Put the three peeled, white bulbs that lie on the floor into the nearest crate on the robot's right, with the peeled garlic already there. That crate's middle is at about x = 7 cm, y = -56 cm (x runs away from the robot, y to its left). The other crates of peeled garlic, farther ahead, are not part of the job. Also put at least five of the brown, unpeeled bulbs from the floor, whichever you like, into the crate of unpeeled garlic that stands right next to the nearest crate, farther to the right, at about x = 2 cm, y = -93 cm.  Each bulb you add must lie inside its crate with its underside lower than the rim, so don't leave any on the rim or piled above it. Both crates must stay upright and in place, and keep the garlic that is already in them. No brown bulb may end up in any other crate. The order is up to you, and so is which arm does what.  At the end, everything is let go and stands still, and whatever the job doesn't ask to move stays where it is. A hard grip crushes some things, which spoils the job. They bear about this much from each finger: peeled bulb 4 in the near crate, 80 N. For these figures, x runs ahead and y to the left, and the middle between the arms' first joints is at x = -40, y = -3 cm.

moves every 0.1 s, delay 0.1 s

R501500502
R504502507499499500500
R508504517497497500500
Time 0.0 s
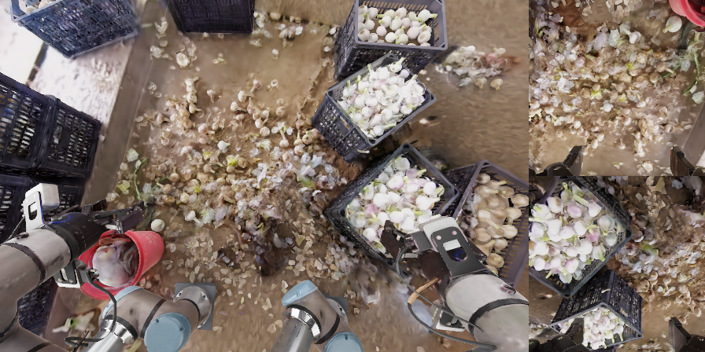C578 R573622248507586550400502509088 L412626260504588547400501506087

R512508529495495500500
R516513543493494500500
R518521557491492500500
R517530572490490500500
R514542587488488499500
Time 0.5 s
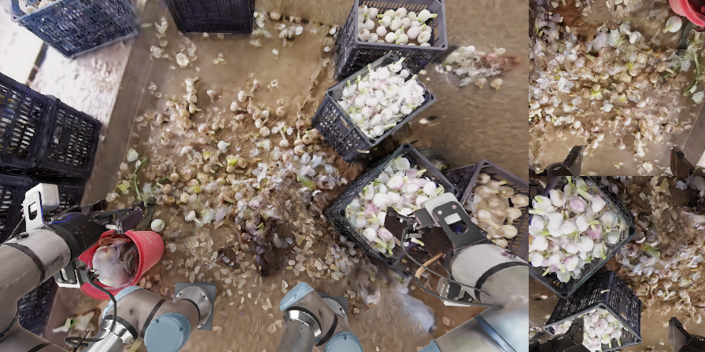C578 R577625257504589546400503504088 L412626260504588547400501506087

R507556601487487498500
R497571613486486497500
R494559591489489498500
R482572597489488497500
R470587601488487496500
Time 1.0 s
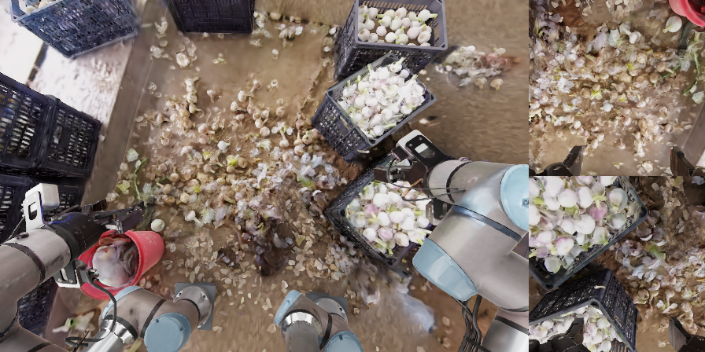C578 R579641286500594534401504490088 L412626260504588547400501506087

R473572581491489496500
R459590588490488495500
R445606591489487494500
R453588572491489495500
R438605574491488493500
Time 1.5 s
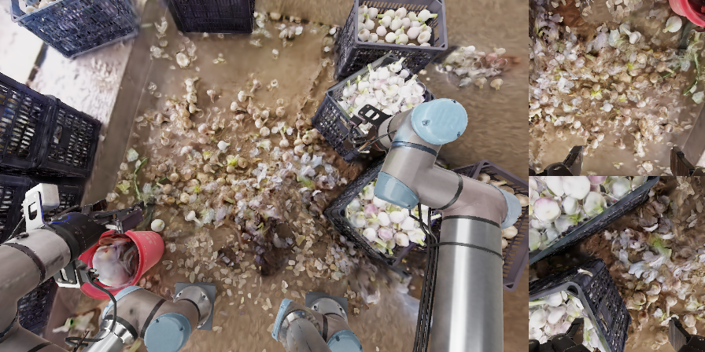C578 R569666312501597523403506478088 L412626260504588547400501506087

R452579553493491495500
R438598555493490493500
R425614554492488492500
R437595542494490494500
R426609539494489493500
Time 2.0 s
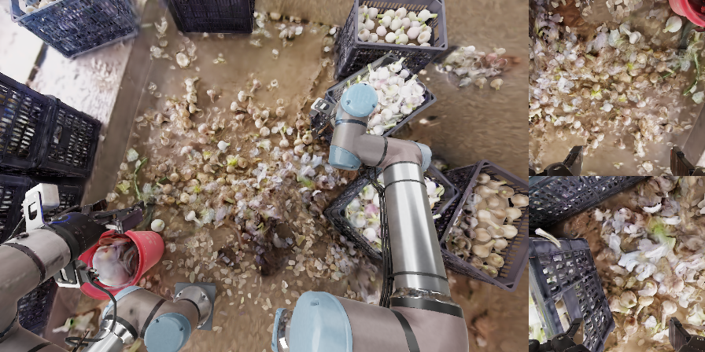C578 R552695331505599515406510466088 L412626260504588547400501506087

R445580526496492495500
R436592523495491494500
R430600519495491493500
R443581514496493494500
R441585509496492494500
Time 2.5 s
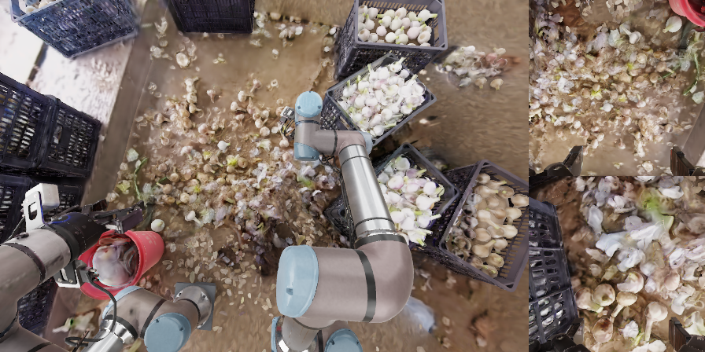C578 R532723339510599510411514457088 L412626260504588547400501506087

R444580505497493494500
R449573502497493495500
R459559500498494496500
R472540500499496497500
R483524500
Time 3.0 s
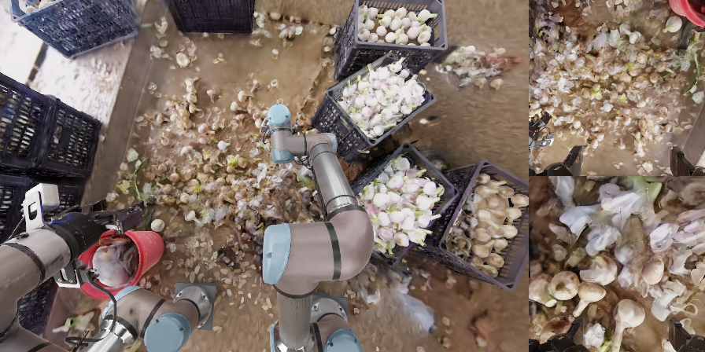C578 R517745341515599508415517450088 L412626260504588547400501506087

R491513500
R495506500
R498503500
hold
hold
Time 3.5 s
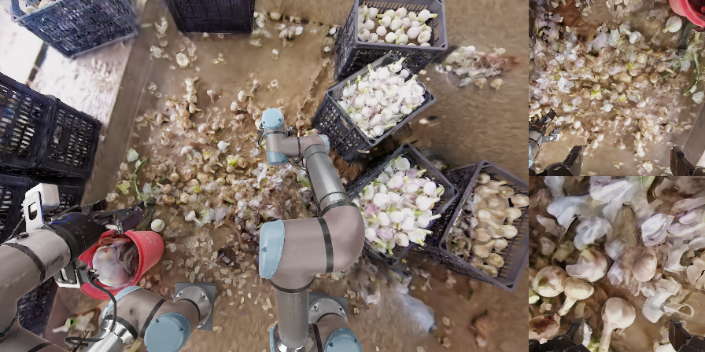C578 R513750341516598508416518448088 L412626260504588547400501506087

hold
hold
hold
R503504503499498500486
R506509505499496500486
R509514506498494500486
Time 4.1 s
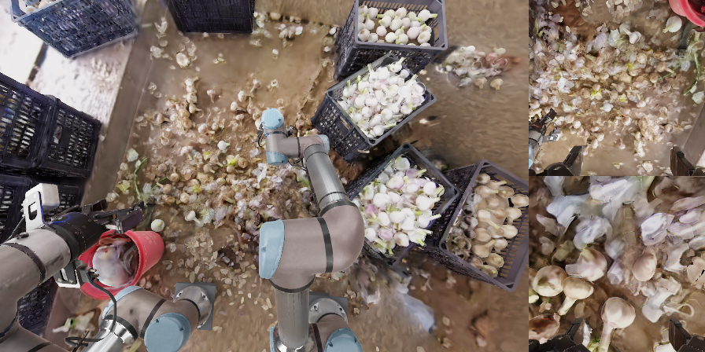C578 R513750341516598508417518448088 L412626260504588547400501506087

R511516507498493500490
R510519506498495500500
R508521505499496500500
R506523503
R505524502
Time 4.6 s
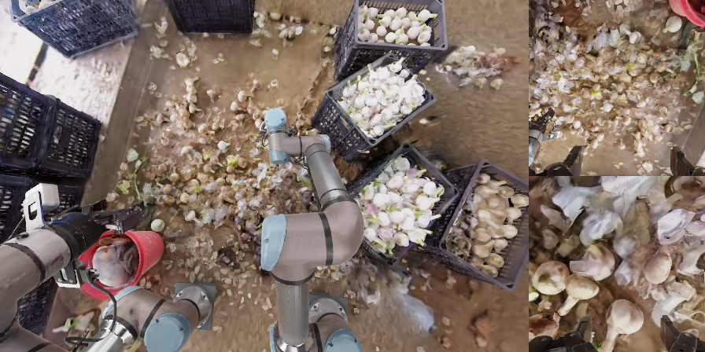C578 R516755343516598507420517443074 L412626260504588547400501506087

R505525502
R505525502
R504520502
R503516501
R502513501
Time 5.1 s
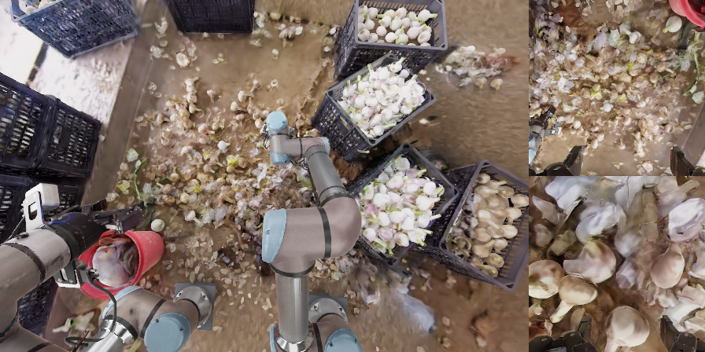C578 R517762343516598507420517442074 L412626260504588547400501506087

R502509501500500500460
R501507500500500500460
R501504500500500500460
R501503500
R501502500500500501460
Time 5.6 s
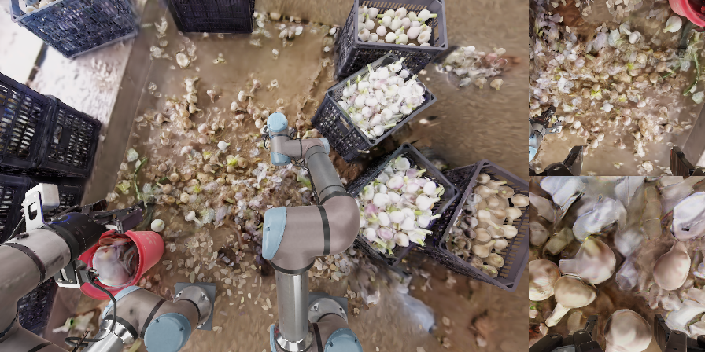C578 R518765344516598507420517442056 L412626260504588547400501506087

R501501500500500501460
R500500500500500500460
R500498499499500500460
R498492498
R497486498
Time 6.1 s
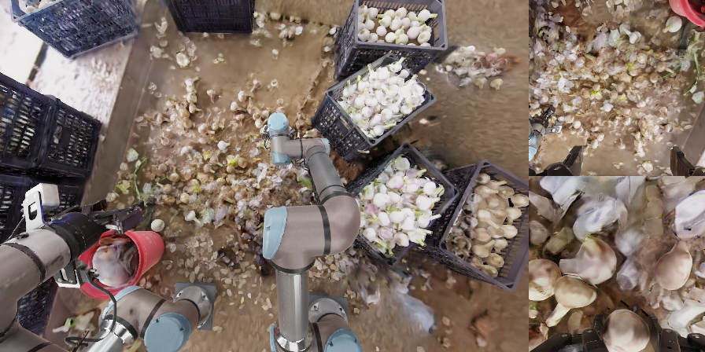C578 R518765344515599507420517442049 L412626260504588547400501506087

R497480498
R496475499
R496475499
R496475499
R495475499
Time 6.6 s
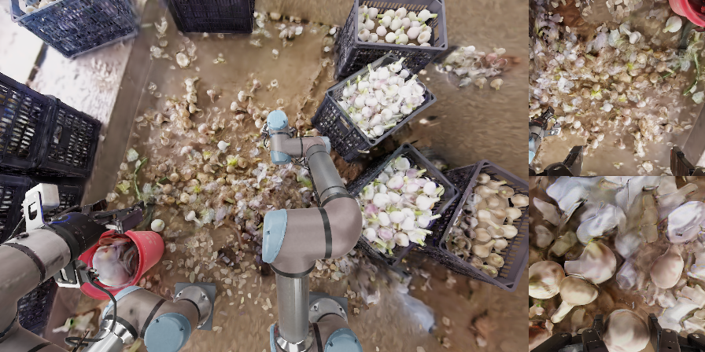C578 R517760343515599506420516442049 L412626260504588547400501506087

R495474498
R495474498
R495476498
R496481499
R497487499
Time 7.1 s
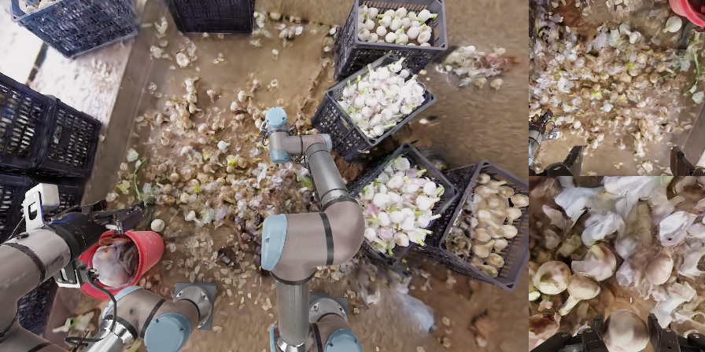C578 R516753343515599506420516442049 L412626260504588547400501506087

R498491500
R499494500
R499496500
R499496500
R499497500
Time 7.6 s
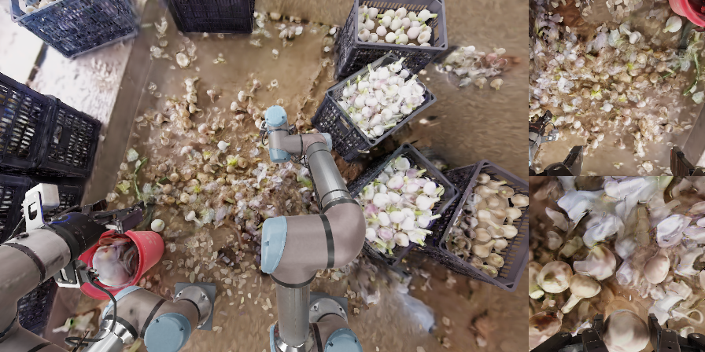C578 R516751343515599506420516442049 L412626260504588547400501506087

R499498500
hold
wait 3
R507492502500501500490
R525467508500504501490
R552430514500508501490
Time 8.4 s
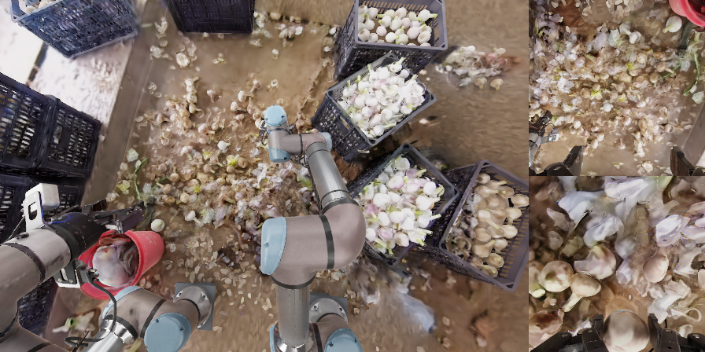C578 R516750343516599506420516442049 L412626260504588547400501506087

R582388517500512502490
R572400514500511501490
R591373507500513502490
R569404502500510501490
R585379492499512502490
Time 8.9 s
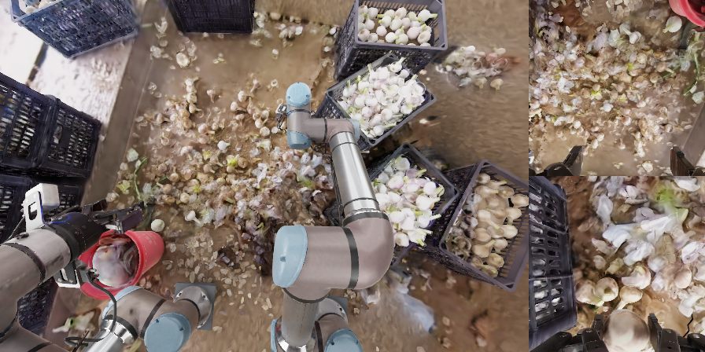C578 R535723347515599505414515451049 L412626260504588547400501506087

R565407491500509501490
R578385480499511502490
R560412482500509501490
R567398472500510502490
R565398466500511502490
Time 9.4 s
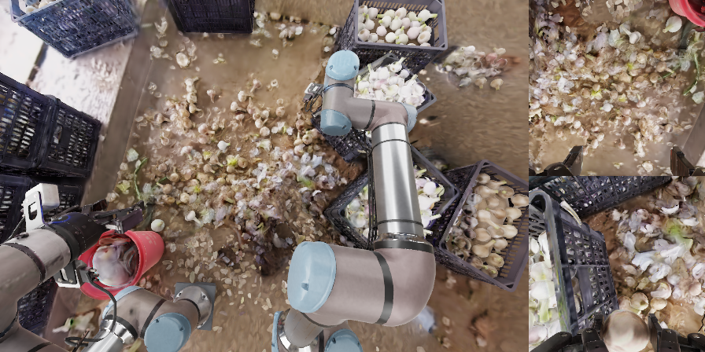C578 R557692343514599502409514460049 L412626260504588547400501506087

R556410467500509501490
R541433474500507501490
R525458483500504501490
R514477491
R507489496
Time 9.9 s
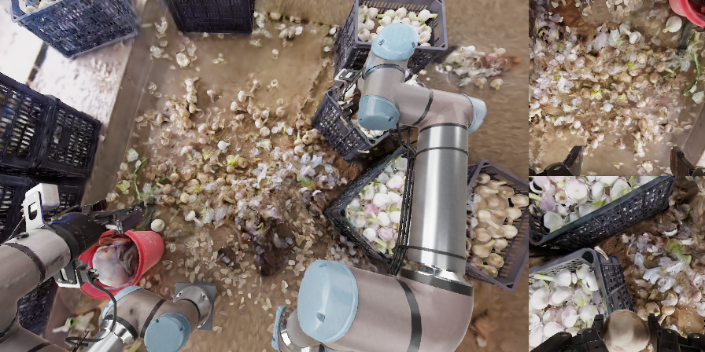C578 R571669335513599501406512468049 L412626260504588547400501506087

R504495499
R502497500
hold
hold
hold
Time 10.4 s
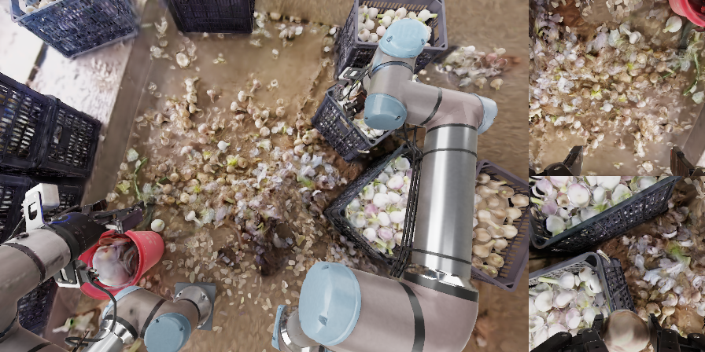C578 R573667334512599501406512469049 L412626260504588547400501506087

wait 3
R508503500500502500490
R532509501500505500490
R570518500500511501490
R616530495500518502490
R603527495500516502490
R637535485500521503490
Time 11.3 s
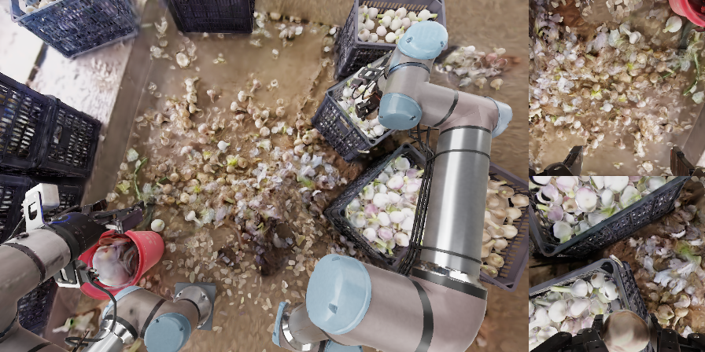C578 R587670334512599500404511476049 L412626260504588547400501506087

R605527486500516502490
R642537472500522503490
R611529475500517502490
R649540456500523503490
R616532462500518503490
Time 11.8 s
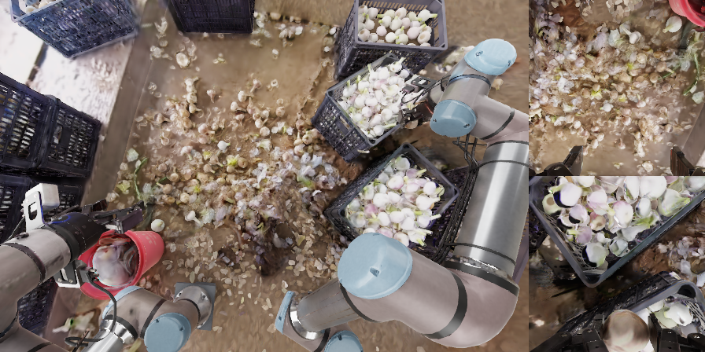C578 R624679329509600498400509496049 L412626260504588547400501506087

R652542438501524504490
R618534449501519503490
R588526460501514502490
R614534437501519502490
R588527449501515502490
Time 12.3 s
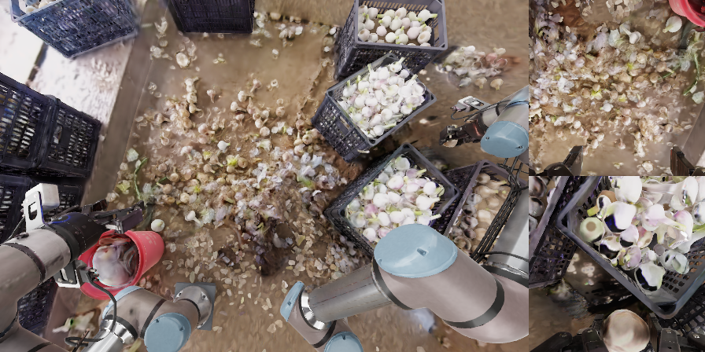C578 R661689315506600498401506516049 L412626260504588547400501506087

R624539417501522503490
R598532432501517502490
R619541405501522503490
R590532425501517502490
R602538405502520502490
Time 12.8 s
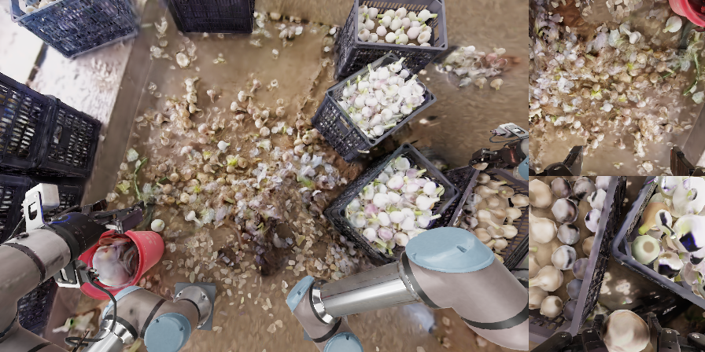C578 R693699294503600498406503535049 L412626260504588547400501506087

R575529426501515502490
R580532414502517502490
R574531413501516502490
R563527424501514501490
R545520444501510501490
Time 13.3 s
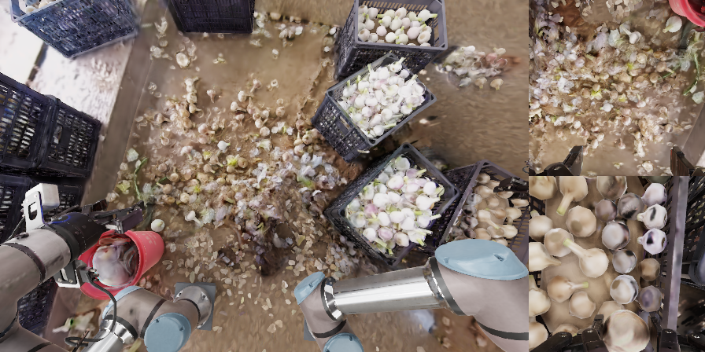C578 R718708269501600499414501551049 L412626260504588547400501506087

R527513465501506501490
R514508481500503501490
R507505490
R503504495
R501503497
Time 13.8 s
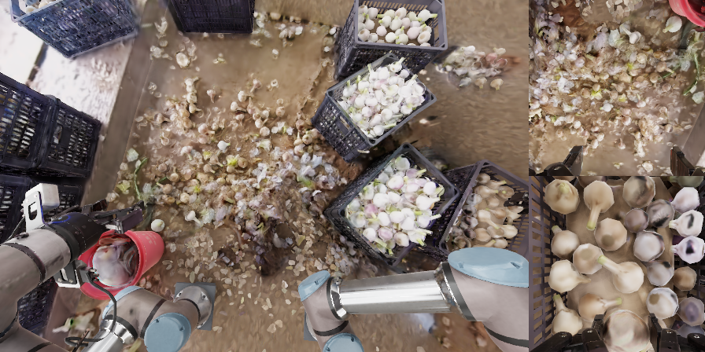C578 R727711258500600500417500556049 L412626260504588547400501506087

R500502499
hold
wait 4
R494500503
R488500504
R483500505501500499490
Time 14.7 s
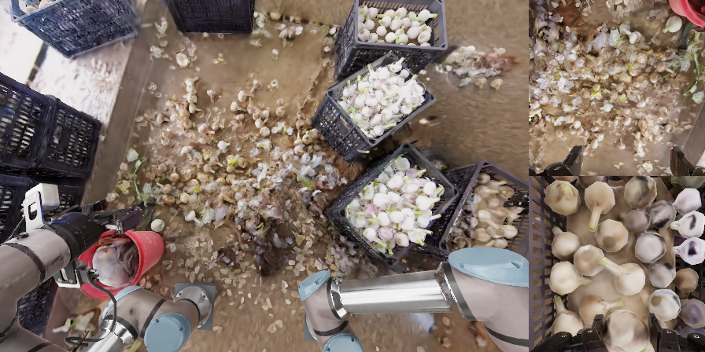C578 R727712258499600499417500556049 L412626260504588547400501506087

R480498506
R482498506
R486504505
R491510503
R495515502
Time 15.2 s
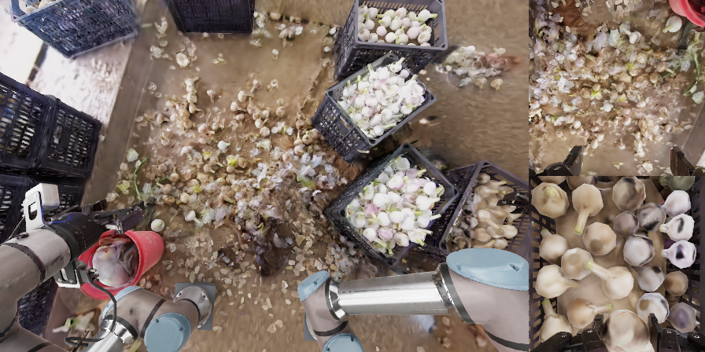C578 R722713259500600500417500556049 L412626260504588547400501506087

R498519501
R499522500
R499525500
R499526500
R499520500
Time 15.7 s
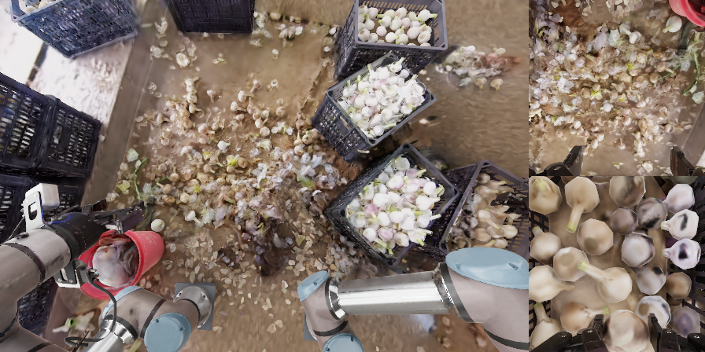C578 R721718260500600500417500556049 L412626260504588547400501506087

R500516500
R500512500
R500508500500500500515
R500506500500500500515
R499503500500500500515
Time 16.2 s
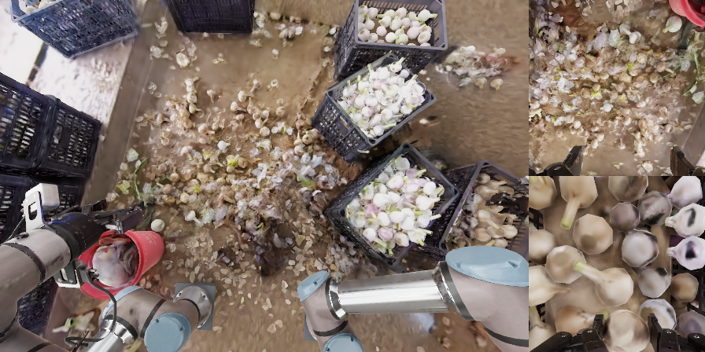C578 R721723260500600500417500556049 L412626260504588547400501506087

R499502500500500500515
R499500500500500500514
R500498500
R500492500
R500486500
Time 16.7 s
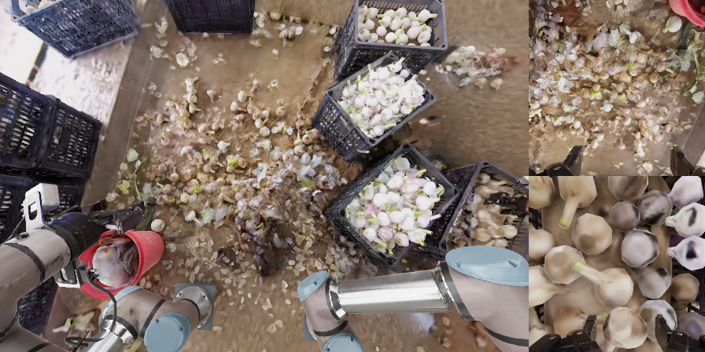C578 R721723260500600500417500556064 L412626260504588547400501506087

R500480500
R501477500
R501475500500500500510
R501474500500500500510
R501473500500500500510
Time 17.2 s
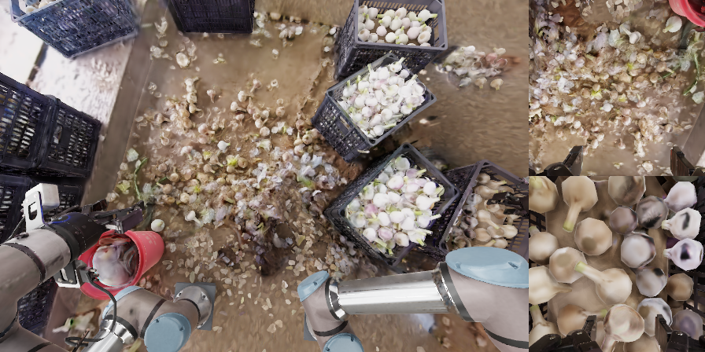C578 R720719260500600500417500556064 L412626260504588547400501506087

R501474500500500500510
R501480500
R501485500
R501490500
R501493500
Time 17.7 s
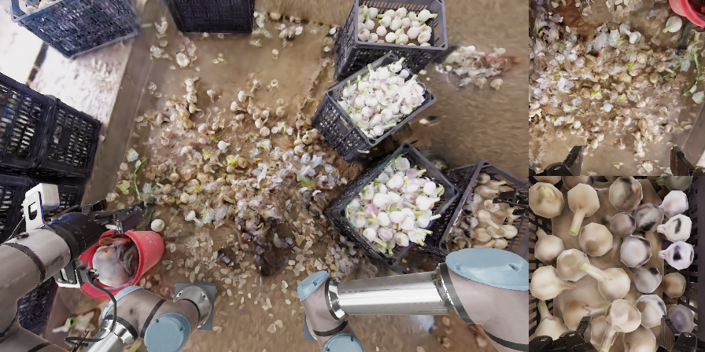C578 R720714260500600500417500556074 L412626260504588547400501506087

R501495500
R501496500
R501496500
R500497500
hold
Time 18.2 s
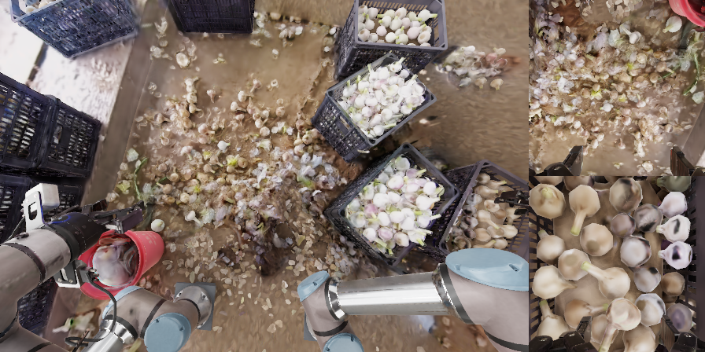C578 R721712260500600500417500556074 L412626260504588547400501506087

hold
hold
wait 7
R496498509500499499500
R483492534501495498500
R460483571501489497500
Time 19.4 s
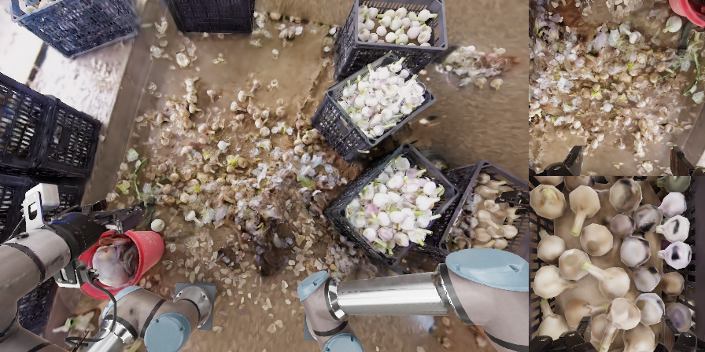C578 R720712260500600500417500556074 L412626260504588547400501506087

R430471614502482495500
R437473602502484496500
R408463630503478494500
R427471599502483496500
R392462626503477495500
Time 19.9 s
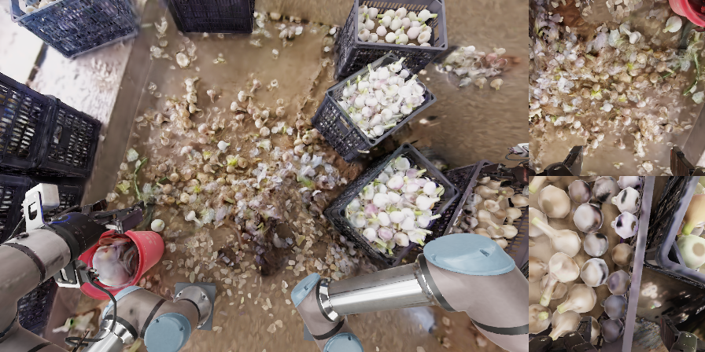C578 R703706288504600502410503543074 L412626260504588547400501506087

R413469597503482496500
R433477572502486497500
R396467594503481496500
R417474573503485497500
R364460604504477495500
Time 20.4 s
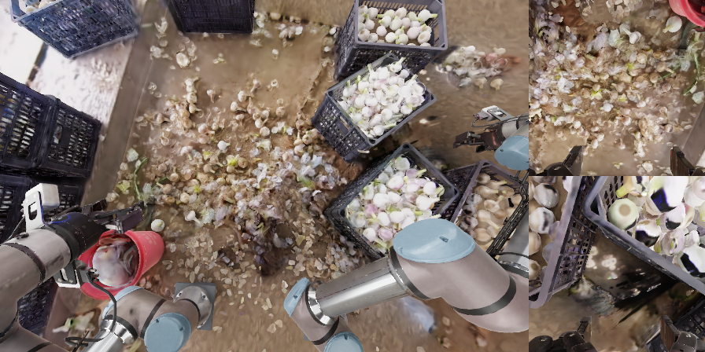C578 R678697317507600506403506525074 L412626260504588547400501506087

R388467582504482496500
R413474561503486497500
R374465575504480496500
R400473557503485497500
R348461574505477496500
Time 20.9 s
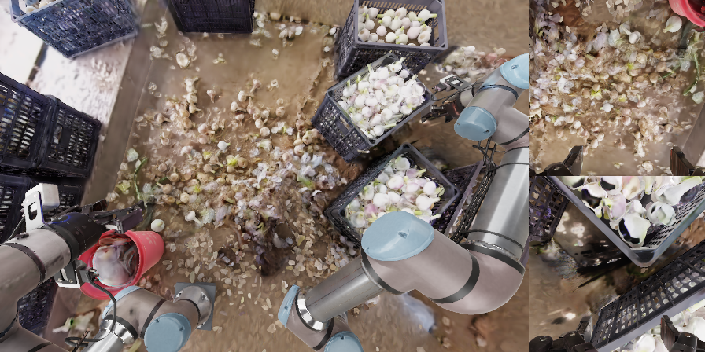C578 R645688341510599511401509507074 L412626260504588547400501506087

R377468557504482497500
R406475541503486498500
R375468544505483498500
R403475532504487498500
R364467538505482498500
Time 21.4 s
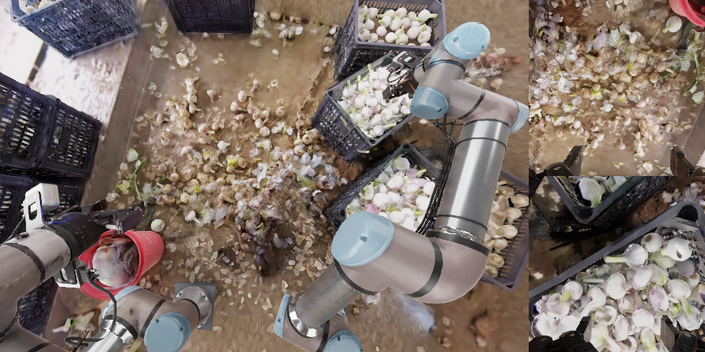C578 R610680357510598516401512489074 L412626260504588547400501506087

R393473528504486498500
R374469527504483498500
R375469521504483499500
R401476515503487499500
R420480510503489499500
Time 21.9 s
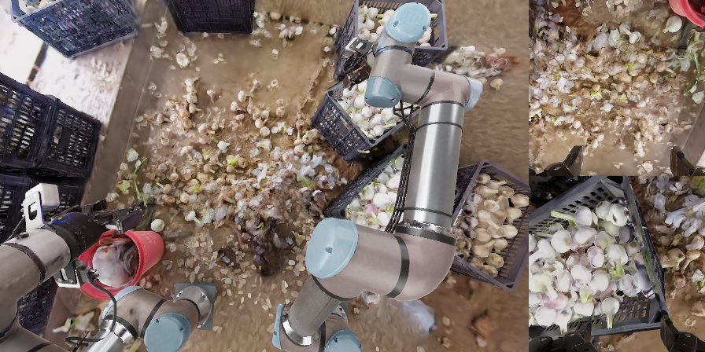C578 R574672367509597522405514474074 L412626260504588547400501506087

R449486505502493500500
R470491503501496500500
R484494502
R492496501
R496497500
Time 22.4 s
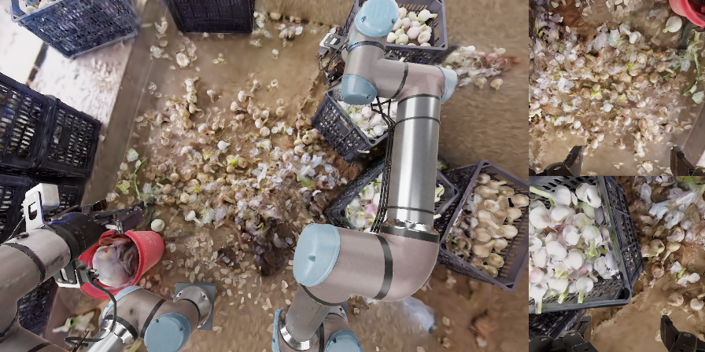C578 R559668369507597524407515467074 L412626260504588547400501506087

R498499500
hold
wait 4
R495511506
R481541519501497500500
R458585537502495499500
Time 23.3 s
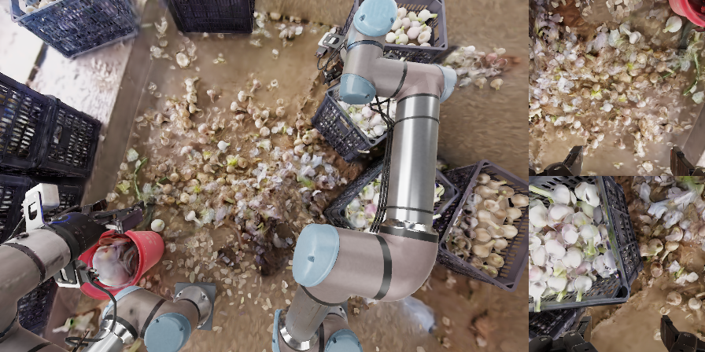C578 R558668369507597524407515467074 L412626260504588547400501506087

R433635550503491499500
R440621542502492499500
R454593529502494500500
R441615526502493500500
R455588518501495500500
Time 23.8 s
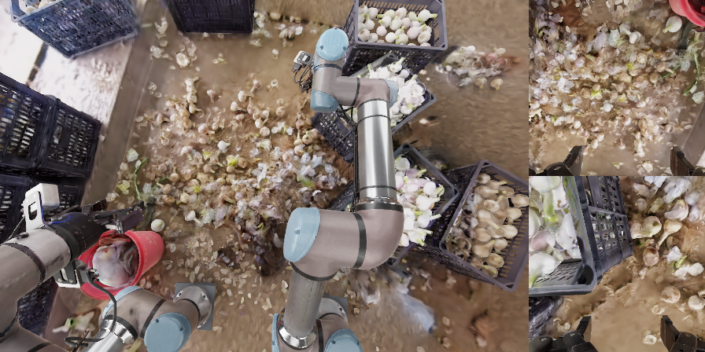C578 R543697381506596527410517461074 L412626260504588547400501506087

R434625518502492500500
R447599512501494500500
R434623507502493500500
R450594503501494500500
R446602498501494500500
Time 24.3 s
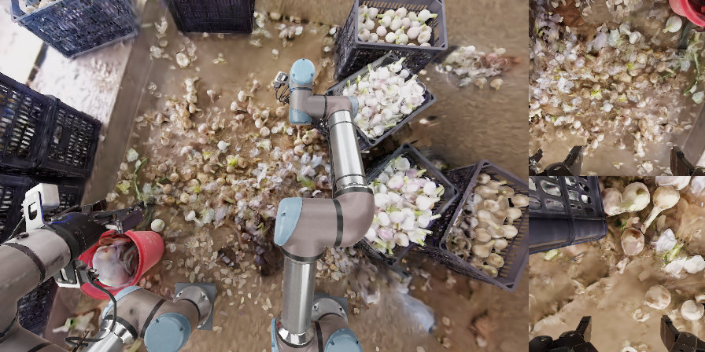C578 R526728386504596529412517455074 L412626260504588547400501506087

R454587496501495500500
R466565495501496500500
R477543496
R488525497
R494514498
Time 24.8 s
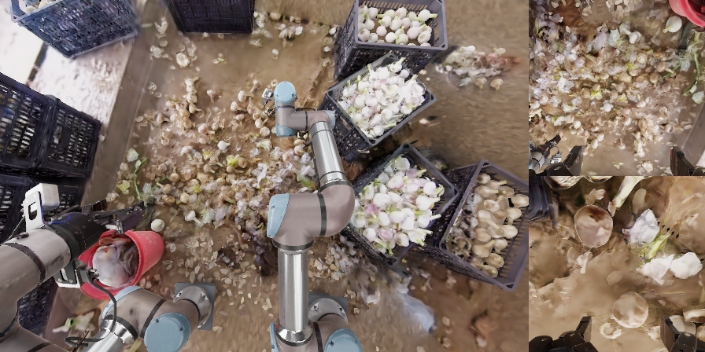C578 R514750385502595531415518451074 L412626260504588547400501506087

R497508498
R499505499
R500503499
R500502499
hold
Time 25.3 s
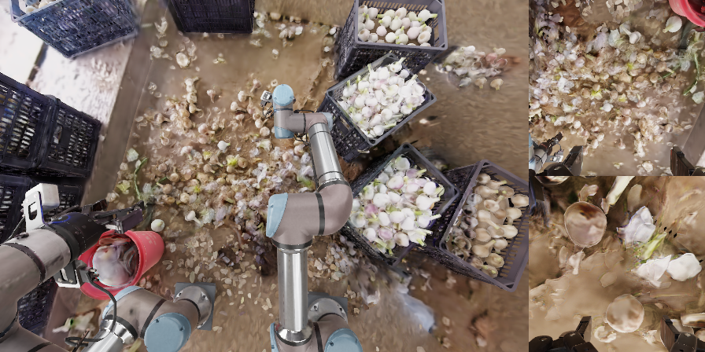C578 R513753385502595531415518450074 L412626260504588547400501506087

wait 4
R500504502
R500510504
R500516505500501499500
R500517505
R500518506
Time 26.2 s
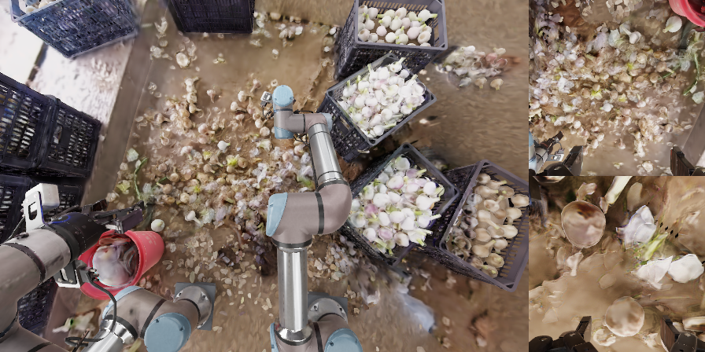C578 R513755385502595531415518450074 L412626260504588547400501506087

R500520506
R501521507
R501522508
R501519507
R500516506
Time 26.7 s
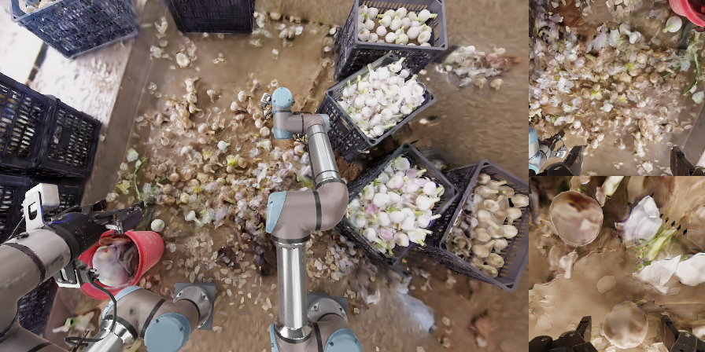C578 R513761387503595531415519451074 L412626260504588547400501506087

R500511504500500500460
R500508502500500500460
R500505501500500500460
R501503501
R501501501500500500460
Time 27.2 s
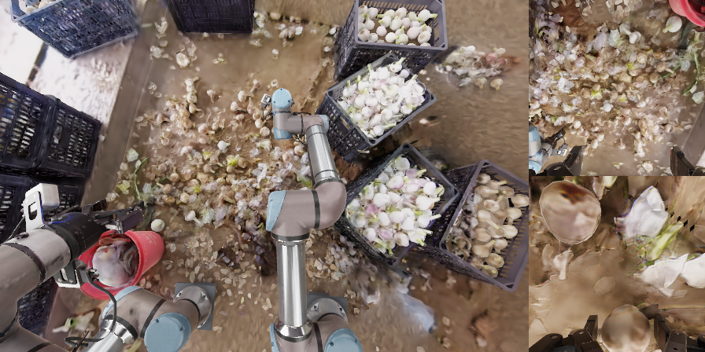C578 R513765388503595531415519451057 L412626260504588547400501506087

R500501501500500500460
R500499500500500500460
R500498499500500500460
R500492497
R500486495
R500481494
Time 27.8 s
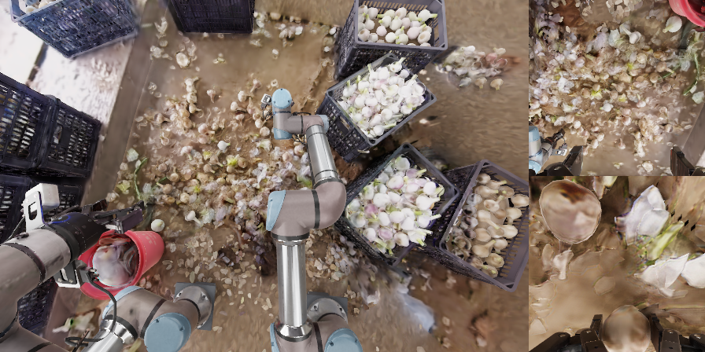C578 R513765388503595531415519451052 L412626260504588547400501506087

R500476494
R499476495
R499475494
R499475494
R499474493
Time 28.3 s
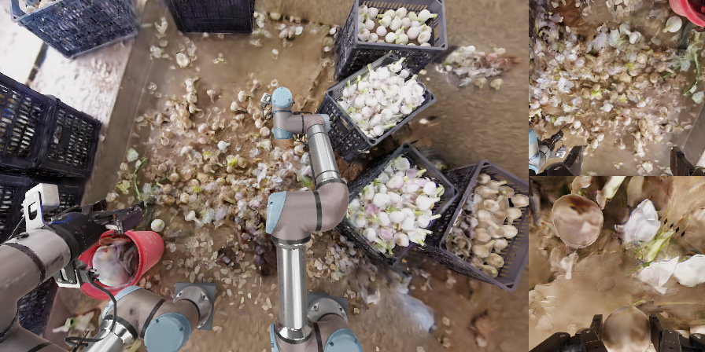C578 R513759386503595530415519451052 L412626260504588547400501506087

R499473493
R499475494
R499481496
R499487497
R499492498
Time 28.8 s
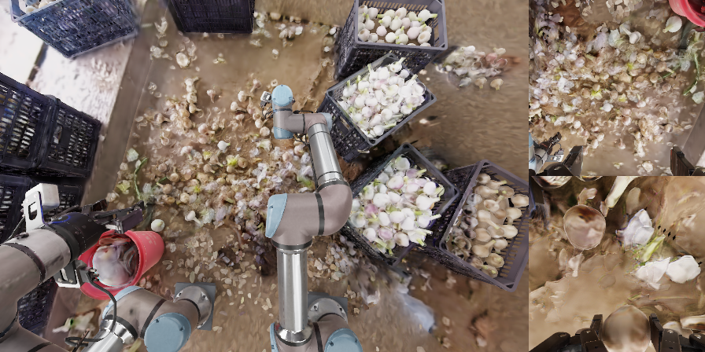C578 R513753384503595531415519451052 L412626260504588547400501506087

R500494499
R500496500
R500496500
R500497500
R500498500
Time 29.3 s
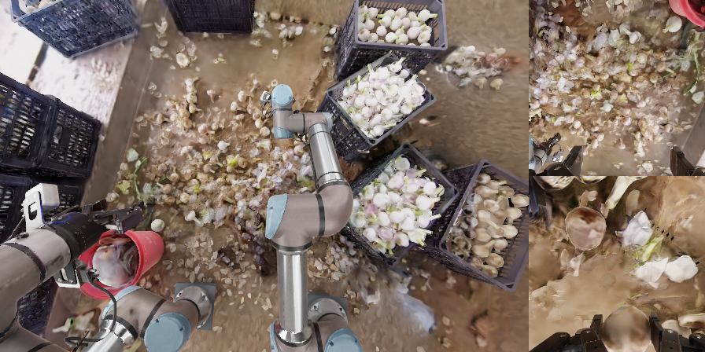C578 R513752384503595531415519451052 L412626260504588547400501506087

hold
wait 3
R504492502
R516469505499502500490
R535435508499504500490
R558395508498507500490
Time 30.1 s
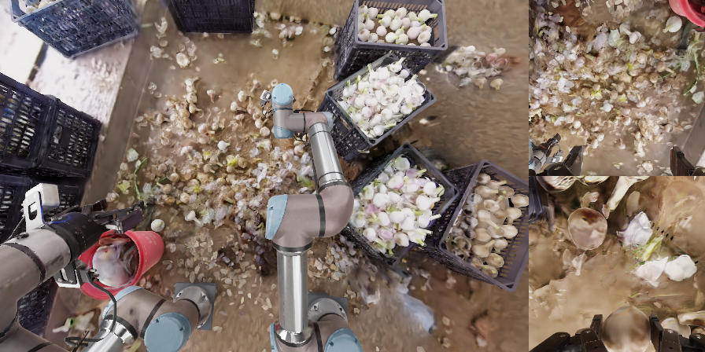C578 R514749384503595530415519451052 L412626260504588547400501506087

R552407506499506500490
R566379500498508500490
R551407498499506500490
R565380489498507500490
R551406490499506500490
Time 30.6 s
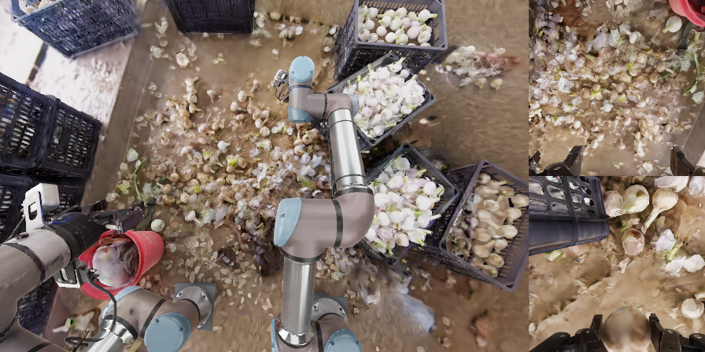C578 R530719385506596529412518457052 L412626260504588547400501506087

R564379478498507501490
R550406481499506501490
R561382468498508501490
R546409474499506500490
R553392462499507500490
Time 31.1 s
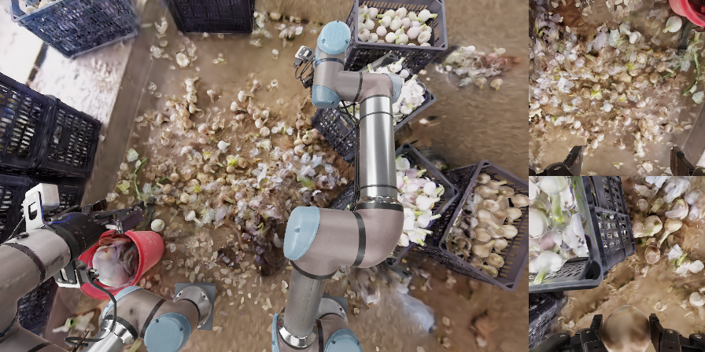C578 R547687380507596527409517463052 L412626260504588547400501506087

R554385453499508500490
R544408460499506500490
R541412458499506500490
R531433465499504500490
R521453475499503500490
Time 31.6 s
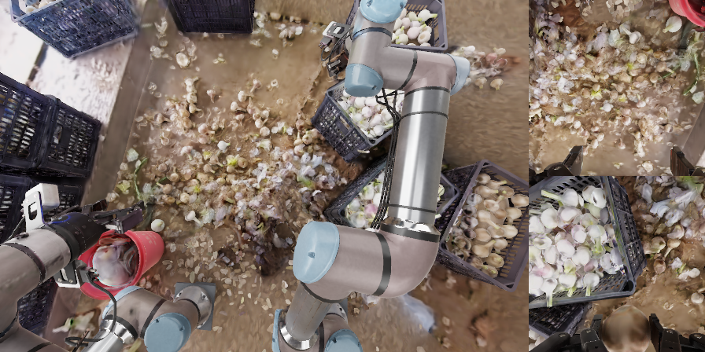C578 R561658369509596525406516469052 L412626260504588547400501506087

R513470484
R507484491
R504492496
R503496498
R502498499
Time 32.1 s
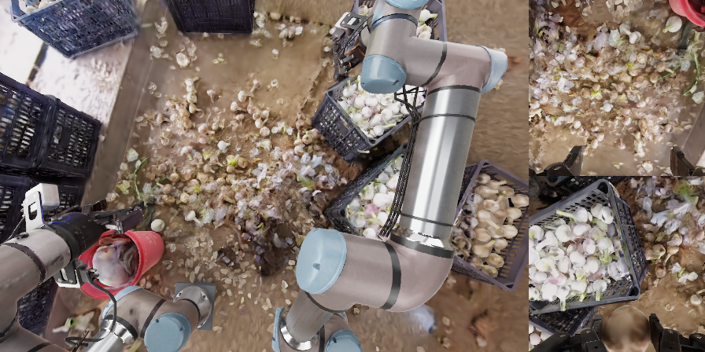C578 R565649364509597524406516471052 L412626260504588547400501506087

hold
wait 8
R508504499500501501490
R532510495499505501490
R570520487498510501490
R616531473497517502490
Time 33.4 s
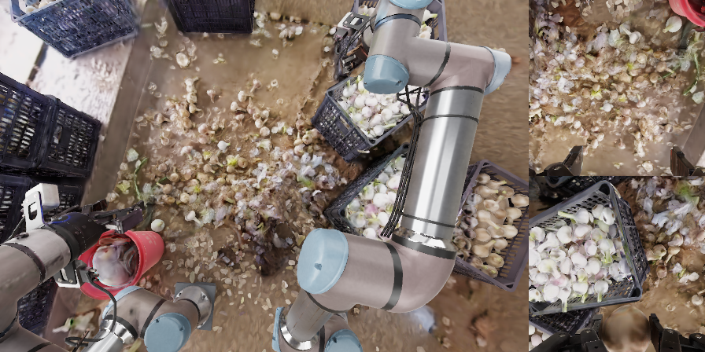C578 R568649363509597524405516472052 L412626260504588547400501506087

R603526475497515501490
R636536459496520502490
R604527466497515502490
R638538444496521503490
R607530453497516502490
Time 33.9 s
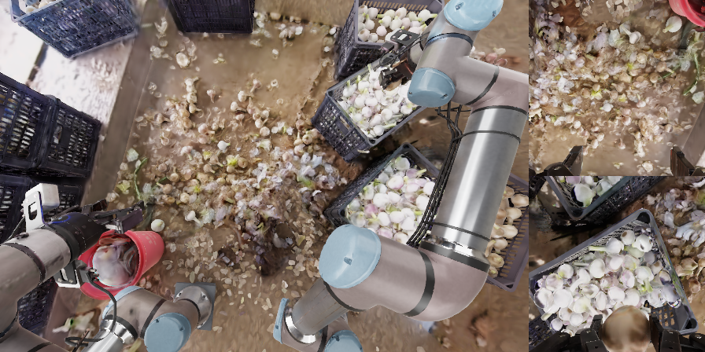C578 R601659355511598519402514488052 L412626260504588547400501506087

R643542425496523503490
R611533438497518502490
R643545406496525503490
R610535423497519503490
R581526440498515502490
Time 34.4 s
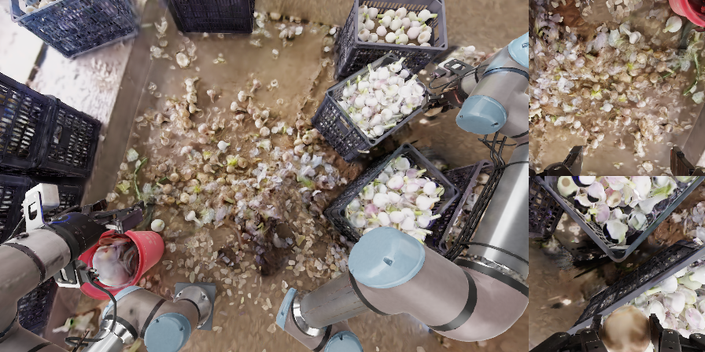C578 R638670336512599512401511508052 L412626260504588547400501506087

R603536409497520503490
R579528427498516503490
R610543383497524504490
R586534404498519503490
R564525425499515503490
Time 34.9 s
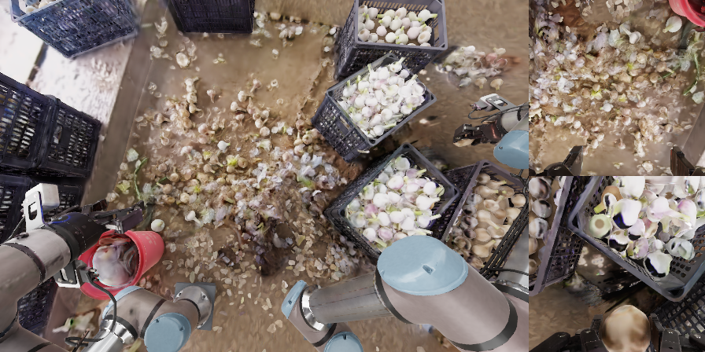C578 R667681311510599507404508527052 L412626260504588547400501506087

R577535393498520504490
R558527416499515503490
R575540372498523504490
R557531397498518503490
R563540365498523505490
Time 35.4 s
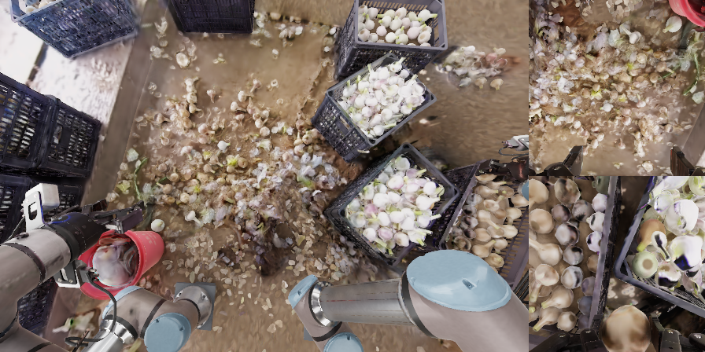C578 R689691282508600504411505545052 L412626260504588547400501506087

R545530395499518504490
R545537372499522505490
R532527403499517503490
R529532387499519504490
R524532383499520504490
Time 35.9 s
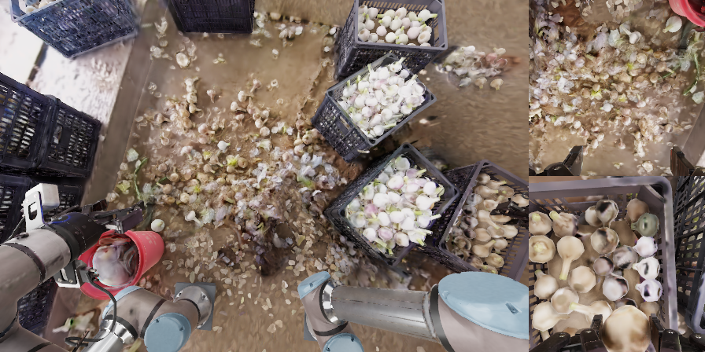C578 R704702247504600501422503562052 L412626260504588547400501506087

R518531386499519504490
R512525406500516503490
R507517436500511502490
R504509462500507501490
R502504480500503501490
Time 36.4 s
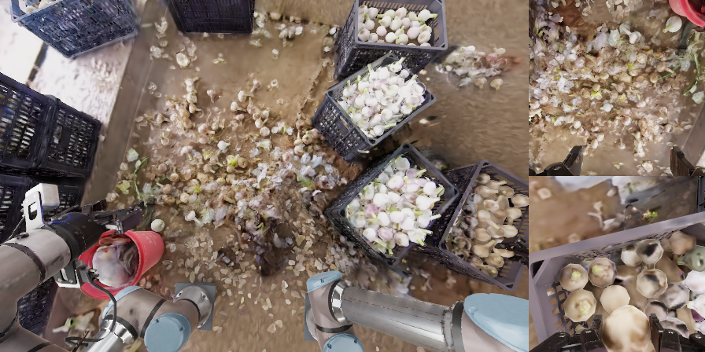C578 R709710218500600500433500575052 L412626260504588547400501506087

R501501490
R501499495
R500499497
hold
hold
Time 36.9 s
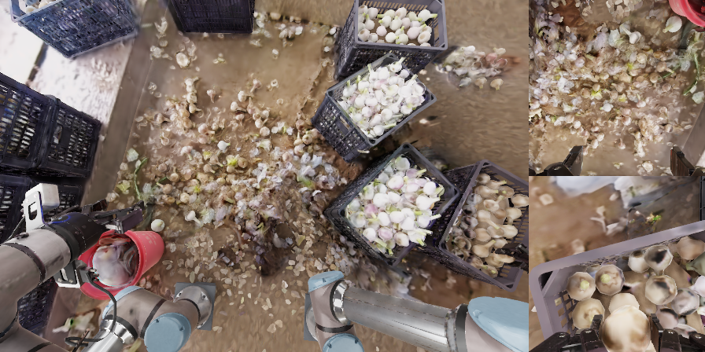C578 R709711214500600500435500576052 L412626260504588547400501506087

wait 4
R500506501
R500512501500501499490
R501516502
R500522501
R499525501
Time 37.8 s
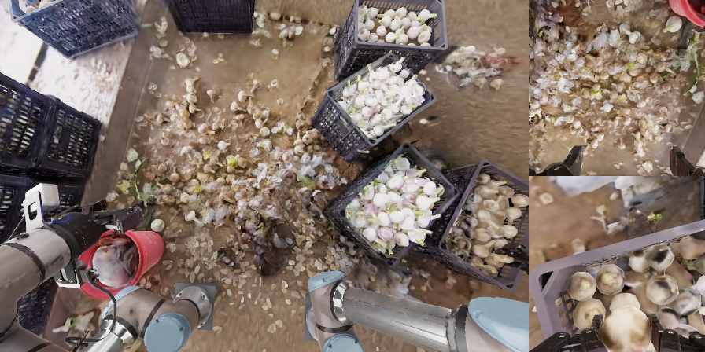C578 R710712214500600500435500576052 L412626260504588547400501506087

R499526501
R499527500
R499527500
R499523500
R499518500
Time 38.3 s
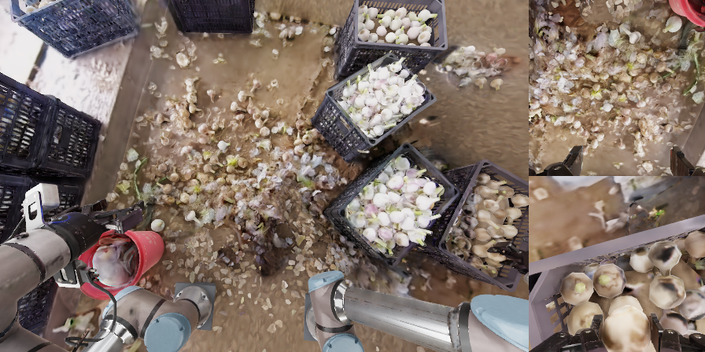C578 R710719214501600500435501576052 L412626260504588547400501506087

R499513500500500500515
R499509500500500500515
R499506500500500500515
R499505500500500500515
R499503500500500500514
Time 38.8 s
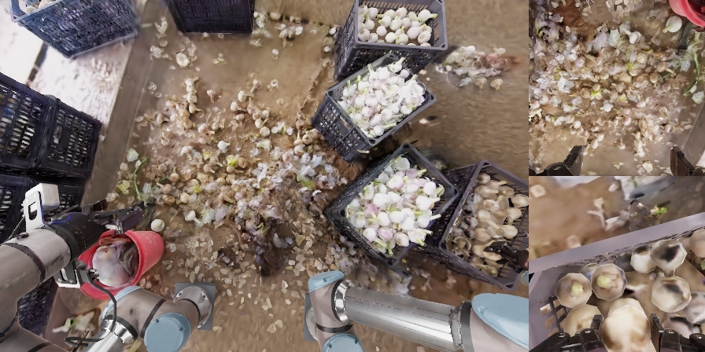C578 R710722214501600500435501576059 L412626260504588547400501506087

R499501500
R499494500
R499487500
R500481500
R500475500
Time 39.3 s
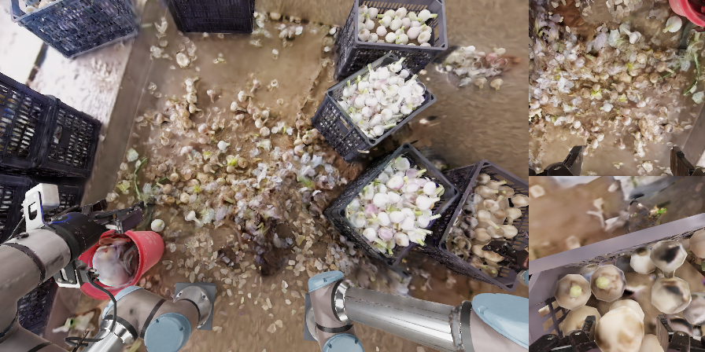C578 R709722214501600500435501576066 L412626260504588547400501506087

R501473500
R501478500
R501477500500500500510
R501477501500500500510
R501475501500500500510
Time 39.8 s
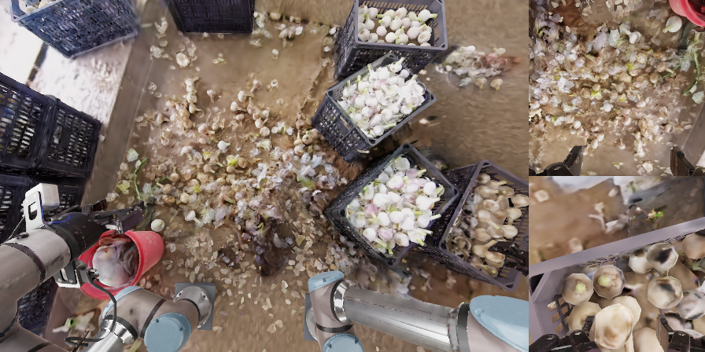C578 R709716214500600500435500576066 L412626260504588547400501506087

R501473500500500500510
R501472500
R501477500
R501483500
R501489500
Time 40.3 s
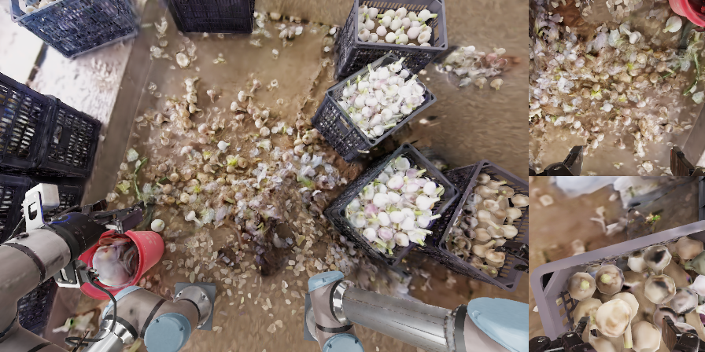C578 R709709214500600500435500576076 L412626260504588547400501506087

R501493500
R501495500
R501496500
R500497500
hold
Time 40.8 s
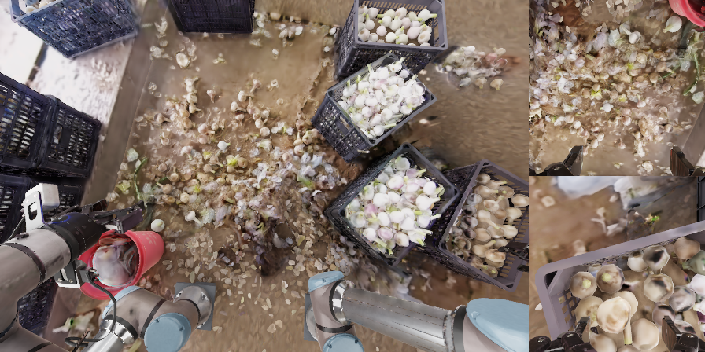C578 R709707214500600500435500576076 L412626260504588547400501506087

hold
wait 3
R498500506
R491496523499498499500
R479490549499496499500
R463481579498493498500
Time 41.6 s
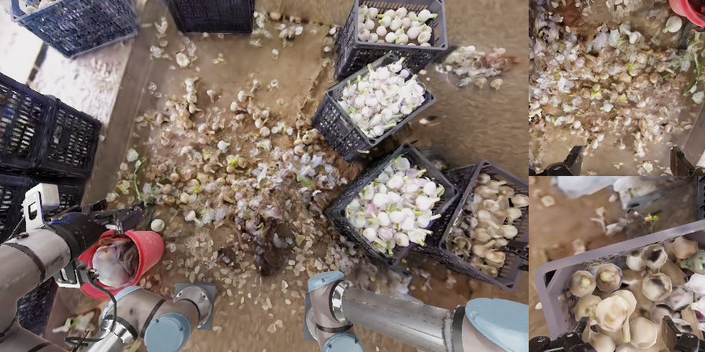C578 R709706216501600500435501576076 L412626260504588547400501506087

R443473609497490496500
R450476593497491497500
R432470611497490495500
R447477582497492496500
R424470602497490495500
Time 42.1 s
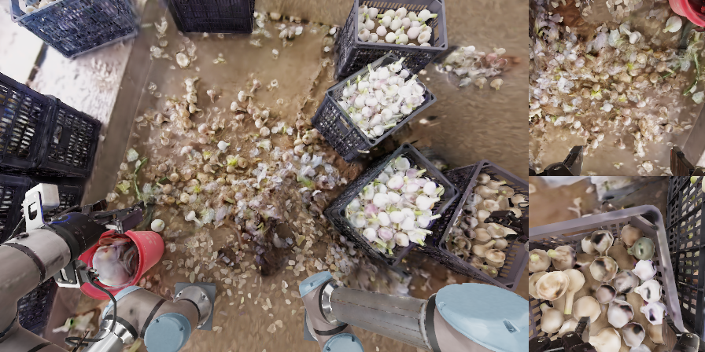C578 R695700243504600497429505570076 L412626260504588547400501506087

R440476578498492496500
R411468600498490495500
R429475577499492496500
R398467596499489494500
R419474573499492495500
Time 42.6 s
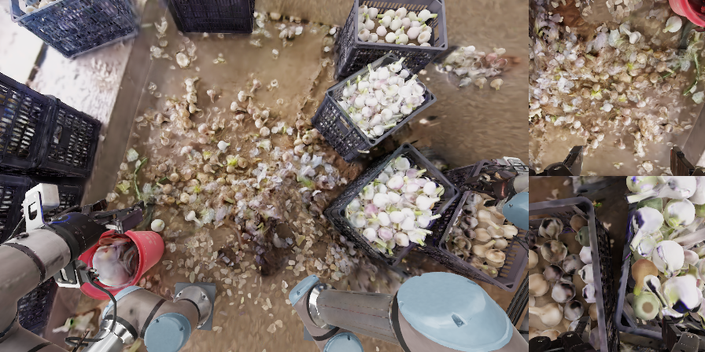C578 R673692270509600495423510563076 L412626260504588547400501506087

R387466588500489494500
R410473566500491495500
R378465578501489494500
R404473558501491495500
R374465565501489494500
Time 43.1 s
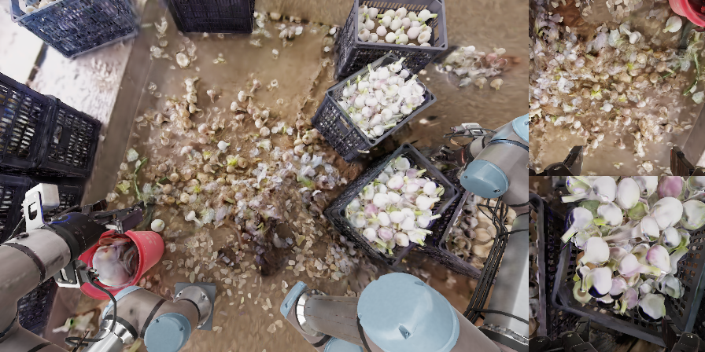C578 R644683294515599496417514554076 L412626260504588547400501506087

R402473547501491495500
R374466550502489494500
R403474536502492495500
R379469537503490494500
R364465533504489494500
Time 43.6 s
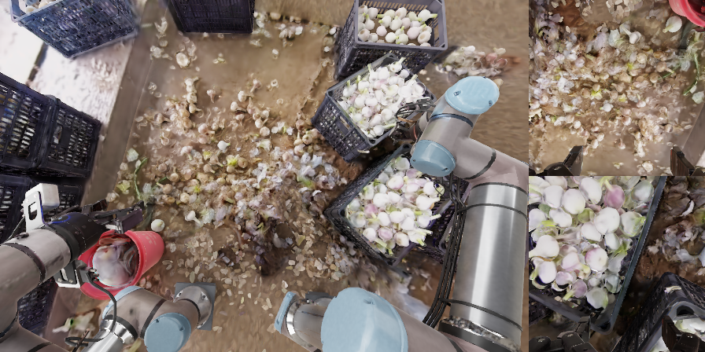C578 R611674309521598500413519546076 L412626260504588547400501506087

R388471525503491495500
R381470519504491495500
R388471512504491496500
R396474508504492497500
R416479504503493497500
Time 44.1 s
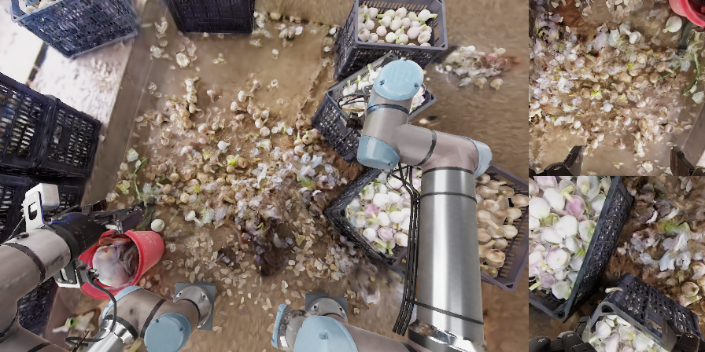C578 R575666317526597505410522538076 L412626260504588547400501506087

R443485502502495498500
R466491500501497499500
R483495500
R492497500
R496498500
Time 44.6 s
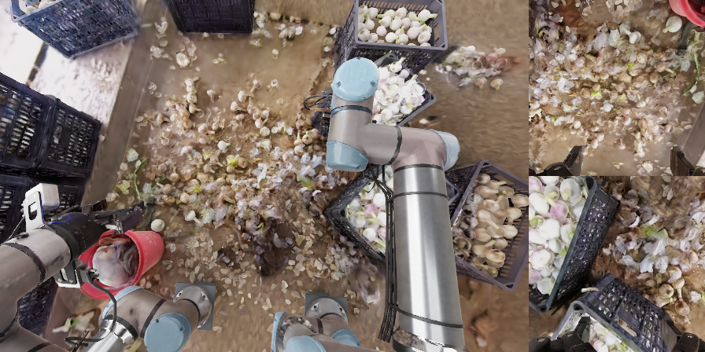C578 R558662318527596509409523534076 L412626260504588547400501506087

R498499500
hold
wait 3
R500504506
R498517520
R494538540501500500500
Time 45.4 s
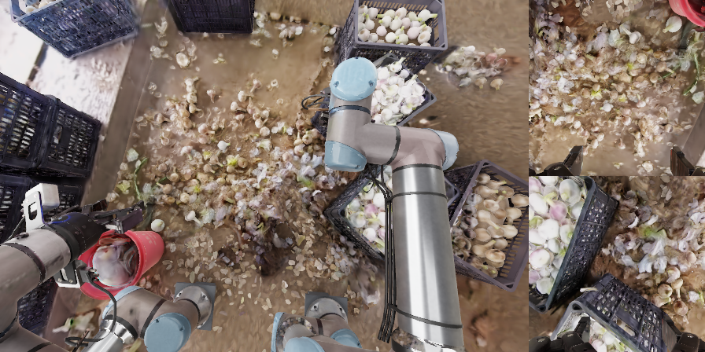C578 R557661318527596509409523534076 L412626260504588547400501506087

R489565563501499499500
R482593583
R485580569
R479601577501498499500
R473621579
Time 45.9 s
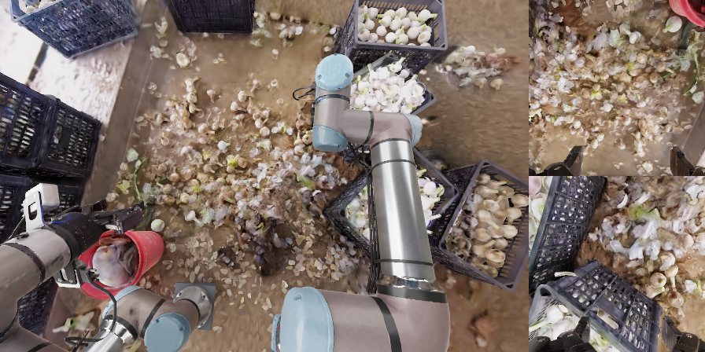C578 R554679336527596510408523533076 L412626260504588547400501506087

R477601563
R472621564501498500500
R479592545
R474610546
R470623543501498500500
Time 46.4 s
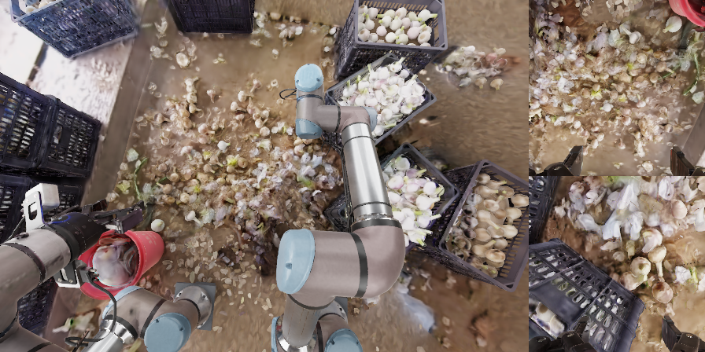C578 R547710355528595511408523532076 L412626260504588547400501506087

R475601533
R474607529
R476598522501498499500
R480582516
R486559510
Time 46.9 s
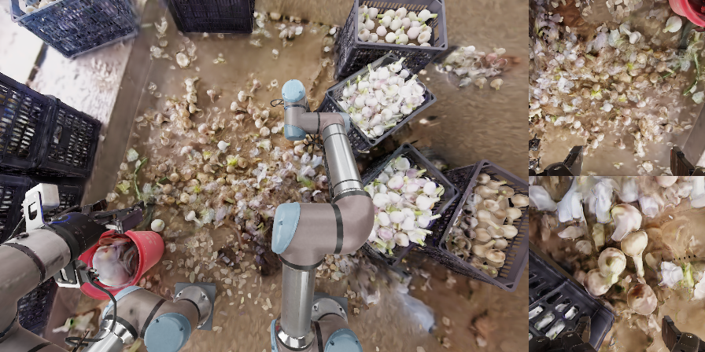C578 R539741365528595513408523530076 L412626260504588547400501506087

R491537505
R495521502
R498512501
R499506500
hold
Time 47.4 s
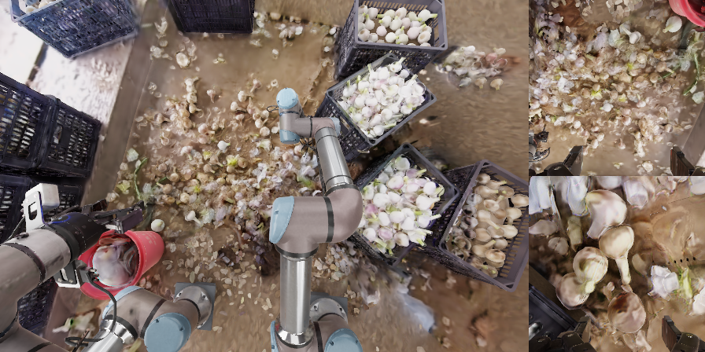C578 R536753367528595513407523530076 L412626260504588547400501506087

hold
R501497500
R501497500
R501497500
R501497500
R501497500
R501497500
hold
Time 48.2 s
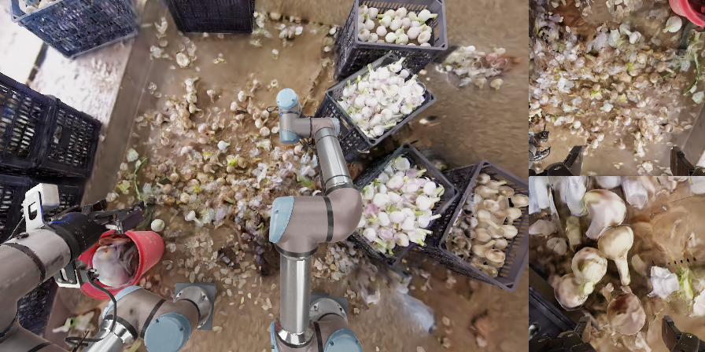C578 R536753367528595513407523530076 L412626260504588547400501506087

hold
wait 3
R500507501
R501513501
R502519501
R502520501
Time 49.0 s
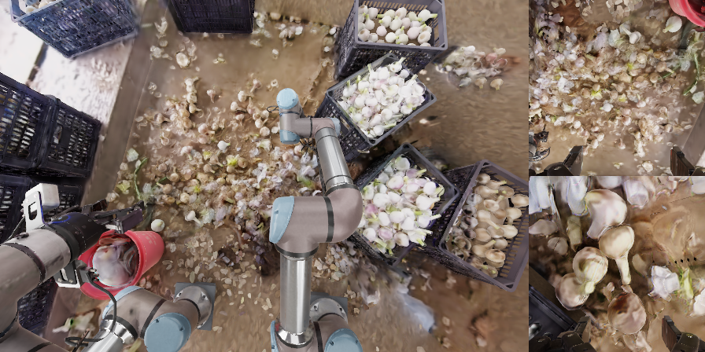C578 R536754367528595513407523530076 L412626260504588547400501506087

R503521502
R504522503
R505523503
R506524503
R505520503
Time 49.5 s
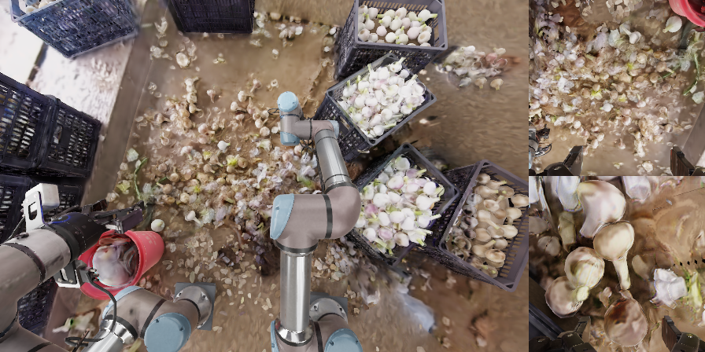C578 R537760368528595513407523530076 L412626260504588547400501506087

R504516502
R504513502
R503510501499501500460
R502507501499501500460
R501505501499501500460
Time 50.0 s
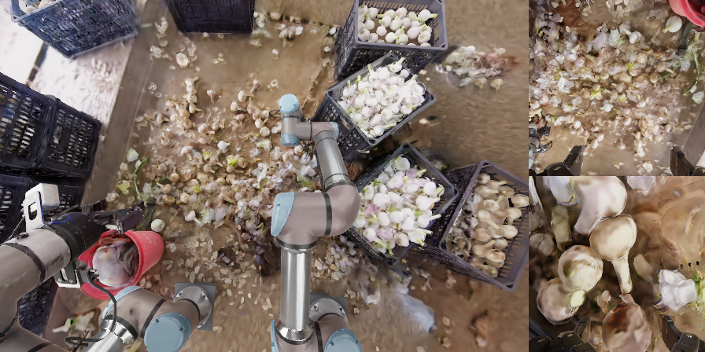C578 R539764368528595513407523530076 L412626260504588547400501506087

R501504500
R501503500500500500460
R500503500500500500460
R500501500500500500460
R500500499500500500460
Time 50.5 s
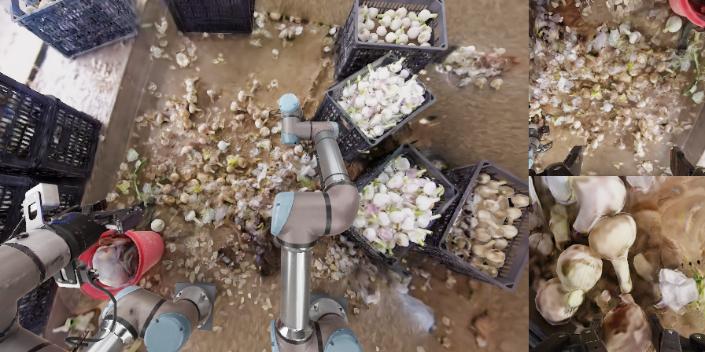C578 R539765369528595513408523530052 L412626260504588547400501506087

R498494498
R496488498
R495483497
R493477497
R492477498
R492476497
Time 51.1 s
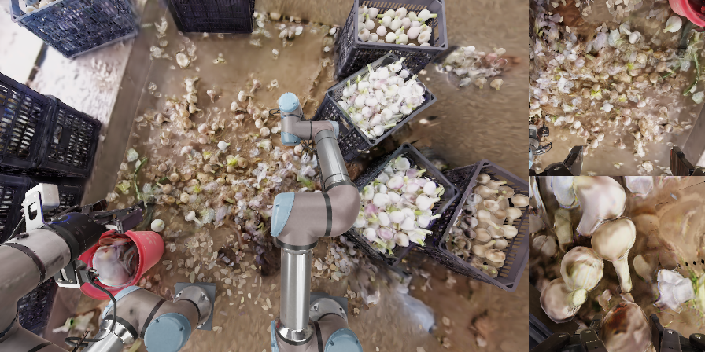C578 R538762368528595512408523530052 L412626260504588547400501506087

R492476497
R492475497
R492474497
R493476497
R494482498
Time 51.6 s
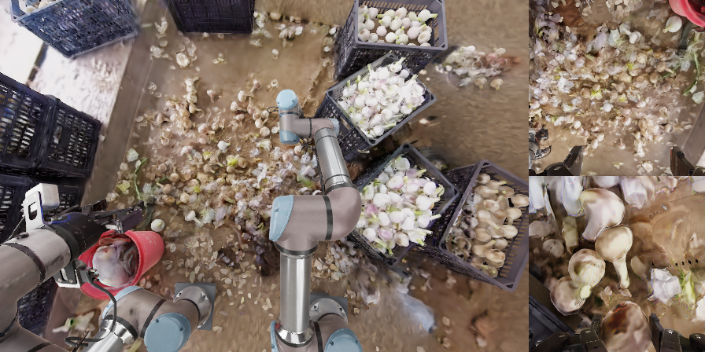C578 R536755367528595512408523530052 L412626260504588547400501506087

R496487499
R497492499
R498495500
R499496500
R499497500
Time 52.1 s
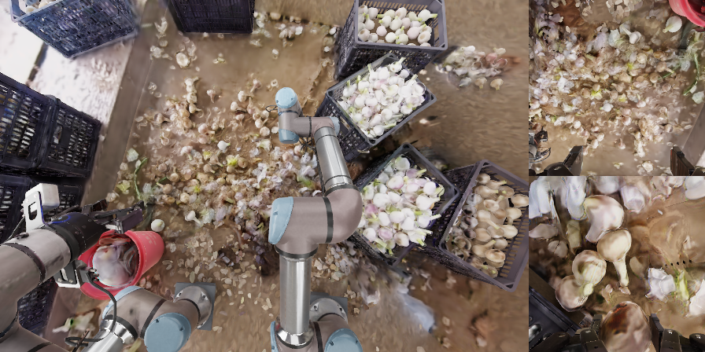C578 R535752367528595512408523530052 L412626260504588547400501506087

hold
hold
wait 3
R503493499
R512471496500502501490
R525439489500503501490
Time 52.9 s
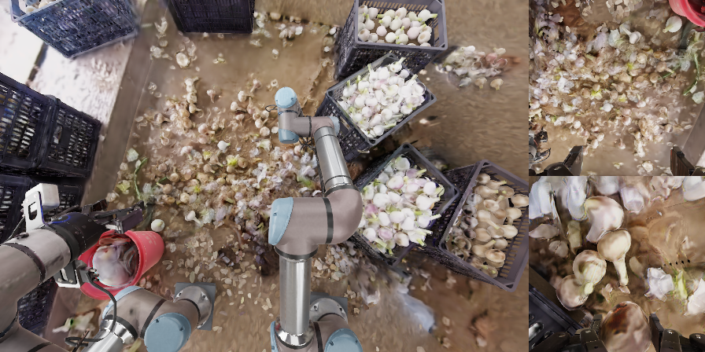C578 R535751366528595513408523530052 L412626260504588547400501506087

R540402479500506502490
R553368464499508502490
R545389468499506501490
R551372453499508502490
R537406462499506501490
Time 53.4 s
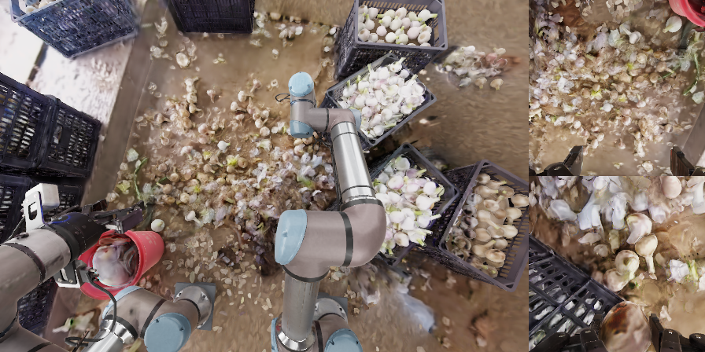C578 R546723360528596511409522535052 L412626260504588547400501506087

R543388445500507502490
R532415456500505501490
R538396437500507502490
R540385420500508502490
R532407432499507502490
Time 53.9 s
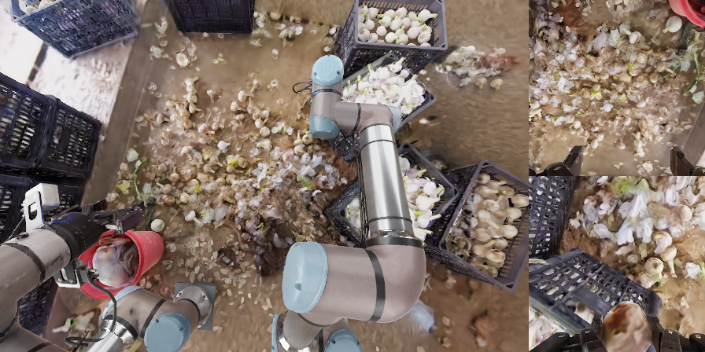C578 R558692346527596509411521541052 L412626260504588547400501506087

R532404421499507502490
R527411418499507501490
R523420419500507501490
R518436432500505501490
R512458452500504501490
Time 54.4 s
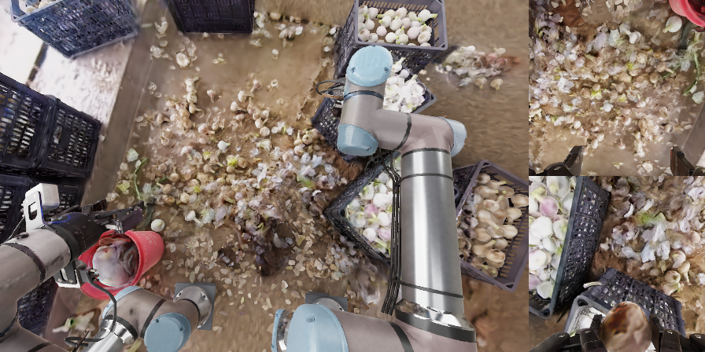C578 R567663323526596506414520547052 L412626260504588547400501506087

R507476471
R504488485
R502494493
R501498497
hold
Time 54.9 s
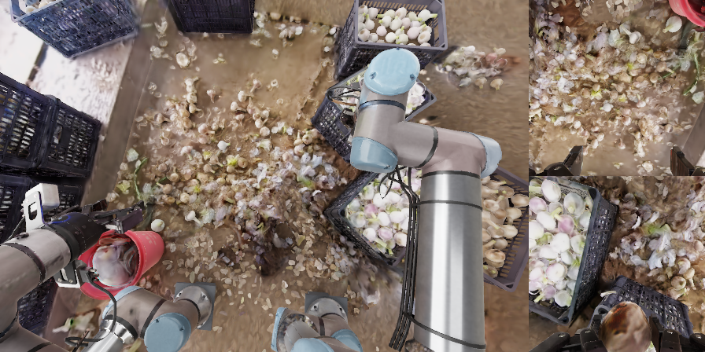C578 R569655313525597506415519550052 L412626260504588547400501506087

hold
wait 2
R506503501500501500490
R525509500500505501490
R554518497500511503490
R589530491500519504490
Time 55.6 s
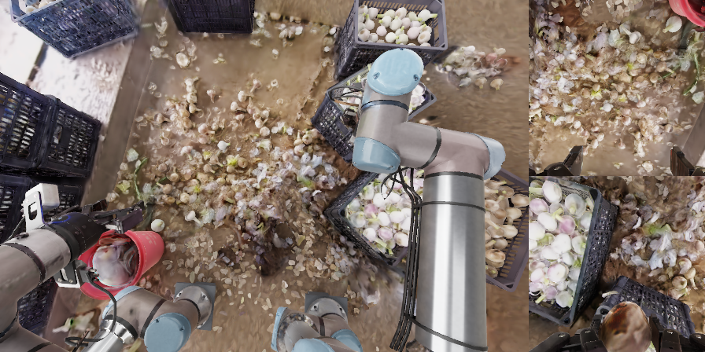C578 R571655313525597505416519551052 L412626260504588547400501506087

R623541481500527506490
R605535483500523505490
R626542470500528507490
R595531475500521505490
R619540460501527506490
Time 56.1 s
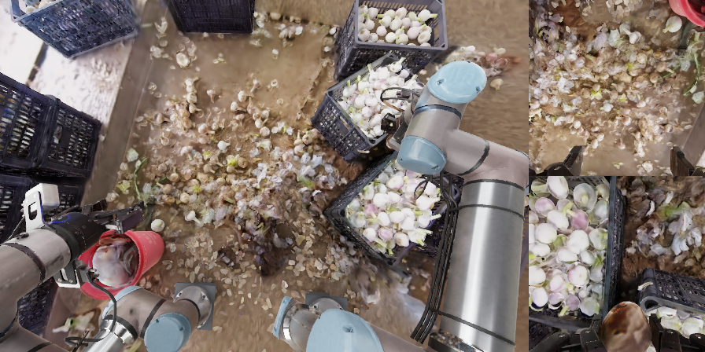C578 R602665308520598500429515569052 L412626260504588547400501506087

R592531467501521505490
R618541448502528506490
R591532458502522505490
R615541436502529506490
R588532448502522505490
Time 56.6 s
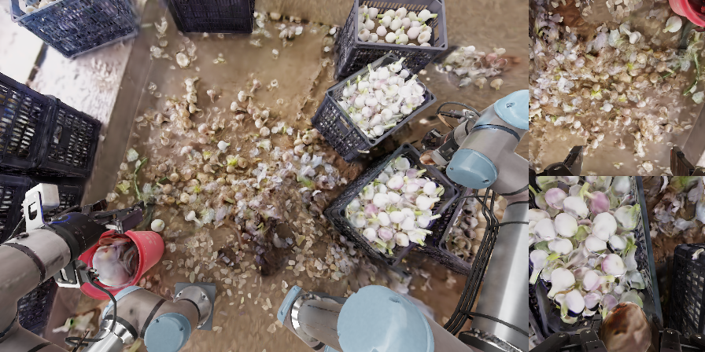C578 R633676297514599497448510585052 L412626260504588547400501506087

R609541426502528506490
R582532441502522505490
R598539420503527506490
R574530437502521504490
R585536418503525505490
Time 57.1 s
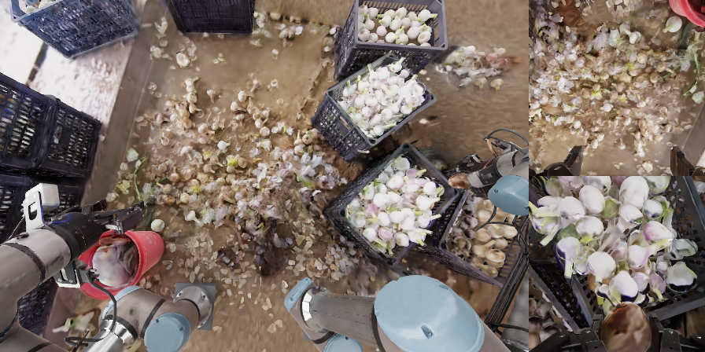C578 R662686277508600496471506596052 L412626260504588547400501506087

R587539406504528505490
R569532422503522504490
R566532418503523504490
R556529425503520504490
R544524437502517503490
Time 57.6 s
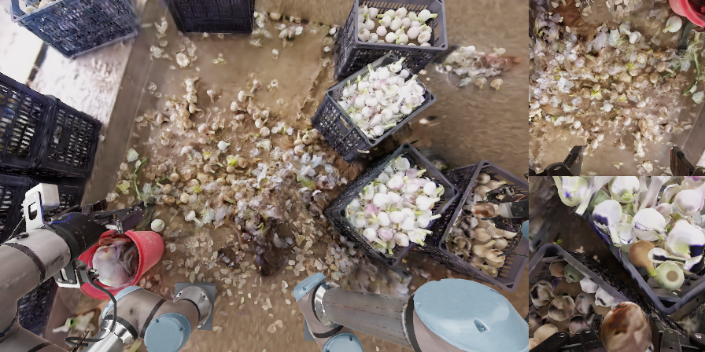C578 R685696253502600498495502600052 L412626260504588547400501506087

R531517455502512502490
R518511473501507501490
R509506486501504501490
R504503493
R502502497
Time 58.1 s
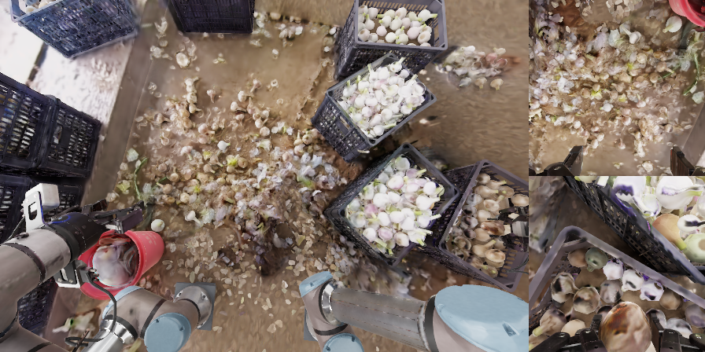C578 R694701240500600500507500600052 L412626260504588547400501506087

R501502499
hold
hold
hold
hold
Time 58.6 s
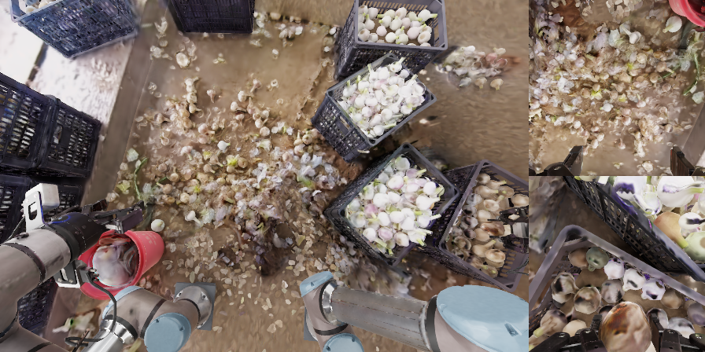C578 R694701240499600500508500600052 L412626260504588547400501506087

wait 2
R500505500
R500511500499499499490
R500517501
R500521500
R500519500
R500520500
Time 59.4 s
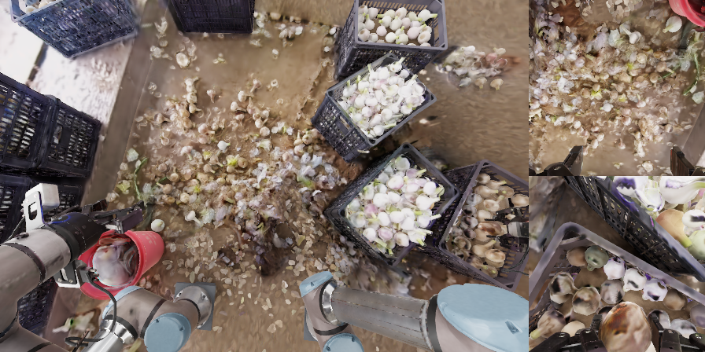C578 R694704240500600500508501600052 L412626260504588547400501506087

R500521500
R499522500
R499524500
R499525500
R500519500
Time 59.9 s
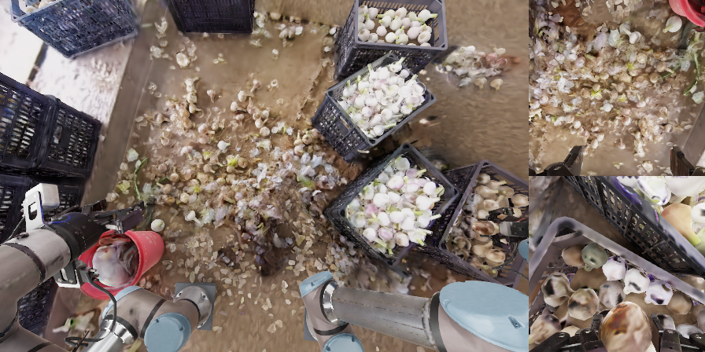C578 R694711240500600499508501600052 L412626260504588547400501506087

R500520500
R500520500
R500522500
R499524500
R499525500
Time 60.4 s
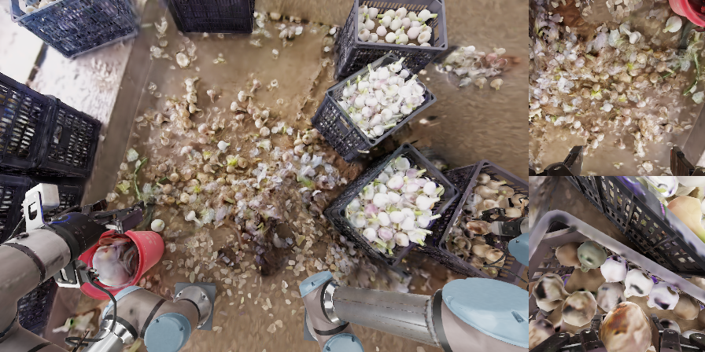C578 R694717240500600499508501600052 L412626260504588547400501506087

R499519500
R499515500
R500511500
R500508499500500500516
R500506499500500500516
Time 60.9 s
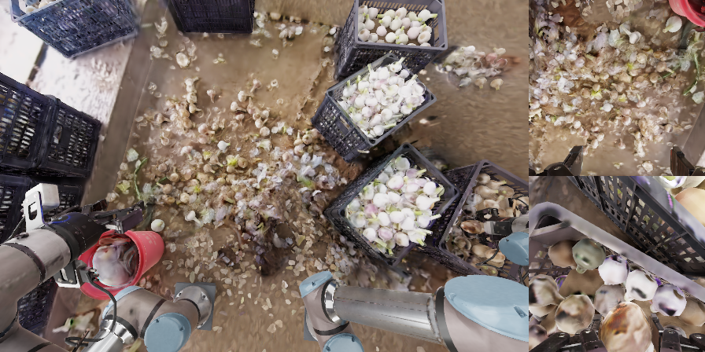C578 R694722240500600499507501600052 L412626260504588547400501506087

R500504499500500500516
R500502499500500500516
R499501499500500500514
R500498500
R500492500
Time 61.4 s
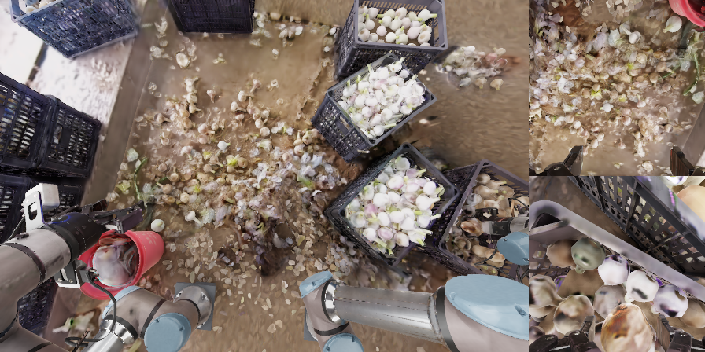C578 R694723240500600499507501600068 L412626260504588547400501506087

R500486500
R500480500
R501475500
R501474500
R501473500
R500473500
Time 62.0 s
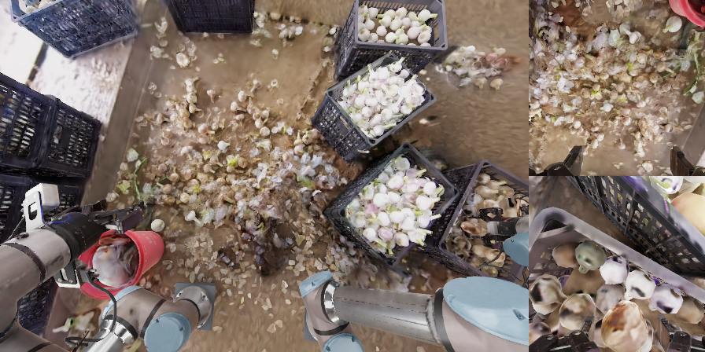C578 R694718240500600499507501600067 L412626260504588547400501506087

R500477500
R500477500500500500507
R501477500500500500507
R501475500500500500507
R501474500500500499507
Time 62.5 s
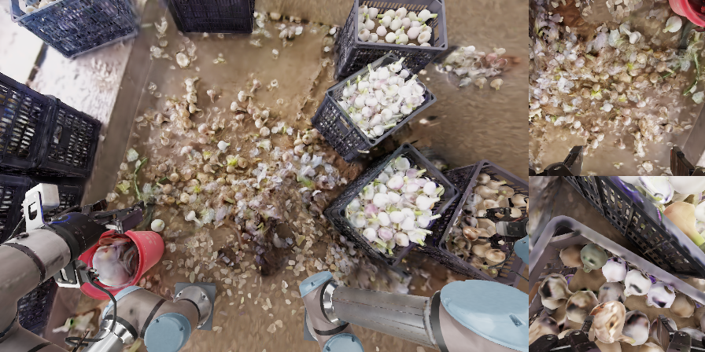C578 R694712240500600499507501600070 L412626260504588547400501506087

R501473500
R500473500
R500473500
R500477500
R500483500
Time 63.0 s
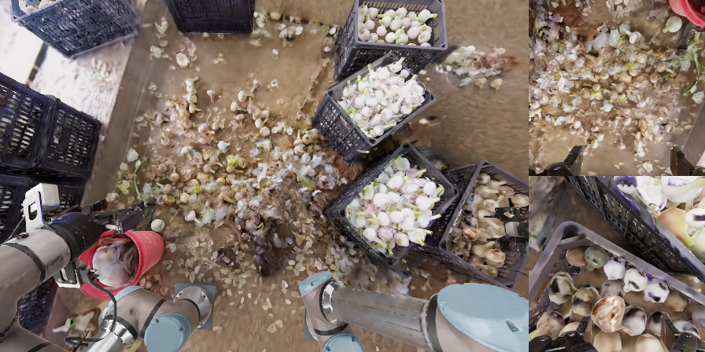C578 R694705240500600499507501600074 L412626260504588547400501506087

R500489500
R500493500
R500495500
R501497500
hold
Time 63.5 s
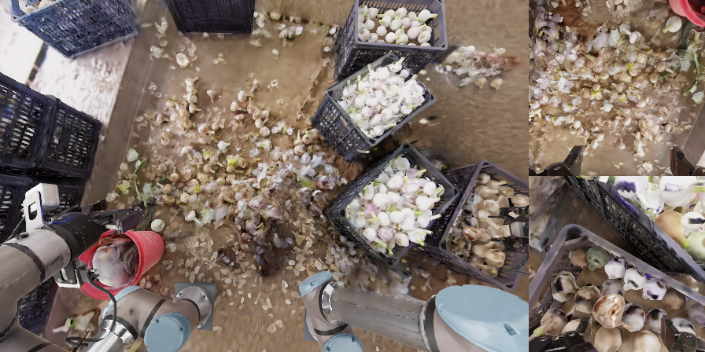C578 R694701240501600499507501600074 L412626260504588547400501506087

hold
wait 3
R487492514500494501500
R454468545500480501500
R405436583500461501500
R411440577500464500500
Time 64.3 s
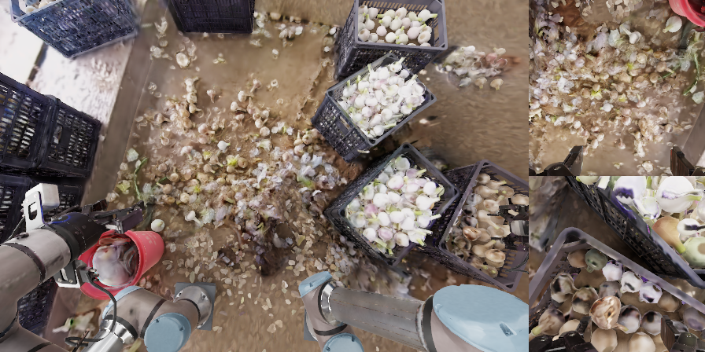C578 R691698244500600499502501600074 L412626260504588547400501506087

R427452560500471500500
R395437569500461500500
R417451551500469500500
R376432563500456500500
R400446547500465500500
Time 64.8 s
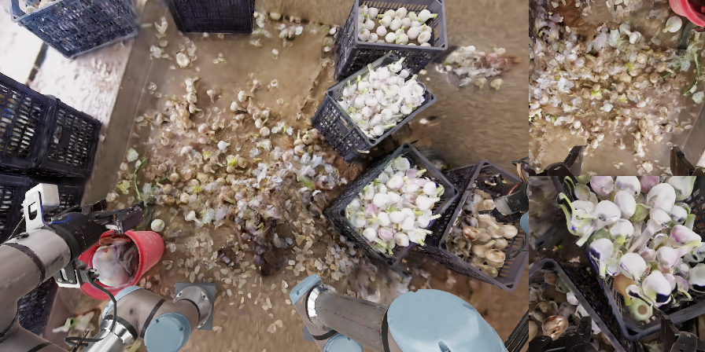C578 R663681265501600499465501594074 L412626260504588547400501506087

R381439546500460500500
R410455531500470500500
R419460524500473500500
R445473514500482500500
R465483508500488500500
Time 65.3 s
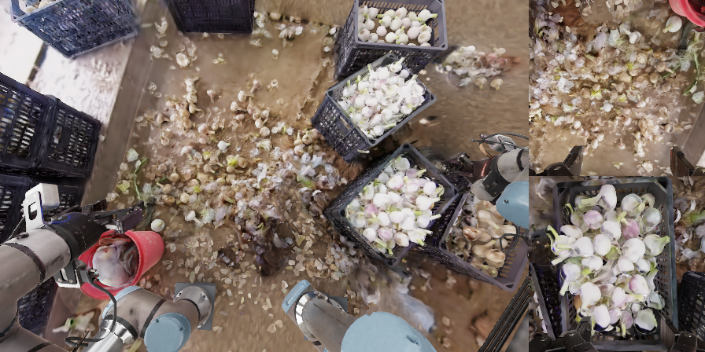C578 R634665278501600500434501575074 L412626260504588547400501506087

R480490504500493500500
R490495502500497500500
R495498501
R498499500
hold
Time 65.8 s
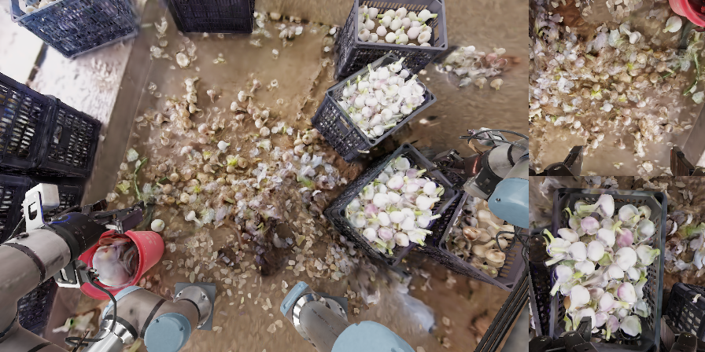C578 R627662279501600500429501570074 L412626260504588547400501506087

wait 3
R496504506500498500500
R484513522500491500500
R464528547500481500500
R437548575500470500500
R404568600500458500500
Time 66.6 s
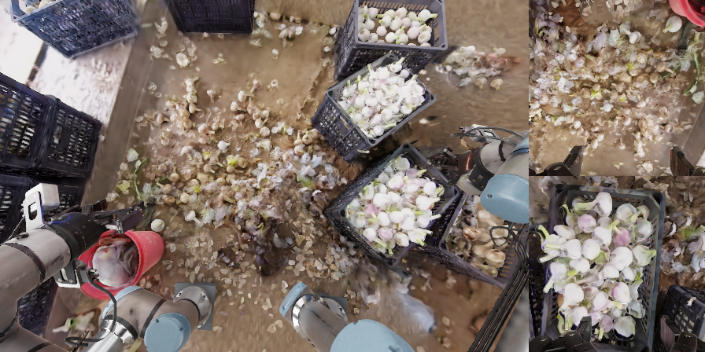C578 R623664284501600500424501565074 L412626260504588547400501506087

R416558584500464500500
R386573594500456500500
R411556568500467500500
R375574577500458500500
R401558557500468500500
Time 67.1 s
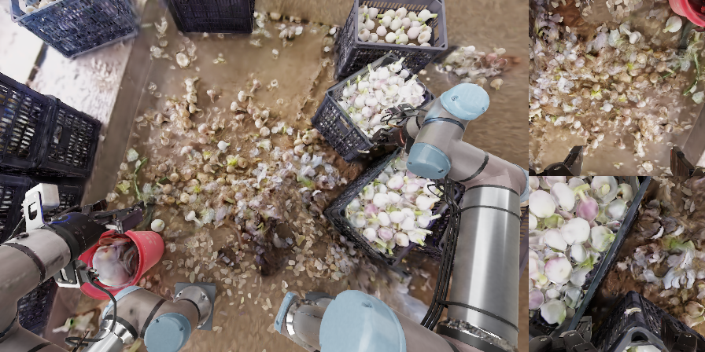C578 R596683310501600500405501530074 L412626260504588547400501506087

R360579563500457500500
R389562546500467500500
R415547532500475500500
R379565532500466500500
R405552523500474500500
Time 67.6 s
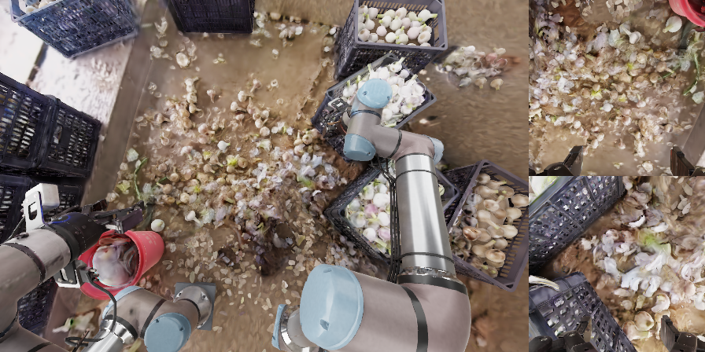C578 R562701326501600500400501495074 L412626260504588547400501506087

R355578522499461500500
R383563514499469500500
R410548509500476500500
R379564500500469500500
R406550498500476500500
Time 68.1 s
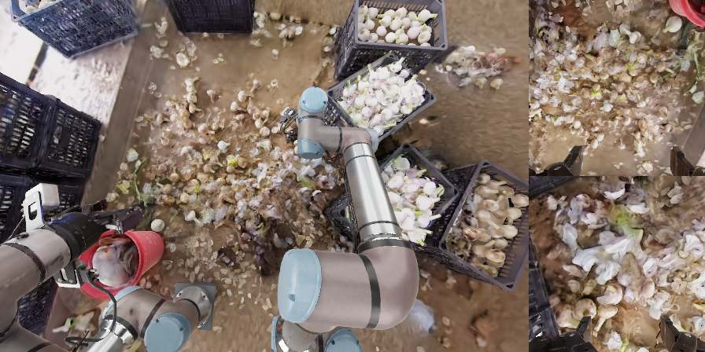C578 R528719332501600500407501464074 L412626260504588547400501506087

R367571487500465500500
R395557487500473500500
R372570475500466500500
R403554479500475500500
R393560470500472500500
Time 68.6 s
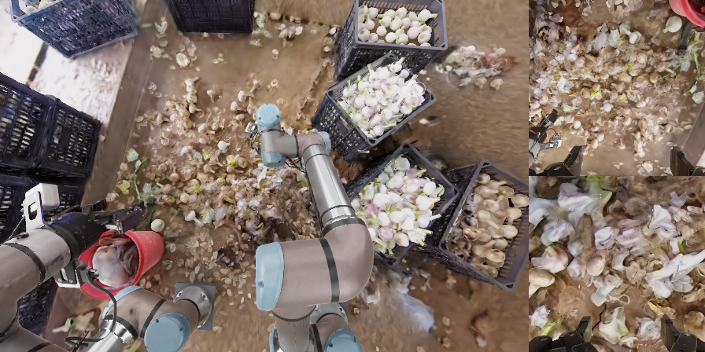C578 R494737329500600500422501437074 L412626260504588547400501506087

R398558465500473500500
R413550467500476500500
R437537475500483500500
R461524484499489500500
R480514491499494500500
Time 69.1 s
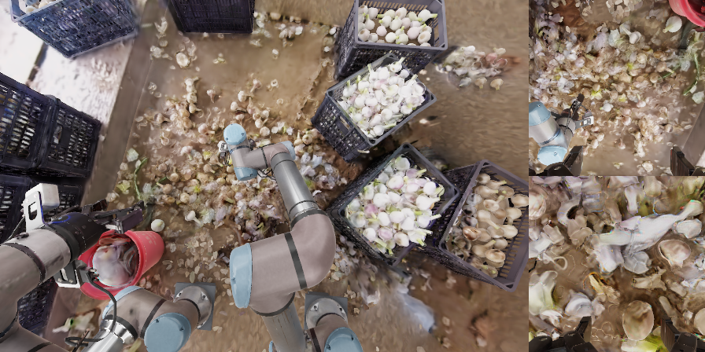C578 R467752321500600500440500420074 L412626260504588547400501506087

R490508496
R495504498
R498503499
R499502499
hold
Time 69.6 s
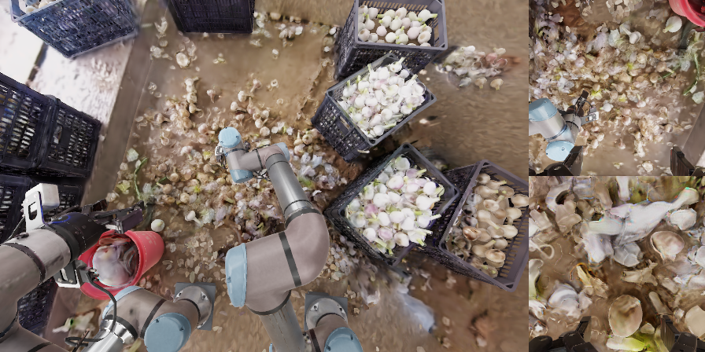C578 R463754319500600500444500417074 L412626260504588547400501506087

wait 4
R501505500
R502511500501501500500
R502517500
R502518500
R502520500
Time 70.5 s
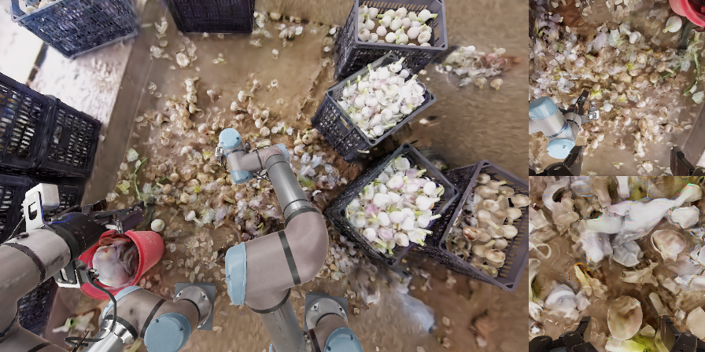C578 R463757319500600500444500417074 L412626260504588547400501506087

R501521500
R501523500
R501523500
R501520500
R501516500
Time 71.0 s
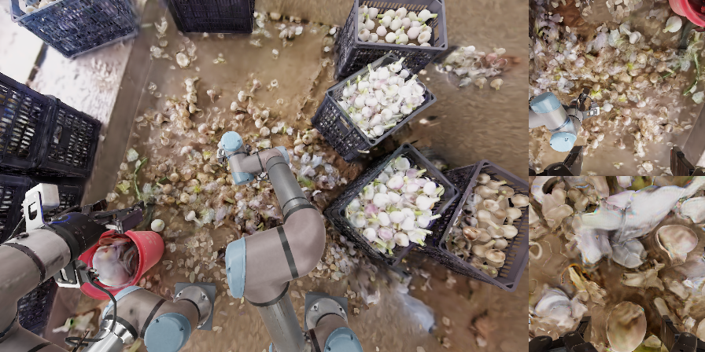C578 R464763319500600500443500418074 L412626260504588547400501506087

R501511500500500500460
R501507501500500500460
R500504501500500500460
R500502501
R500501501501500500460
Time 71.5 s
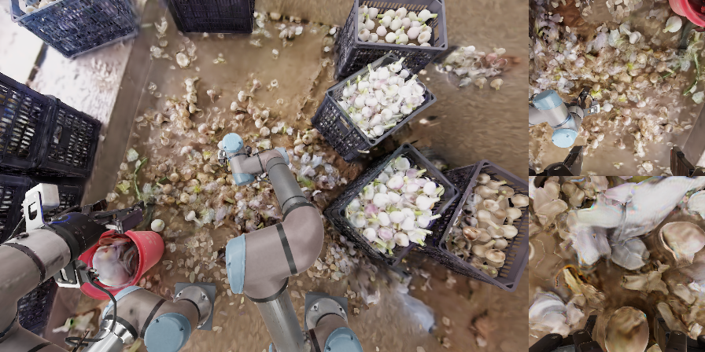C578 R464766319500600500443500418055 L412626260504588547400501506087

R500501501501500500460
R500499501501500500460
R501498500500500500460
R500491499500500500460
R500485499
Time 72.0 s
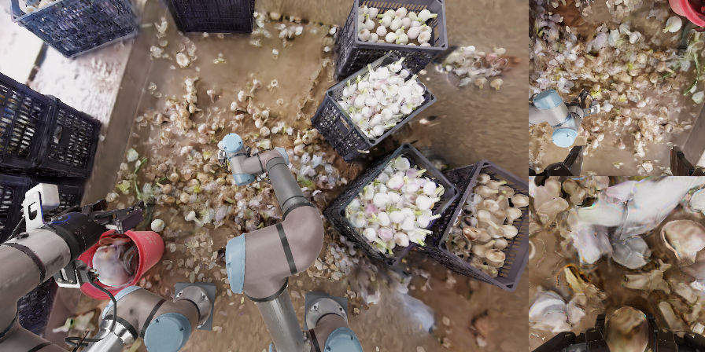C578 R464766319500600501443501418044 L412626260504588547400501506087

R500479499
R500475500
R500477500
R500476500
R500476500
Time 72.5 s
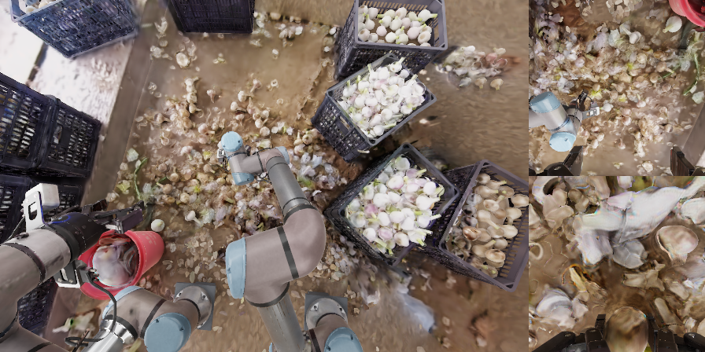C578 R464761319500600501443501418044 L412626260504588547400501506087

R500474500
R500474500
R500475500
R500481500
R500487500
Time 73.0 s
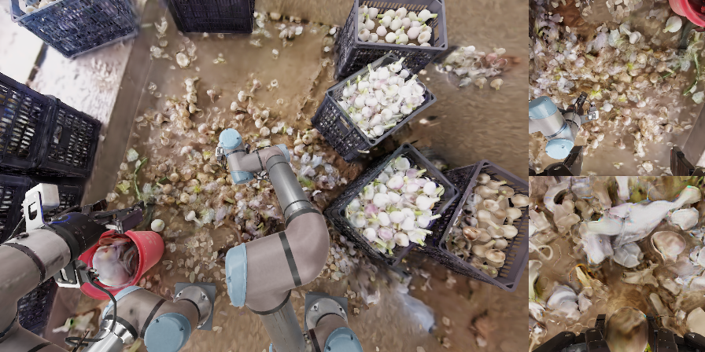C578 R464755319500600501443501418044 L412626260504588547400501506087

R500492500
R500495500
R500496500
R500498500
hold
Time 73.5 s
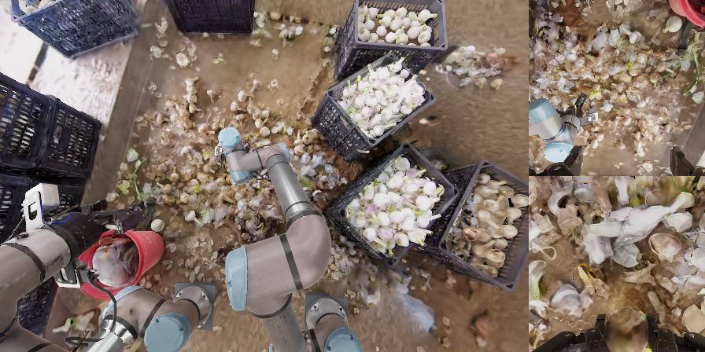C578 R464752319500600501443501418044 L412626260504588547400501506087

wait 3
R510496504500502500490
R537479514500506500490
R578455527500512500490
R627426537500520500490
R613435531500517500490
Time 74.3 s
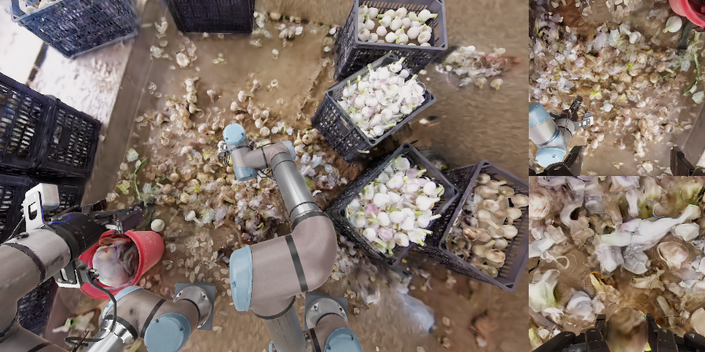C578 R472747322500600501440501420044 L412626260504588547400501506087

R587450522500513500490
R614436518500517500490
R589450511500513500490
R637424507500521500490
R611439502500517500490
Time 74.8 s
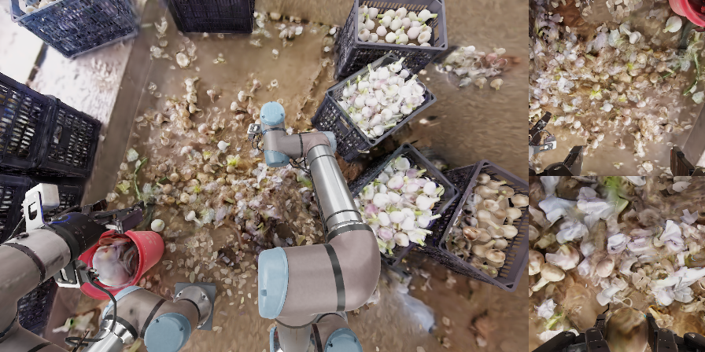C578 R504729330500600501427501432044 L412626260504588547400501506087

R651417490500524500490
R618435488500518500490
R588452488500514500490
R614437474500518500490
R588451477499514500490
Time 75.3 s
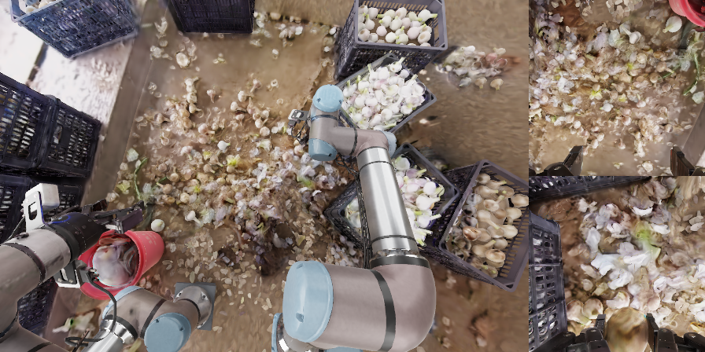C578 R541709329500600501415501447044 L412626260504588547400501506087

R623431458499521500490
R596445464500517500490
R614434447500521500490
R585450457500516500490
R592444445500518500490
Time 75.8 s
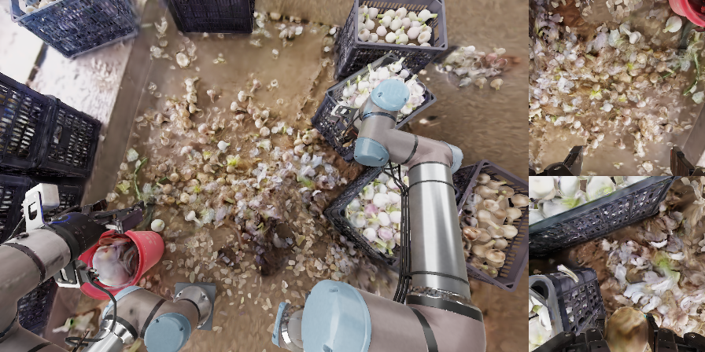C578 R572691318500600500407501464044 L412626260504588547400501506087

R586447442500517500490
R573454448500515500490
R551467461500511500490
R531480475500507500490
R516490486500504500490
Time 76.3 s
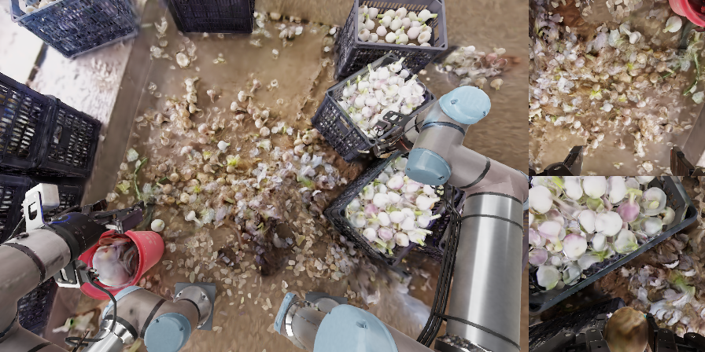C578 R596677304501600500402501480044 L412626260504588547400501506087

R507495493
R503498497
R501499498
hold
hold
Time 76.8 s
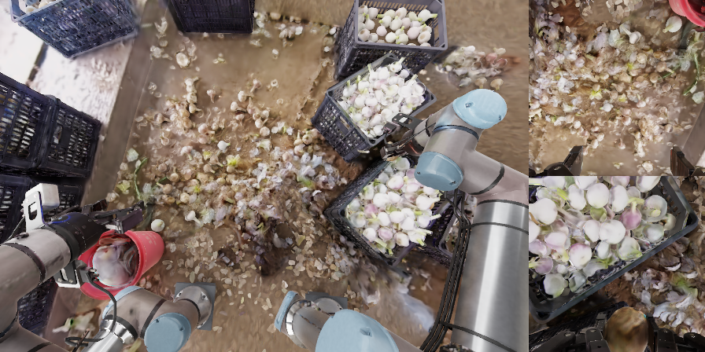C578 R599675301501600500402501482044 L412626260504588547400501506087

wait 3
R511502503500501500490
R543506507500506500490
R592513509500513500490
R650523506500522500490
R634521503500520500490
R603517500500515500490
R634526486500520500490
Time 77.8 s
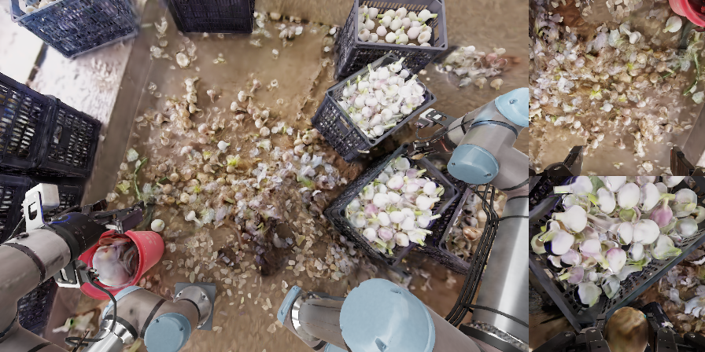C578 R626678303501600500400501496044 L412626260504588547400501506087

R604521487500515500490
R658535466500523501490
R627529469500519501490
R598523474500514501490
R633535450500520500490
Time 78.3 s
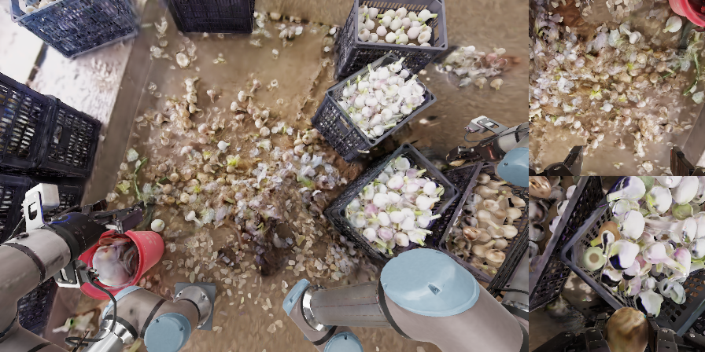C578 R663686297500600500401500515044 L412626260504588547400501506087

R604529458500516500490
R649545426500523500490
R618537438500518500490
R588529450500514500490
R607539426500518500490
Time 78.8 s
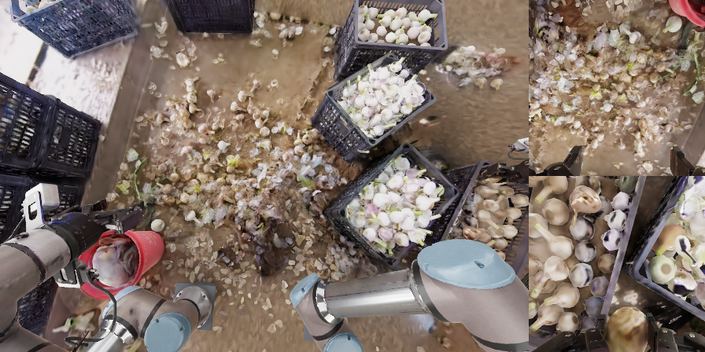C578 R698696282500600500406500533044 L412626260504588547400501506087

R581531442499514500490
R604542416500518500490
R580533432500514500490
R583537422500515500490
R568532431500513500490
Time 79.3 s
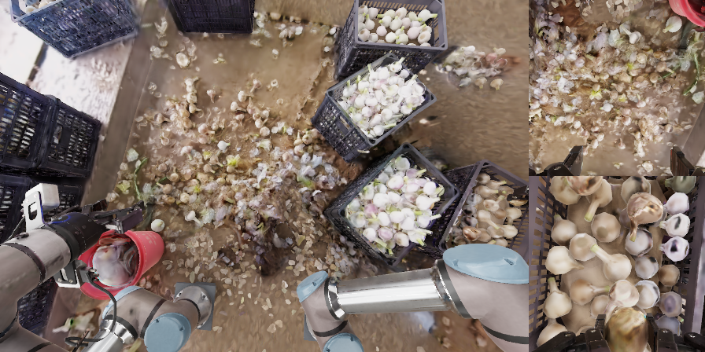C578 R726706263500600500412500548044 L412626260504588547400501506087

R549524449500510500490
R532516466500506500490
R517510481500503500490
R509506490
R504503495
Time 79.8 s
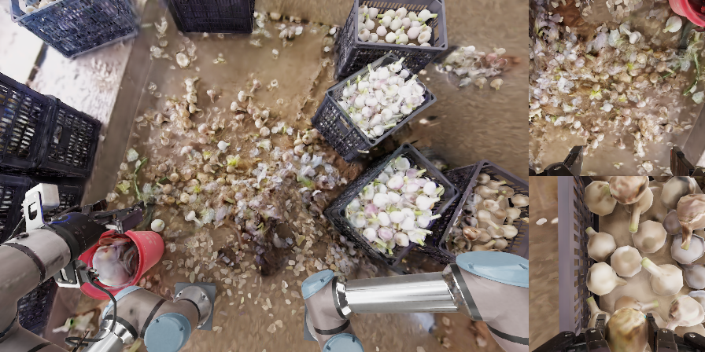C578 R739712248500600500417500556044 L412626260504588547400501506087

R503502498
R502501499
hold
hold
hold
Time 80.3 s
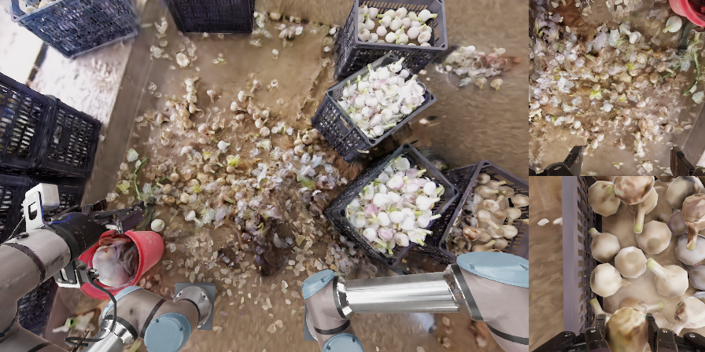C578 R741713247500600500417500556044 L412626260504588547400501506087

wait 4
R498506501
R498512501499501501490
R498517501
R499521501
R499524500
R500525500
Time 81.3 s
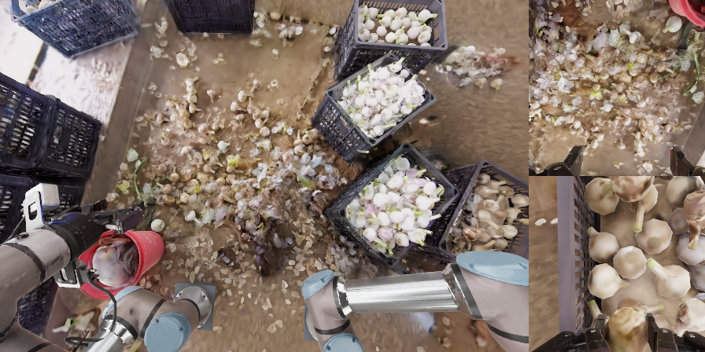C578 R740716248500600500418500557044 L412626260504588547400501506087

R500526500
R500525500
R500521500
R500517500
R500512500500500500515
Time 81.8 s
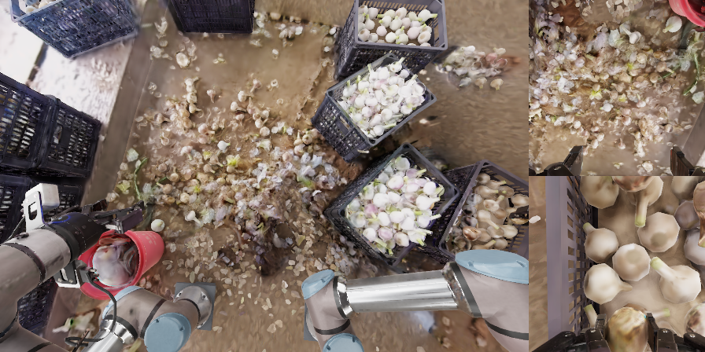C578 R740723248499600499418500557044 L412626260504588547400501506087

R500508500500500500515
R500505500500500500515
R500503500500500500515
R499501500500500500514
R499499500
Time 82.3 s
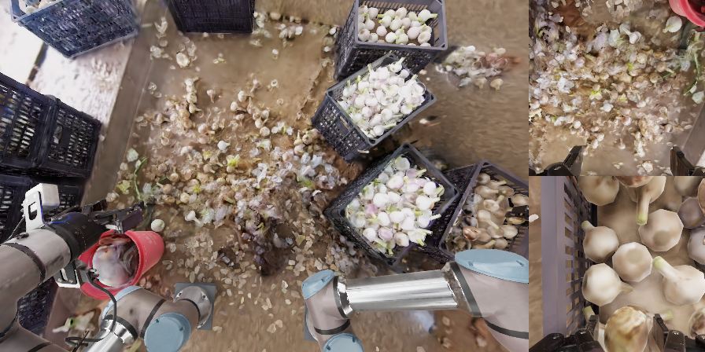C578 R740725248499600499418500557059 L412626260504588547400501506087

R499493500
R500486500
R500480500
R501475500
R501472500500500499515
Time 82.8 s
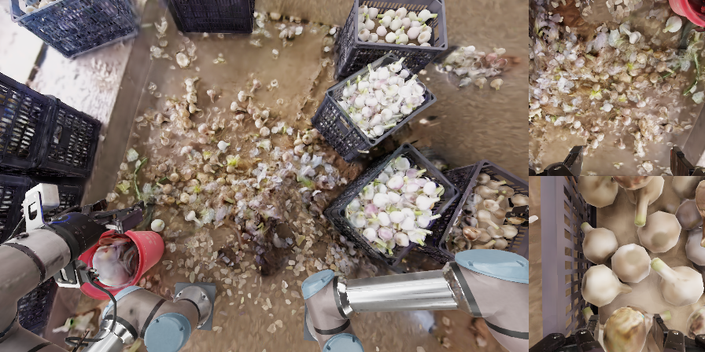C578 R740723248499600499418500557059 L412626260504588547400501506087

R501472500500500499515
R501471500500500499515
R501471500500500500515
R501477501500500500505
R501483501
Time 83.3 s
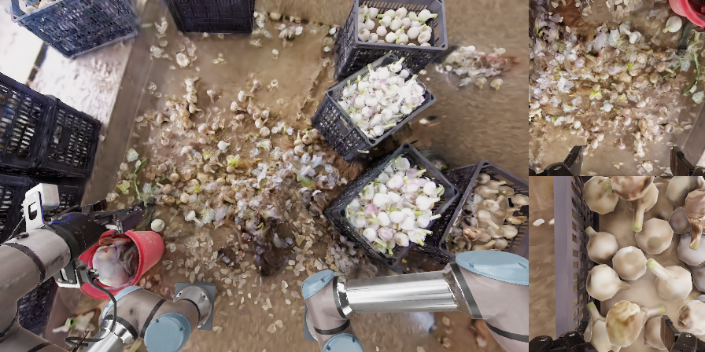C578 R740716248499600499418500557074 L412626260504588547400501506087

R500488500
R500492500
R500494500
R501495500
R501497500
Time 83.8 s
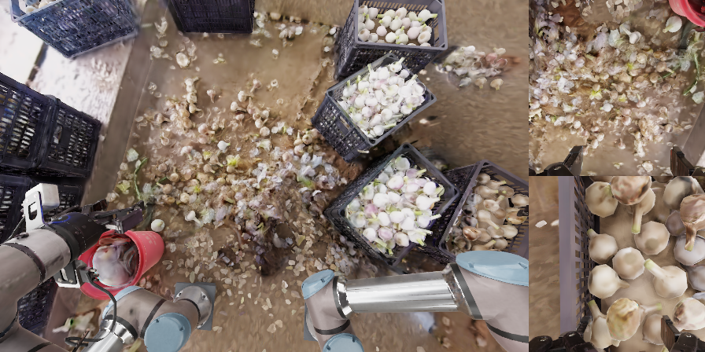C578 R740713248499600499418500557074 L412626260504588547400501506087

hold
hold
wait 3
R490494513501499499500
R460474547501495499500
R413447591502491498500
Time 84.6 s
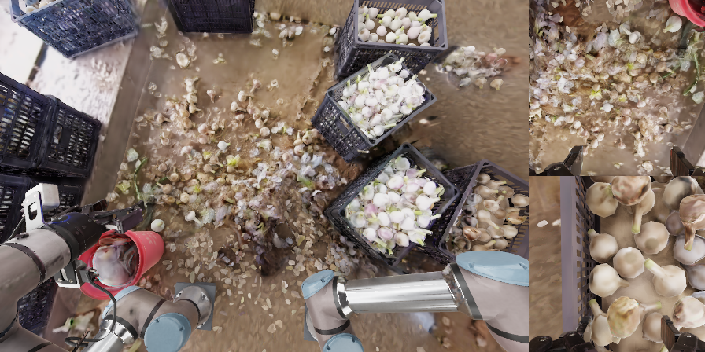C578 R740712248500600499418500557074 L412626260504588547400501506087

R418450586502491498500
R433460568501493499500
R395445588502490498500
R415457568502492499500
R355434596503487498500
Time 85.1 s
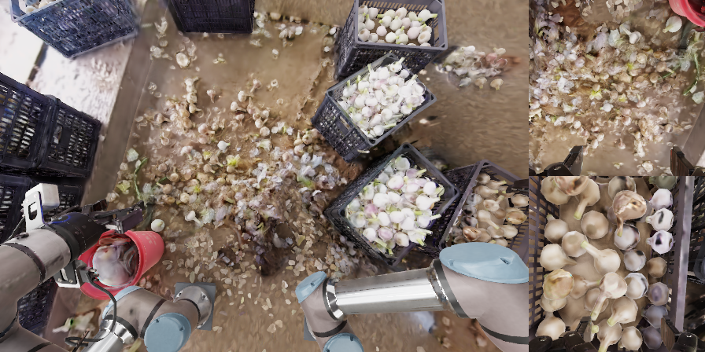C578 R717698272501600501413501550074 L412626260504588547400501506087

R381447575503489499500
R406460555502492499500
R363447564503488499500
R391459547502491499500
R412468536502493499500
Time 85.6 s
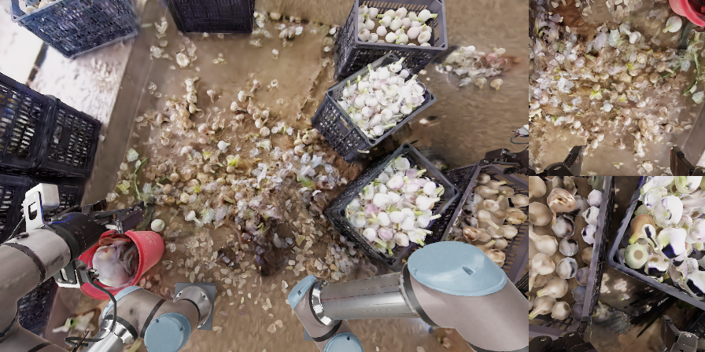C578 R683683294503600504408501540074 L412626260504588547400501506087

R370456540502490499500
R397467529502492499500
R355456531503488499500
R386466521502491500500
R373465516503490500500
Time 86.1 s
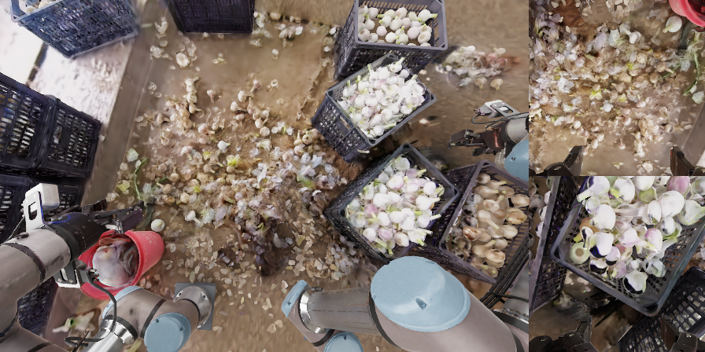C578 R649670305503600507405501531074 L412626260504588547400501506087

R392471509502491500500
R419480505502493500500
R447487502501496500500
R471494500
R486498500
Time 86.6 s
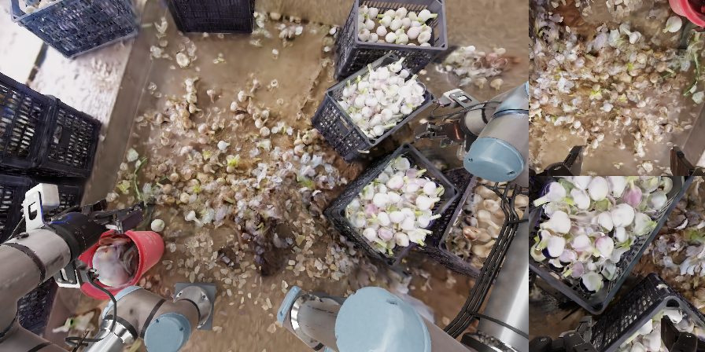C578 R620662308503600509403501523074 L412626260504588547400501506087

R493500500
R497500500
hold
hold
hold
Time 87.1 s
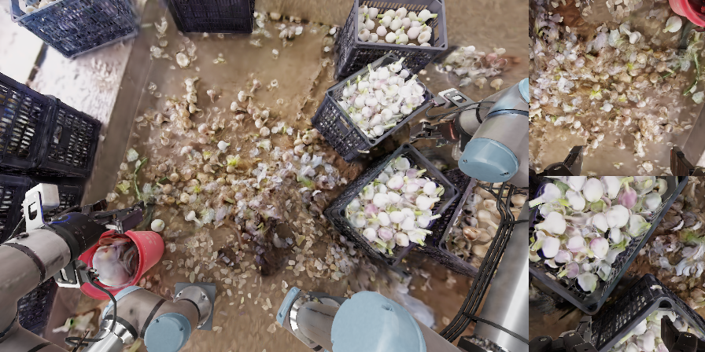C578 R617662309503600510403501523074 L412626260504588547400501506087

hold
R496503505500499500500
R483509523501497500500
R461518549502493500500
R431531579503489500500
R395545607504485501500
R408540590504487501500
R429530567503490501500
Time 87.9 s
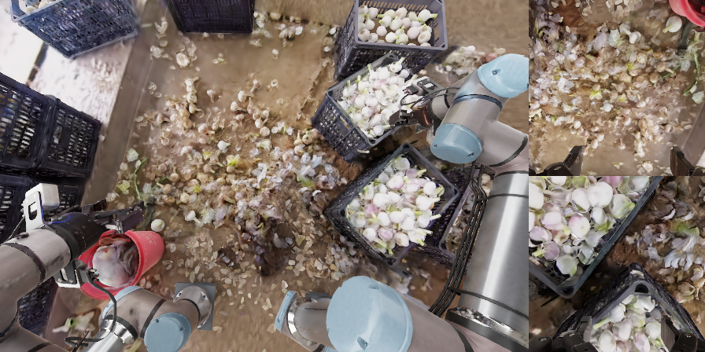C578 R603668325502599512401500515074 L412626260504588547400501506087

R402541576504488501500
R423532557503491501500
R373551578504486501500
R396541561503489501500
R344561573504484502500
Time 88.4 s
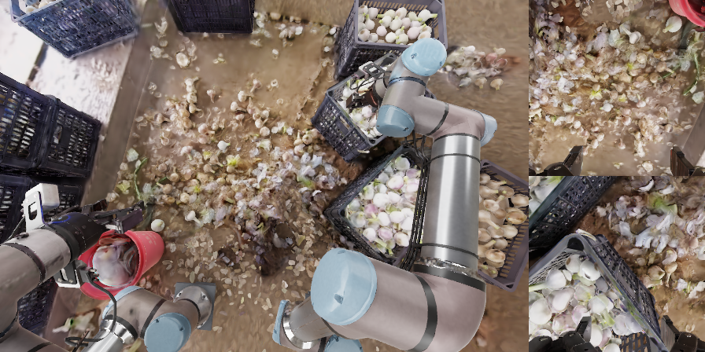C578 R575679346499599515400499503074 L412626260504588547400501506087

R375549555503487502500
R404538539502490502500
R359555541503486502500
R388544530503489502500
R408536523502492502500
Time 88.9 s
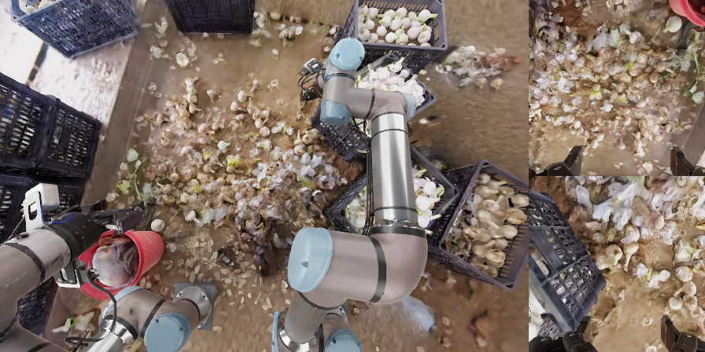C578 R539694363495598518401497490074 L412626260504588547400501506087

R356556522503487503500
R384546515502490502500
R405537511502492502500
R354558503503488503500
R384547500502490502500
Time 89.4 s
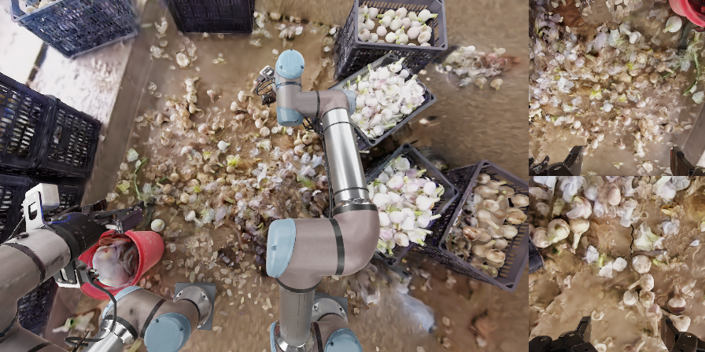C578 R504707369491598519402495479074 L412626260504588547400501506087

R405538498502492502500
R358558485502488503500
R387547486501490503500
R408538487501492502500
R367556470501488503500
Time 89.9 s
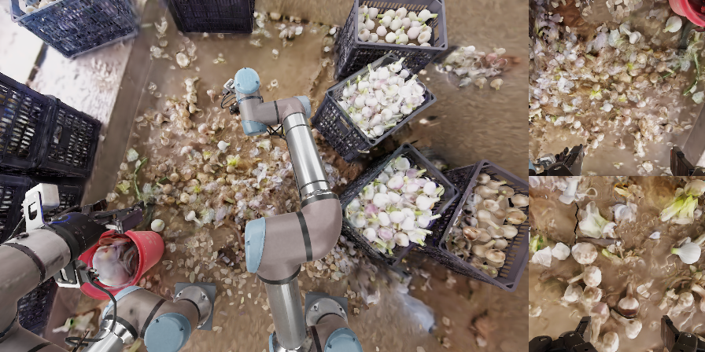C578 R468721367486597520405493468074 L412626260504588547400501506087

R396545474501491502500
R351565452502487504500
R383552459501490503500
R412540468501492502500
R394549453501491503500
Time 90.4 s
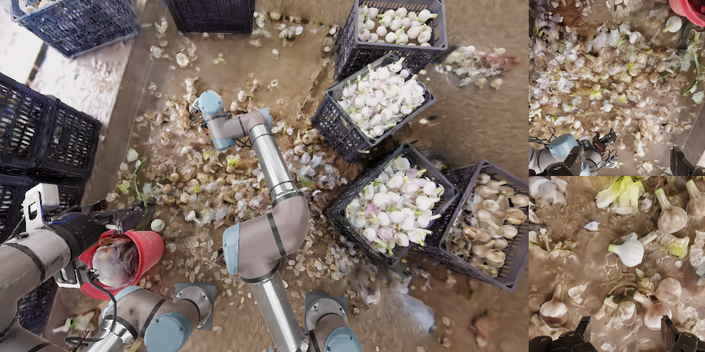C578 R432736358481596519410491458074 L412626260504588547400501506087

R382556440501489503500
R400548447501491503500
R402548443501491503500
R425538453500493503500
R448527466500495502500
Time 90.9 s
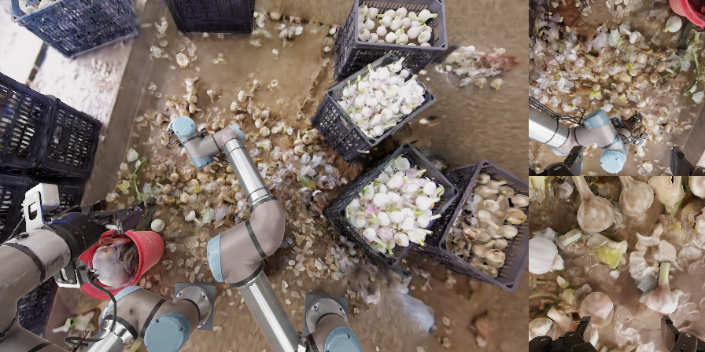C578 R402750343477596518414489450074 L412626260504588547400501506087

R467518478500497501500
R482510489
R491506495
R496504498
R498503499
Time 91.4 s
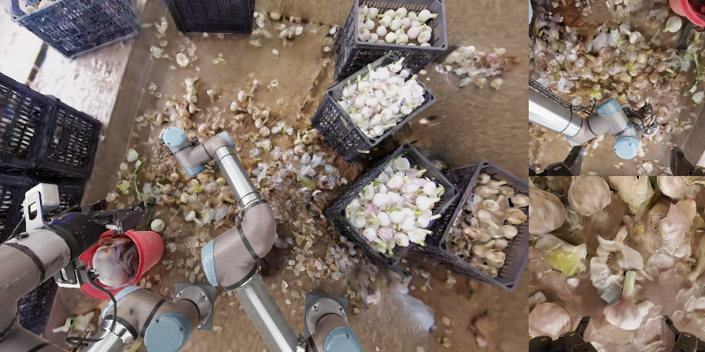C578 R392755336475595517416488447074 L412626260504588547400501506087

hold
hold
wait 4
R500504503
R499510505
R498515508
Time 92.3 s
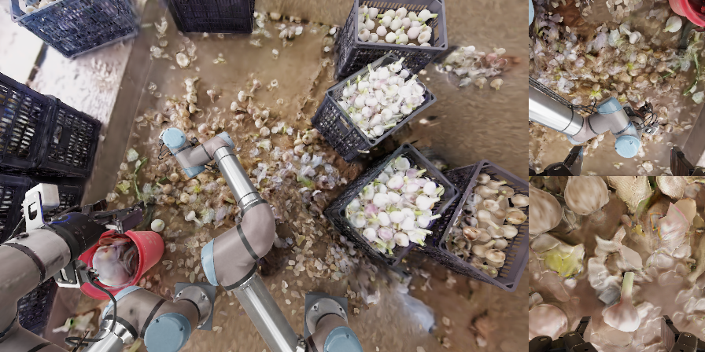C578 R391756336475595518416488447074 L412626260504588547400501506087

R498516507
R497519507
R496520506
R495522505
R495523505
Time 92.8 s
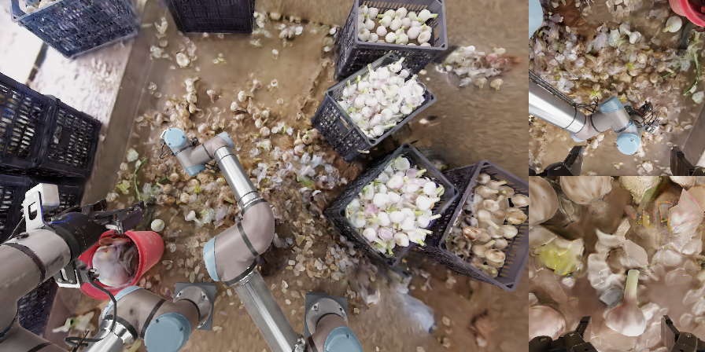C578 R390761338475595518416488447074 L412626260504588547400501506087

R495520503
R496516502
R497511501500499500460
R498508500500499500460
R499505500500499500460
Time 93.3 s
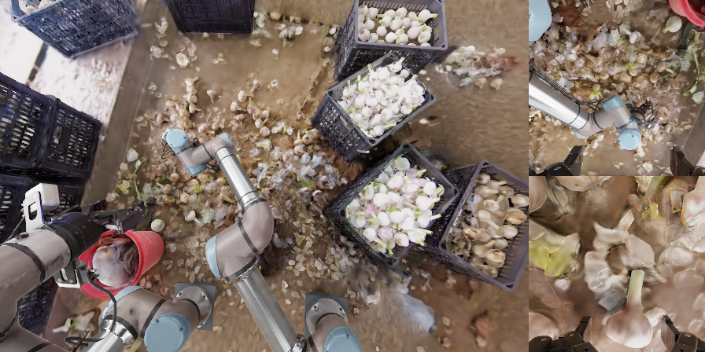C578 R389766339475595518416488447074 L412626260504588547400501506087

R499503500
R499502499500500500460
R500501499500500500460
R500500499499500500460
R501498498499500500460
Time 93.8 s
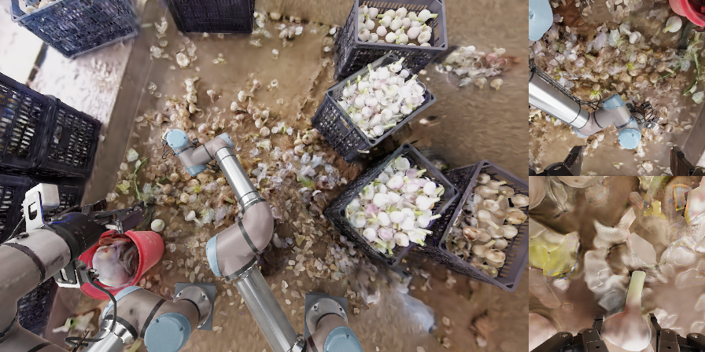C578 R389767339475595518416488446048 L412626260504588547400501506087

R502492497
R504487496
R505481496
R506476497
R506473498
R506476498
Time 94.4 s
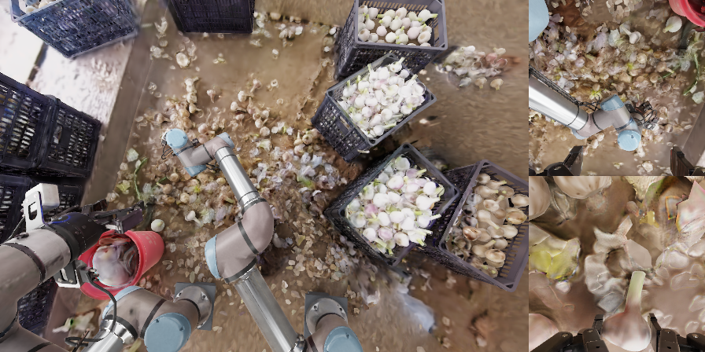C578 R390764338475595517417487446048 L412626260504588547400501506087

R506475498
R506475498
R506474498
R506473498
R507473498
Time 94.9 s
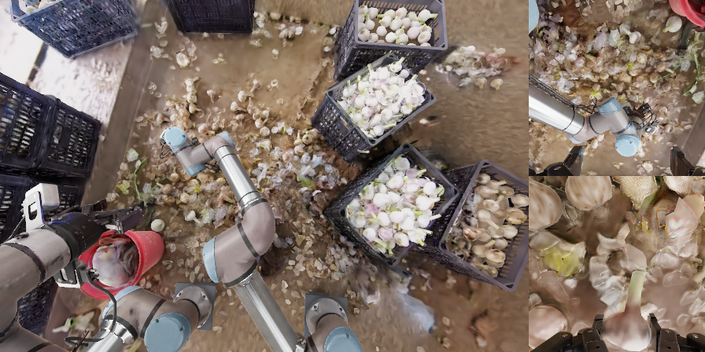C578 R391758337475595517417487446048 L412626260504588547400501506087

R506476498
R505481499
R503487500
R502491501
R501493501
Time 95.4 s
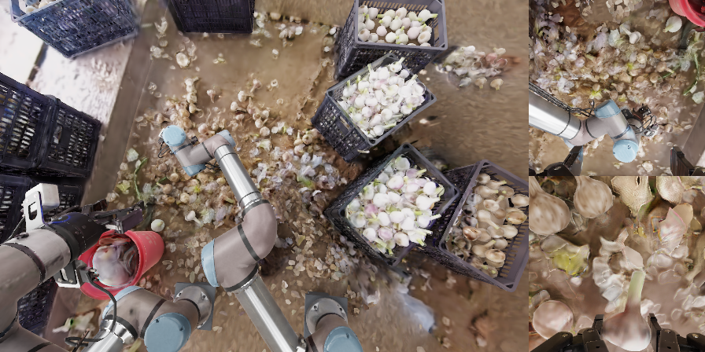C578 R393753336475595517417487446048 L412626260504588547400501506087

R501495501
R501495501
R501496501
R500497501
hold
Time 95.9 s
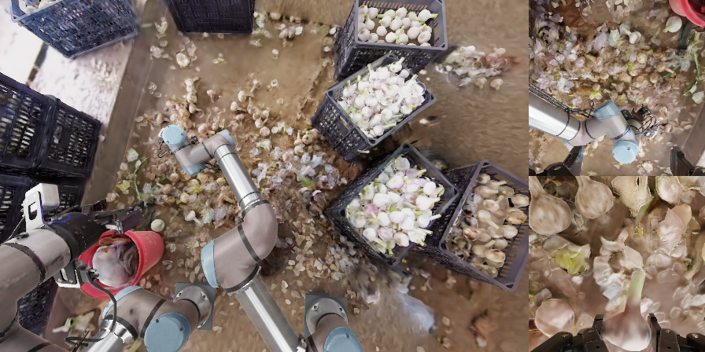C578 R393751336475595517416487446048 L412626260504588547400501506087

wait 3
R508496506500501500490
R531485521500504500490
R569467542499510499490
R616446563498516498490
R604452555498514498490
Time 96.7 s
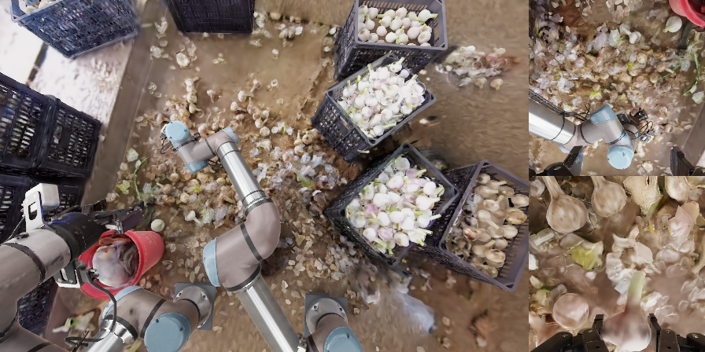C578 R400747341475595518415487449048 L412626260504588547400501506087

R644436564498519497490
R612451546498515498490
R656434551498520498490
R624448537498516498490
R594462525498512499490
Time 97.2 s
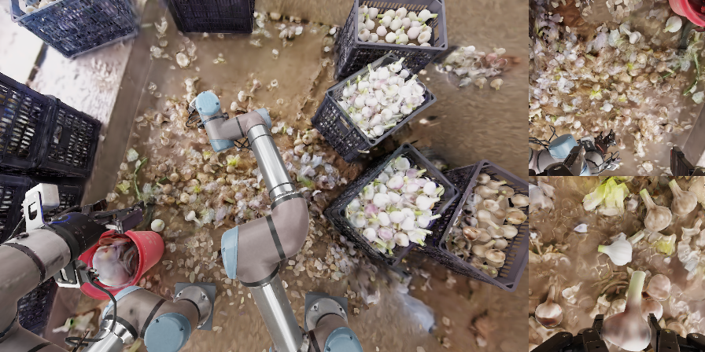C578 R437730359481596520407488465048 L412626260504588547400501506087

R637445526497517498490
R608457518498514498490
R670433515497522498490
R638447509497518498490
R606460504498513499490
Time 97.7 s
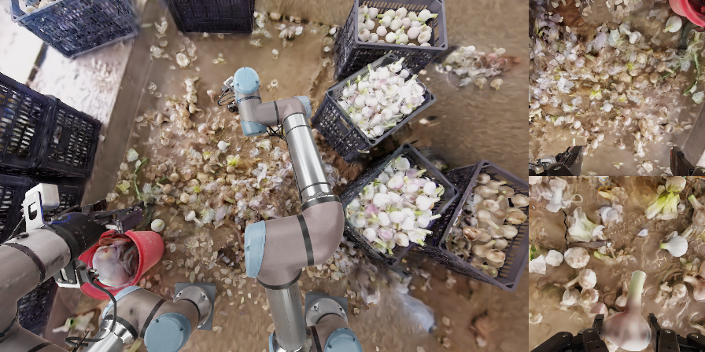C578 R475714367486597521402490482048 L412626260504588547400501506087

R647445492497519499490
R615457490497515499490
R671436473496523498490
R636449474497518499490
R603463478497514499490
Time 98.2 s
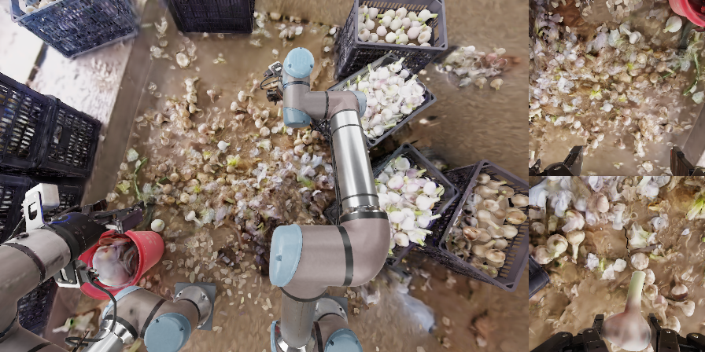C578 R516698365491597520400491500048 L412626260504588547400501506087

R634451458497519499490
R603463464497515499490
R644447438496522499490
R613459448497517499490
R636450424496522500490
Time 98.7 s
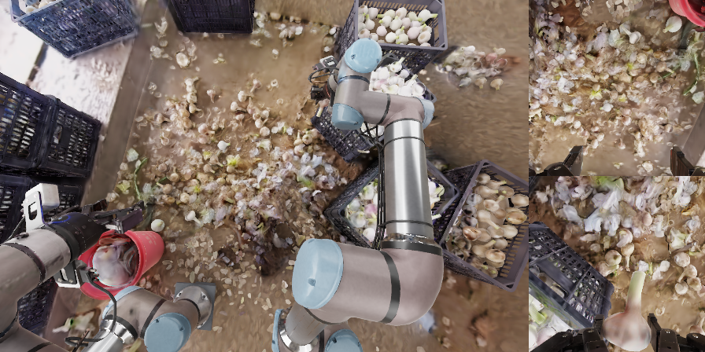C578 R553684355495598519402492519048 L412626260504588547400501506087

R602462438497517500490
R616457418496521500490
R585468436497516500490
R592465421496518500490
R588466415496519500490
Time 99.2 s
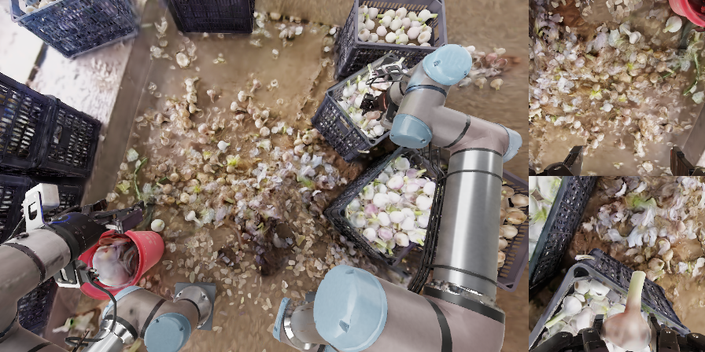C578 R587671335499599516408493538048 L412626260504588547400501506087

R568474431497515500490
R560477433497514501490
R543484448498511501490
R529489463499507501490
R517494477499504500490
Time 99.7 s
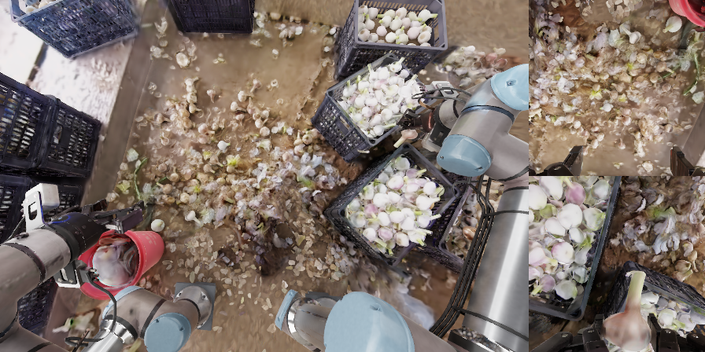C578 R608663314501599513415494552048 L412626260504588547400501506087

R509498487
R504500494
R502501496
R500501498
hold
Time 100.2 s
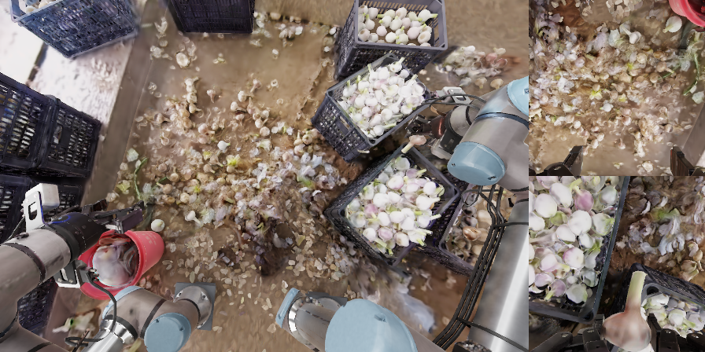C578 R611661310502599513416494554048 L412626260504588547400501506087

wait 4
R510504499500502500490
R539513493499507501490
R583528482498515501490
R633546464497524501490
R618540467497521501490
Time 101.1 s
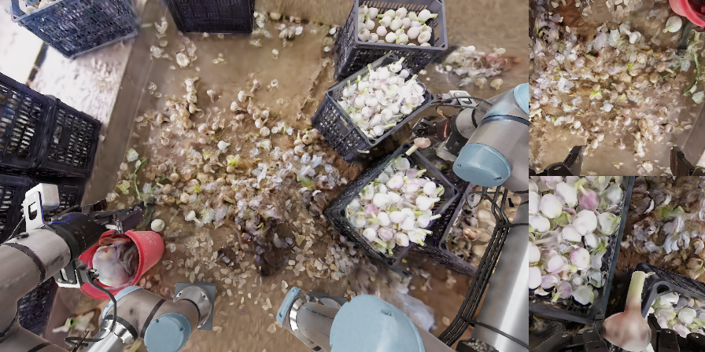C578 R619665308502599512419495559048 L412626260504588547400501506087

R649554446496527501490
R613541455497520501490
R643556429496526502490
R610543442497520501490
R638558411496527502490
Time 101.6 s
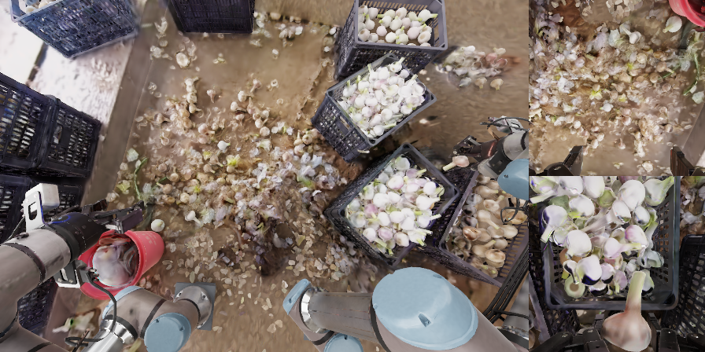C578 R658679294503600507436496577048 L412626260504588547400501506087

R606546428497521501490
R578534444498516501490
R596546419498520502490
R573536436498516501490
R596551403497522502490
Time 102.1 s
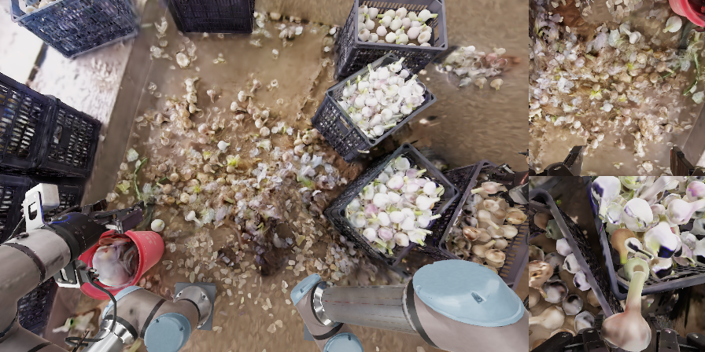C578 R689692273502600504454498589048 L412626260504588547400501506087

R574541422498517501490
R583549402498521502490
R561537425498516501490
R561539418498516502490
R549533430499514501490
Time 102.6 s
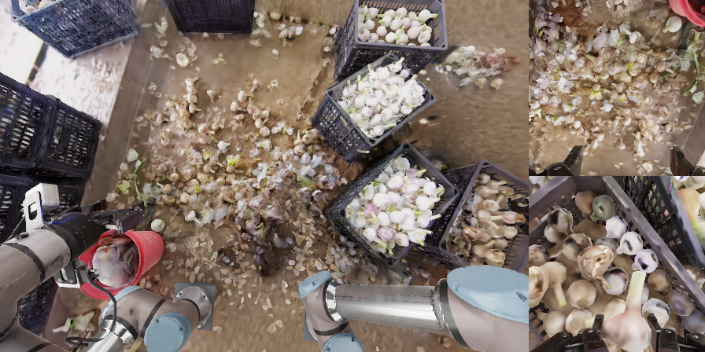C578 R712705248501600501472499596048 L412626260504588547400501506087

R536524448499510501490
R523516466500507501490
R513509481500504500490
R507505491
R504503496
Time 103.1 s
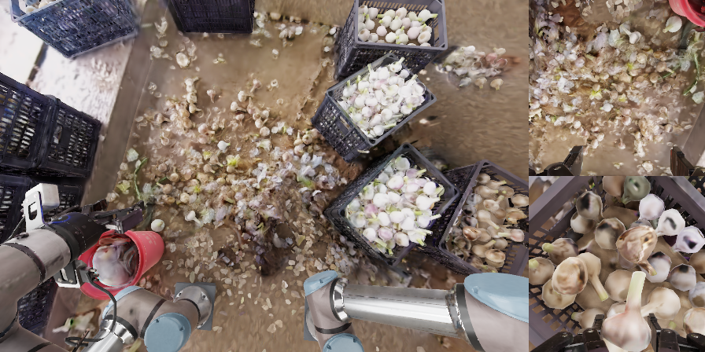C578 R722712233500600500481500598048 L412626260504588547400501506087

R503502498
R501501499
hold
hold
hold
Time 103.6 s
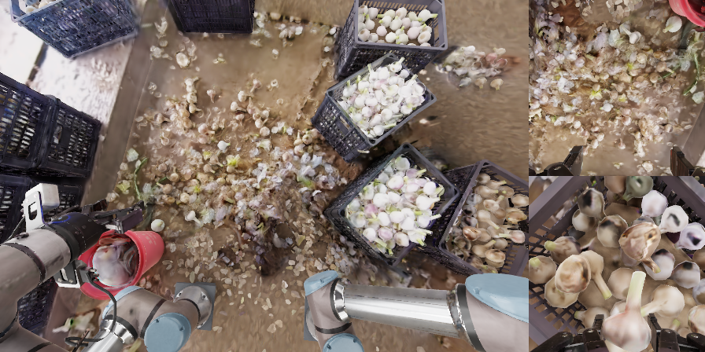C578 R723712232500600500482500598048 L412626260504588547400501506087

hold
R499506501
R499512501
R499516501499499501490
R500521501
R500523501
R500524500
R500525500
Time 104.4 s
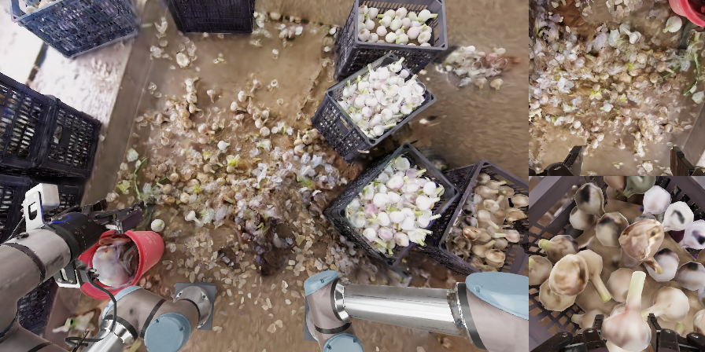C578 R723717233499600500482500598048 L412626260504588547400501506087

R499524500
R499520500
R499516500
R500511500500500500515
R500507500500500500515
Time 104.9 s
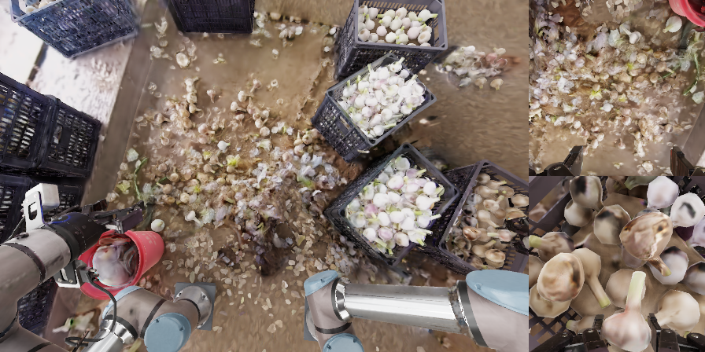C578 R723723232499600499482501598048 L412626260504588547400501506087

R500504500500500500515
R500502500500500500515
R500500500500500500514
R500498501
R500492501
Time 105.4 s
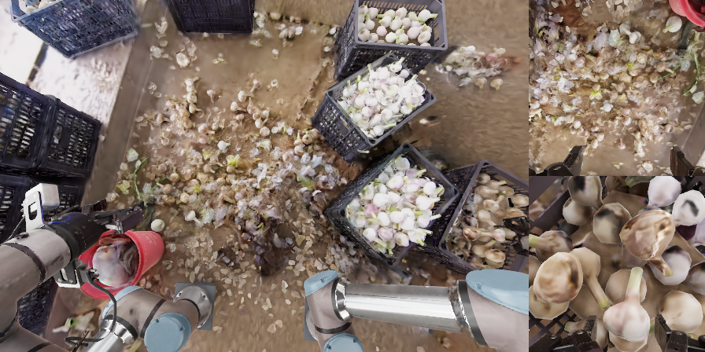C578 R723725232499600499482501598063 L412626260504588547400501506087

R500486500
R500480500
R500475501
R501472501500500499509
R501472501500500499509
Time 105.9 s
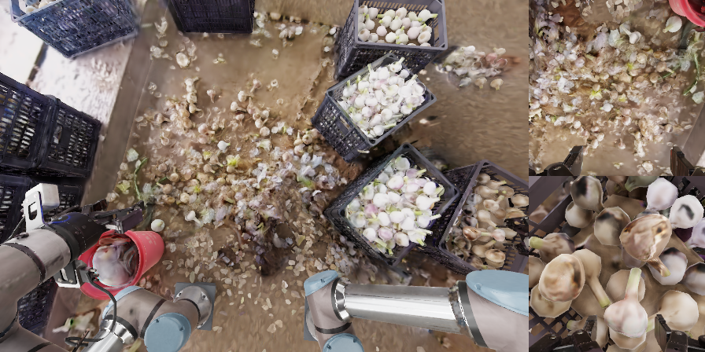C578 R723722232499600499482501598063 L412626260504588547400501506087

R501471501500500499509
R501472501500500499509
R500477500
R500483500
R500489500
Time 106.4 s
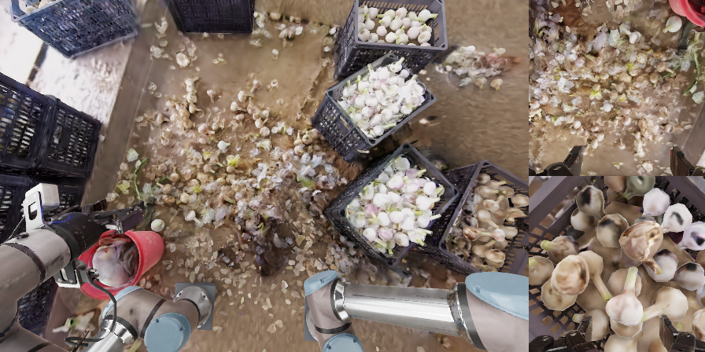C578 R723715233499600499482501598072 L412626260504588547400501506087

R500493500
R501495500
R501496501
R501497501
hold
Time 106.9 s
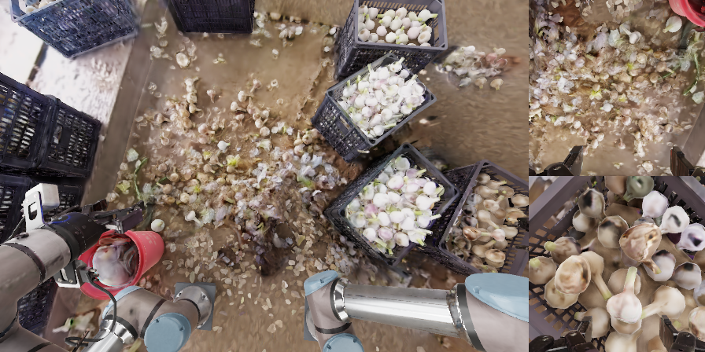C578 R723713232500600499482501598072 L412626260504588547400501506087

hold
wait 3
R494497508500497501500
R477487533500488501500
R450471569500476501500
R416452607500461500500
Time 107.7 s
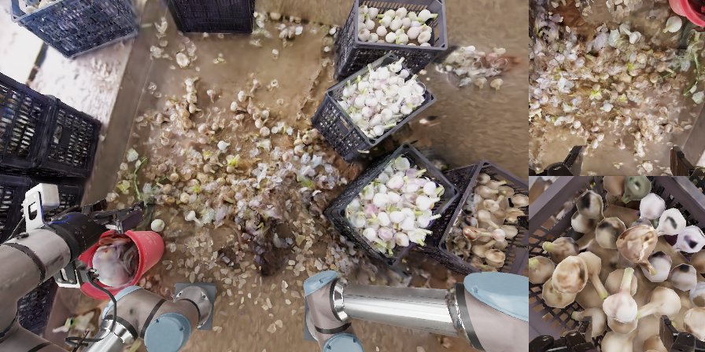C578 R721711235500600499479501598072 L412626260504588547400501506087

R424458594500466500500
R392446615500455500500
R415459585500466500500
R380447603500455500500
R404459577500465500500
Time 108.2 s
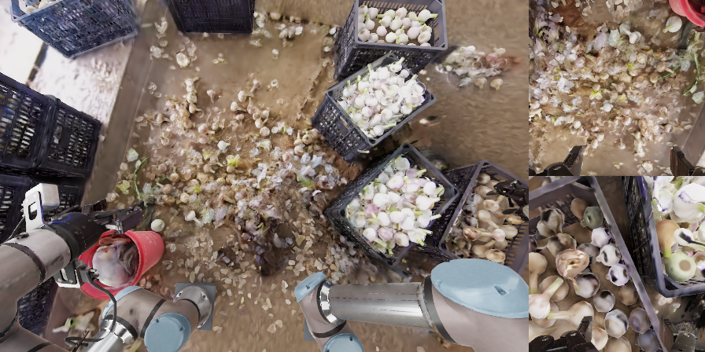C578 R697697265500600499444501583072 L412626260504588547400501506087

R366447592500453500500
R394459568500463500500
R358447577500453500500
R389460556500463500500
R357451558500454500500
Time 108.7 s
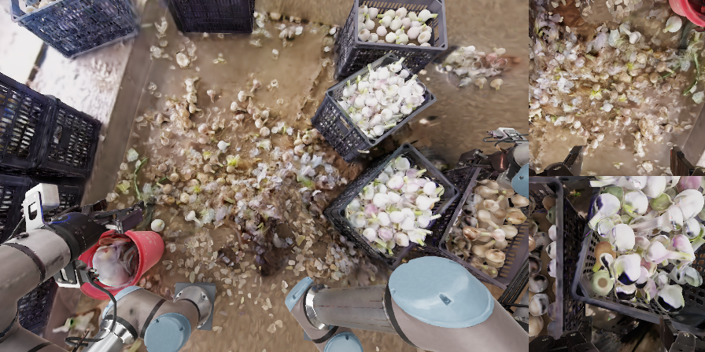C578 R662683291501600500414501552072 L412626260504588547400501506087

R390463541500465500500
R366456539500458500500
R399467526500469500500
R385464523500465500500
R388465517500466500500
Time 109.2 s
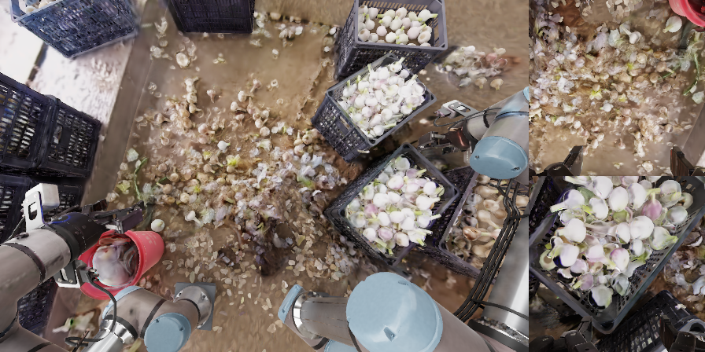C578 R626670304501600500401501514072 L412626260504588547400501506087

R402471512499470500500
R429479507499478500500
R456487503499486500500
R476494501500492501500
R489497500500496501500
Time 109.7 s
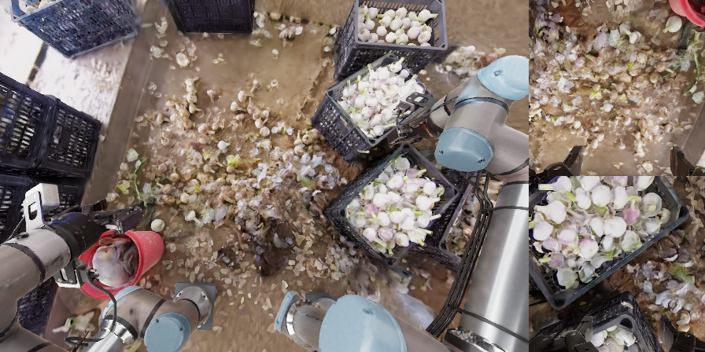C578 R600662308501600500401501487072 L412626260504588547400501506087

R495499499
R497500499
hold
hold
hold
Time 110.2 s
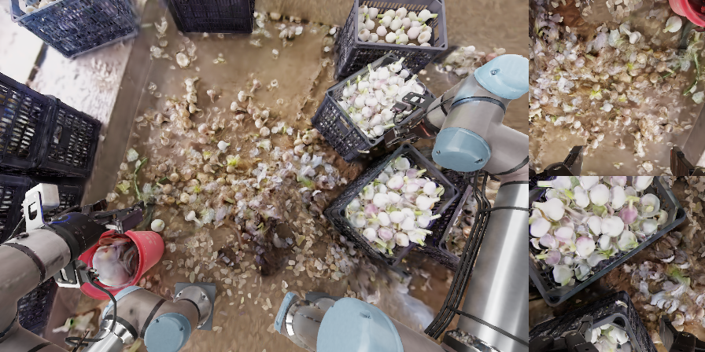C578 R598662308500600500401500484072 L412626260504588547400501506087

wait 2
R496503507500498499500
R482512524500492499500
R458527550500482499500
R425546578500470500500
R432541569500474500500
R401558586500465500500
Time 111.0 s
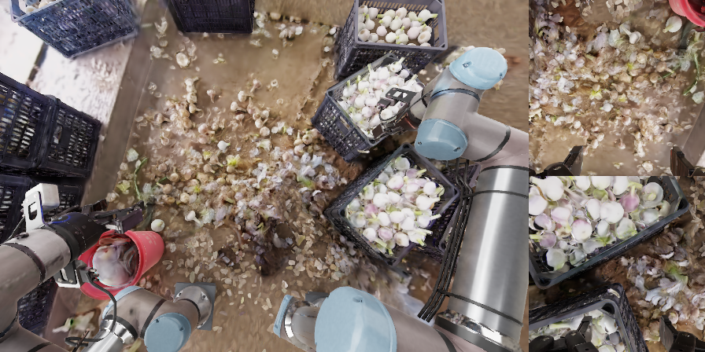C578 R589667318500600500404500472072 L412626260504588547400501506087

R421546564500473500500
R384566578500463500500
R406553559500471500500
R363576569500461500500
R390561551500469500500
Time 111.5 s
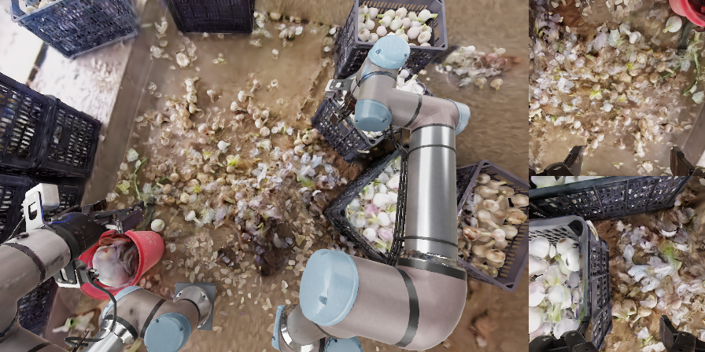C578 R561683339500600500419500442072 L412626260504588547400501506087

R416547537500477500500
R378568539500468500500
R403554528500475500500
R349584529500463500500
R378569520500470500500
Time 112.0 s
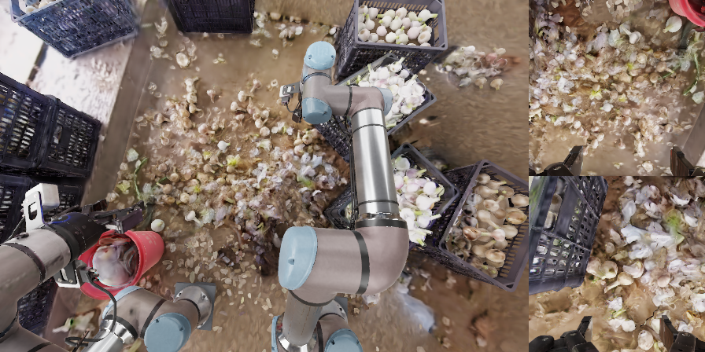C578 R528701353500600500440500420072 L412626260504588547400501506087

R406553513500477500500
R372573505500470500500
R400558502501476500500
R356584491501466500500
R386568490501473500500
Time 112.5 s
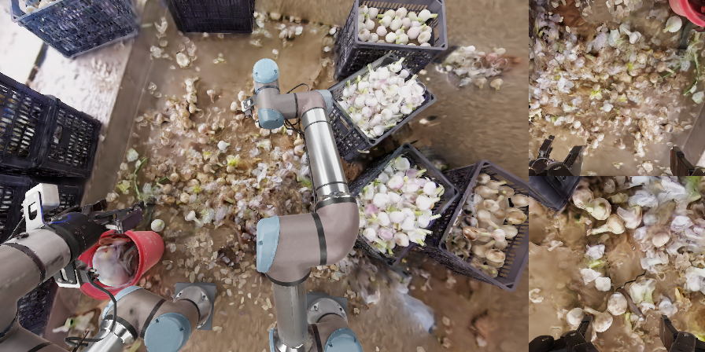C578 R493721356500600500466500406072 L412626260504588547400501506087

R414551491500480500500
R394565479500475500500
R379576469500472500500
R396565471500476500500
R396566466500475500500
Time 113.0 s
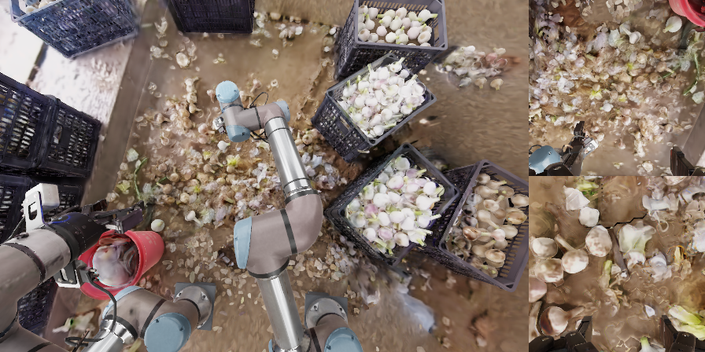C578 R460741352500600500493500400072 L412626260504588547400501506087

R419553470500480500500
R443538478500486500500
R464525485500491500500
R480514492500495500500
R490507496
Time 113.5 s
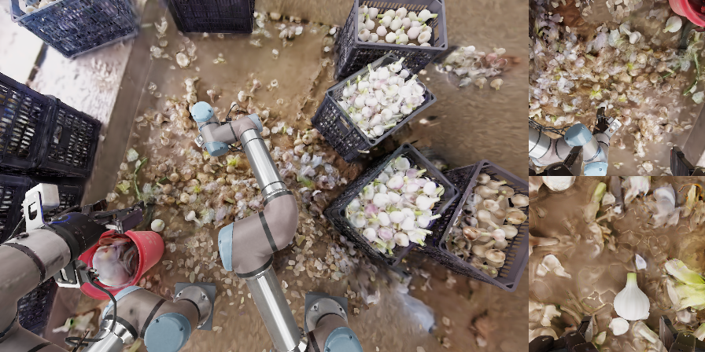C578 R437755344500600500512500401072 L412626260504588547400501506087

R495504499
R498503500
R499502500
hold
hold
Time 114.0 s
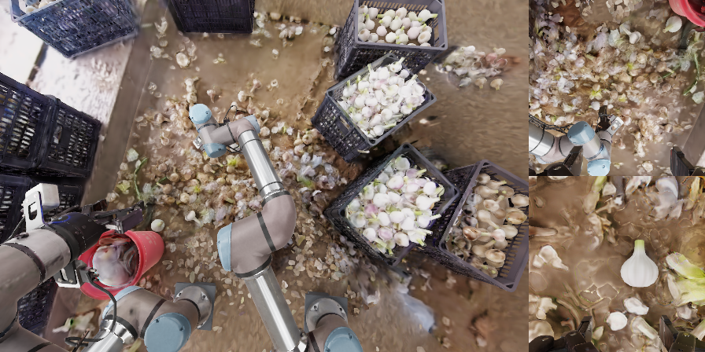C578 R435756343500600500514500401072 L412626260504588547400501506087

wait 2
R507499499500506500494
R512499498500512500494
R516499497500515500494
R520497498501518500490
R521497497501520500500
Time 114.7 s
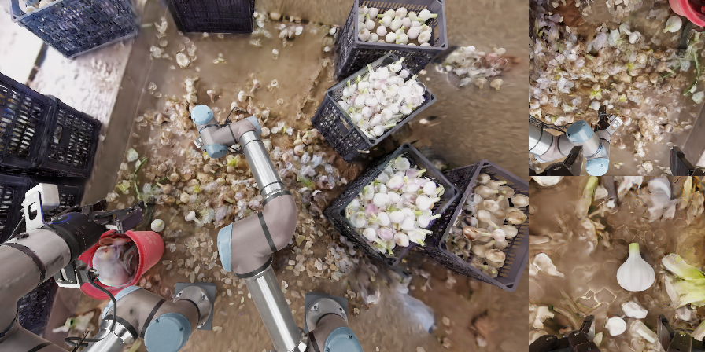C578 R437757343500600500507500400067 L412626260504588547400501506087

R521498497500519500500
R522497497500520500500
R523497497500520500500
R521497497500519500500
R522497497500520500500
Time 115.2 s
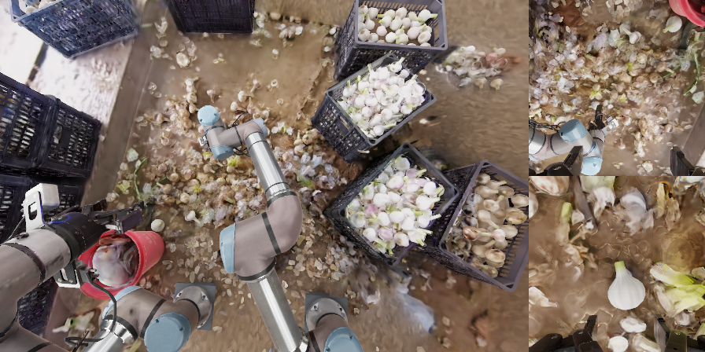C578 R444757342500600500487500401062 L412626260504588547400501506087

R522498497500520500500
R521498497500519500500
R516504498501514500500
R511509499501510500500
R506515499501506500500
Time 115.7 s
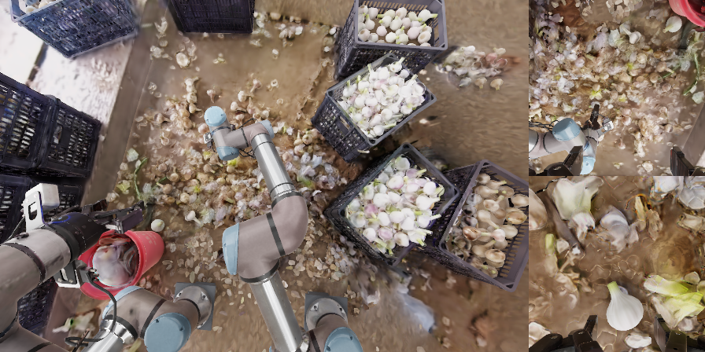C578 R449757341500600500468500405062 L412626260504588547400501506087

R503519500500503500500
R502522500
R502525499
R501525500
R501520501
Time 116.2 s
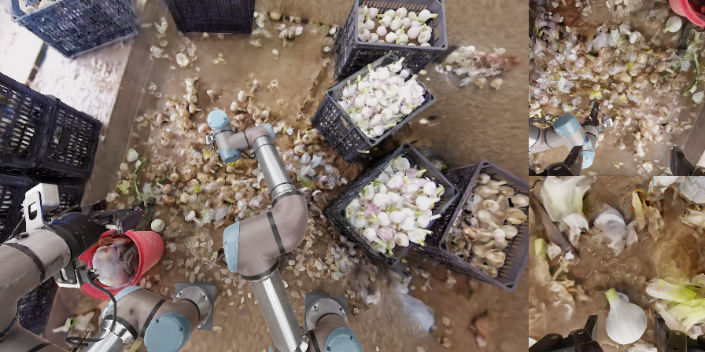C578 R450763340500600500465500406062 L412626260504588547400501506087

R501517500
R501513500
R501509500500500500460
R501506501500500500460
R501504501500500500460
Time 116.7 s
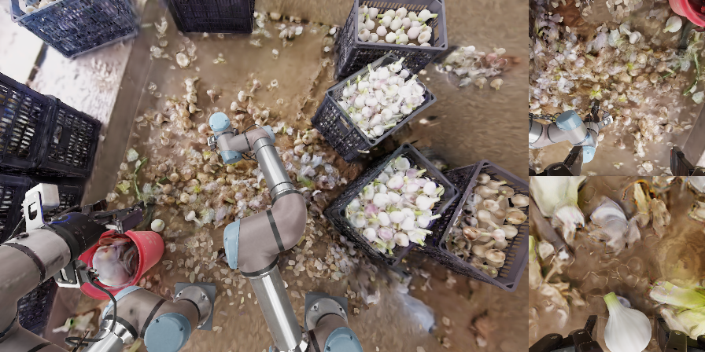C578 R450768340500600500465500406062 L412626260504588547400501506087

R501502501
R501501501500500500460
R501500500500500500460
R501499500500500500460
R501497500500500500460
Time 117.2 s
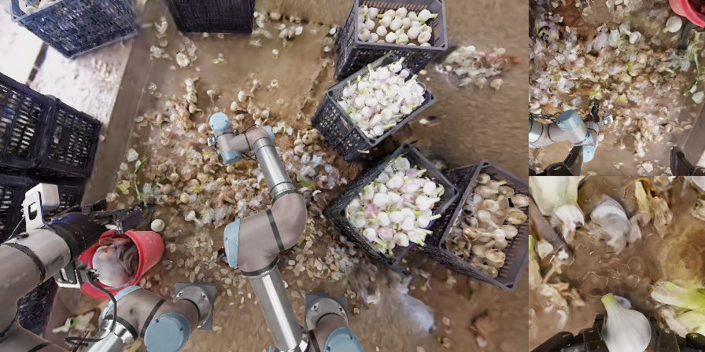C578 R450768340500600500465500406047 L412626260504588547400501506087

R500491500
R500485500
R500480499
R500475500
R500476500
R500475500
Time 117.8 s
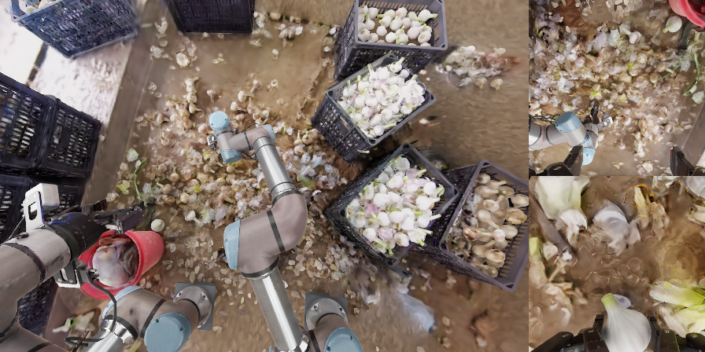C578 R451765341500600500465500406047 L412626260504588547400501506087

R500474500
R500473499
R500473499
R500475499
R499481500
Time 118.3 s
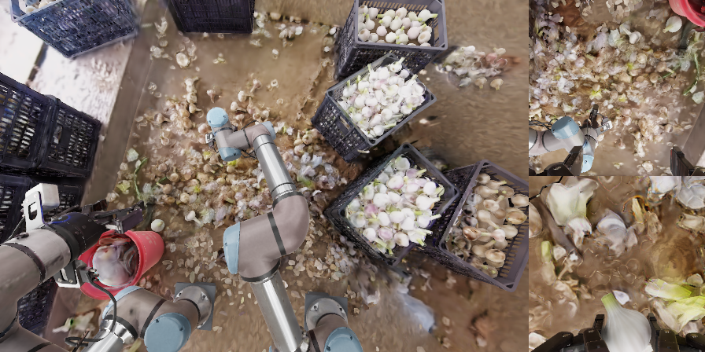C578 R451758341500600500465500406047 L412626260504588547400501506087

R499486500
R499491500
R499493500
R499495500
R499495500
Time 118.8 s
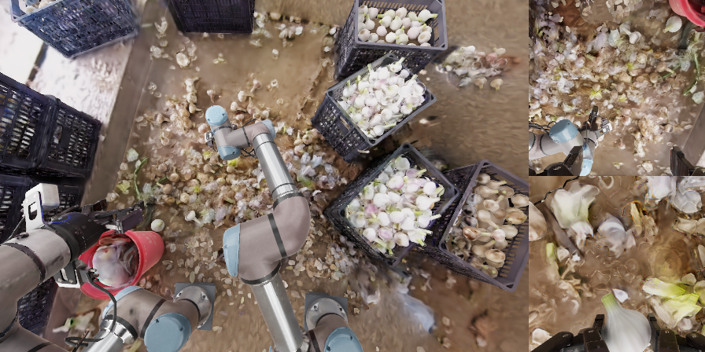C578 R451755340500600500465500406047 L412626260504588547400501506087

R499496500
R500498500
hold
hold
hold
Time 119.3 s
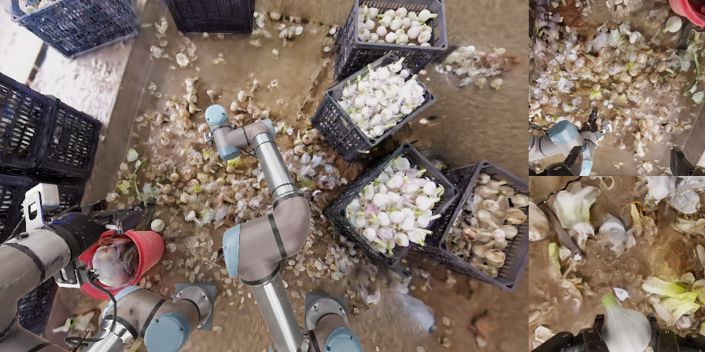C578 R451754341500600500465500406047 L412626260504588547400501506087

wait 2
R506495500500502500490
R523479500500507500490
R549455499500513500490
R580429494500521500490
R609406483500529500490
R592422483500525500490
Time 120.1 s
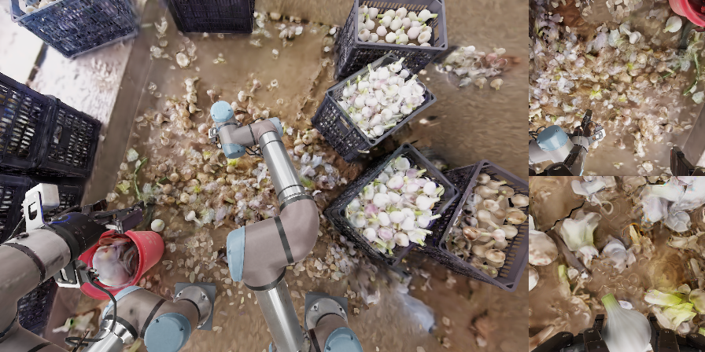C578 R461745340500600500456500410047 L412626260504588547400501506087

R607412468500529500490
R579436473500522500490
R595427457500527500490
R606421439500531500490
R587437447500526500490
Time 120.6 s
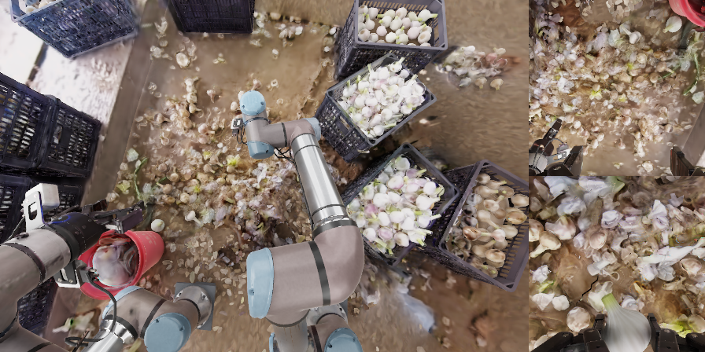C578 R490721332501600500433500425047 L412626260504588547400501506087

R593435431500529500490
R590441421500530500490
R570455435500524500490
R566460430500524500490
R555469435500522500490
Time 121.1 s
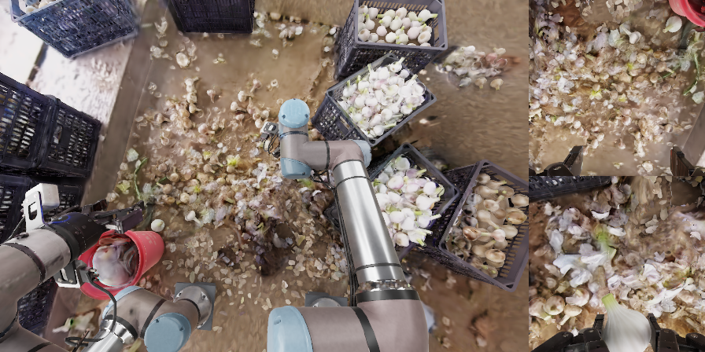C578 R517702312501600500415500448047 L412626260504588547400501506087

R543476445500518500490
R530484460500513500490
R518491475500508500490
R509496487500504500490
R505498494
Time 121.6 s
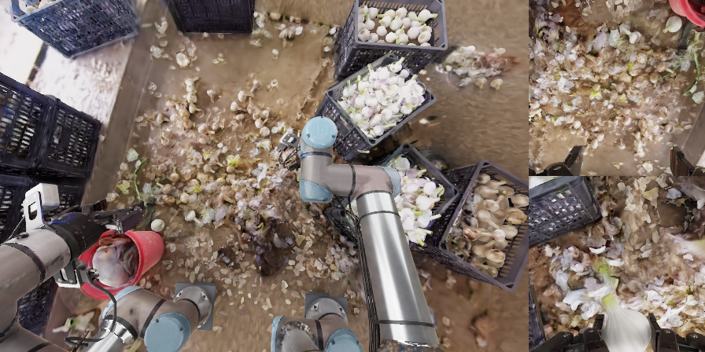C578 R529695298501600500407501463047 L412626260504588547400501506087

R502499497
hold
hold
hold
hold
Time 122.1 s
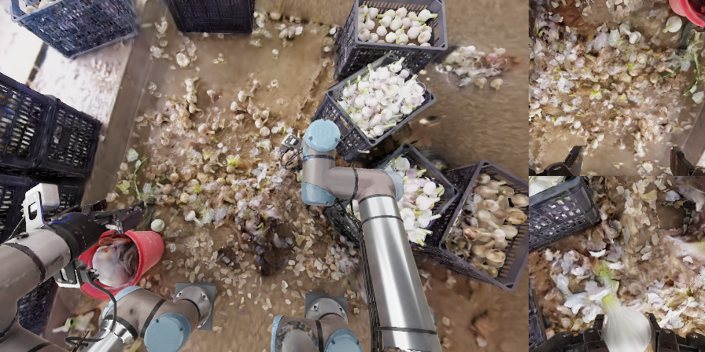C578 R530694296501600500407500464047 L412626260504588547400501506087

hold
R502500501500501501490
R511500499500506500490
R524500497500512500490
R540499492500521500490
R556499486500530500490
R572498480501538500490
R584498473501546500490
R594498466501553500490
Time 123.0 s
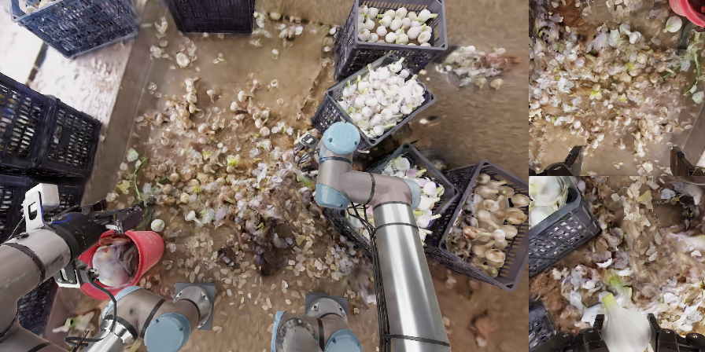C578 R542694294500600500401500487047 L412626260504588547400501506087

R601499457501560500490
R605500448500565500490
R606501440500569500490
R604502432500572500490
R600503425500573500490
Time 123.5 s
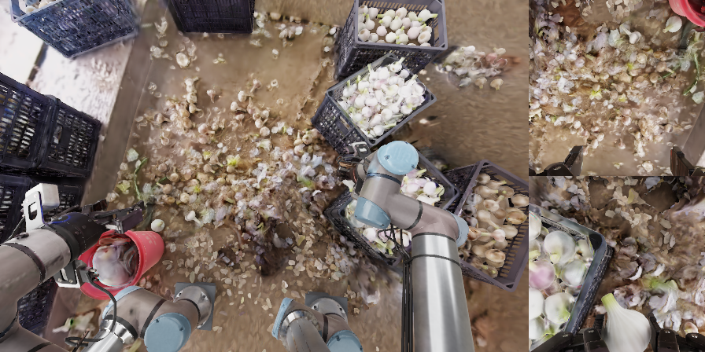C578 R573694281500600500412500547047 L412626260504588547400501506087

R594504420500574500490
R586505416500574500490
R577507414500573500490
R567508415500571500490
R557508417500568500490
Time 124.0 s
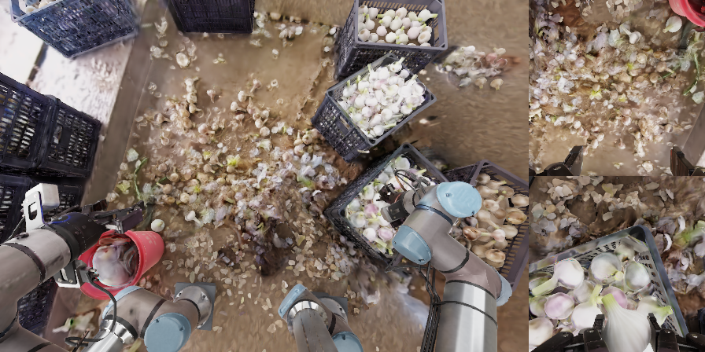C578 R600695257500600499469501595047 L412626260504588547400501506087

R548508421500563500490
R539508428500558500490
R532508436500551500490
R524507445500544500490
R518506456500535499490
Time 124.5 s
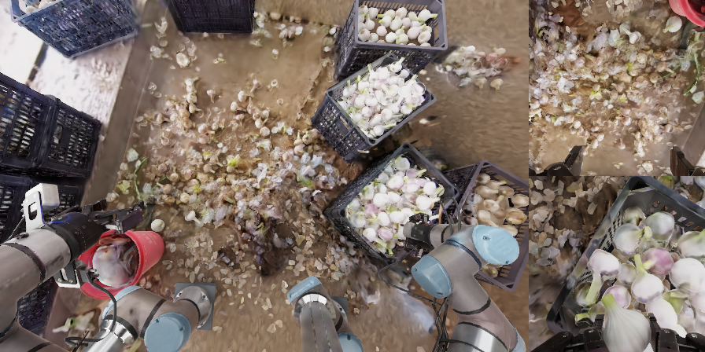C578 R615697234499600499533501595047 L412626260504588547400501506087

R512505468500525499490
R507503479500516499490
R504502488500509500490
R502501494500505500490
R501501497
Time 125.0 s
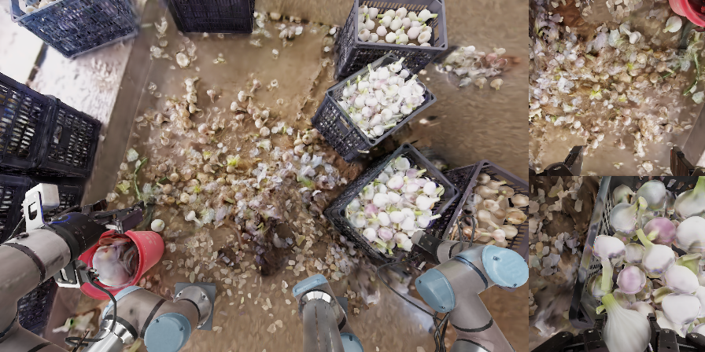C578 R618699225500600499555501583047 L412626260504588547400501506087

hold
hold
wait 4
R500505500
R500511500
R500517500
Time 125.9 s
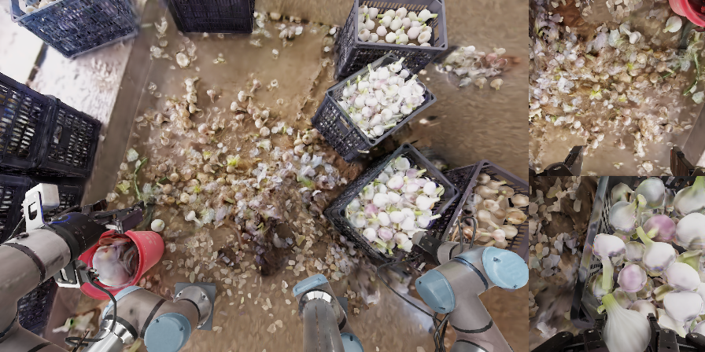C578 R618699224500600499557501582047 L412626260504588547400501506087

R500522500501500500490
R500519500
R500520500
R500521500
R500522500
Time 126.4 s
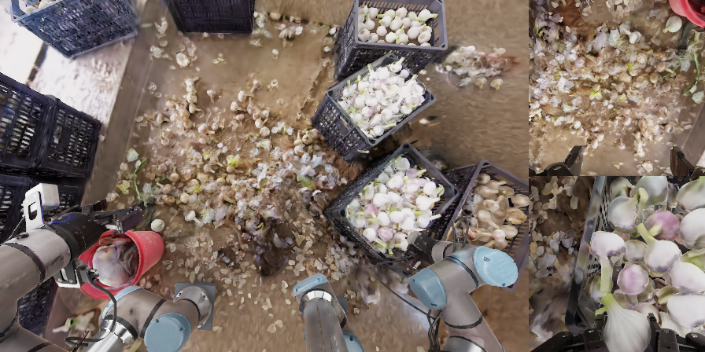C578 R618705224500600500557500582047 L412626260504588547400501506087

R500524500
R500520500
R500520500
R500521499
R500522499
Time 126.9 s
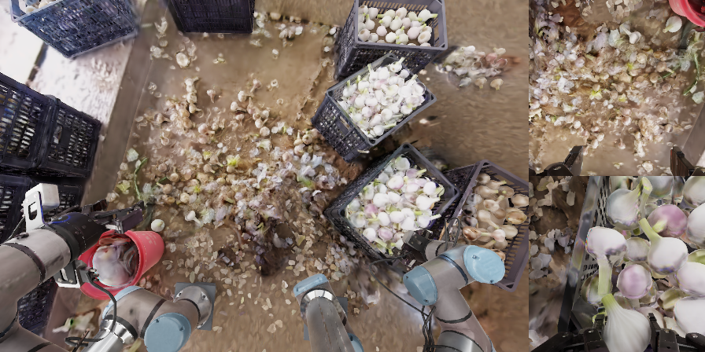C578 R619711224500600500557500582047 L412626260504588547400501506087

R500524500
R500520500
R499516500
R499512500
R499508500500500500515
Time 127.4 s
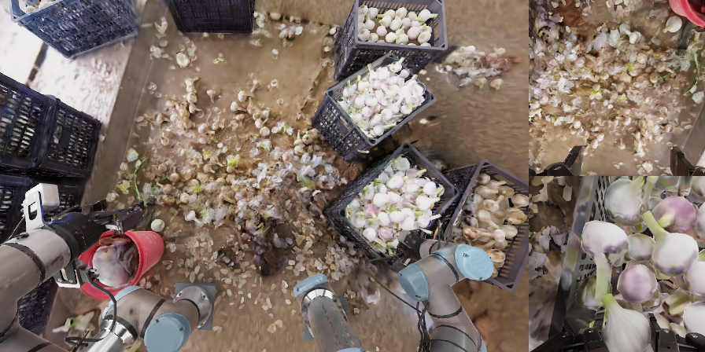C578 R619717224500600500557500582047 L412626260504588547400501506087

R500506500500500500515
R500503500500500500515
R500502500500500500515
R500500500500500500514
R500498500
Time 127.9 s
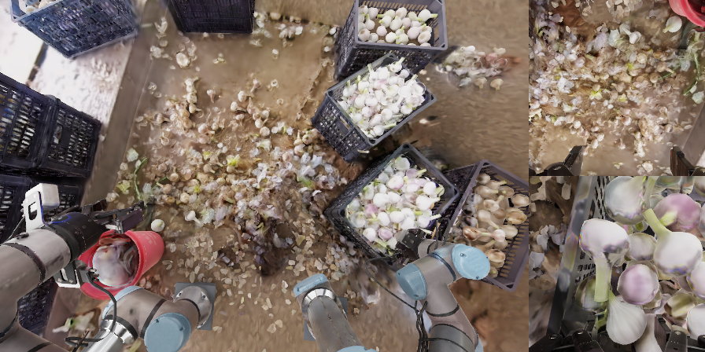C578 R619718224500600501557499582062 L412626260504588547400501506087

R500492500
R500486500
R500480500
R500477500
R500475500
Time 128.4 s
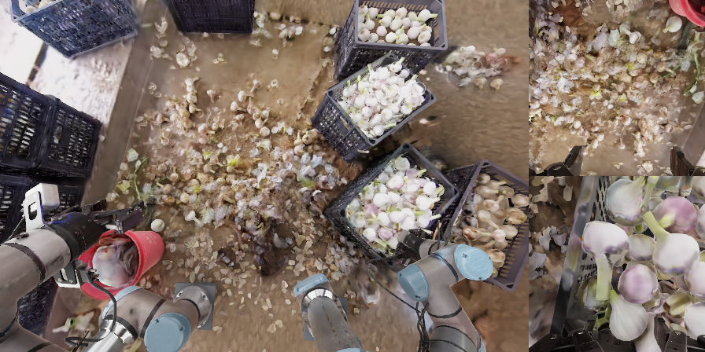C578 R618716224500600500557500582062 L412626260504588547400501506087

R500475500
R500475500
R501475501
R501475501
R501474501
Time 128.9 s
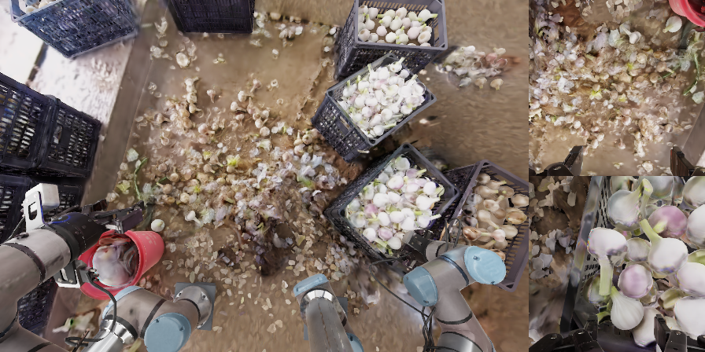C578 R618709224500600500557500582062 L412626260504588547400501506087

R500474500
R500474500
R500474500500500500514
R500474500500500500514
R500474500500500500514
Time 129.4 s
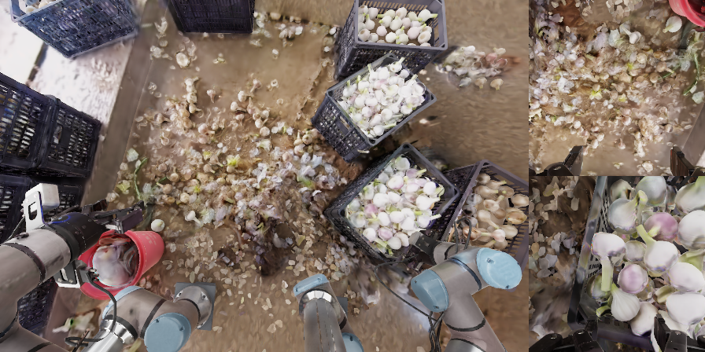C578 R618701224500600500557500582062 L412626260504588547400501506087

R500474500500500500514
R500474500
R501475500
R501481501
R501487501
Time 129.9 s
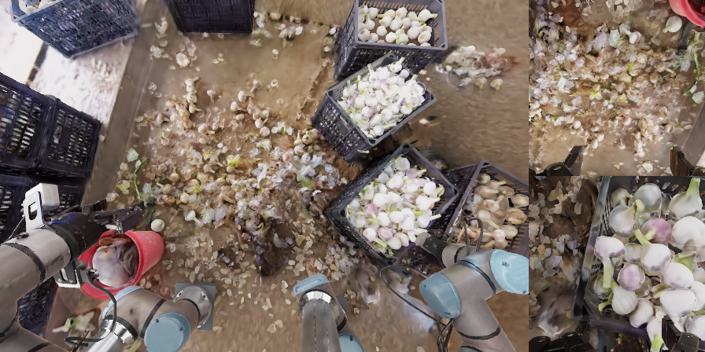C578 R618694224500600500557500582076 L412626260504588547400501506087

R500492500
R500495500
R500497500
R500498500
hold
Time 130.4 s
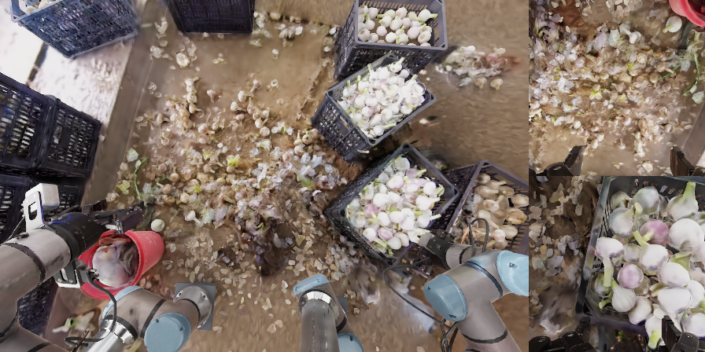C578 R618692224500600500557500582076 L412626260504588547400501506087

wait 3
R500501503500498500500
R498501509500495500500
R494501520500490500500
R489502533500483500500
R483503548500476500500
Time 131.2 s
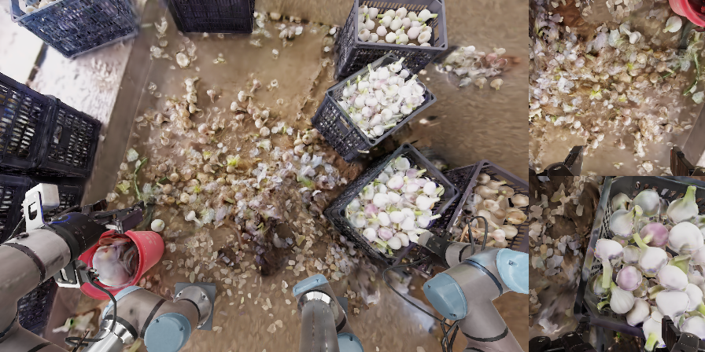C578 R618691226500600500554500584076 L412626260504588547400501506087

R475505563500469500500
R465507577500463500500
R452510589500457500500
R437513600500451500500
R420517608500446500500
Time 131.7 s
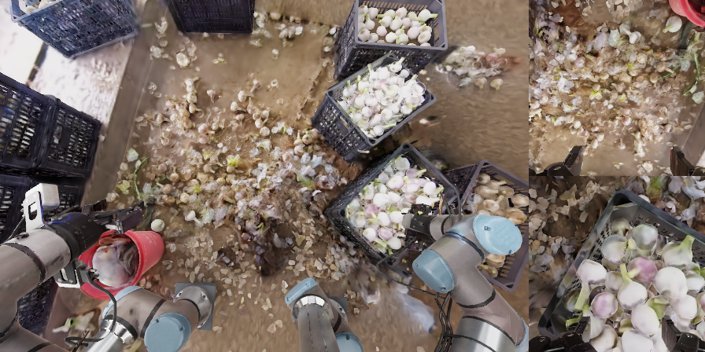C578 R610693245500600500524500597076 L412626260504588547400501506087

R433515584500457500500
R418518587500454500500
R400522588500450500500
R416519570500460500500
R394524574500453500500
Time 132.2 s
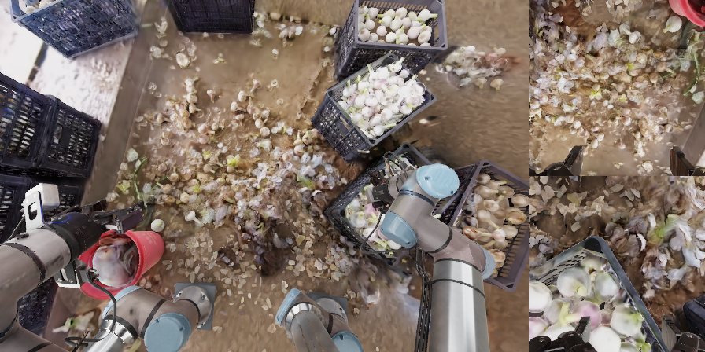C578 R587697273500600500474500597076 L412626260504588547400501506087

R371530573500448499500
R392525557500458499500
R367532556500452499500
R399524538500465500500
R372531536500457500500
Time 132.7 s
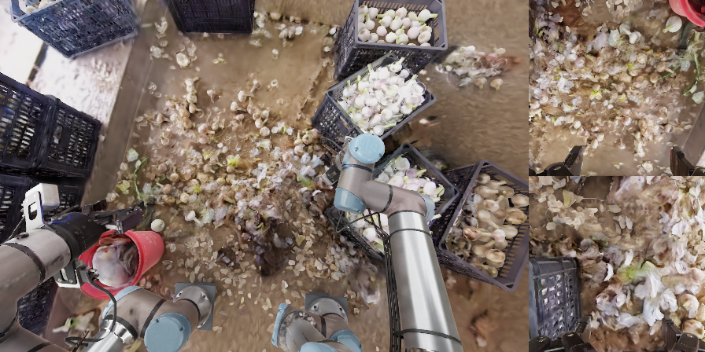C578 R554705293500600500433500574076 L412626260504588547400501506087

R401525525500467500500
R370533522500459500500
R399526514500468500500
R367535508500460500500
R397528503500469500500
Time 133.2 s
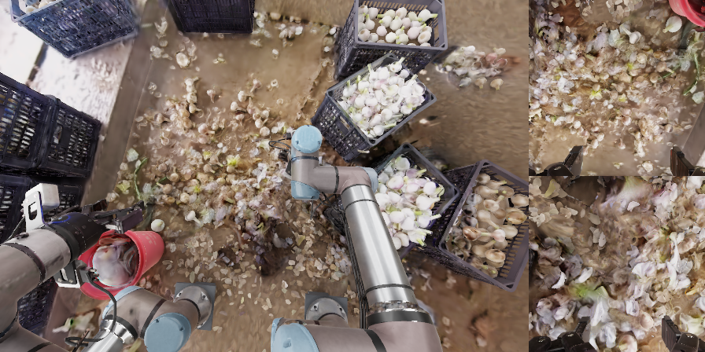C578 R520713302500600500410500543076 L412626260504588547400501506087

R366536493500460500500
R396529492500470500500
R368537480500461500500
R399529481500471500500
R373538467500463499500
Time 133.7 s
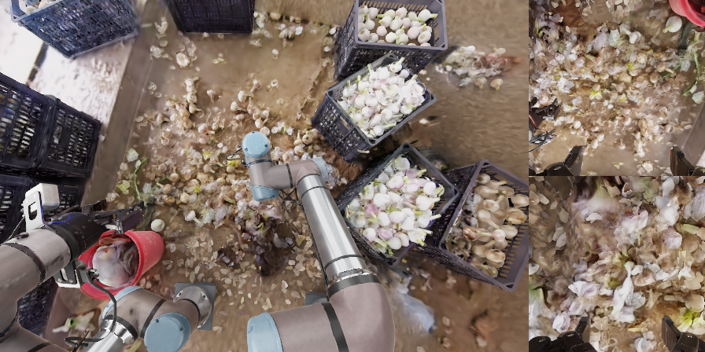C578 R485722301500600500400500508076 L412626260504588547400501506087

R403530472500472499500
R381538457500465499500
R410530465500473500500
R391537449500467500500
R380542435500463500500
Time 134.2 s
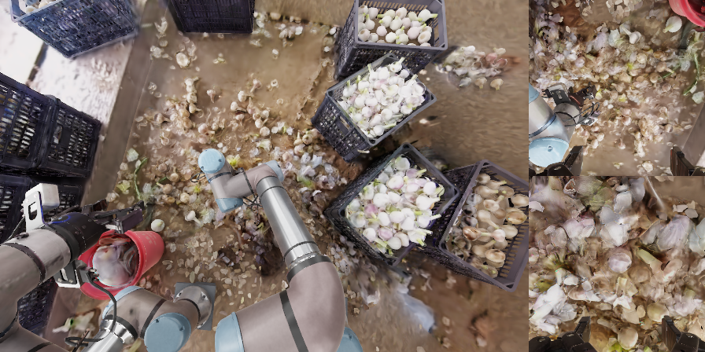C578 R452732291500600500403500475076 L412626260504588547400501506087

R402535444500470500500
R397539433500468500500
R401540427500468500500
R424532441500475500500
R426532437500475500500
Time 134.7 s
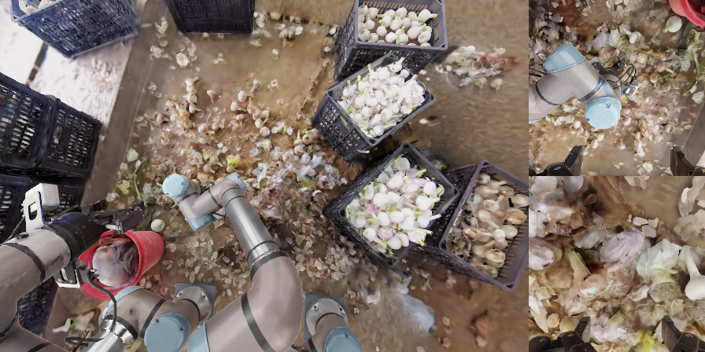C578 R421743273500600500417500444076 L412626260504588547400501506087

R435529440500477500500
R443527444500479500500
R455522454500483500500
R470515468500489500500
R483510481500494500500
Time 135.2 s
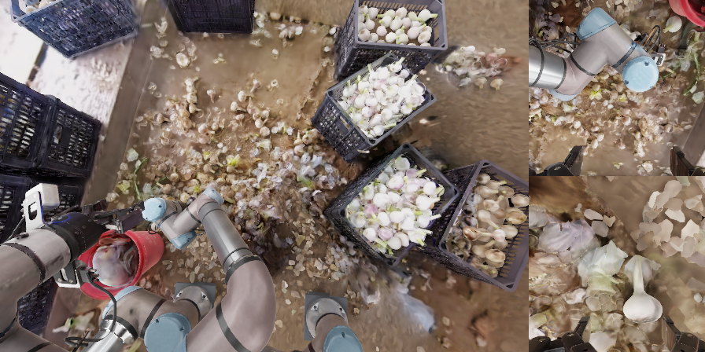C578 R402751256500600500432500427076 L412626260504588547400501506087

R491506490500497500500
R496503495
R498502498
R499502499
hold
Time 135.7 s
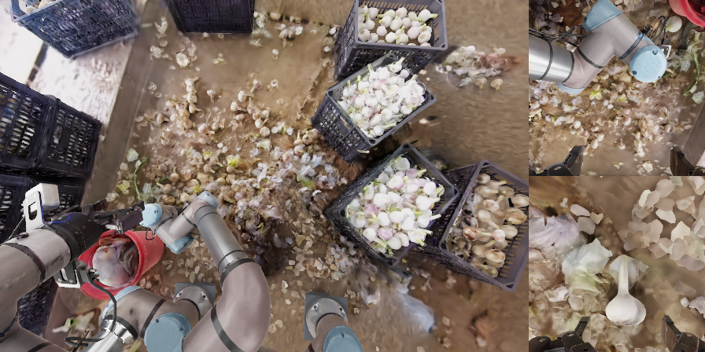C578 R399753253500600500435500424076 L412626260504588547400501506087

hold
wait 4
R501505499
R501511498
R502517497499500499500
R502518497
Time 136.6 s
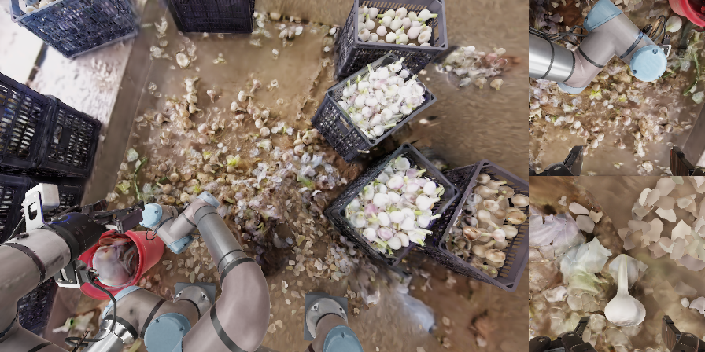C578 R399754253500600500435500424076 L412626260504588547400501506087

R502520497
R501521498
R500522499
R500524500
R500524500
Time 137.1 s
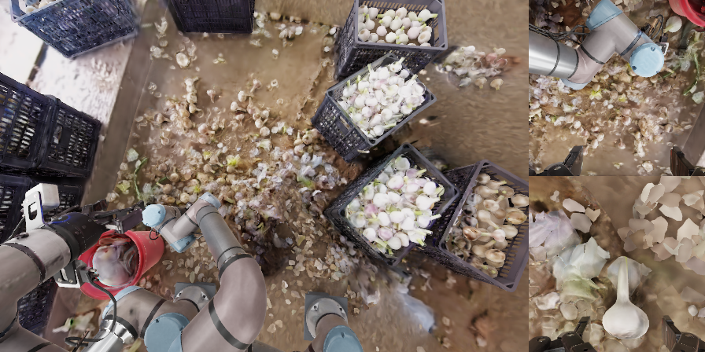C578 R399760252501600500435500424076 L412626260504588547400501506087

R500523500
R500519500
R500515500
R500510500500500500460
R500507500500500500460
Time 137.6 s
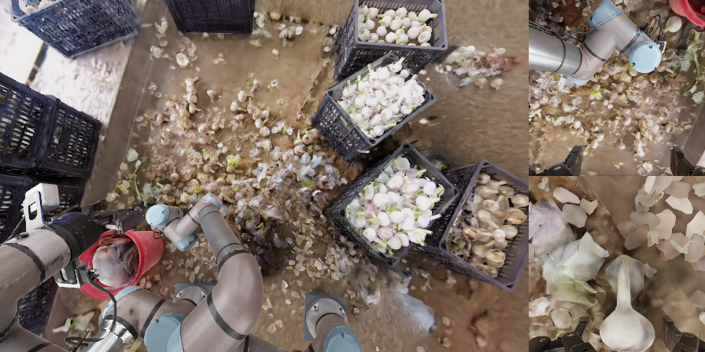C578 R399766252501600499435500424076 L412626260504588547400501506087

R500504500500500500460
R500502500
R500501500500500500460
R500501500500500500460
R500499500500500500460
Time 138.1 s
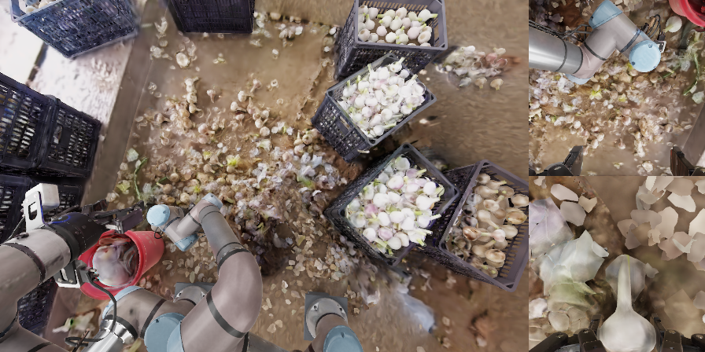C578 R399767252501600499435500424054 L412626260504588547400501506087

R500498500500500500460
R500492500
R500486500
R500480500
R500475500
R500476500
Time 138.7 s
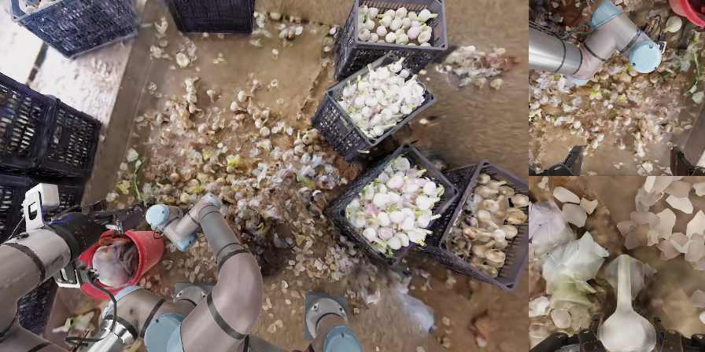C578 R399765252501600499435500424054 L412626260504588547400501506087

R500476499
R500475499
R500474499
R500474499
R500476499
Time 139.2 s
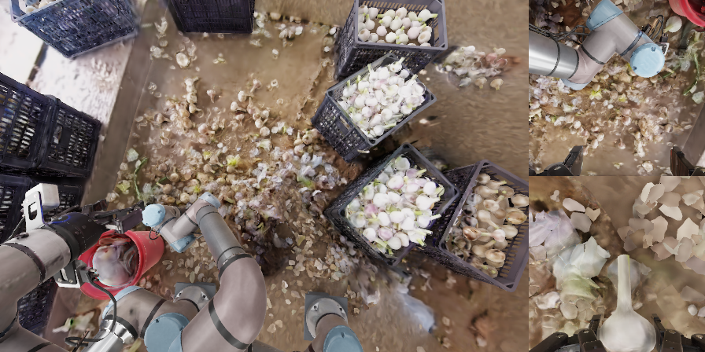C578 R399758252501600499435500424054 L412626260504588547400501506087

R500482500
R500487500
R500492500
R500495500
R500496500
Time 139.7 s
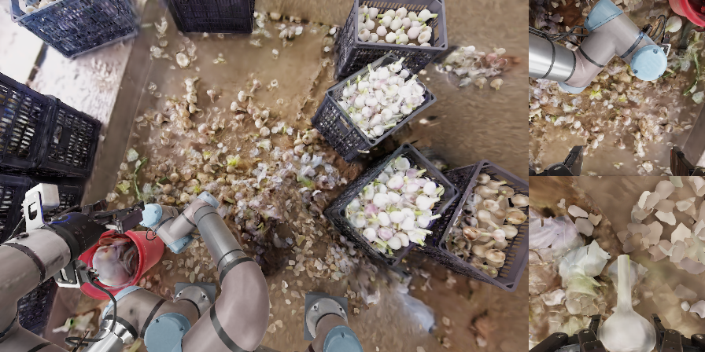C578 R399754252501600499435500424054 L412626260504588547400501506087

R500497500
R500498500
hold
hold
hold
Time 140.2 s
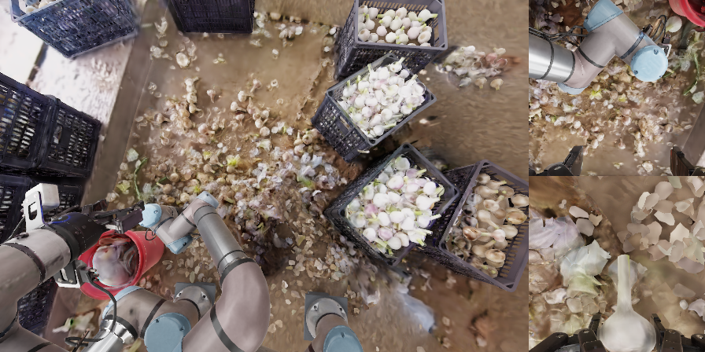C578 R399753252501600500435500424054 L412626260504588547400501506087

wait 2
R505499504
R517493518500502500490
R536483538500504500490
R562471561500506500490
R591460581500509500490
R579466569500508500490
R603458578500510500490
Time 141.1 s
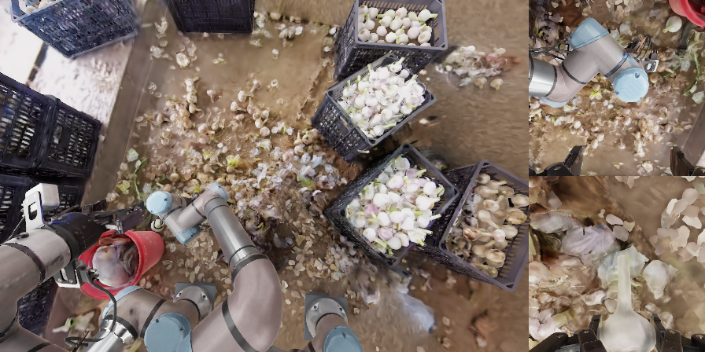C578 R412747265501600499432500427054 L412626260504588547400501506087

R579468557500507500490
R608459567500510500490
R585469550501508500490
R619459559501511500490
R594468544501508500490
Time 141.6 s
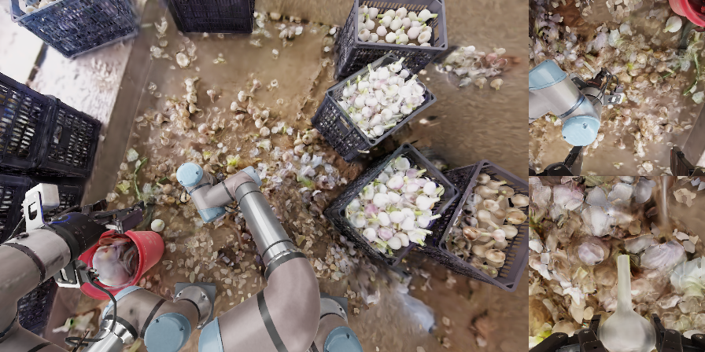C578 R439736284501600499425500434054 L412626260504588547400501506087

R631458549500511500490
R603467536500509500490
R639458536500512500490
R608467525500509500490
R643459521500512500490
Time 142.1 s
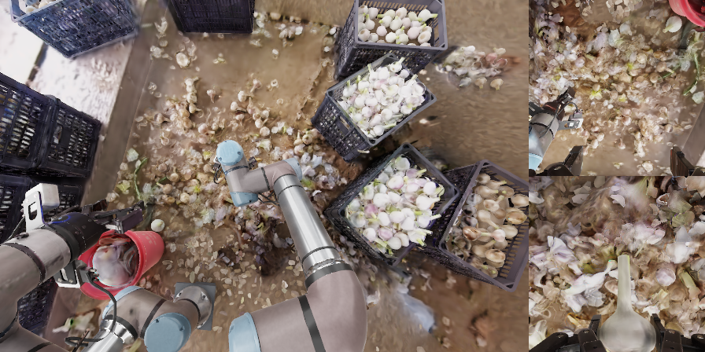C578 R474725298500600500419500442054 L412626260504588547400501506087

R611468513500509500490
R642461505500512500490
R609470500500510500490
R637464489500512500490
R605473489500510500490
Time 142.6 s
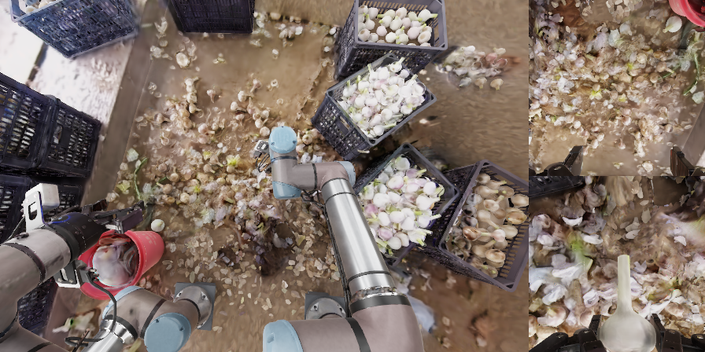C578 R511714302500600500413500452054 L412626260504588547400501506087

R629467476500512500490
R598475478500509500490
R618471464500512500490
R628469450500513500490
R604475457500511500490
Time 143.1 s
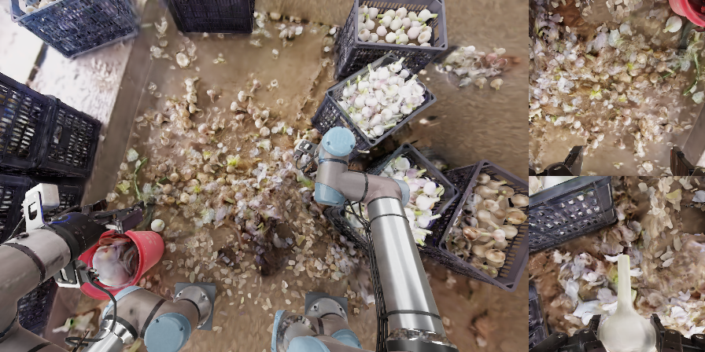C578 R546706296500600500408500462054 L412626260504588547400501506087

R607474446500512500490
R602476439500512500490
R598477434500512500490
R588480433500512500490
R572484441500510500490
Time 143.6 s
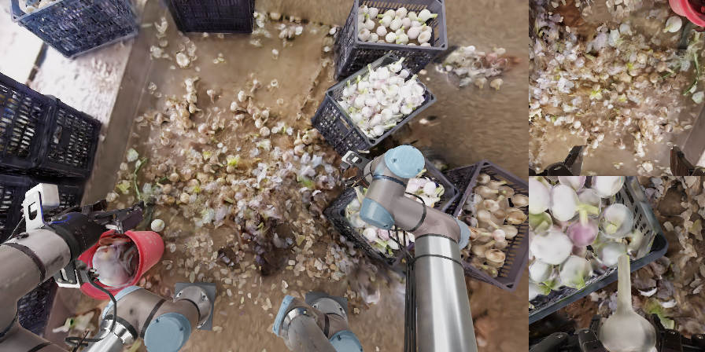C578 R578698279500600500403500474054 L412626260504588547400501506087

R552488454500508500490
R533493469500505500490
R519496482
R509498490
R504499495
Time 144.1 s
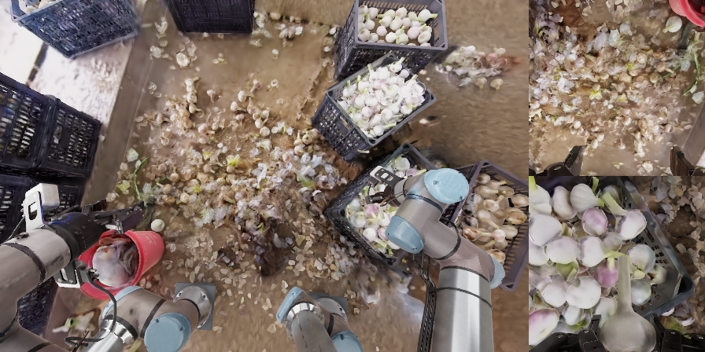C578 R593694267500600500402500481054 L412626260504588547400501506087

R502499498
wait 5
R500506501
R501512501
R501518501
R500523500
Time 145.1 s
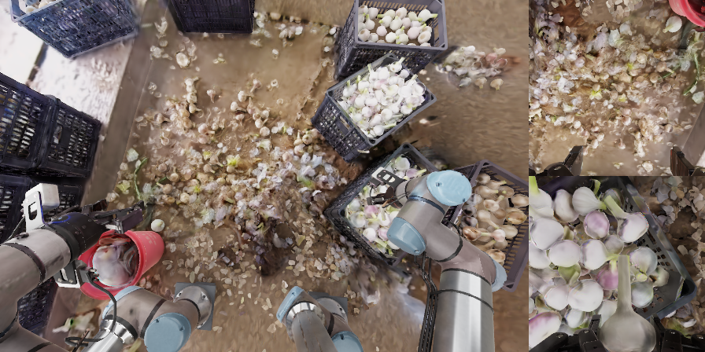C578 R594695266500600500402500482054 L412626260504588547400501506087

R500520500
R500521499
R500522499
R500523499
R499525500
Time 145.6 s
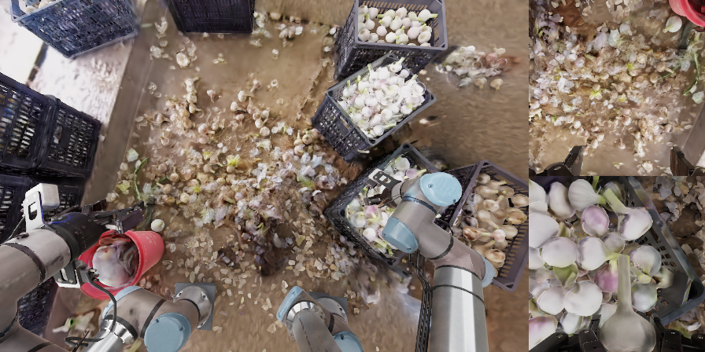C578 R594701266500600500402500482054 L412626260504588547400501506087

R499526500
R499526500
R499526500
R499526500
R499526499
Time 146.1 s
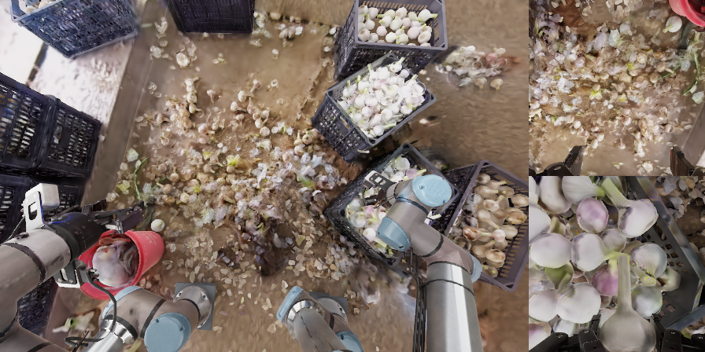C578 R594708266500600500402500482054 L412626260504588547400501506087

R499526499
R499526499
R499526500
R499522500
R499518500
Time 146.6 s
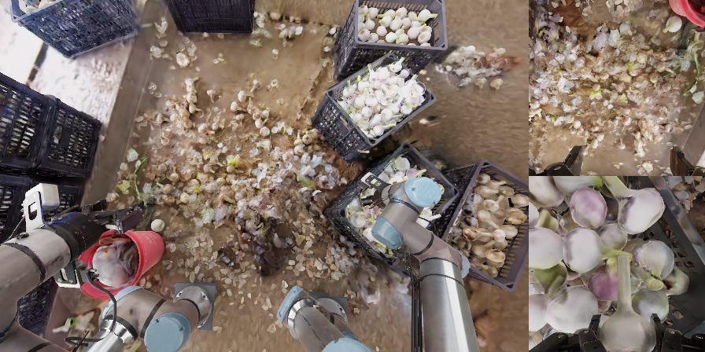C578 R594715266500600500402500482054 L412626260504588547400501506087

R499512500500500500515
R499508499500500500515
R499505499500500500515
R499503499500500500515
R499501499500500500514
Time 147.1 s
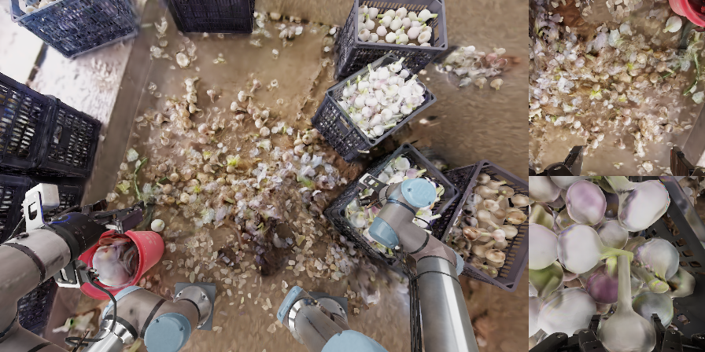C578 R594718266500600500402500482062 L412626260504588547400501506087

R499499500
R499493500
R499487500
R500481500
R500477501
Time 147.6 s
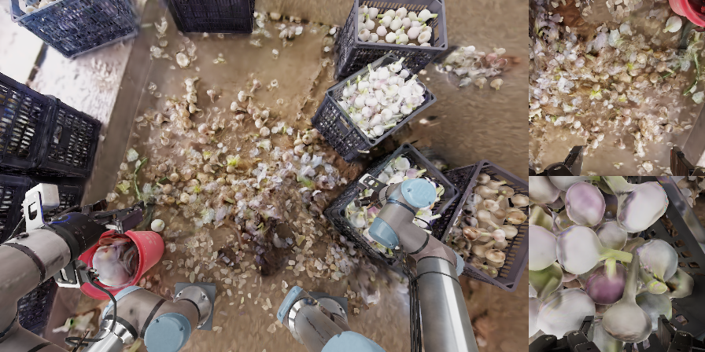C578 R594718266500600500402500482069 L412626260504588547400501506087

R500475501
R500478501
R500477501
R500477500
R500476500
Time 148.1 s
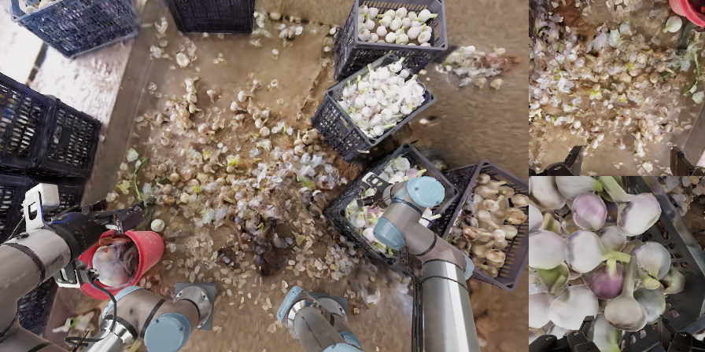C578 R594711266500600500402500482069 L412626260504588547400501506087

R500475500
R500474501
R500477501
R500477501
R500477501
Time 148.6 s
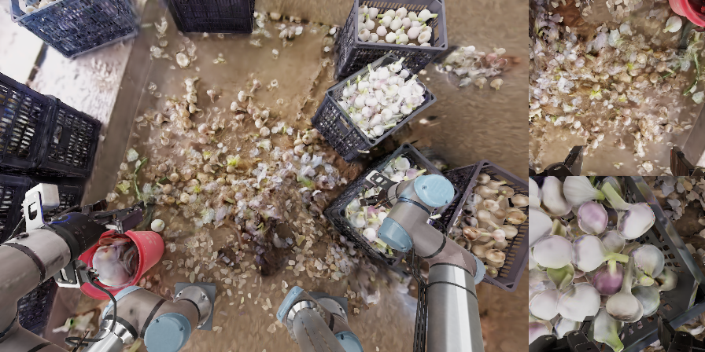C578 R594704266500600500402500482069 L412626260504588547400501506087

R500476500
R500475500
R500474500
R500477501
R500483501
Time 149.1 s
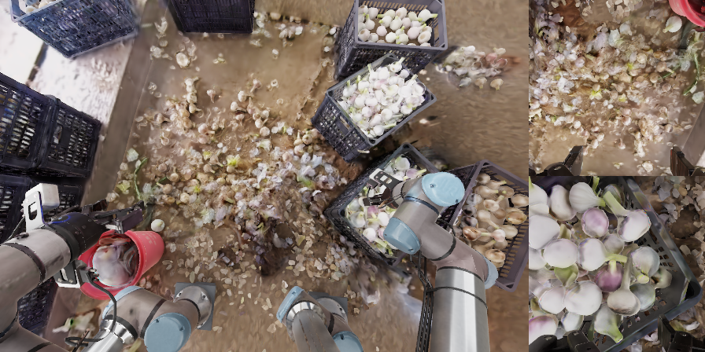C578 R594698266500600500402500482069 L412626260504588547400501506087

R500489501
R500493500
R500496500
R500497500
hold
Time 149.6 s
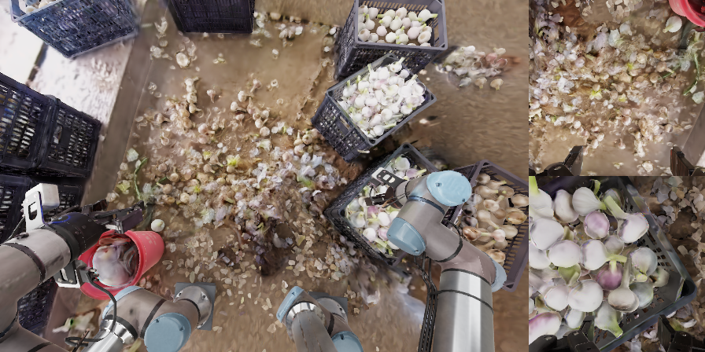C578 R594694266500600500402500482069 L412626260504588547400501506087

hold
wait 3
R497502505500498500500
R486505517502495501500
R470510536504488502500
R446516558507481503500
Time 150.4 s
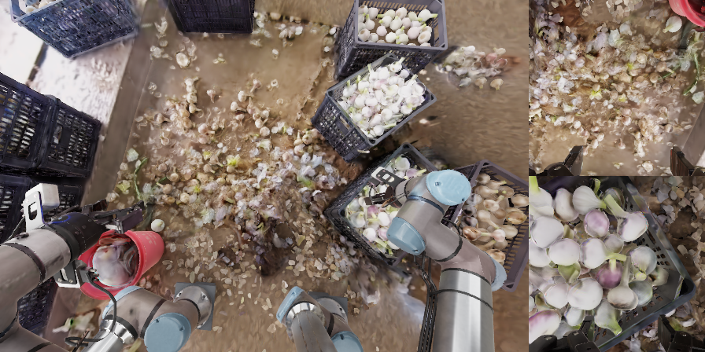C578 R593694267500600501402500480069 L412626260504588547400501506087

R418522579510473505500
R387529595513465507500
R403524577511471506500
R376529581512465508500
R404522557509474506500
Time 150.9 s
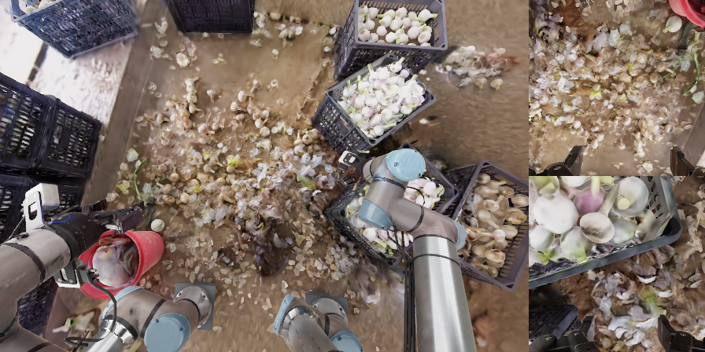C578 R570700289494599510411499455069 L412626260504588547400501506087

R370529562511467508500
R397523545508475506500
R355531547511466509500
R385524533508474507500
R341533530510465510500
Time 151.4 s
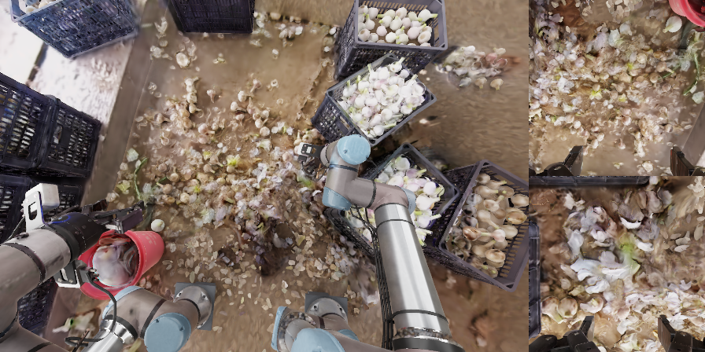C578 R535708306482597516429499430069 L412626260504588547400501506087

R375526519508473508500
R331535509510464511500
R367528502508472509500
R400521499506479507500
R365529484507472509500
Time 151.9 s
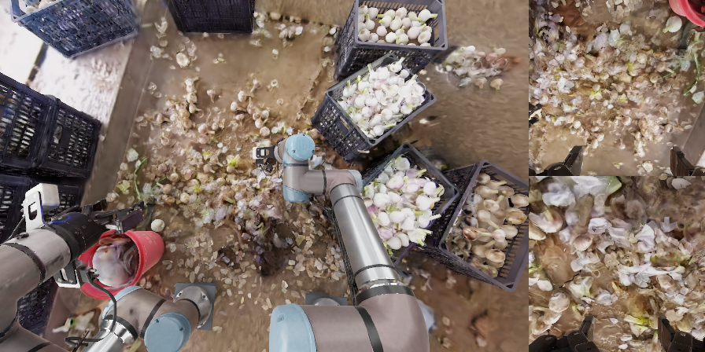C578 R492717312468593517454501411069 L412626260504588547400501506087

R394523485506478507500
R344534464508467511500
R376528467506474509500
R405522472504480507500
R376529450506473509500
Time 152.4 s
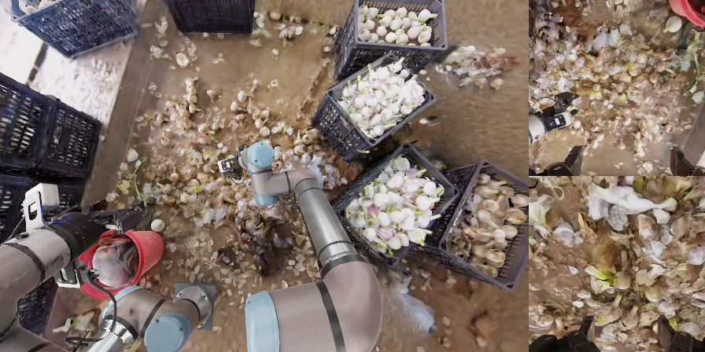C578 R455724307455589513480504402069 L412626260504588547400501506087

R404523459504479507500
R365533430506470511500
R394526441505476509500
R371534414505470511500
R403526431504477509500
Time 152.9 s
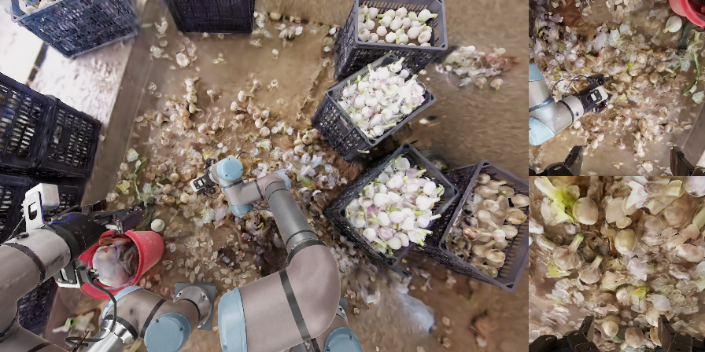C578 R422732292445584505504509400069 L412626260504588547400501506087

R389531409504472511500
R418524429503479508500
R410528412503476509500
R413529404503475510500
R432523422502480508500
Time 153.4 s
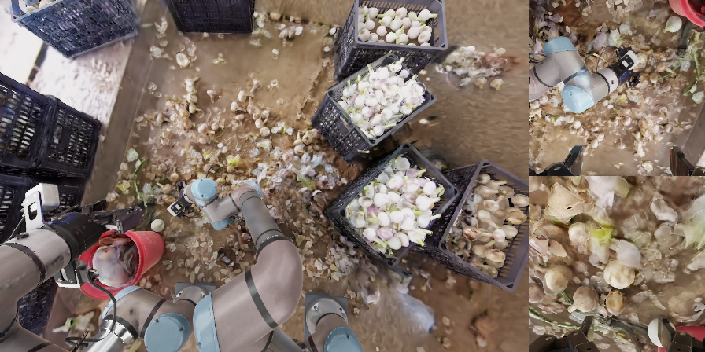C578 R392740268438578493528514405069 L412626260504588547400501506087

R440521425502482507500
R456516442502486506500
R470512459501491504500
R482508474501494502500
R491505486500497501500
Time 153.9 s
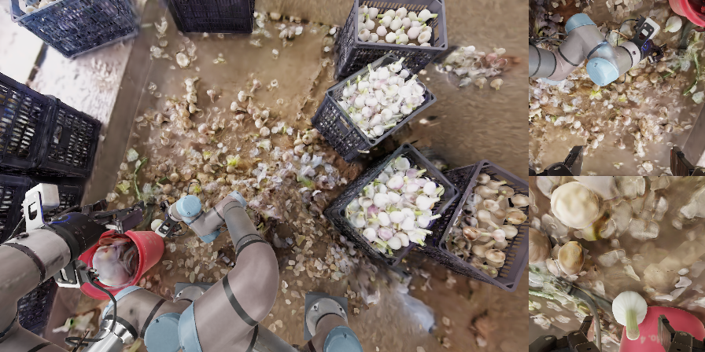C578 R375746248434573484543519412069 L412626260504588547400501506087

R496503493
R498502497
R499502498
hold
hold
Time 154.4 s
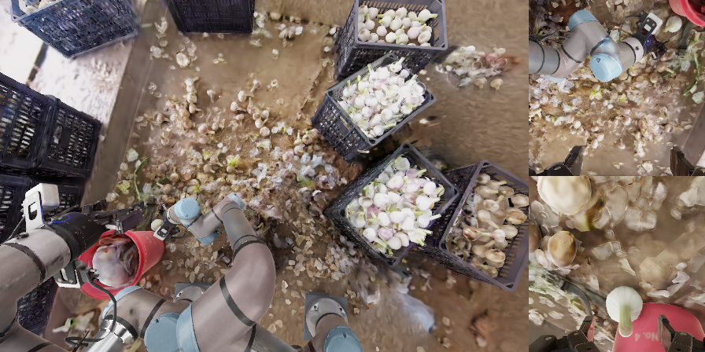C578 R373746245434573482545519413069 L412626260504588547400501506087

hold
hold
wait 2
R496503500500500500467
R492507498500500500467
R487511497500500500467
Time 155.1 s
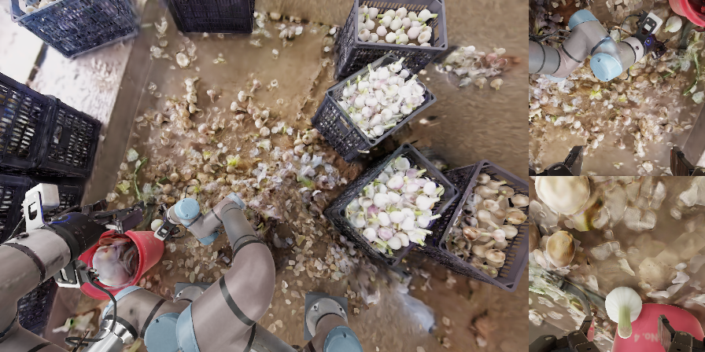C578 R373747245434573482545519413069 L412626260504588547400501506087

R487511496
R486513496500500500480
R486514496500500500494
R486515496
R488513497
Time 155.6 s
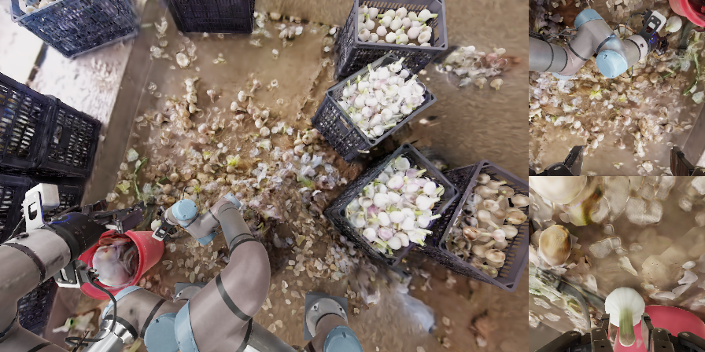C578 R369750244434573482545519413036 L412626260504588547400501506087

R490511497
R493508498500500500464
R495505499500500500464
R497503499500500500464
R498502500
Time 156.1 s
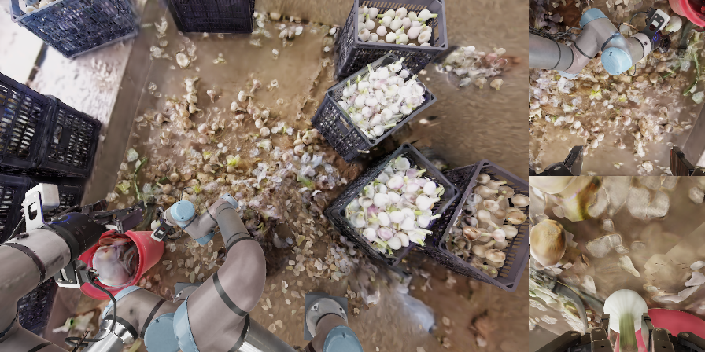C578 R366753243434573482545519413030 L412626260504588547400501506087

R499501500500500500476
R500501500500500500485
R501500500500500500485
R502499500500500500485
R506494501
R510490502
R514486503
R515481505
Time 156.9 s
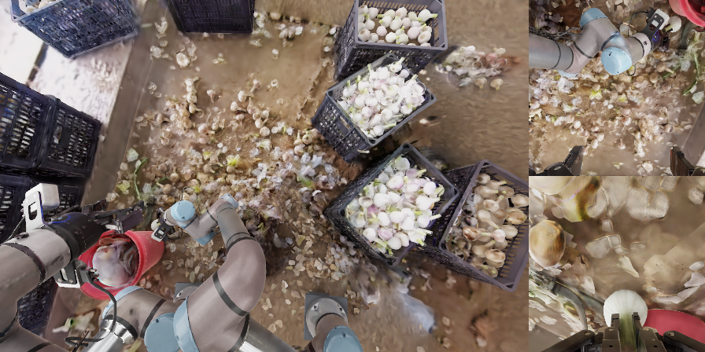C578 R367753243434573482545519413015 L412626260504588547400501506087

R516480505
R517479505
R515482505
R515482505
R515482505
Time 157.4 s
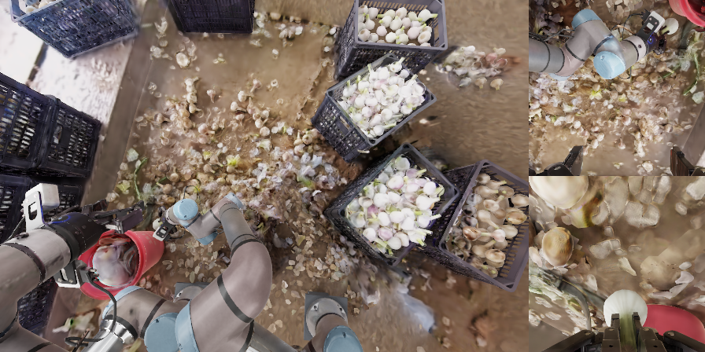C578 R371748244434573482545519413015 L412626260504588547400501506087

R516481505
R516480505
R517479505
R517479505
R515482504
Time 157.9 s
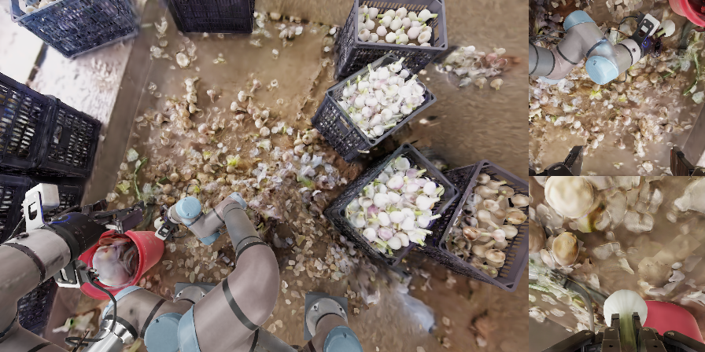C578 R376743246434573482545519413015 L412626260504588547400501506087

R511486503
R507490502
R504494501
R502496501
R501497501
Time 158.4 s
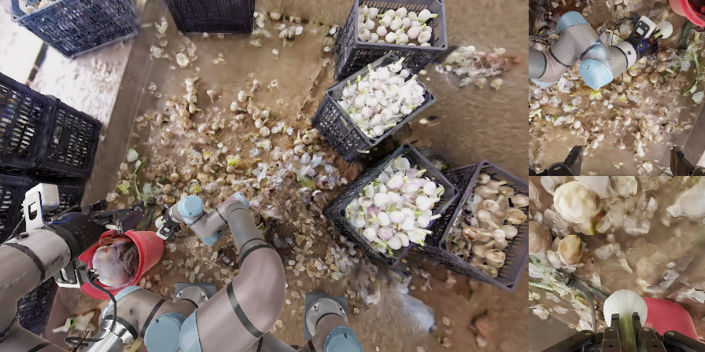C578 R379740246434573482545519413015 L412626260504588547400501506087

hold
hold
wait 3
R504498506501501499490
R515490522503501499490
R534478546506502497490
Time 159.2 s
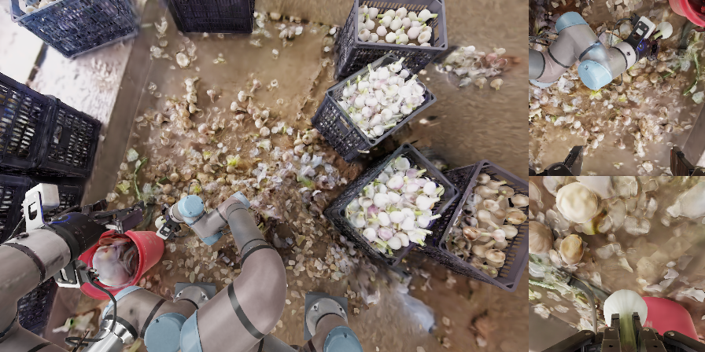C578 R379739247434573482545519413015 L412626260504588547400501506087

R560463574510503496490
R589449598514504494490
R578456582512504495490
R602447592514504493490
R579460566510503494490
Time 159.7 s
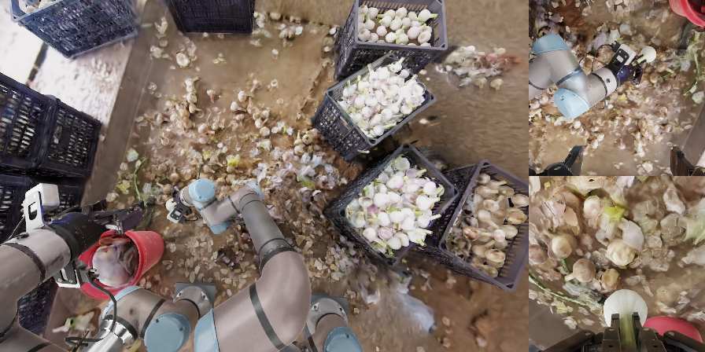C578 R396728268436577492543526414015 L412626260504588547400501506087

R608449577512503491490
R585461557509503493490
R618448566511503490490
R593460548509502492490
R628447553511502489490
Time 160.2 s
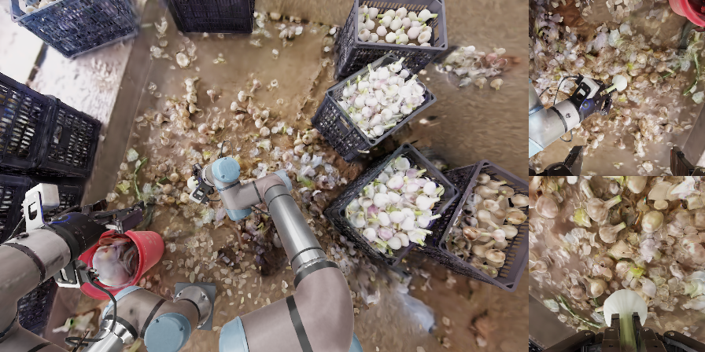C578 R425714289443582503543533416015 L412626260504588547400501506087

R600459538508502491490
R633448537509502488490
R603460525507501491490
R632451520507501488490
R602463512505501491490
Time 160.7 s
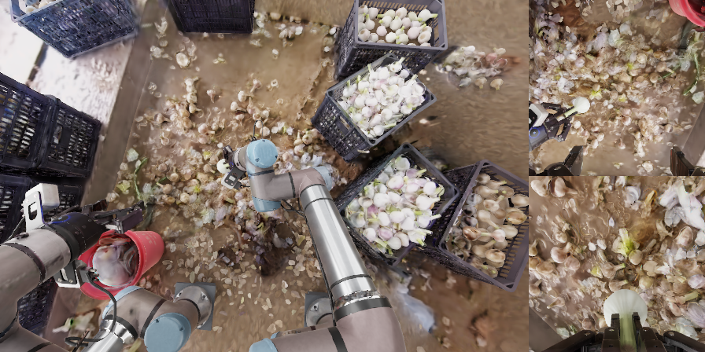C578 R459700302451587512545536418015 L412626260504588547400501506087

R627455505505501488490
R597466501504501491490
R617459492504500488490
R626456481503500487490
R603465481502500490490
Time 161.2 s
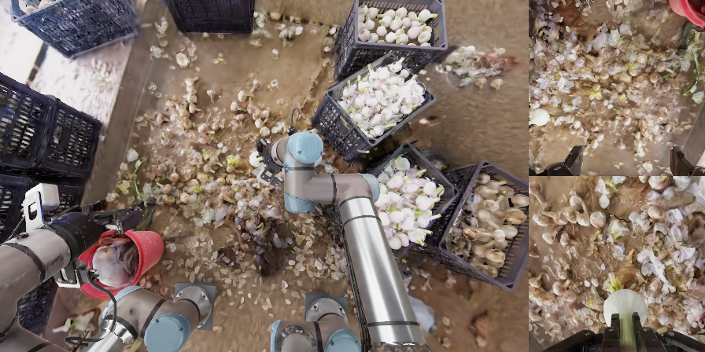C578 R493688304461591517548536420015 L412626260504588547400501506087

R605464473502499489490
R596467469501499490490
R586471467500499491490
R568477471500499493490
R545485479500500495490
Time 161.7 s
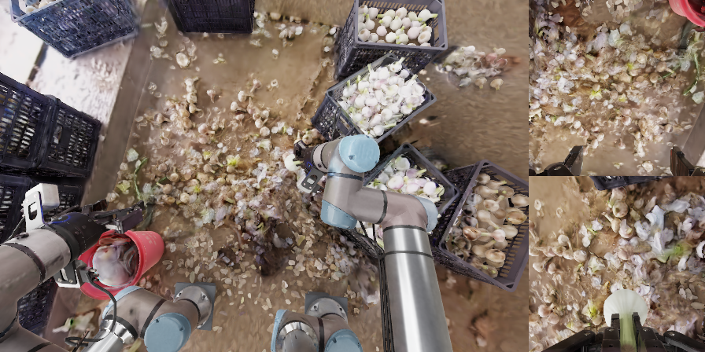C578 R523677297471594519552532421015 L412626260504588547400501506087

R527492487500500497490
R514496493
R507499496
R503500498
R501500498
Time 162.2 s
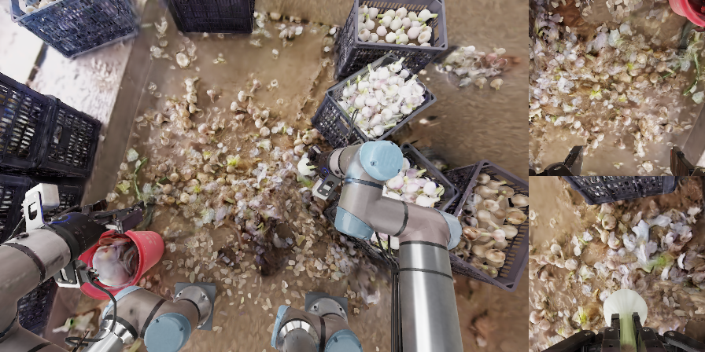C578 R532674293474595519553530421015 L412626260504588547400501506087

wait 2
R513501505499499499490
R550503519499499495490
R603506534497498490490
R597506532498498490490
R645510535496497487490
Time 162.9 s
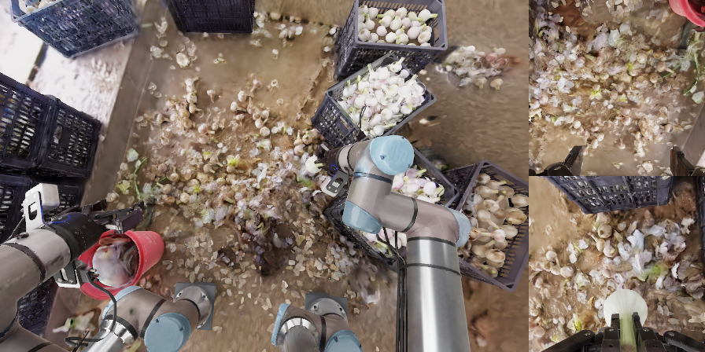C578 R543675296478596518555527421015 L412626260504588547400501506087

R616508525496498490490
R660513520493497487490
R626510513494497490490
R665515503492496488490
R627512499493497492490
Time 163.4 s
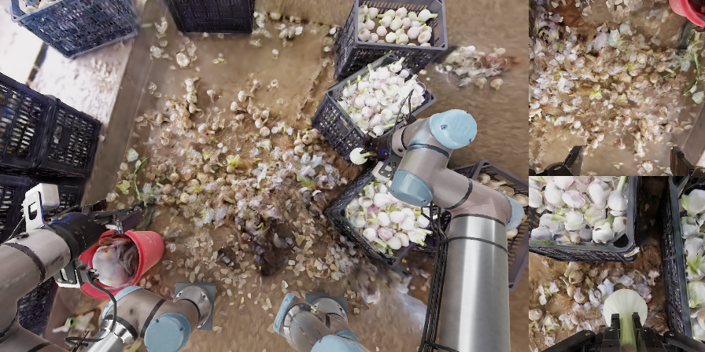C578 R583678303489599512560516422015 L412626260504588547400501506087

R653517487491496491490
R615513487493497494490
R624515479492496494490
R605513478493497495490
R578510483494498496490
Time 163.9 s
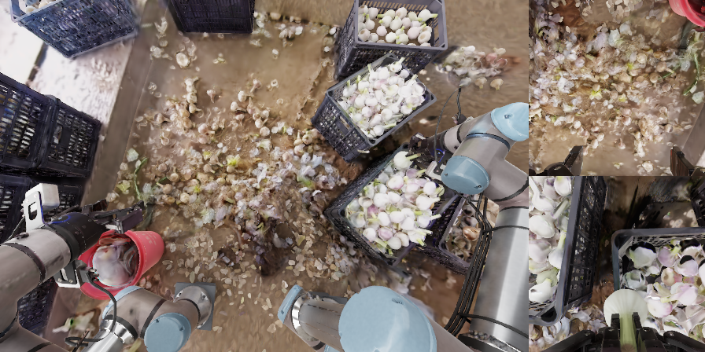C578 R623682301497600504564505423015 L412626260504588547400501506087

R551507488496499498490
R528504494
R514503497
R506502499
R503501500
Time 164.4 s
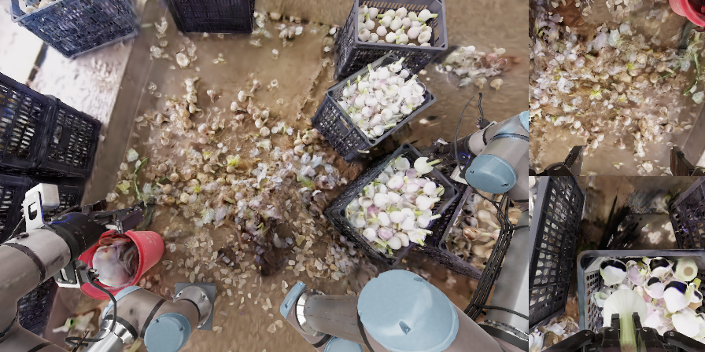C578 R638684297500600500565500424015 L412626260504588547400501506087

hold
hold
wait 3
R499506501
R498512501
R498518501
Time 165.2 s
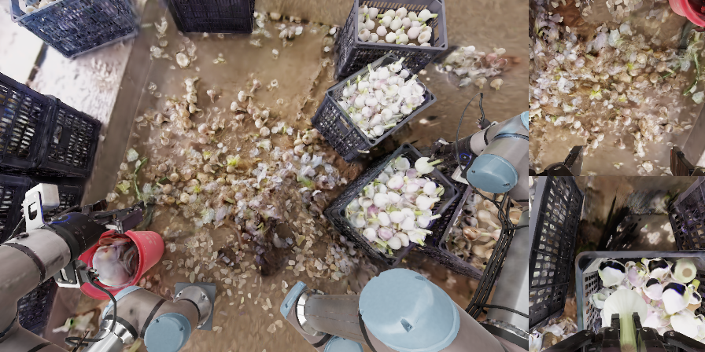C578 R639684297500600500565500424015 L412626260504588547400501506087

R498522501501499500490
R498519501
R499520500
R499521500
R499523500
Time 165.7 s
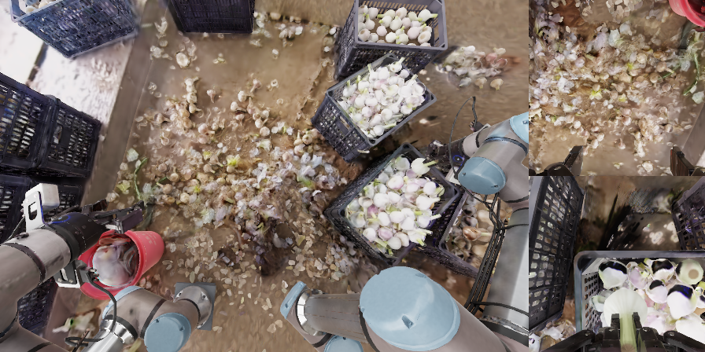C578 R639689297500600501565501424015 L412626260504588547400501506087

R499525500
R500525500
R500526500
R500526499
R500524499
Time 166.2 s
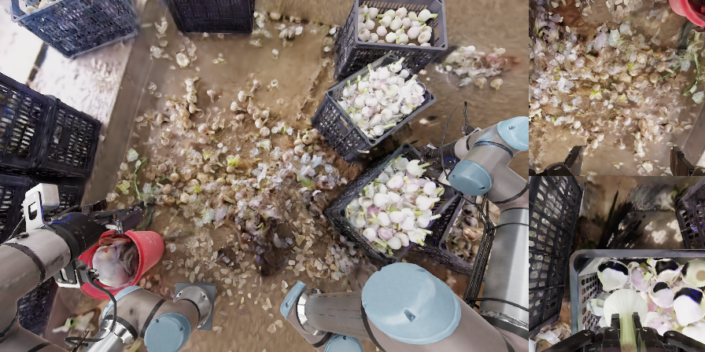C578 R639696297500600501565501424015 L412626260504588547400501506087

R499524499
R499524499
R500525499
R500526500
R500526500
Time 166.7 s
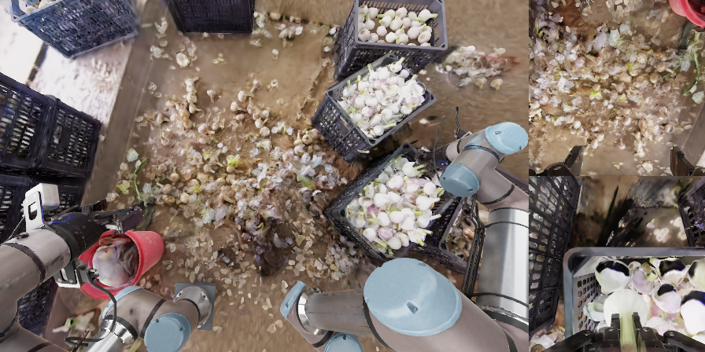C578 R638703297500600501565501424015 L412626260504588547400501506087

R500526500
R500526499
R499524499
R499520499
R499516499
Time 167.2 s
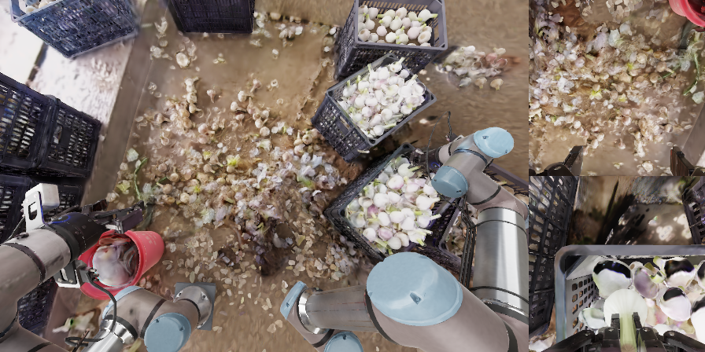C578 R638711297500600501565501424015 L412626260504588547400501506087

R500511499500500500536
R500508500500500500536
R500504500500500500536
R500502500500500500536
R499500499499500500529
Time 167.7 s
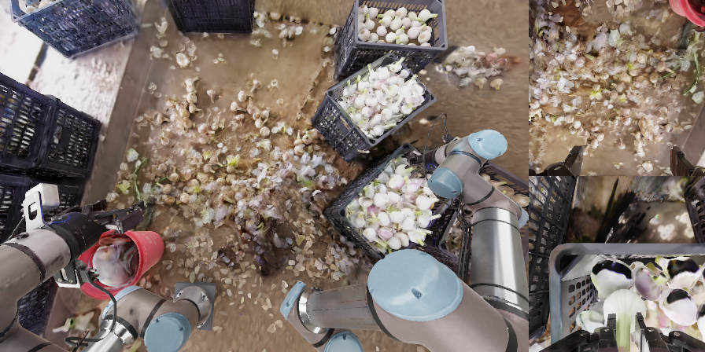C578 R638714297500600501565501424030 L412626260504588547400501506087

R499499499499500500514
R499493499
R500486500
R500481500
R500476500
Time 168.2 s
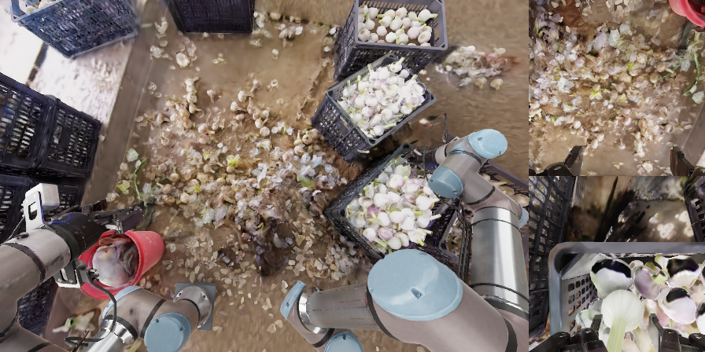C578 R638713297499600500565500424051 L412626260504588547400501506087

R500478500
R500477500501500499536
R500476500501500499536
R500475501501500500536
R500474501500500500536
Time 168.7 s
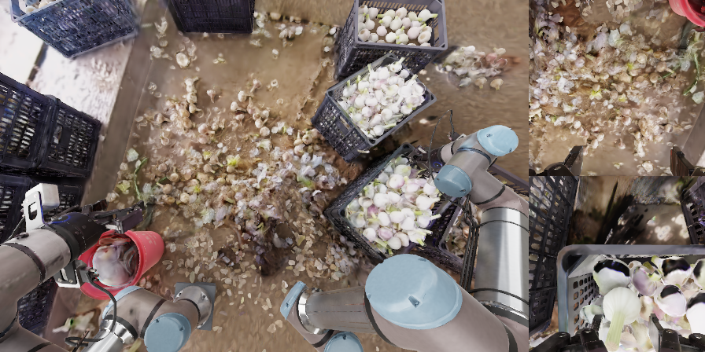C578 R638707297500600500565500424058 L412626260504588547400501506087

R500477501500500500523
R500483500500500500509
R500489500
R500493500
R500495500
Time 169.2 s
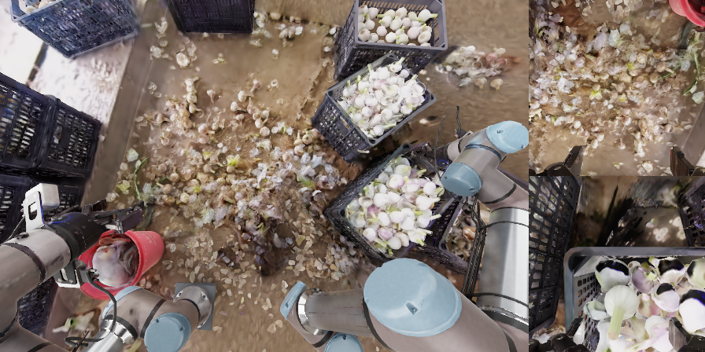C578 R638702297500600500565500424087 L412626260504588547400501506087

R500497500
R500497500
hold
hold
hold
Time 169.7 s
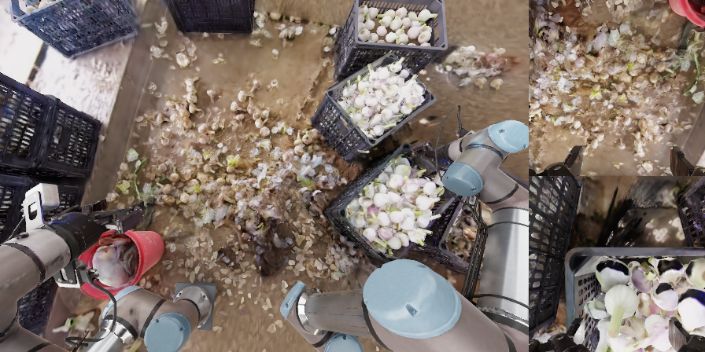C578 R638701297500600500565500424087 L412626260504588547400501506087

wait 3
R498479495
R490432482
R480387466
R481396468
R478400466
R484432475
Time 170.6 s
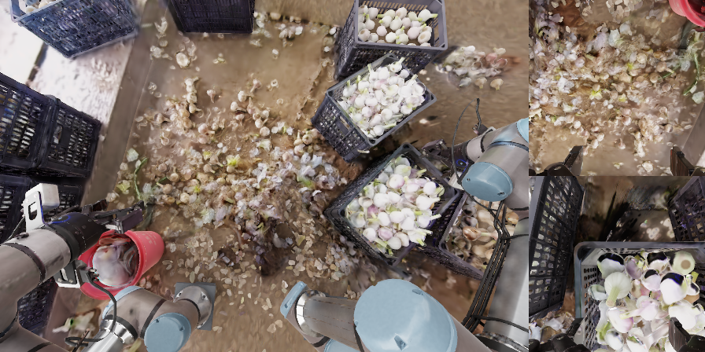C578 R635681292500600500565500424087 L412626260504588547400501506087

R489457483
R494476490
R497488495
R499495498
hold
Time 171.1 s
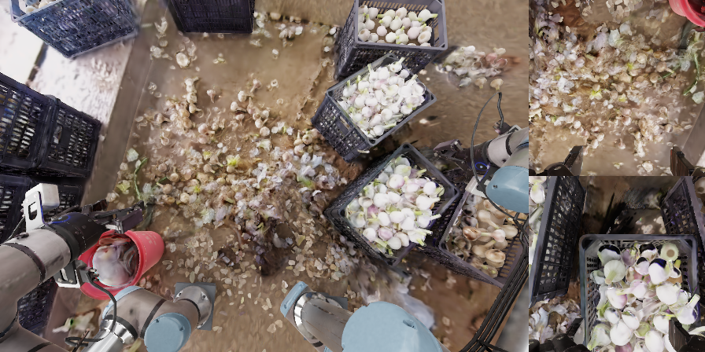C578 R632666286500600500565500424087 L412626260504588547400501506087

R501503501
R501505502
R501505502
R501505502
R501505501
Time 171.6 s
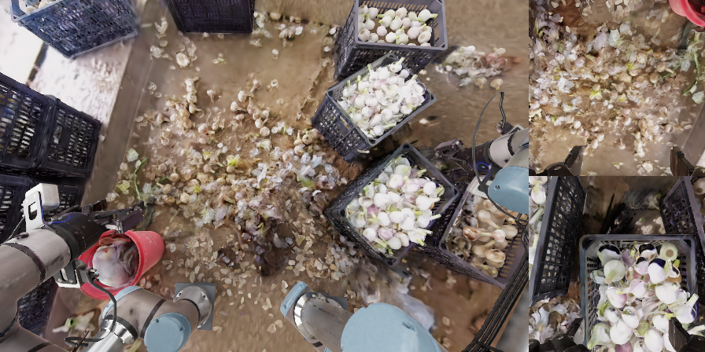C578 R632666286500600501565500424087 L412626260504588547400501506087

R500503501
hold
hold
hold
hold
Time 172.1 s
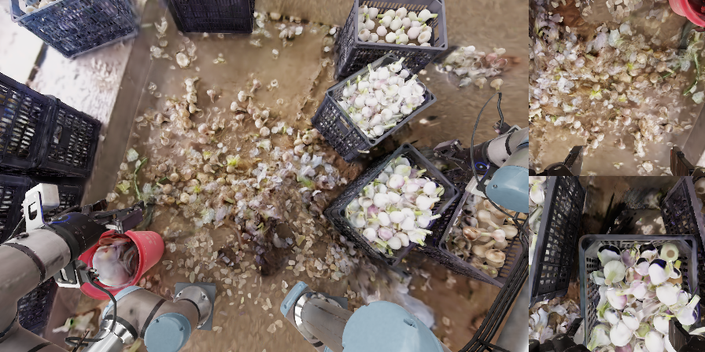C578 R632667287500600500565500424087 L412626260504588547400501506087

hold
hold
hold
hold
hold
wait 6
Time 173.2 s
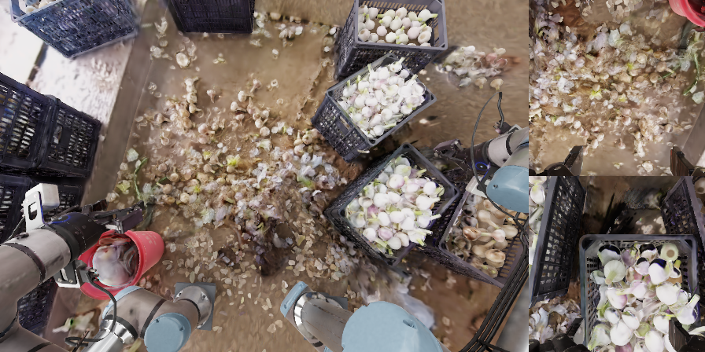C578 R632667287500600500565500424087 L412626260504588547400501506087

done
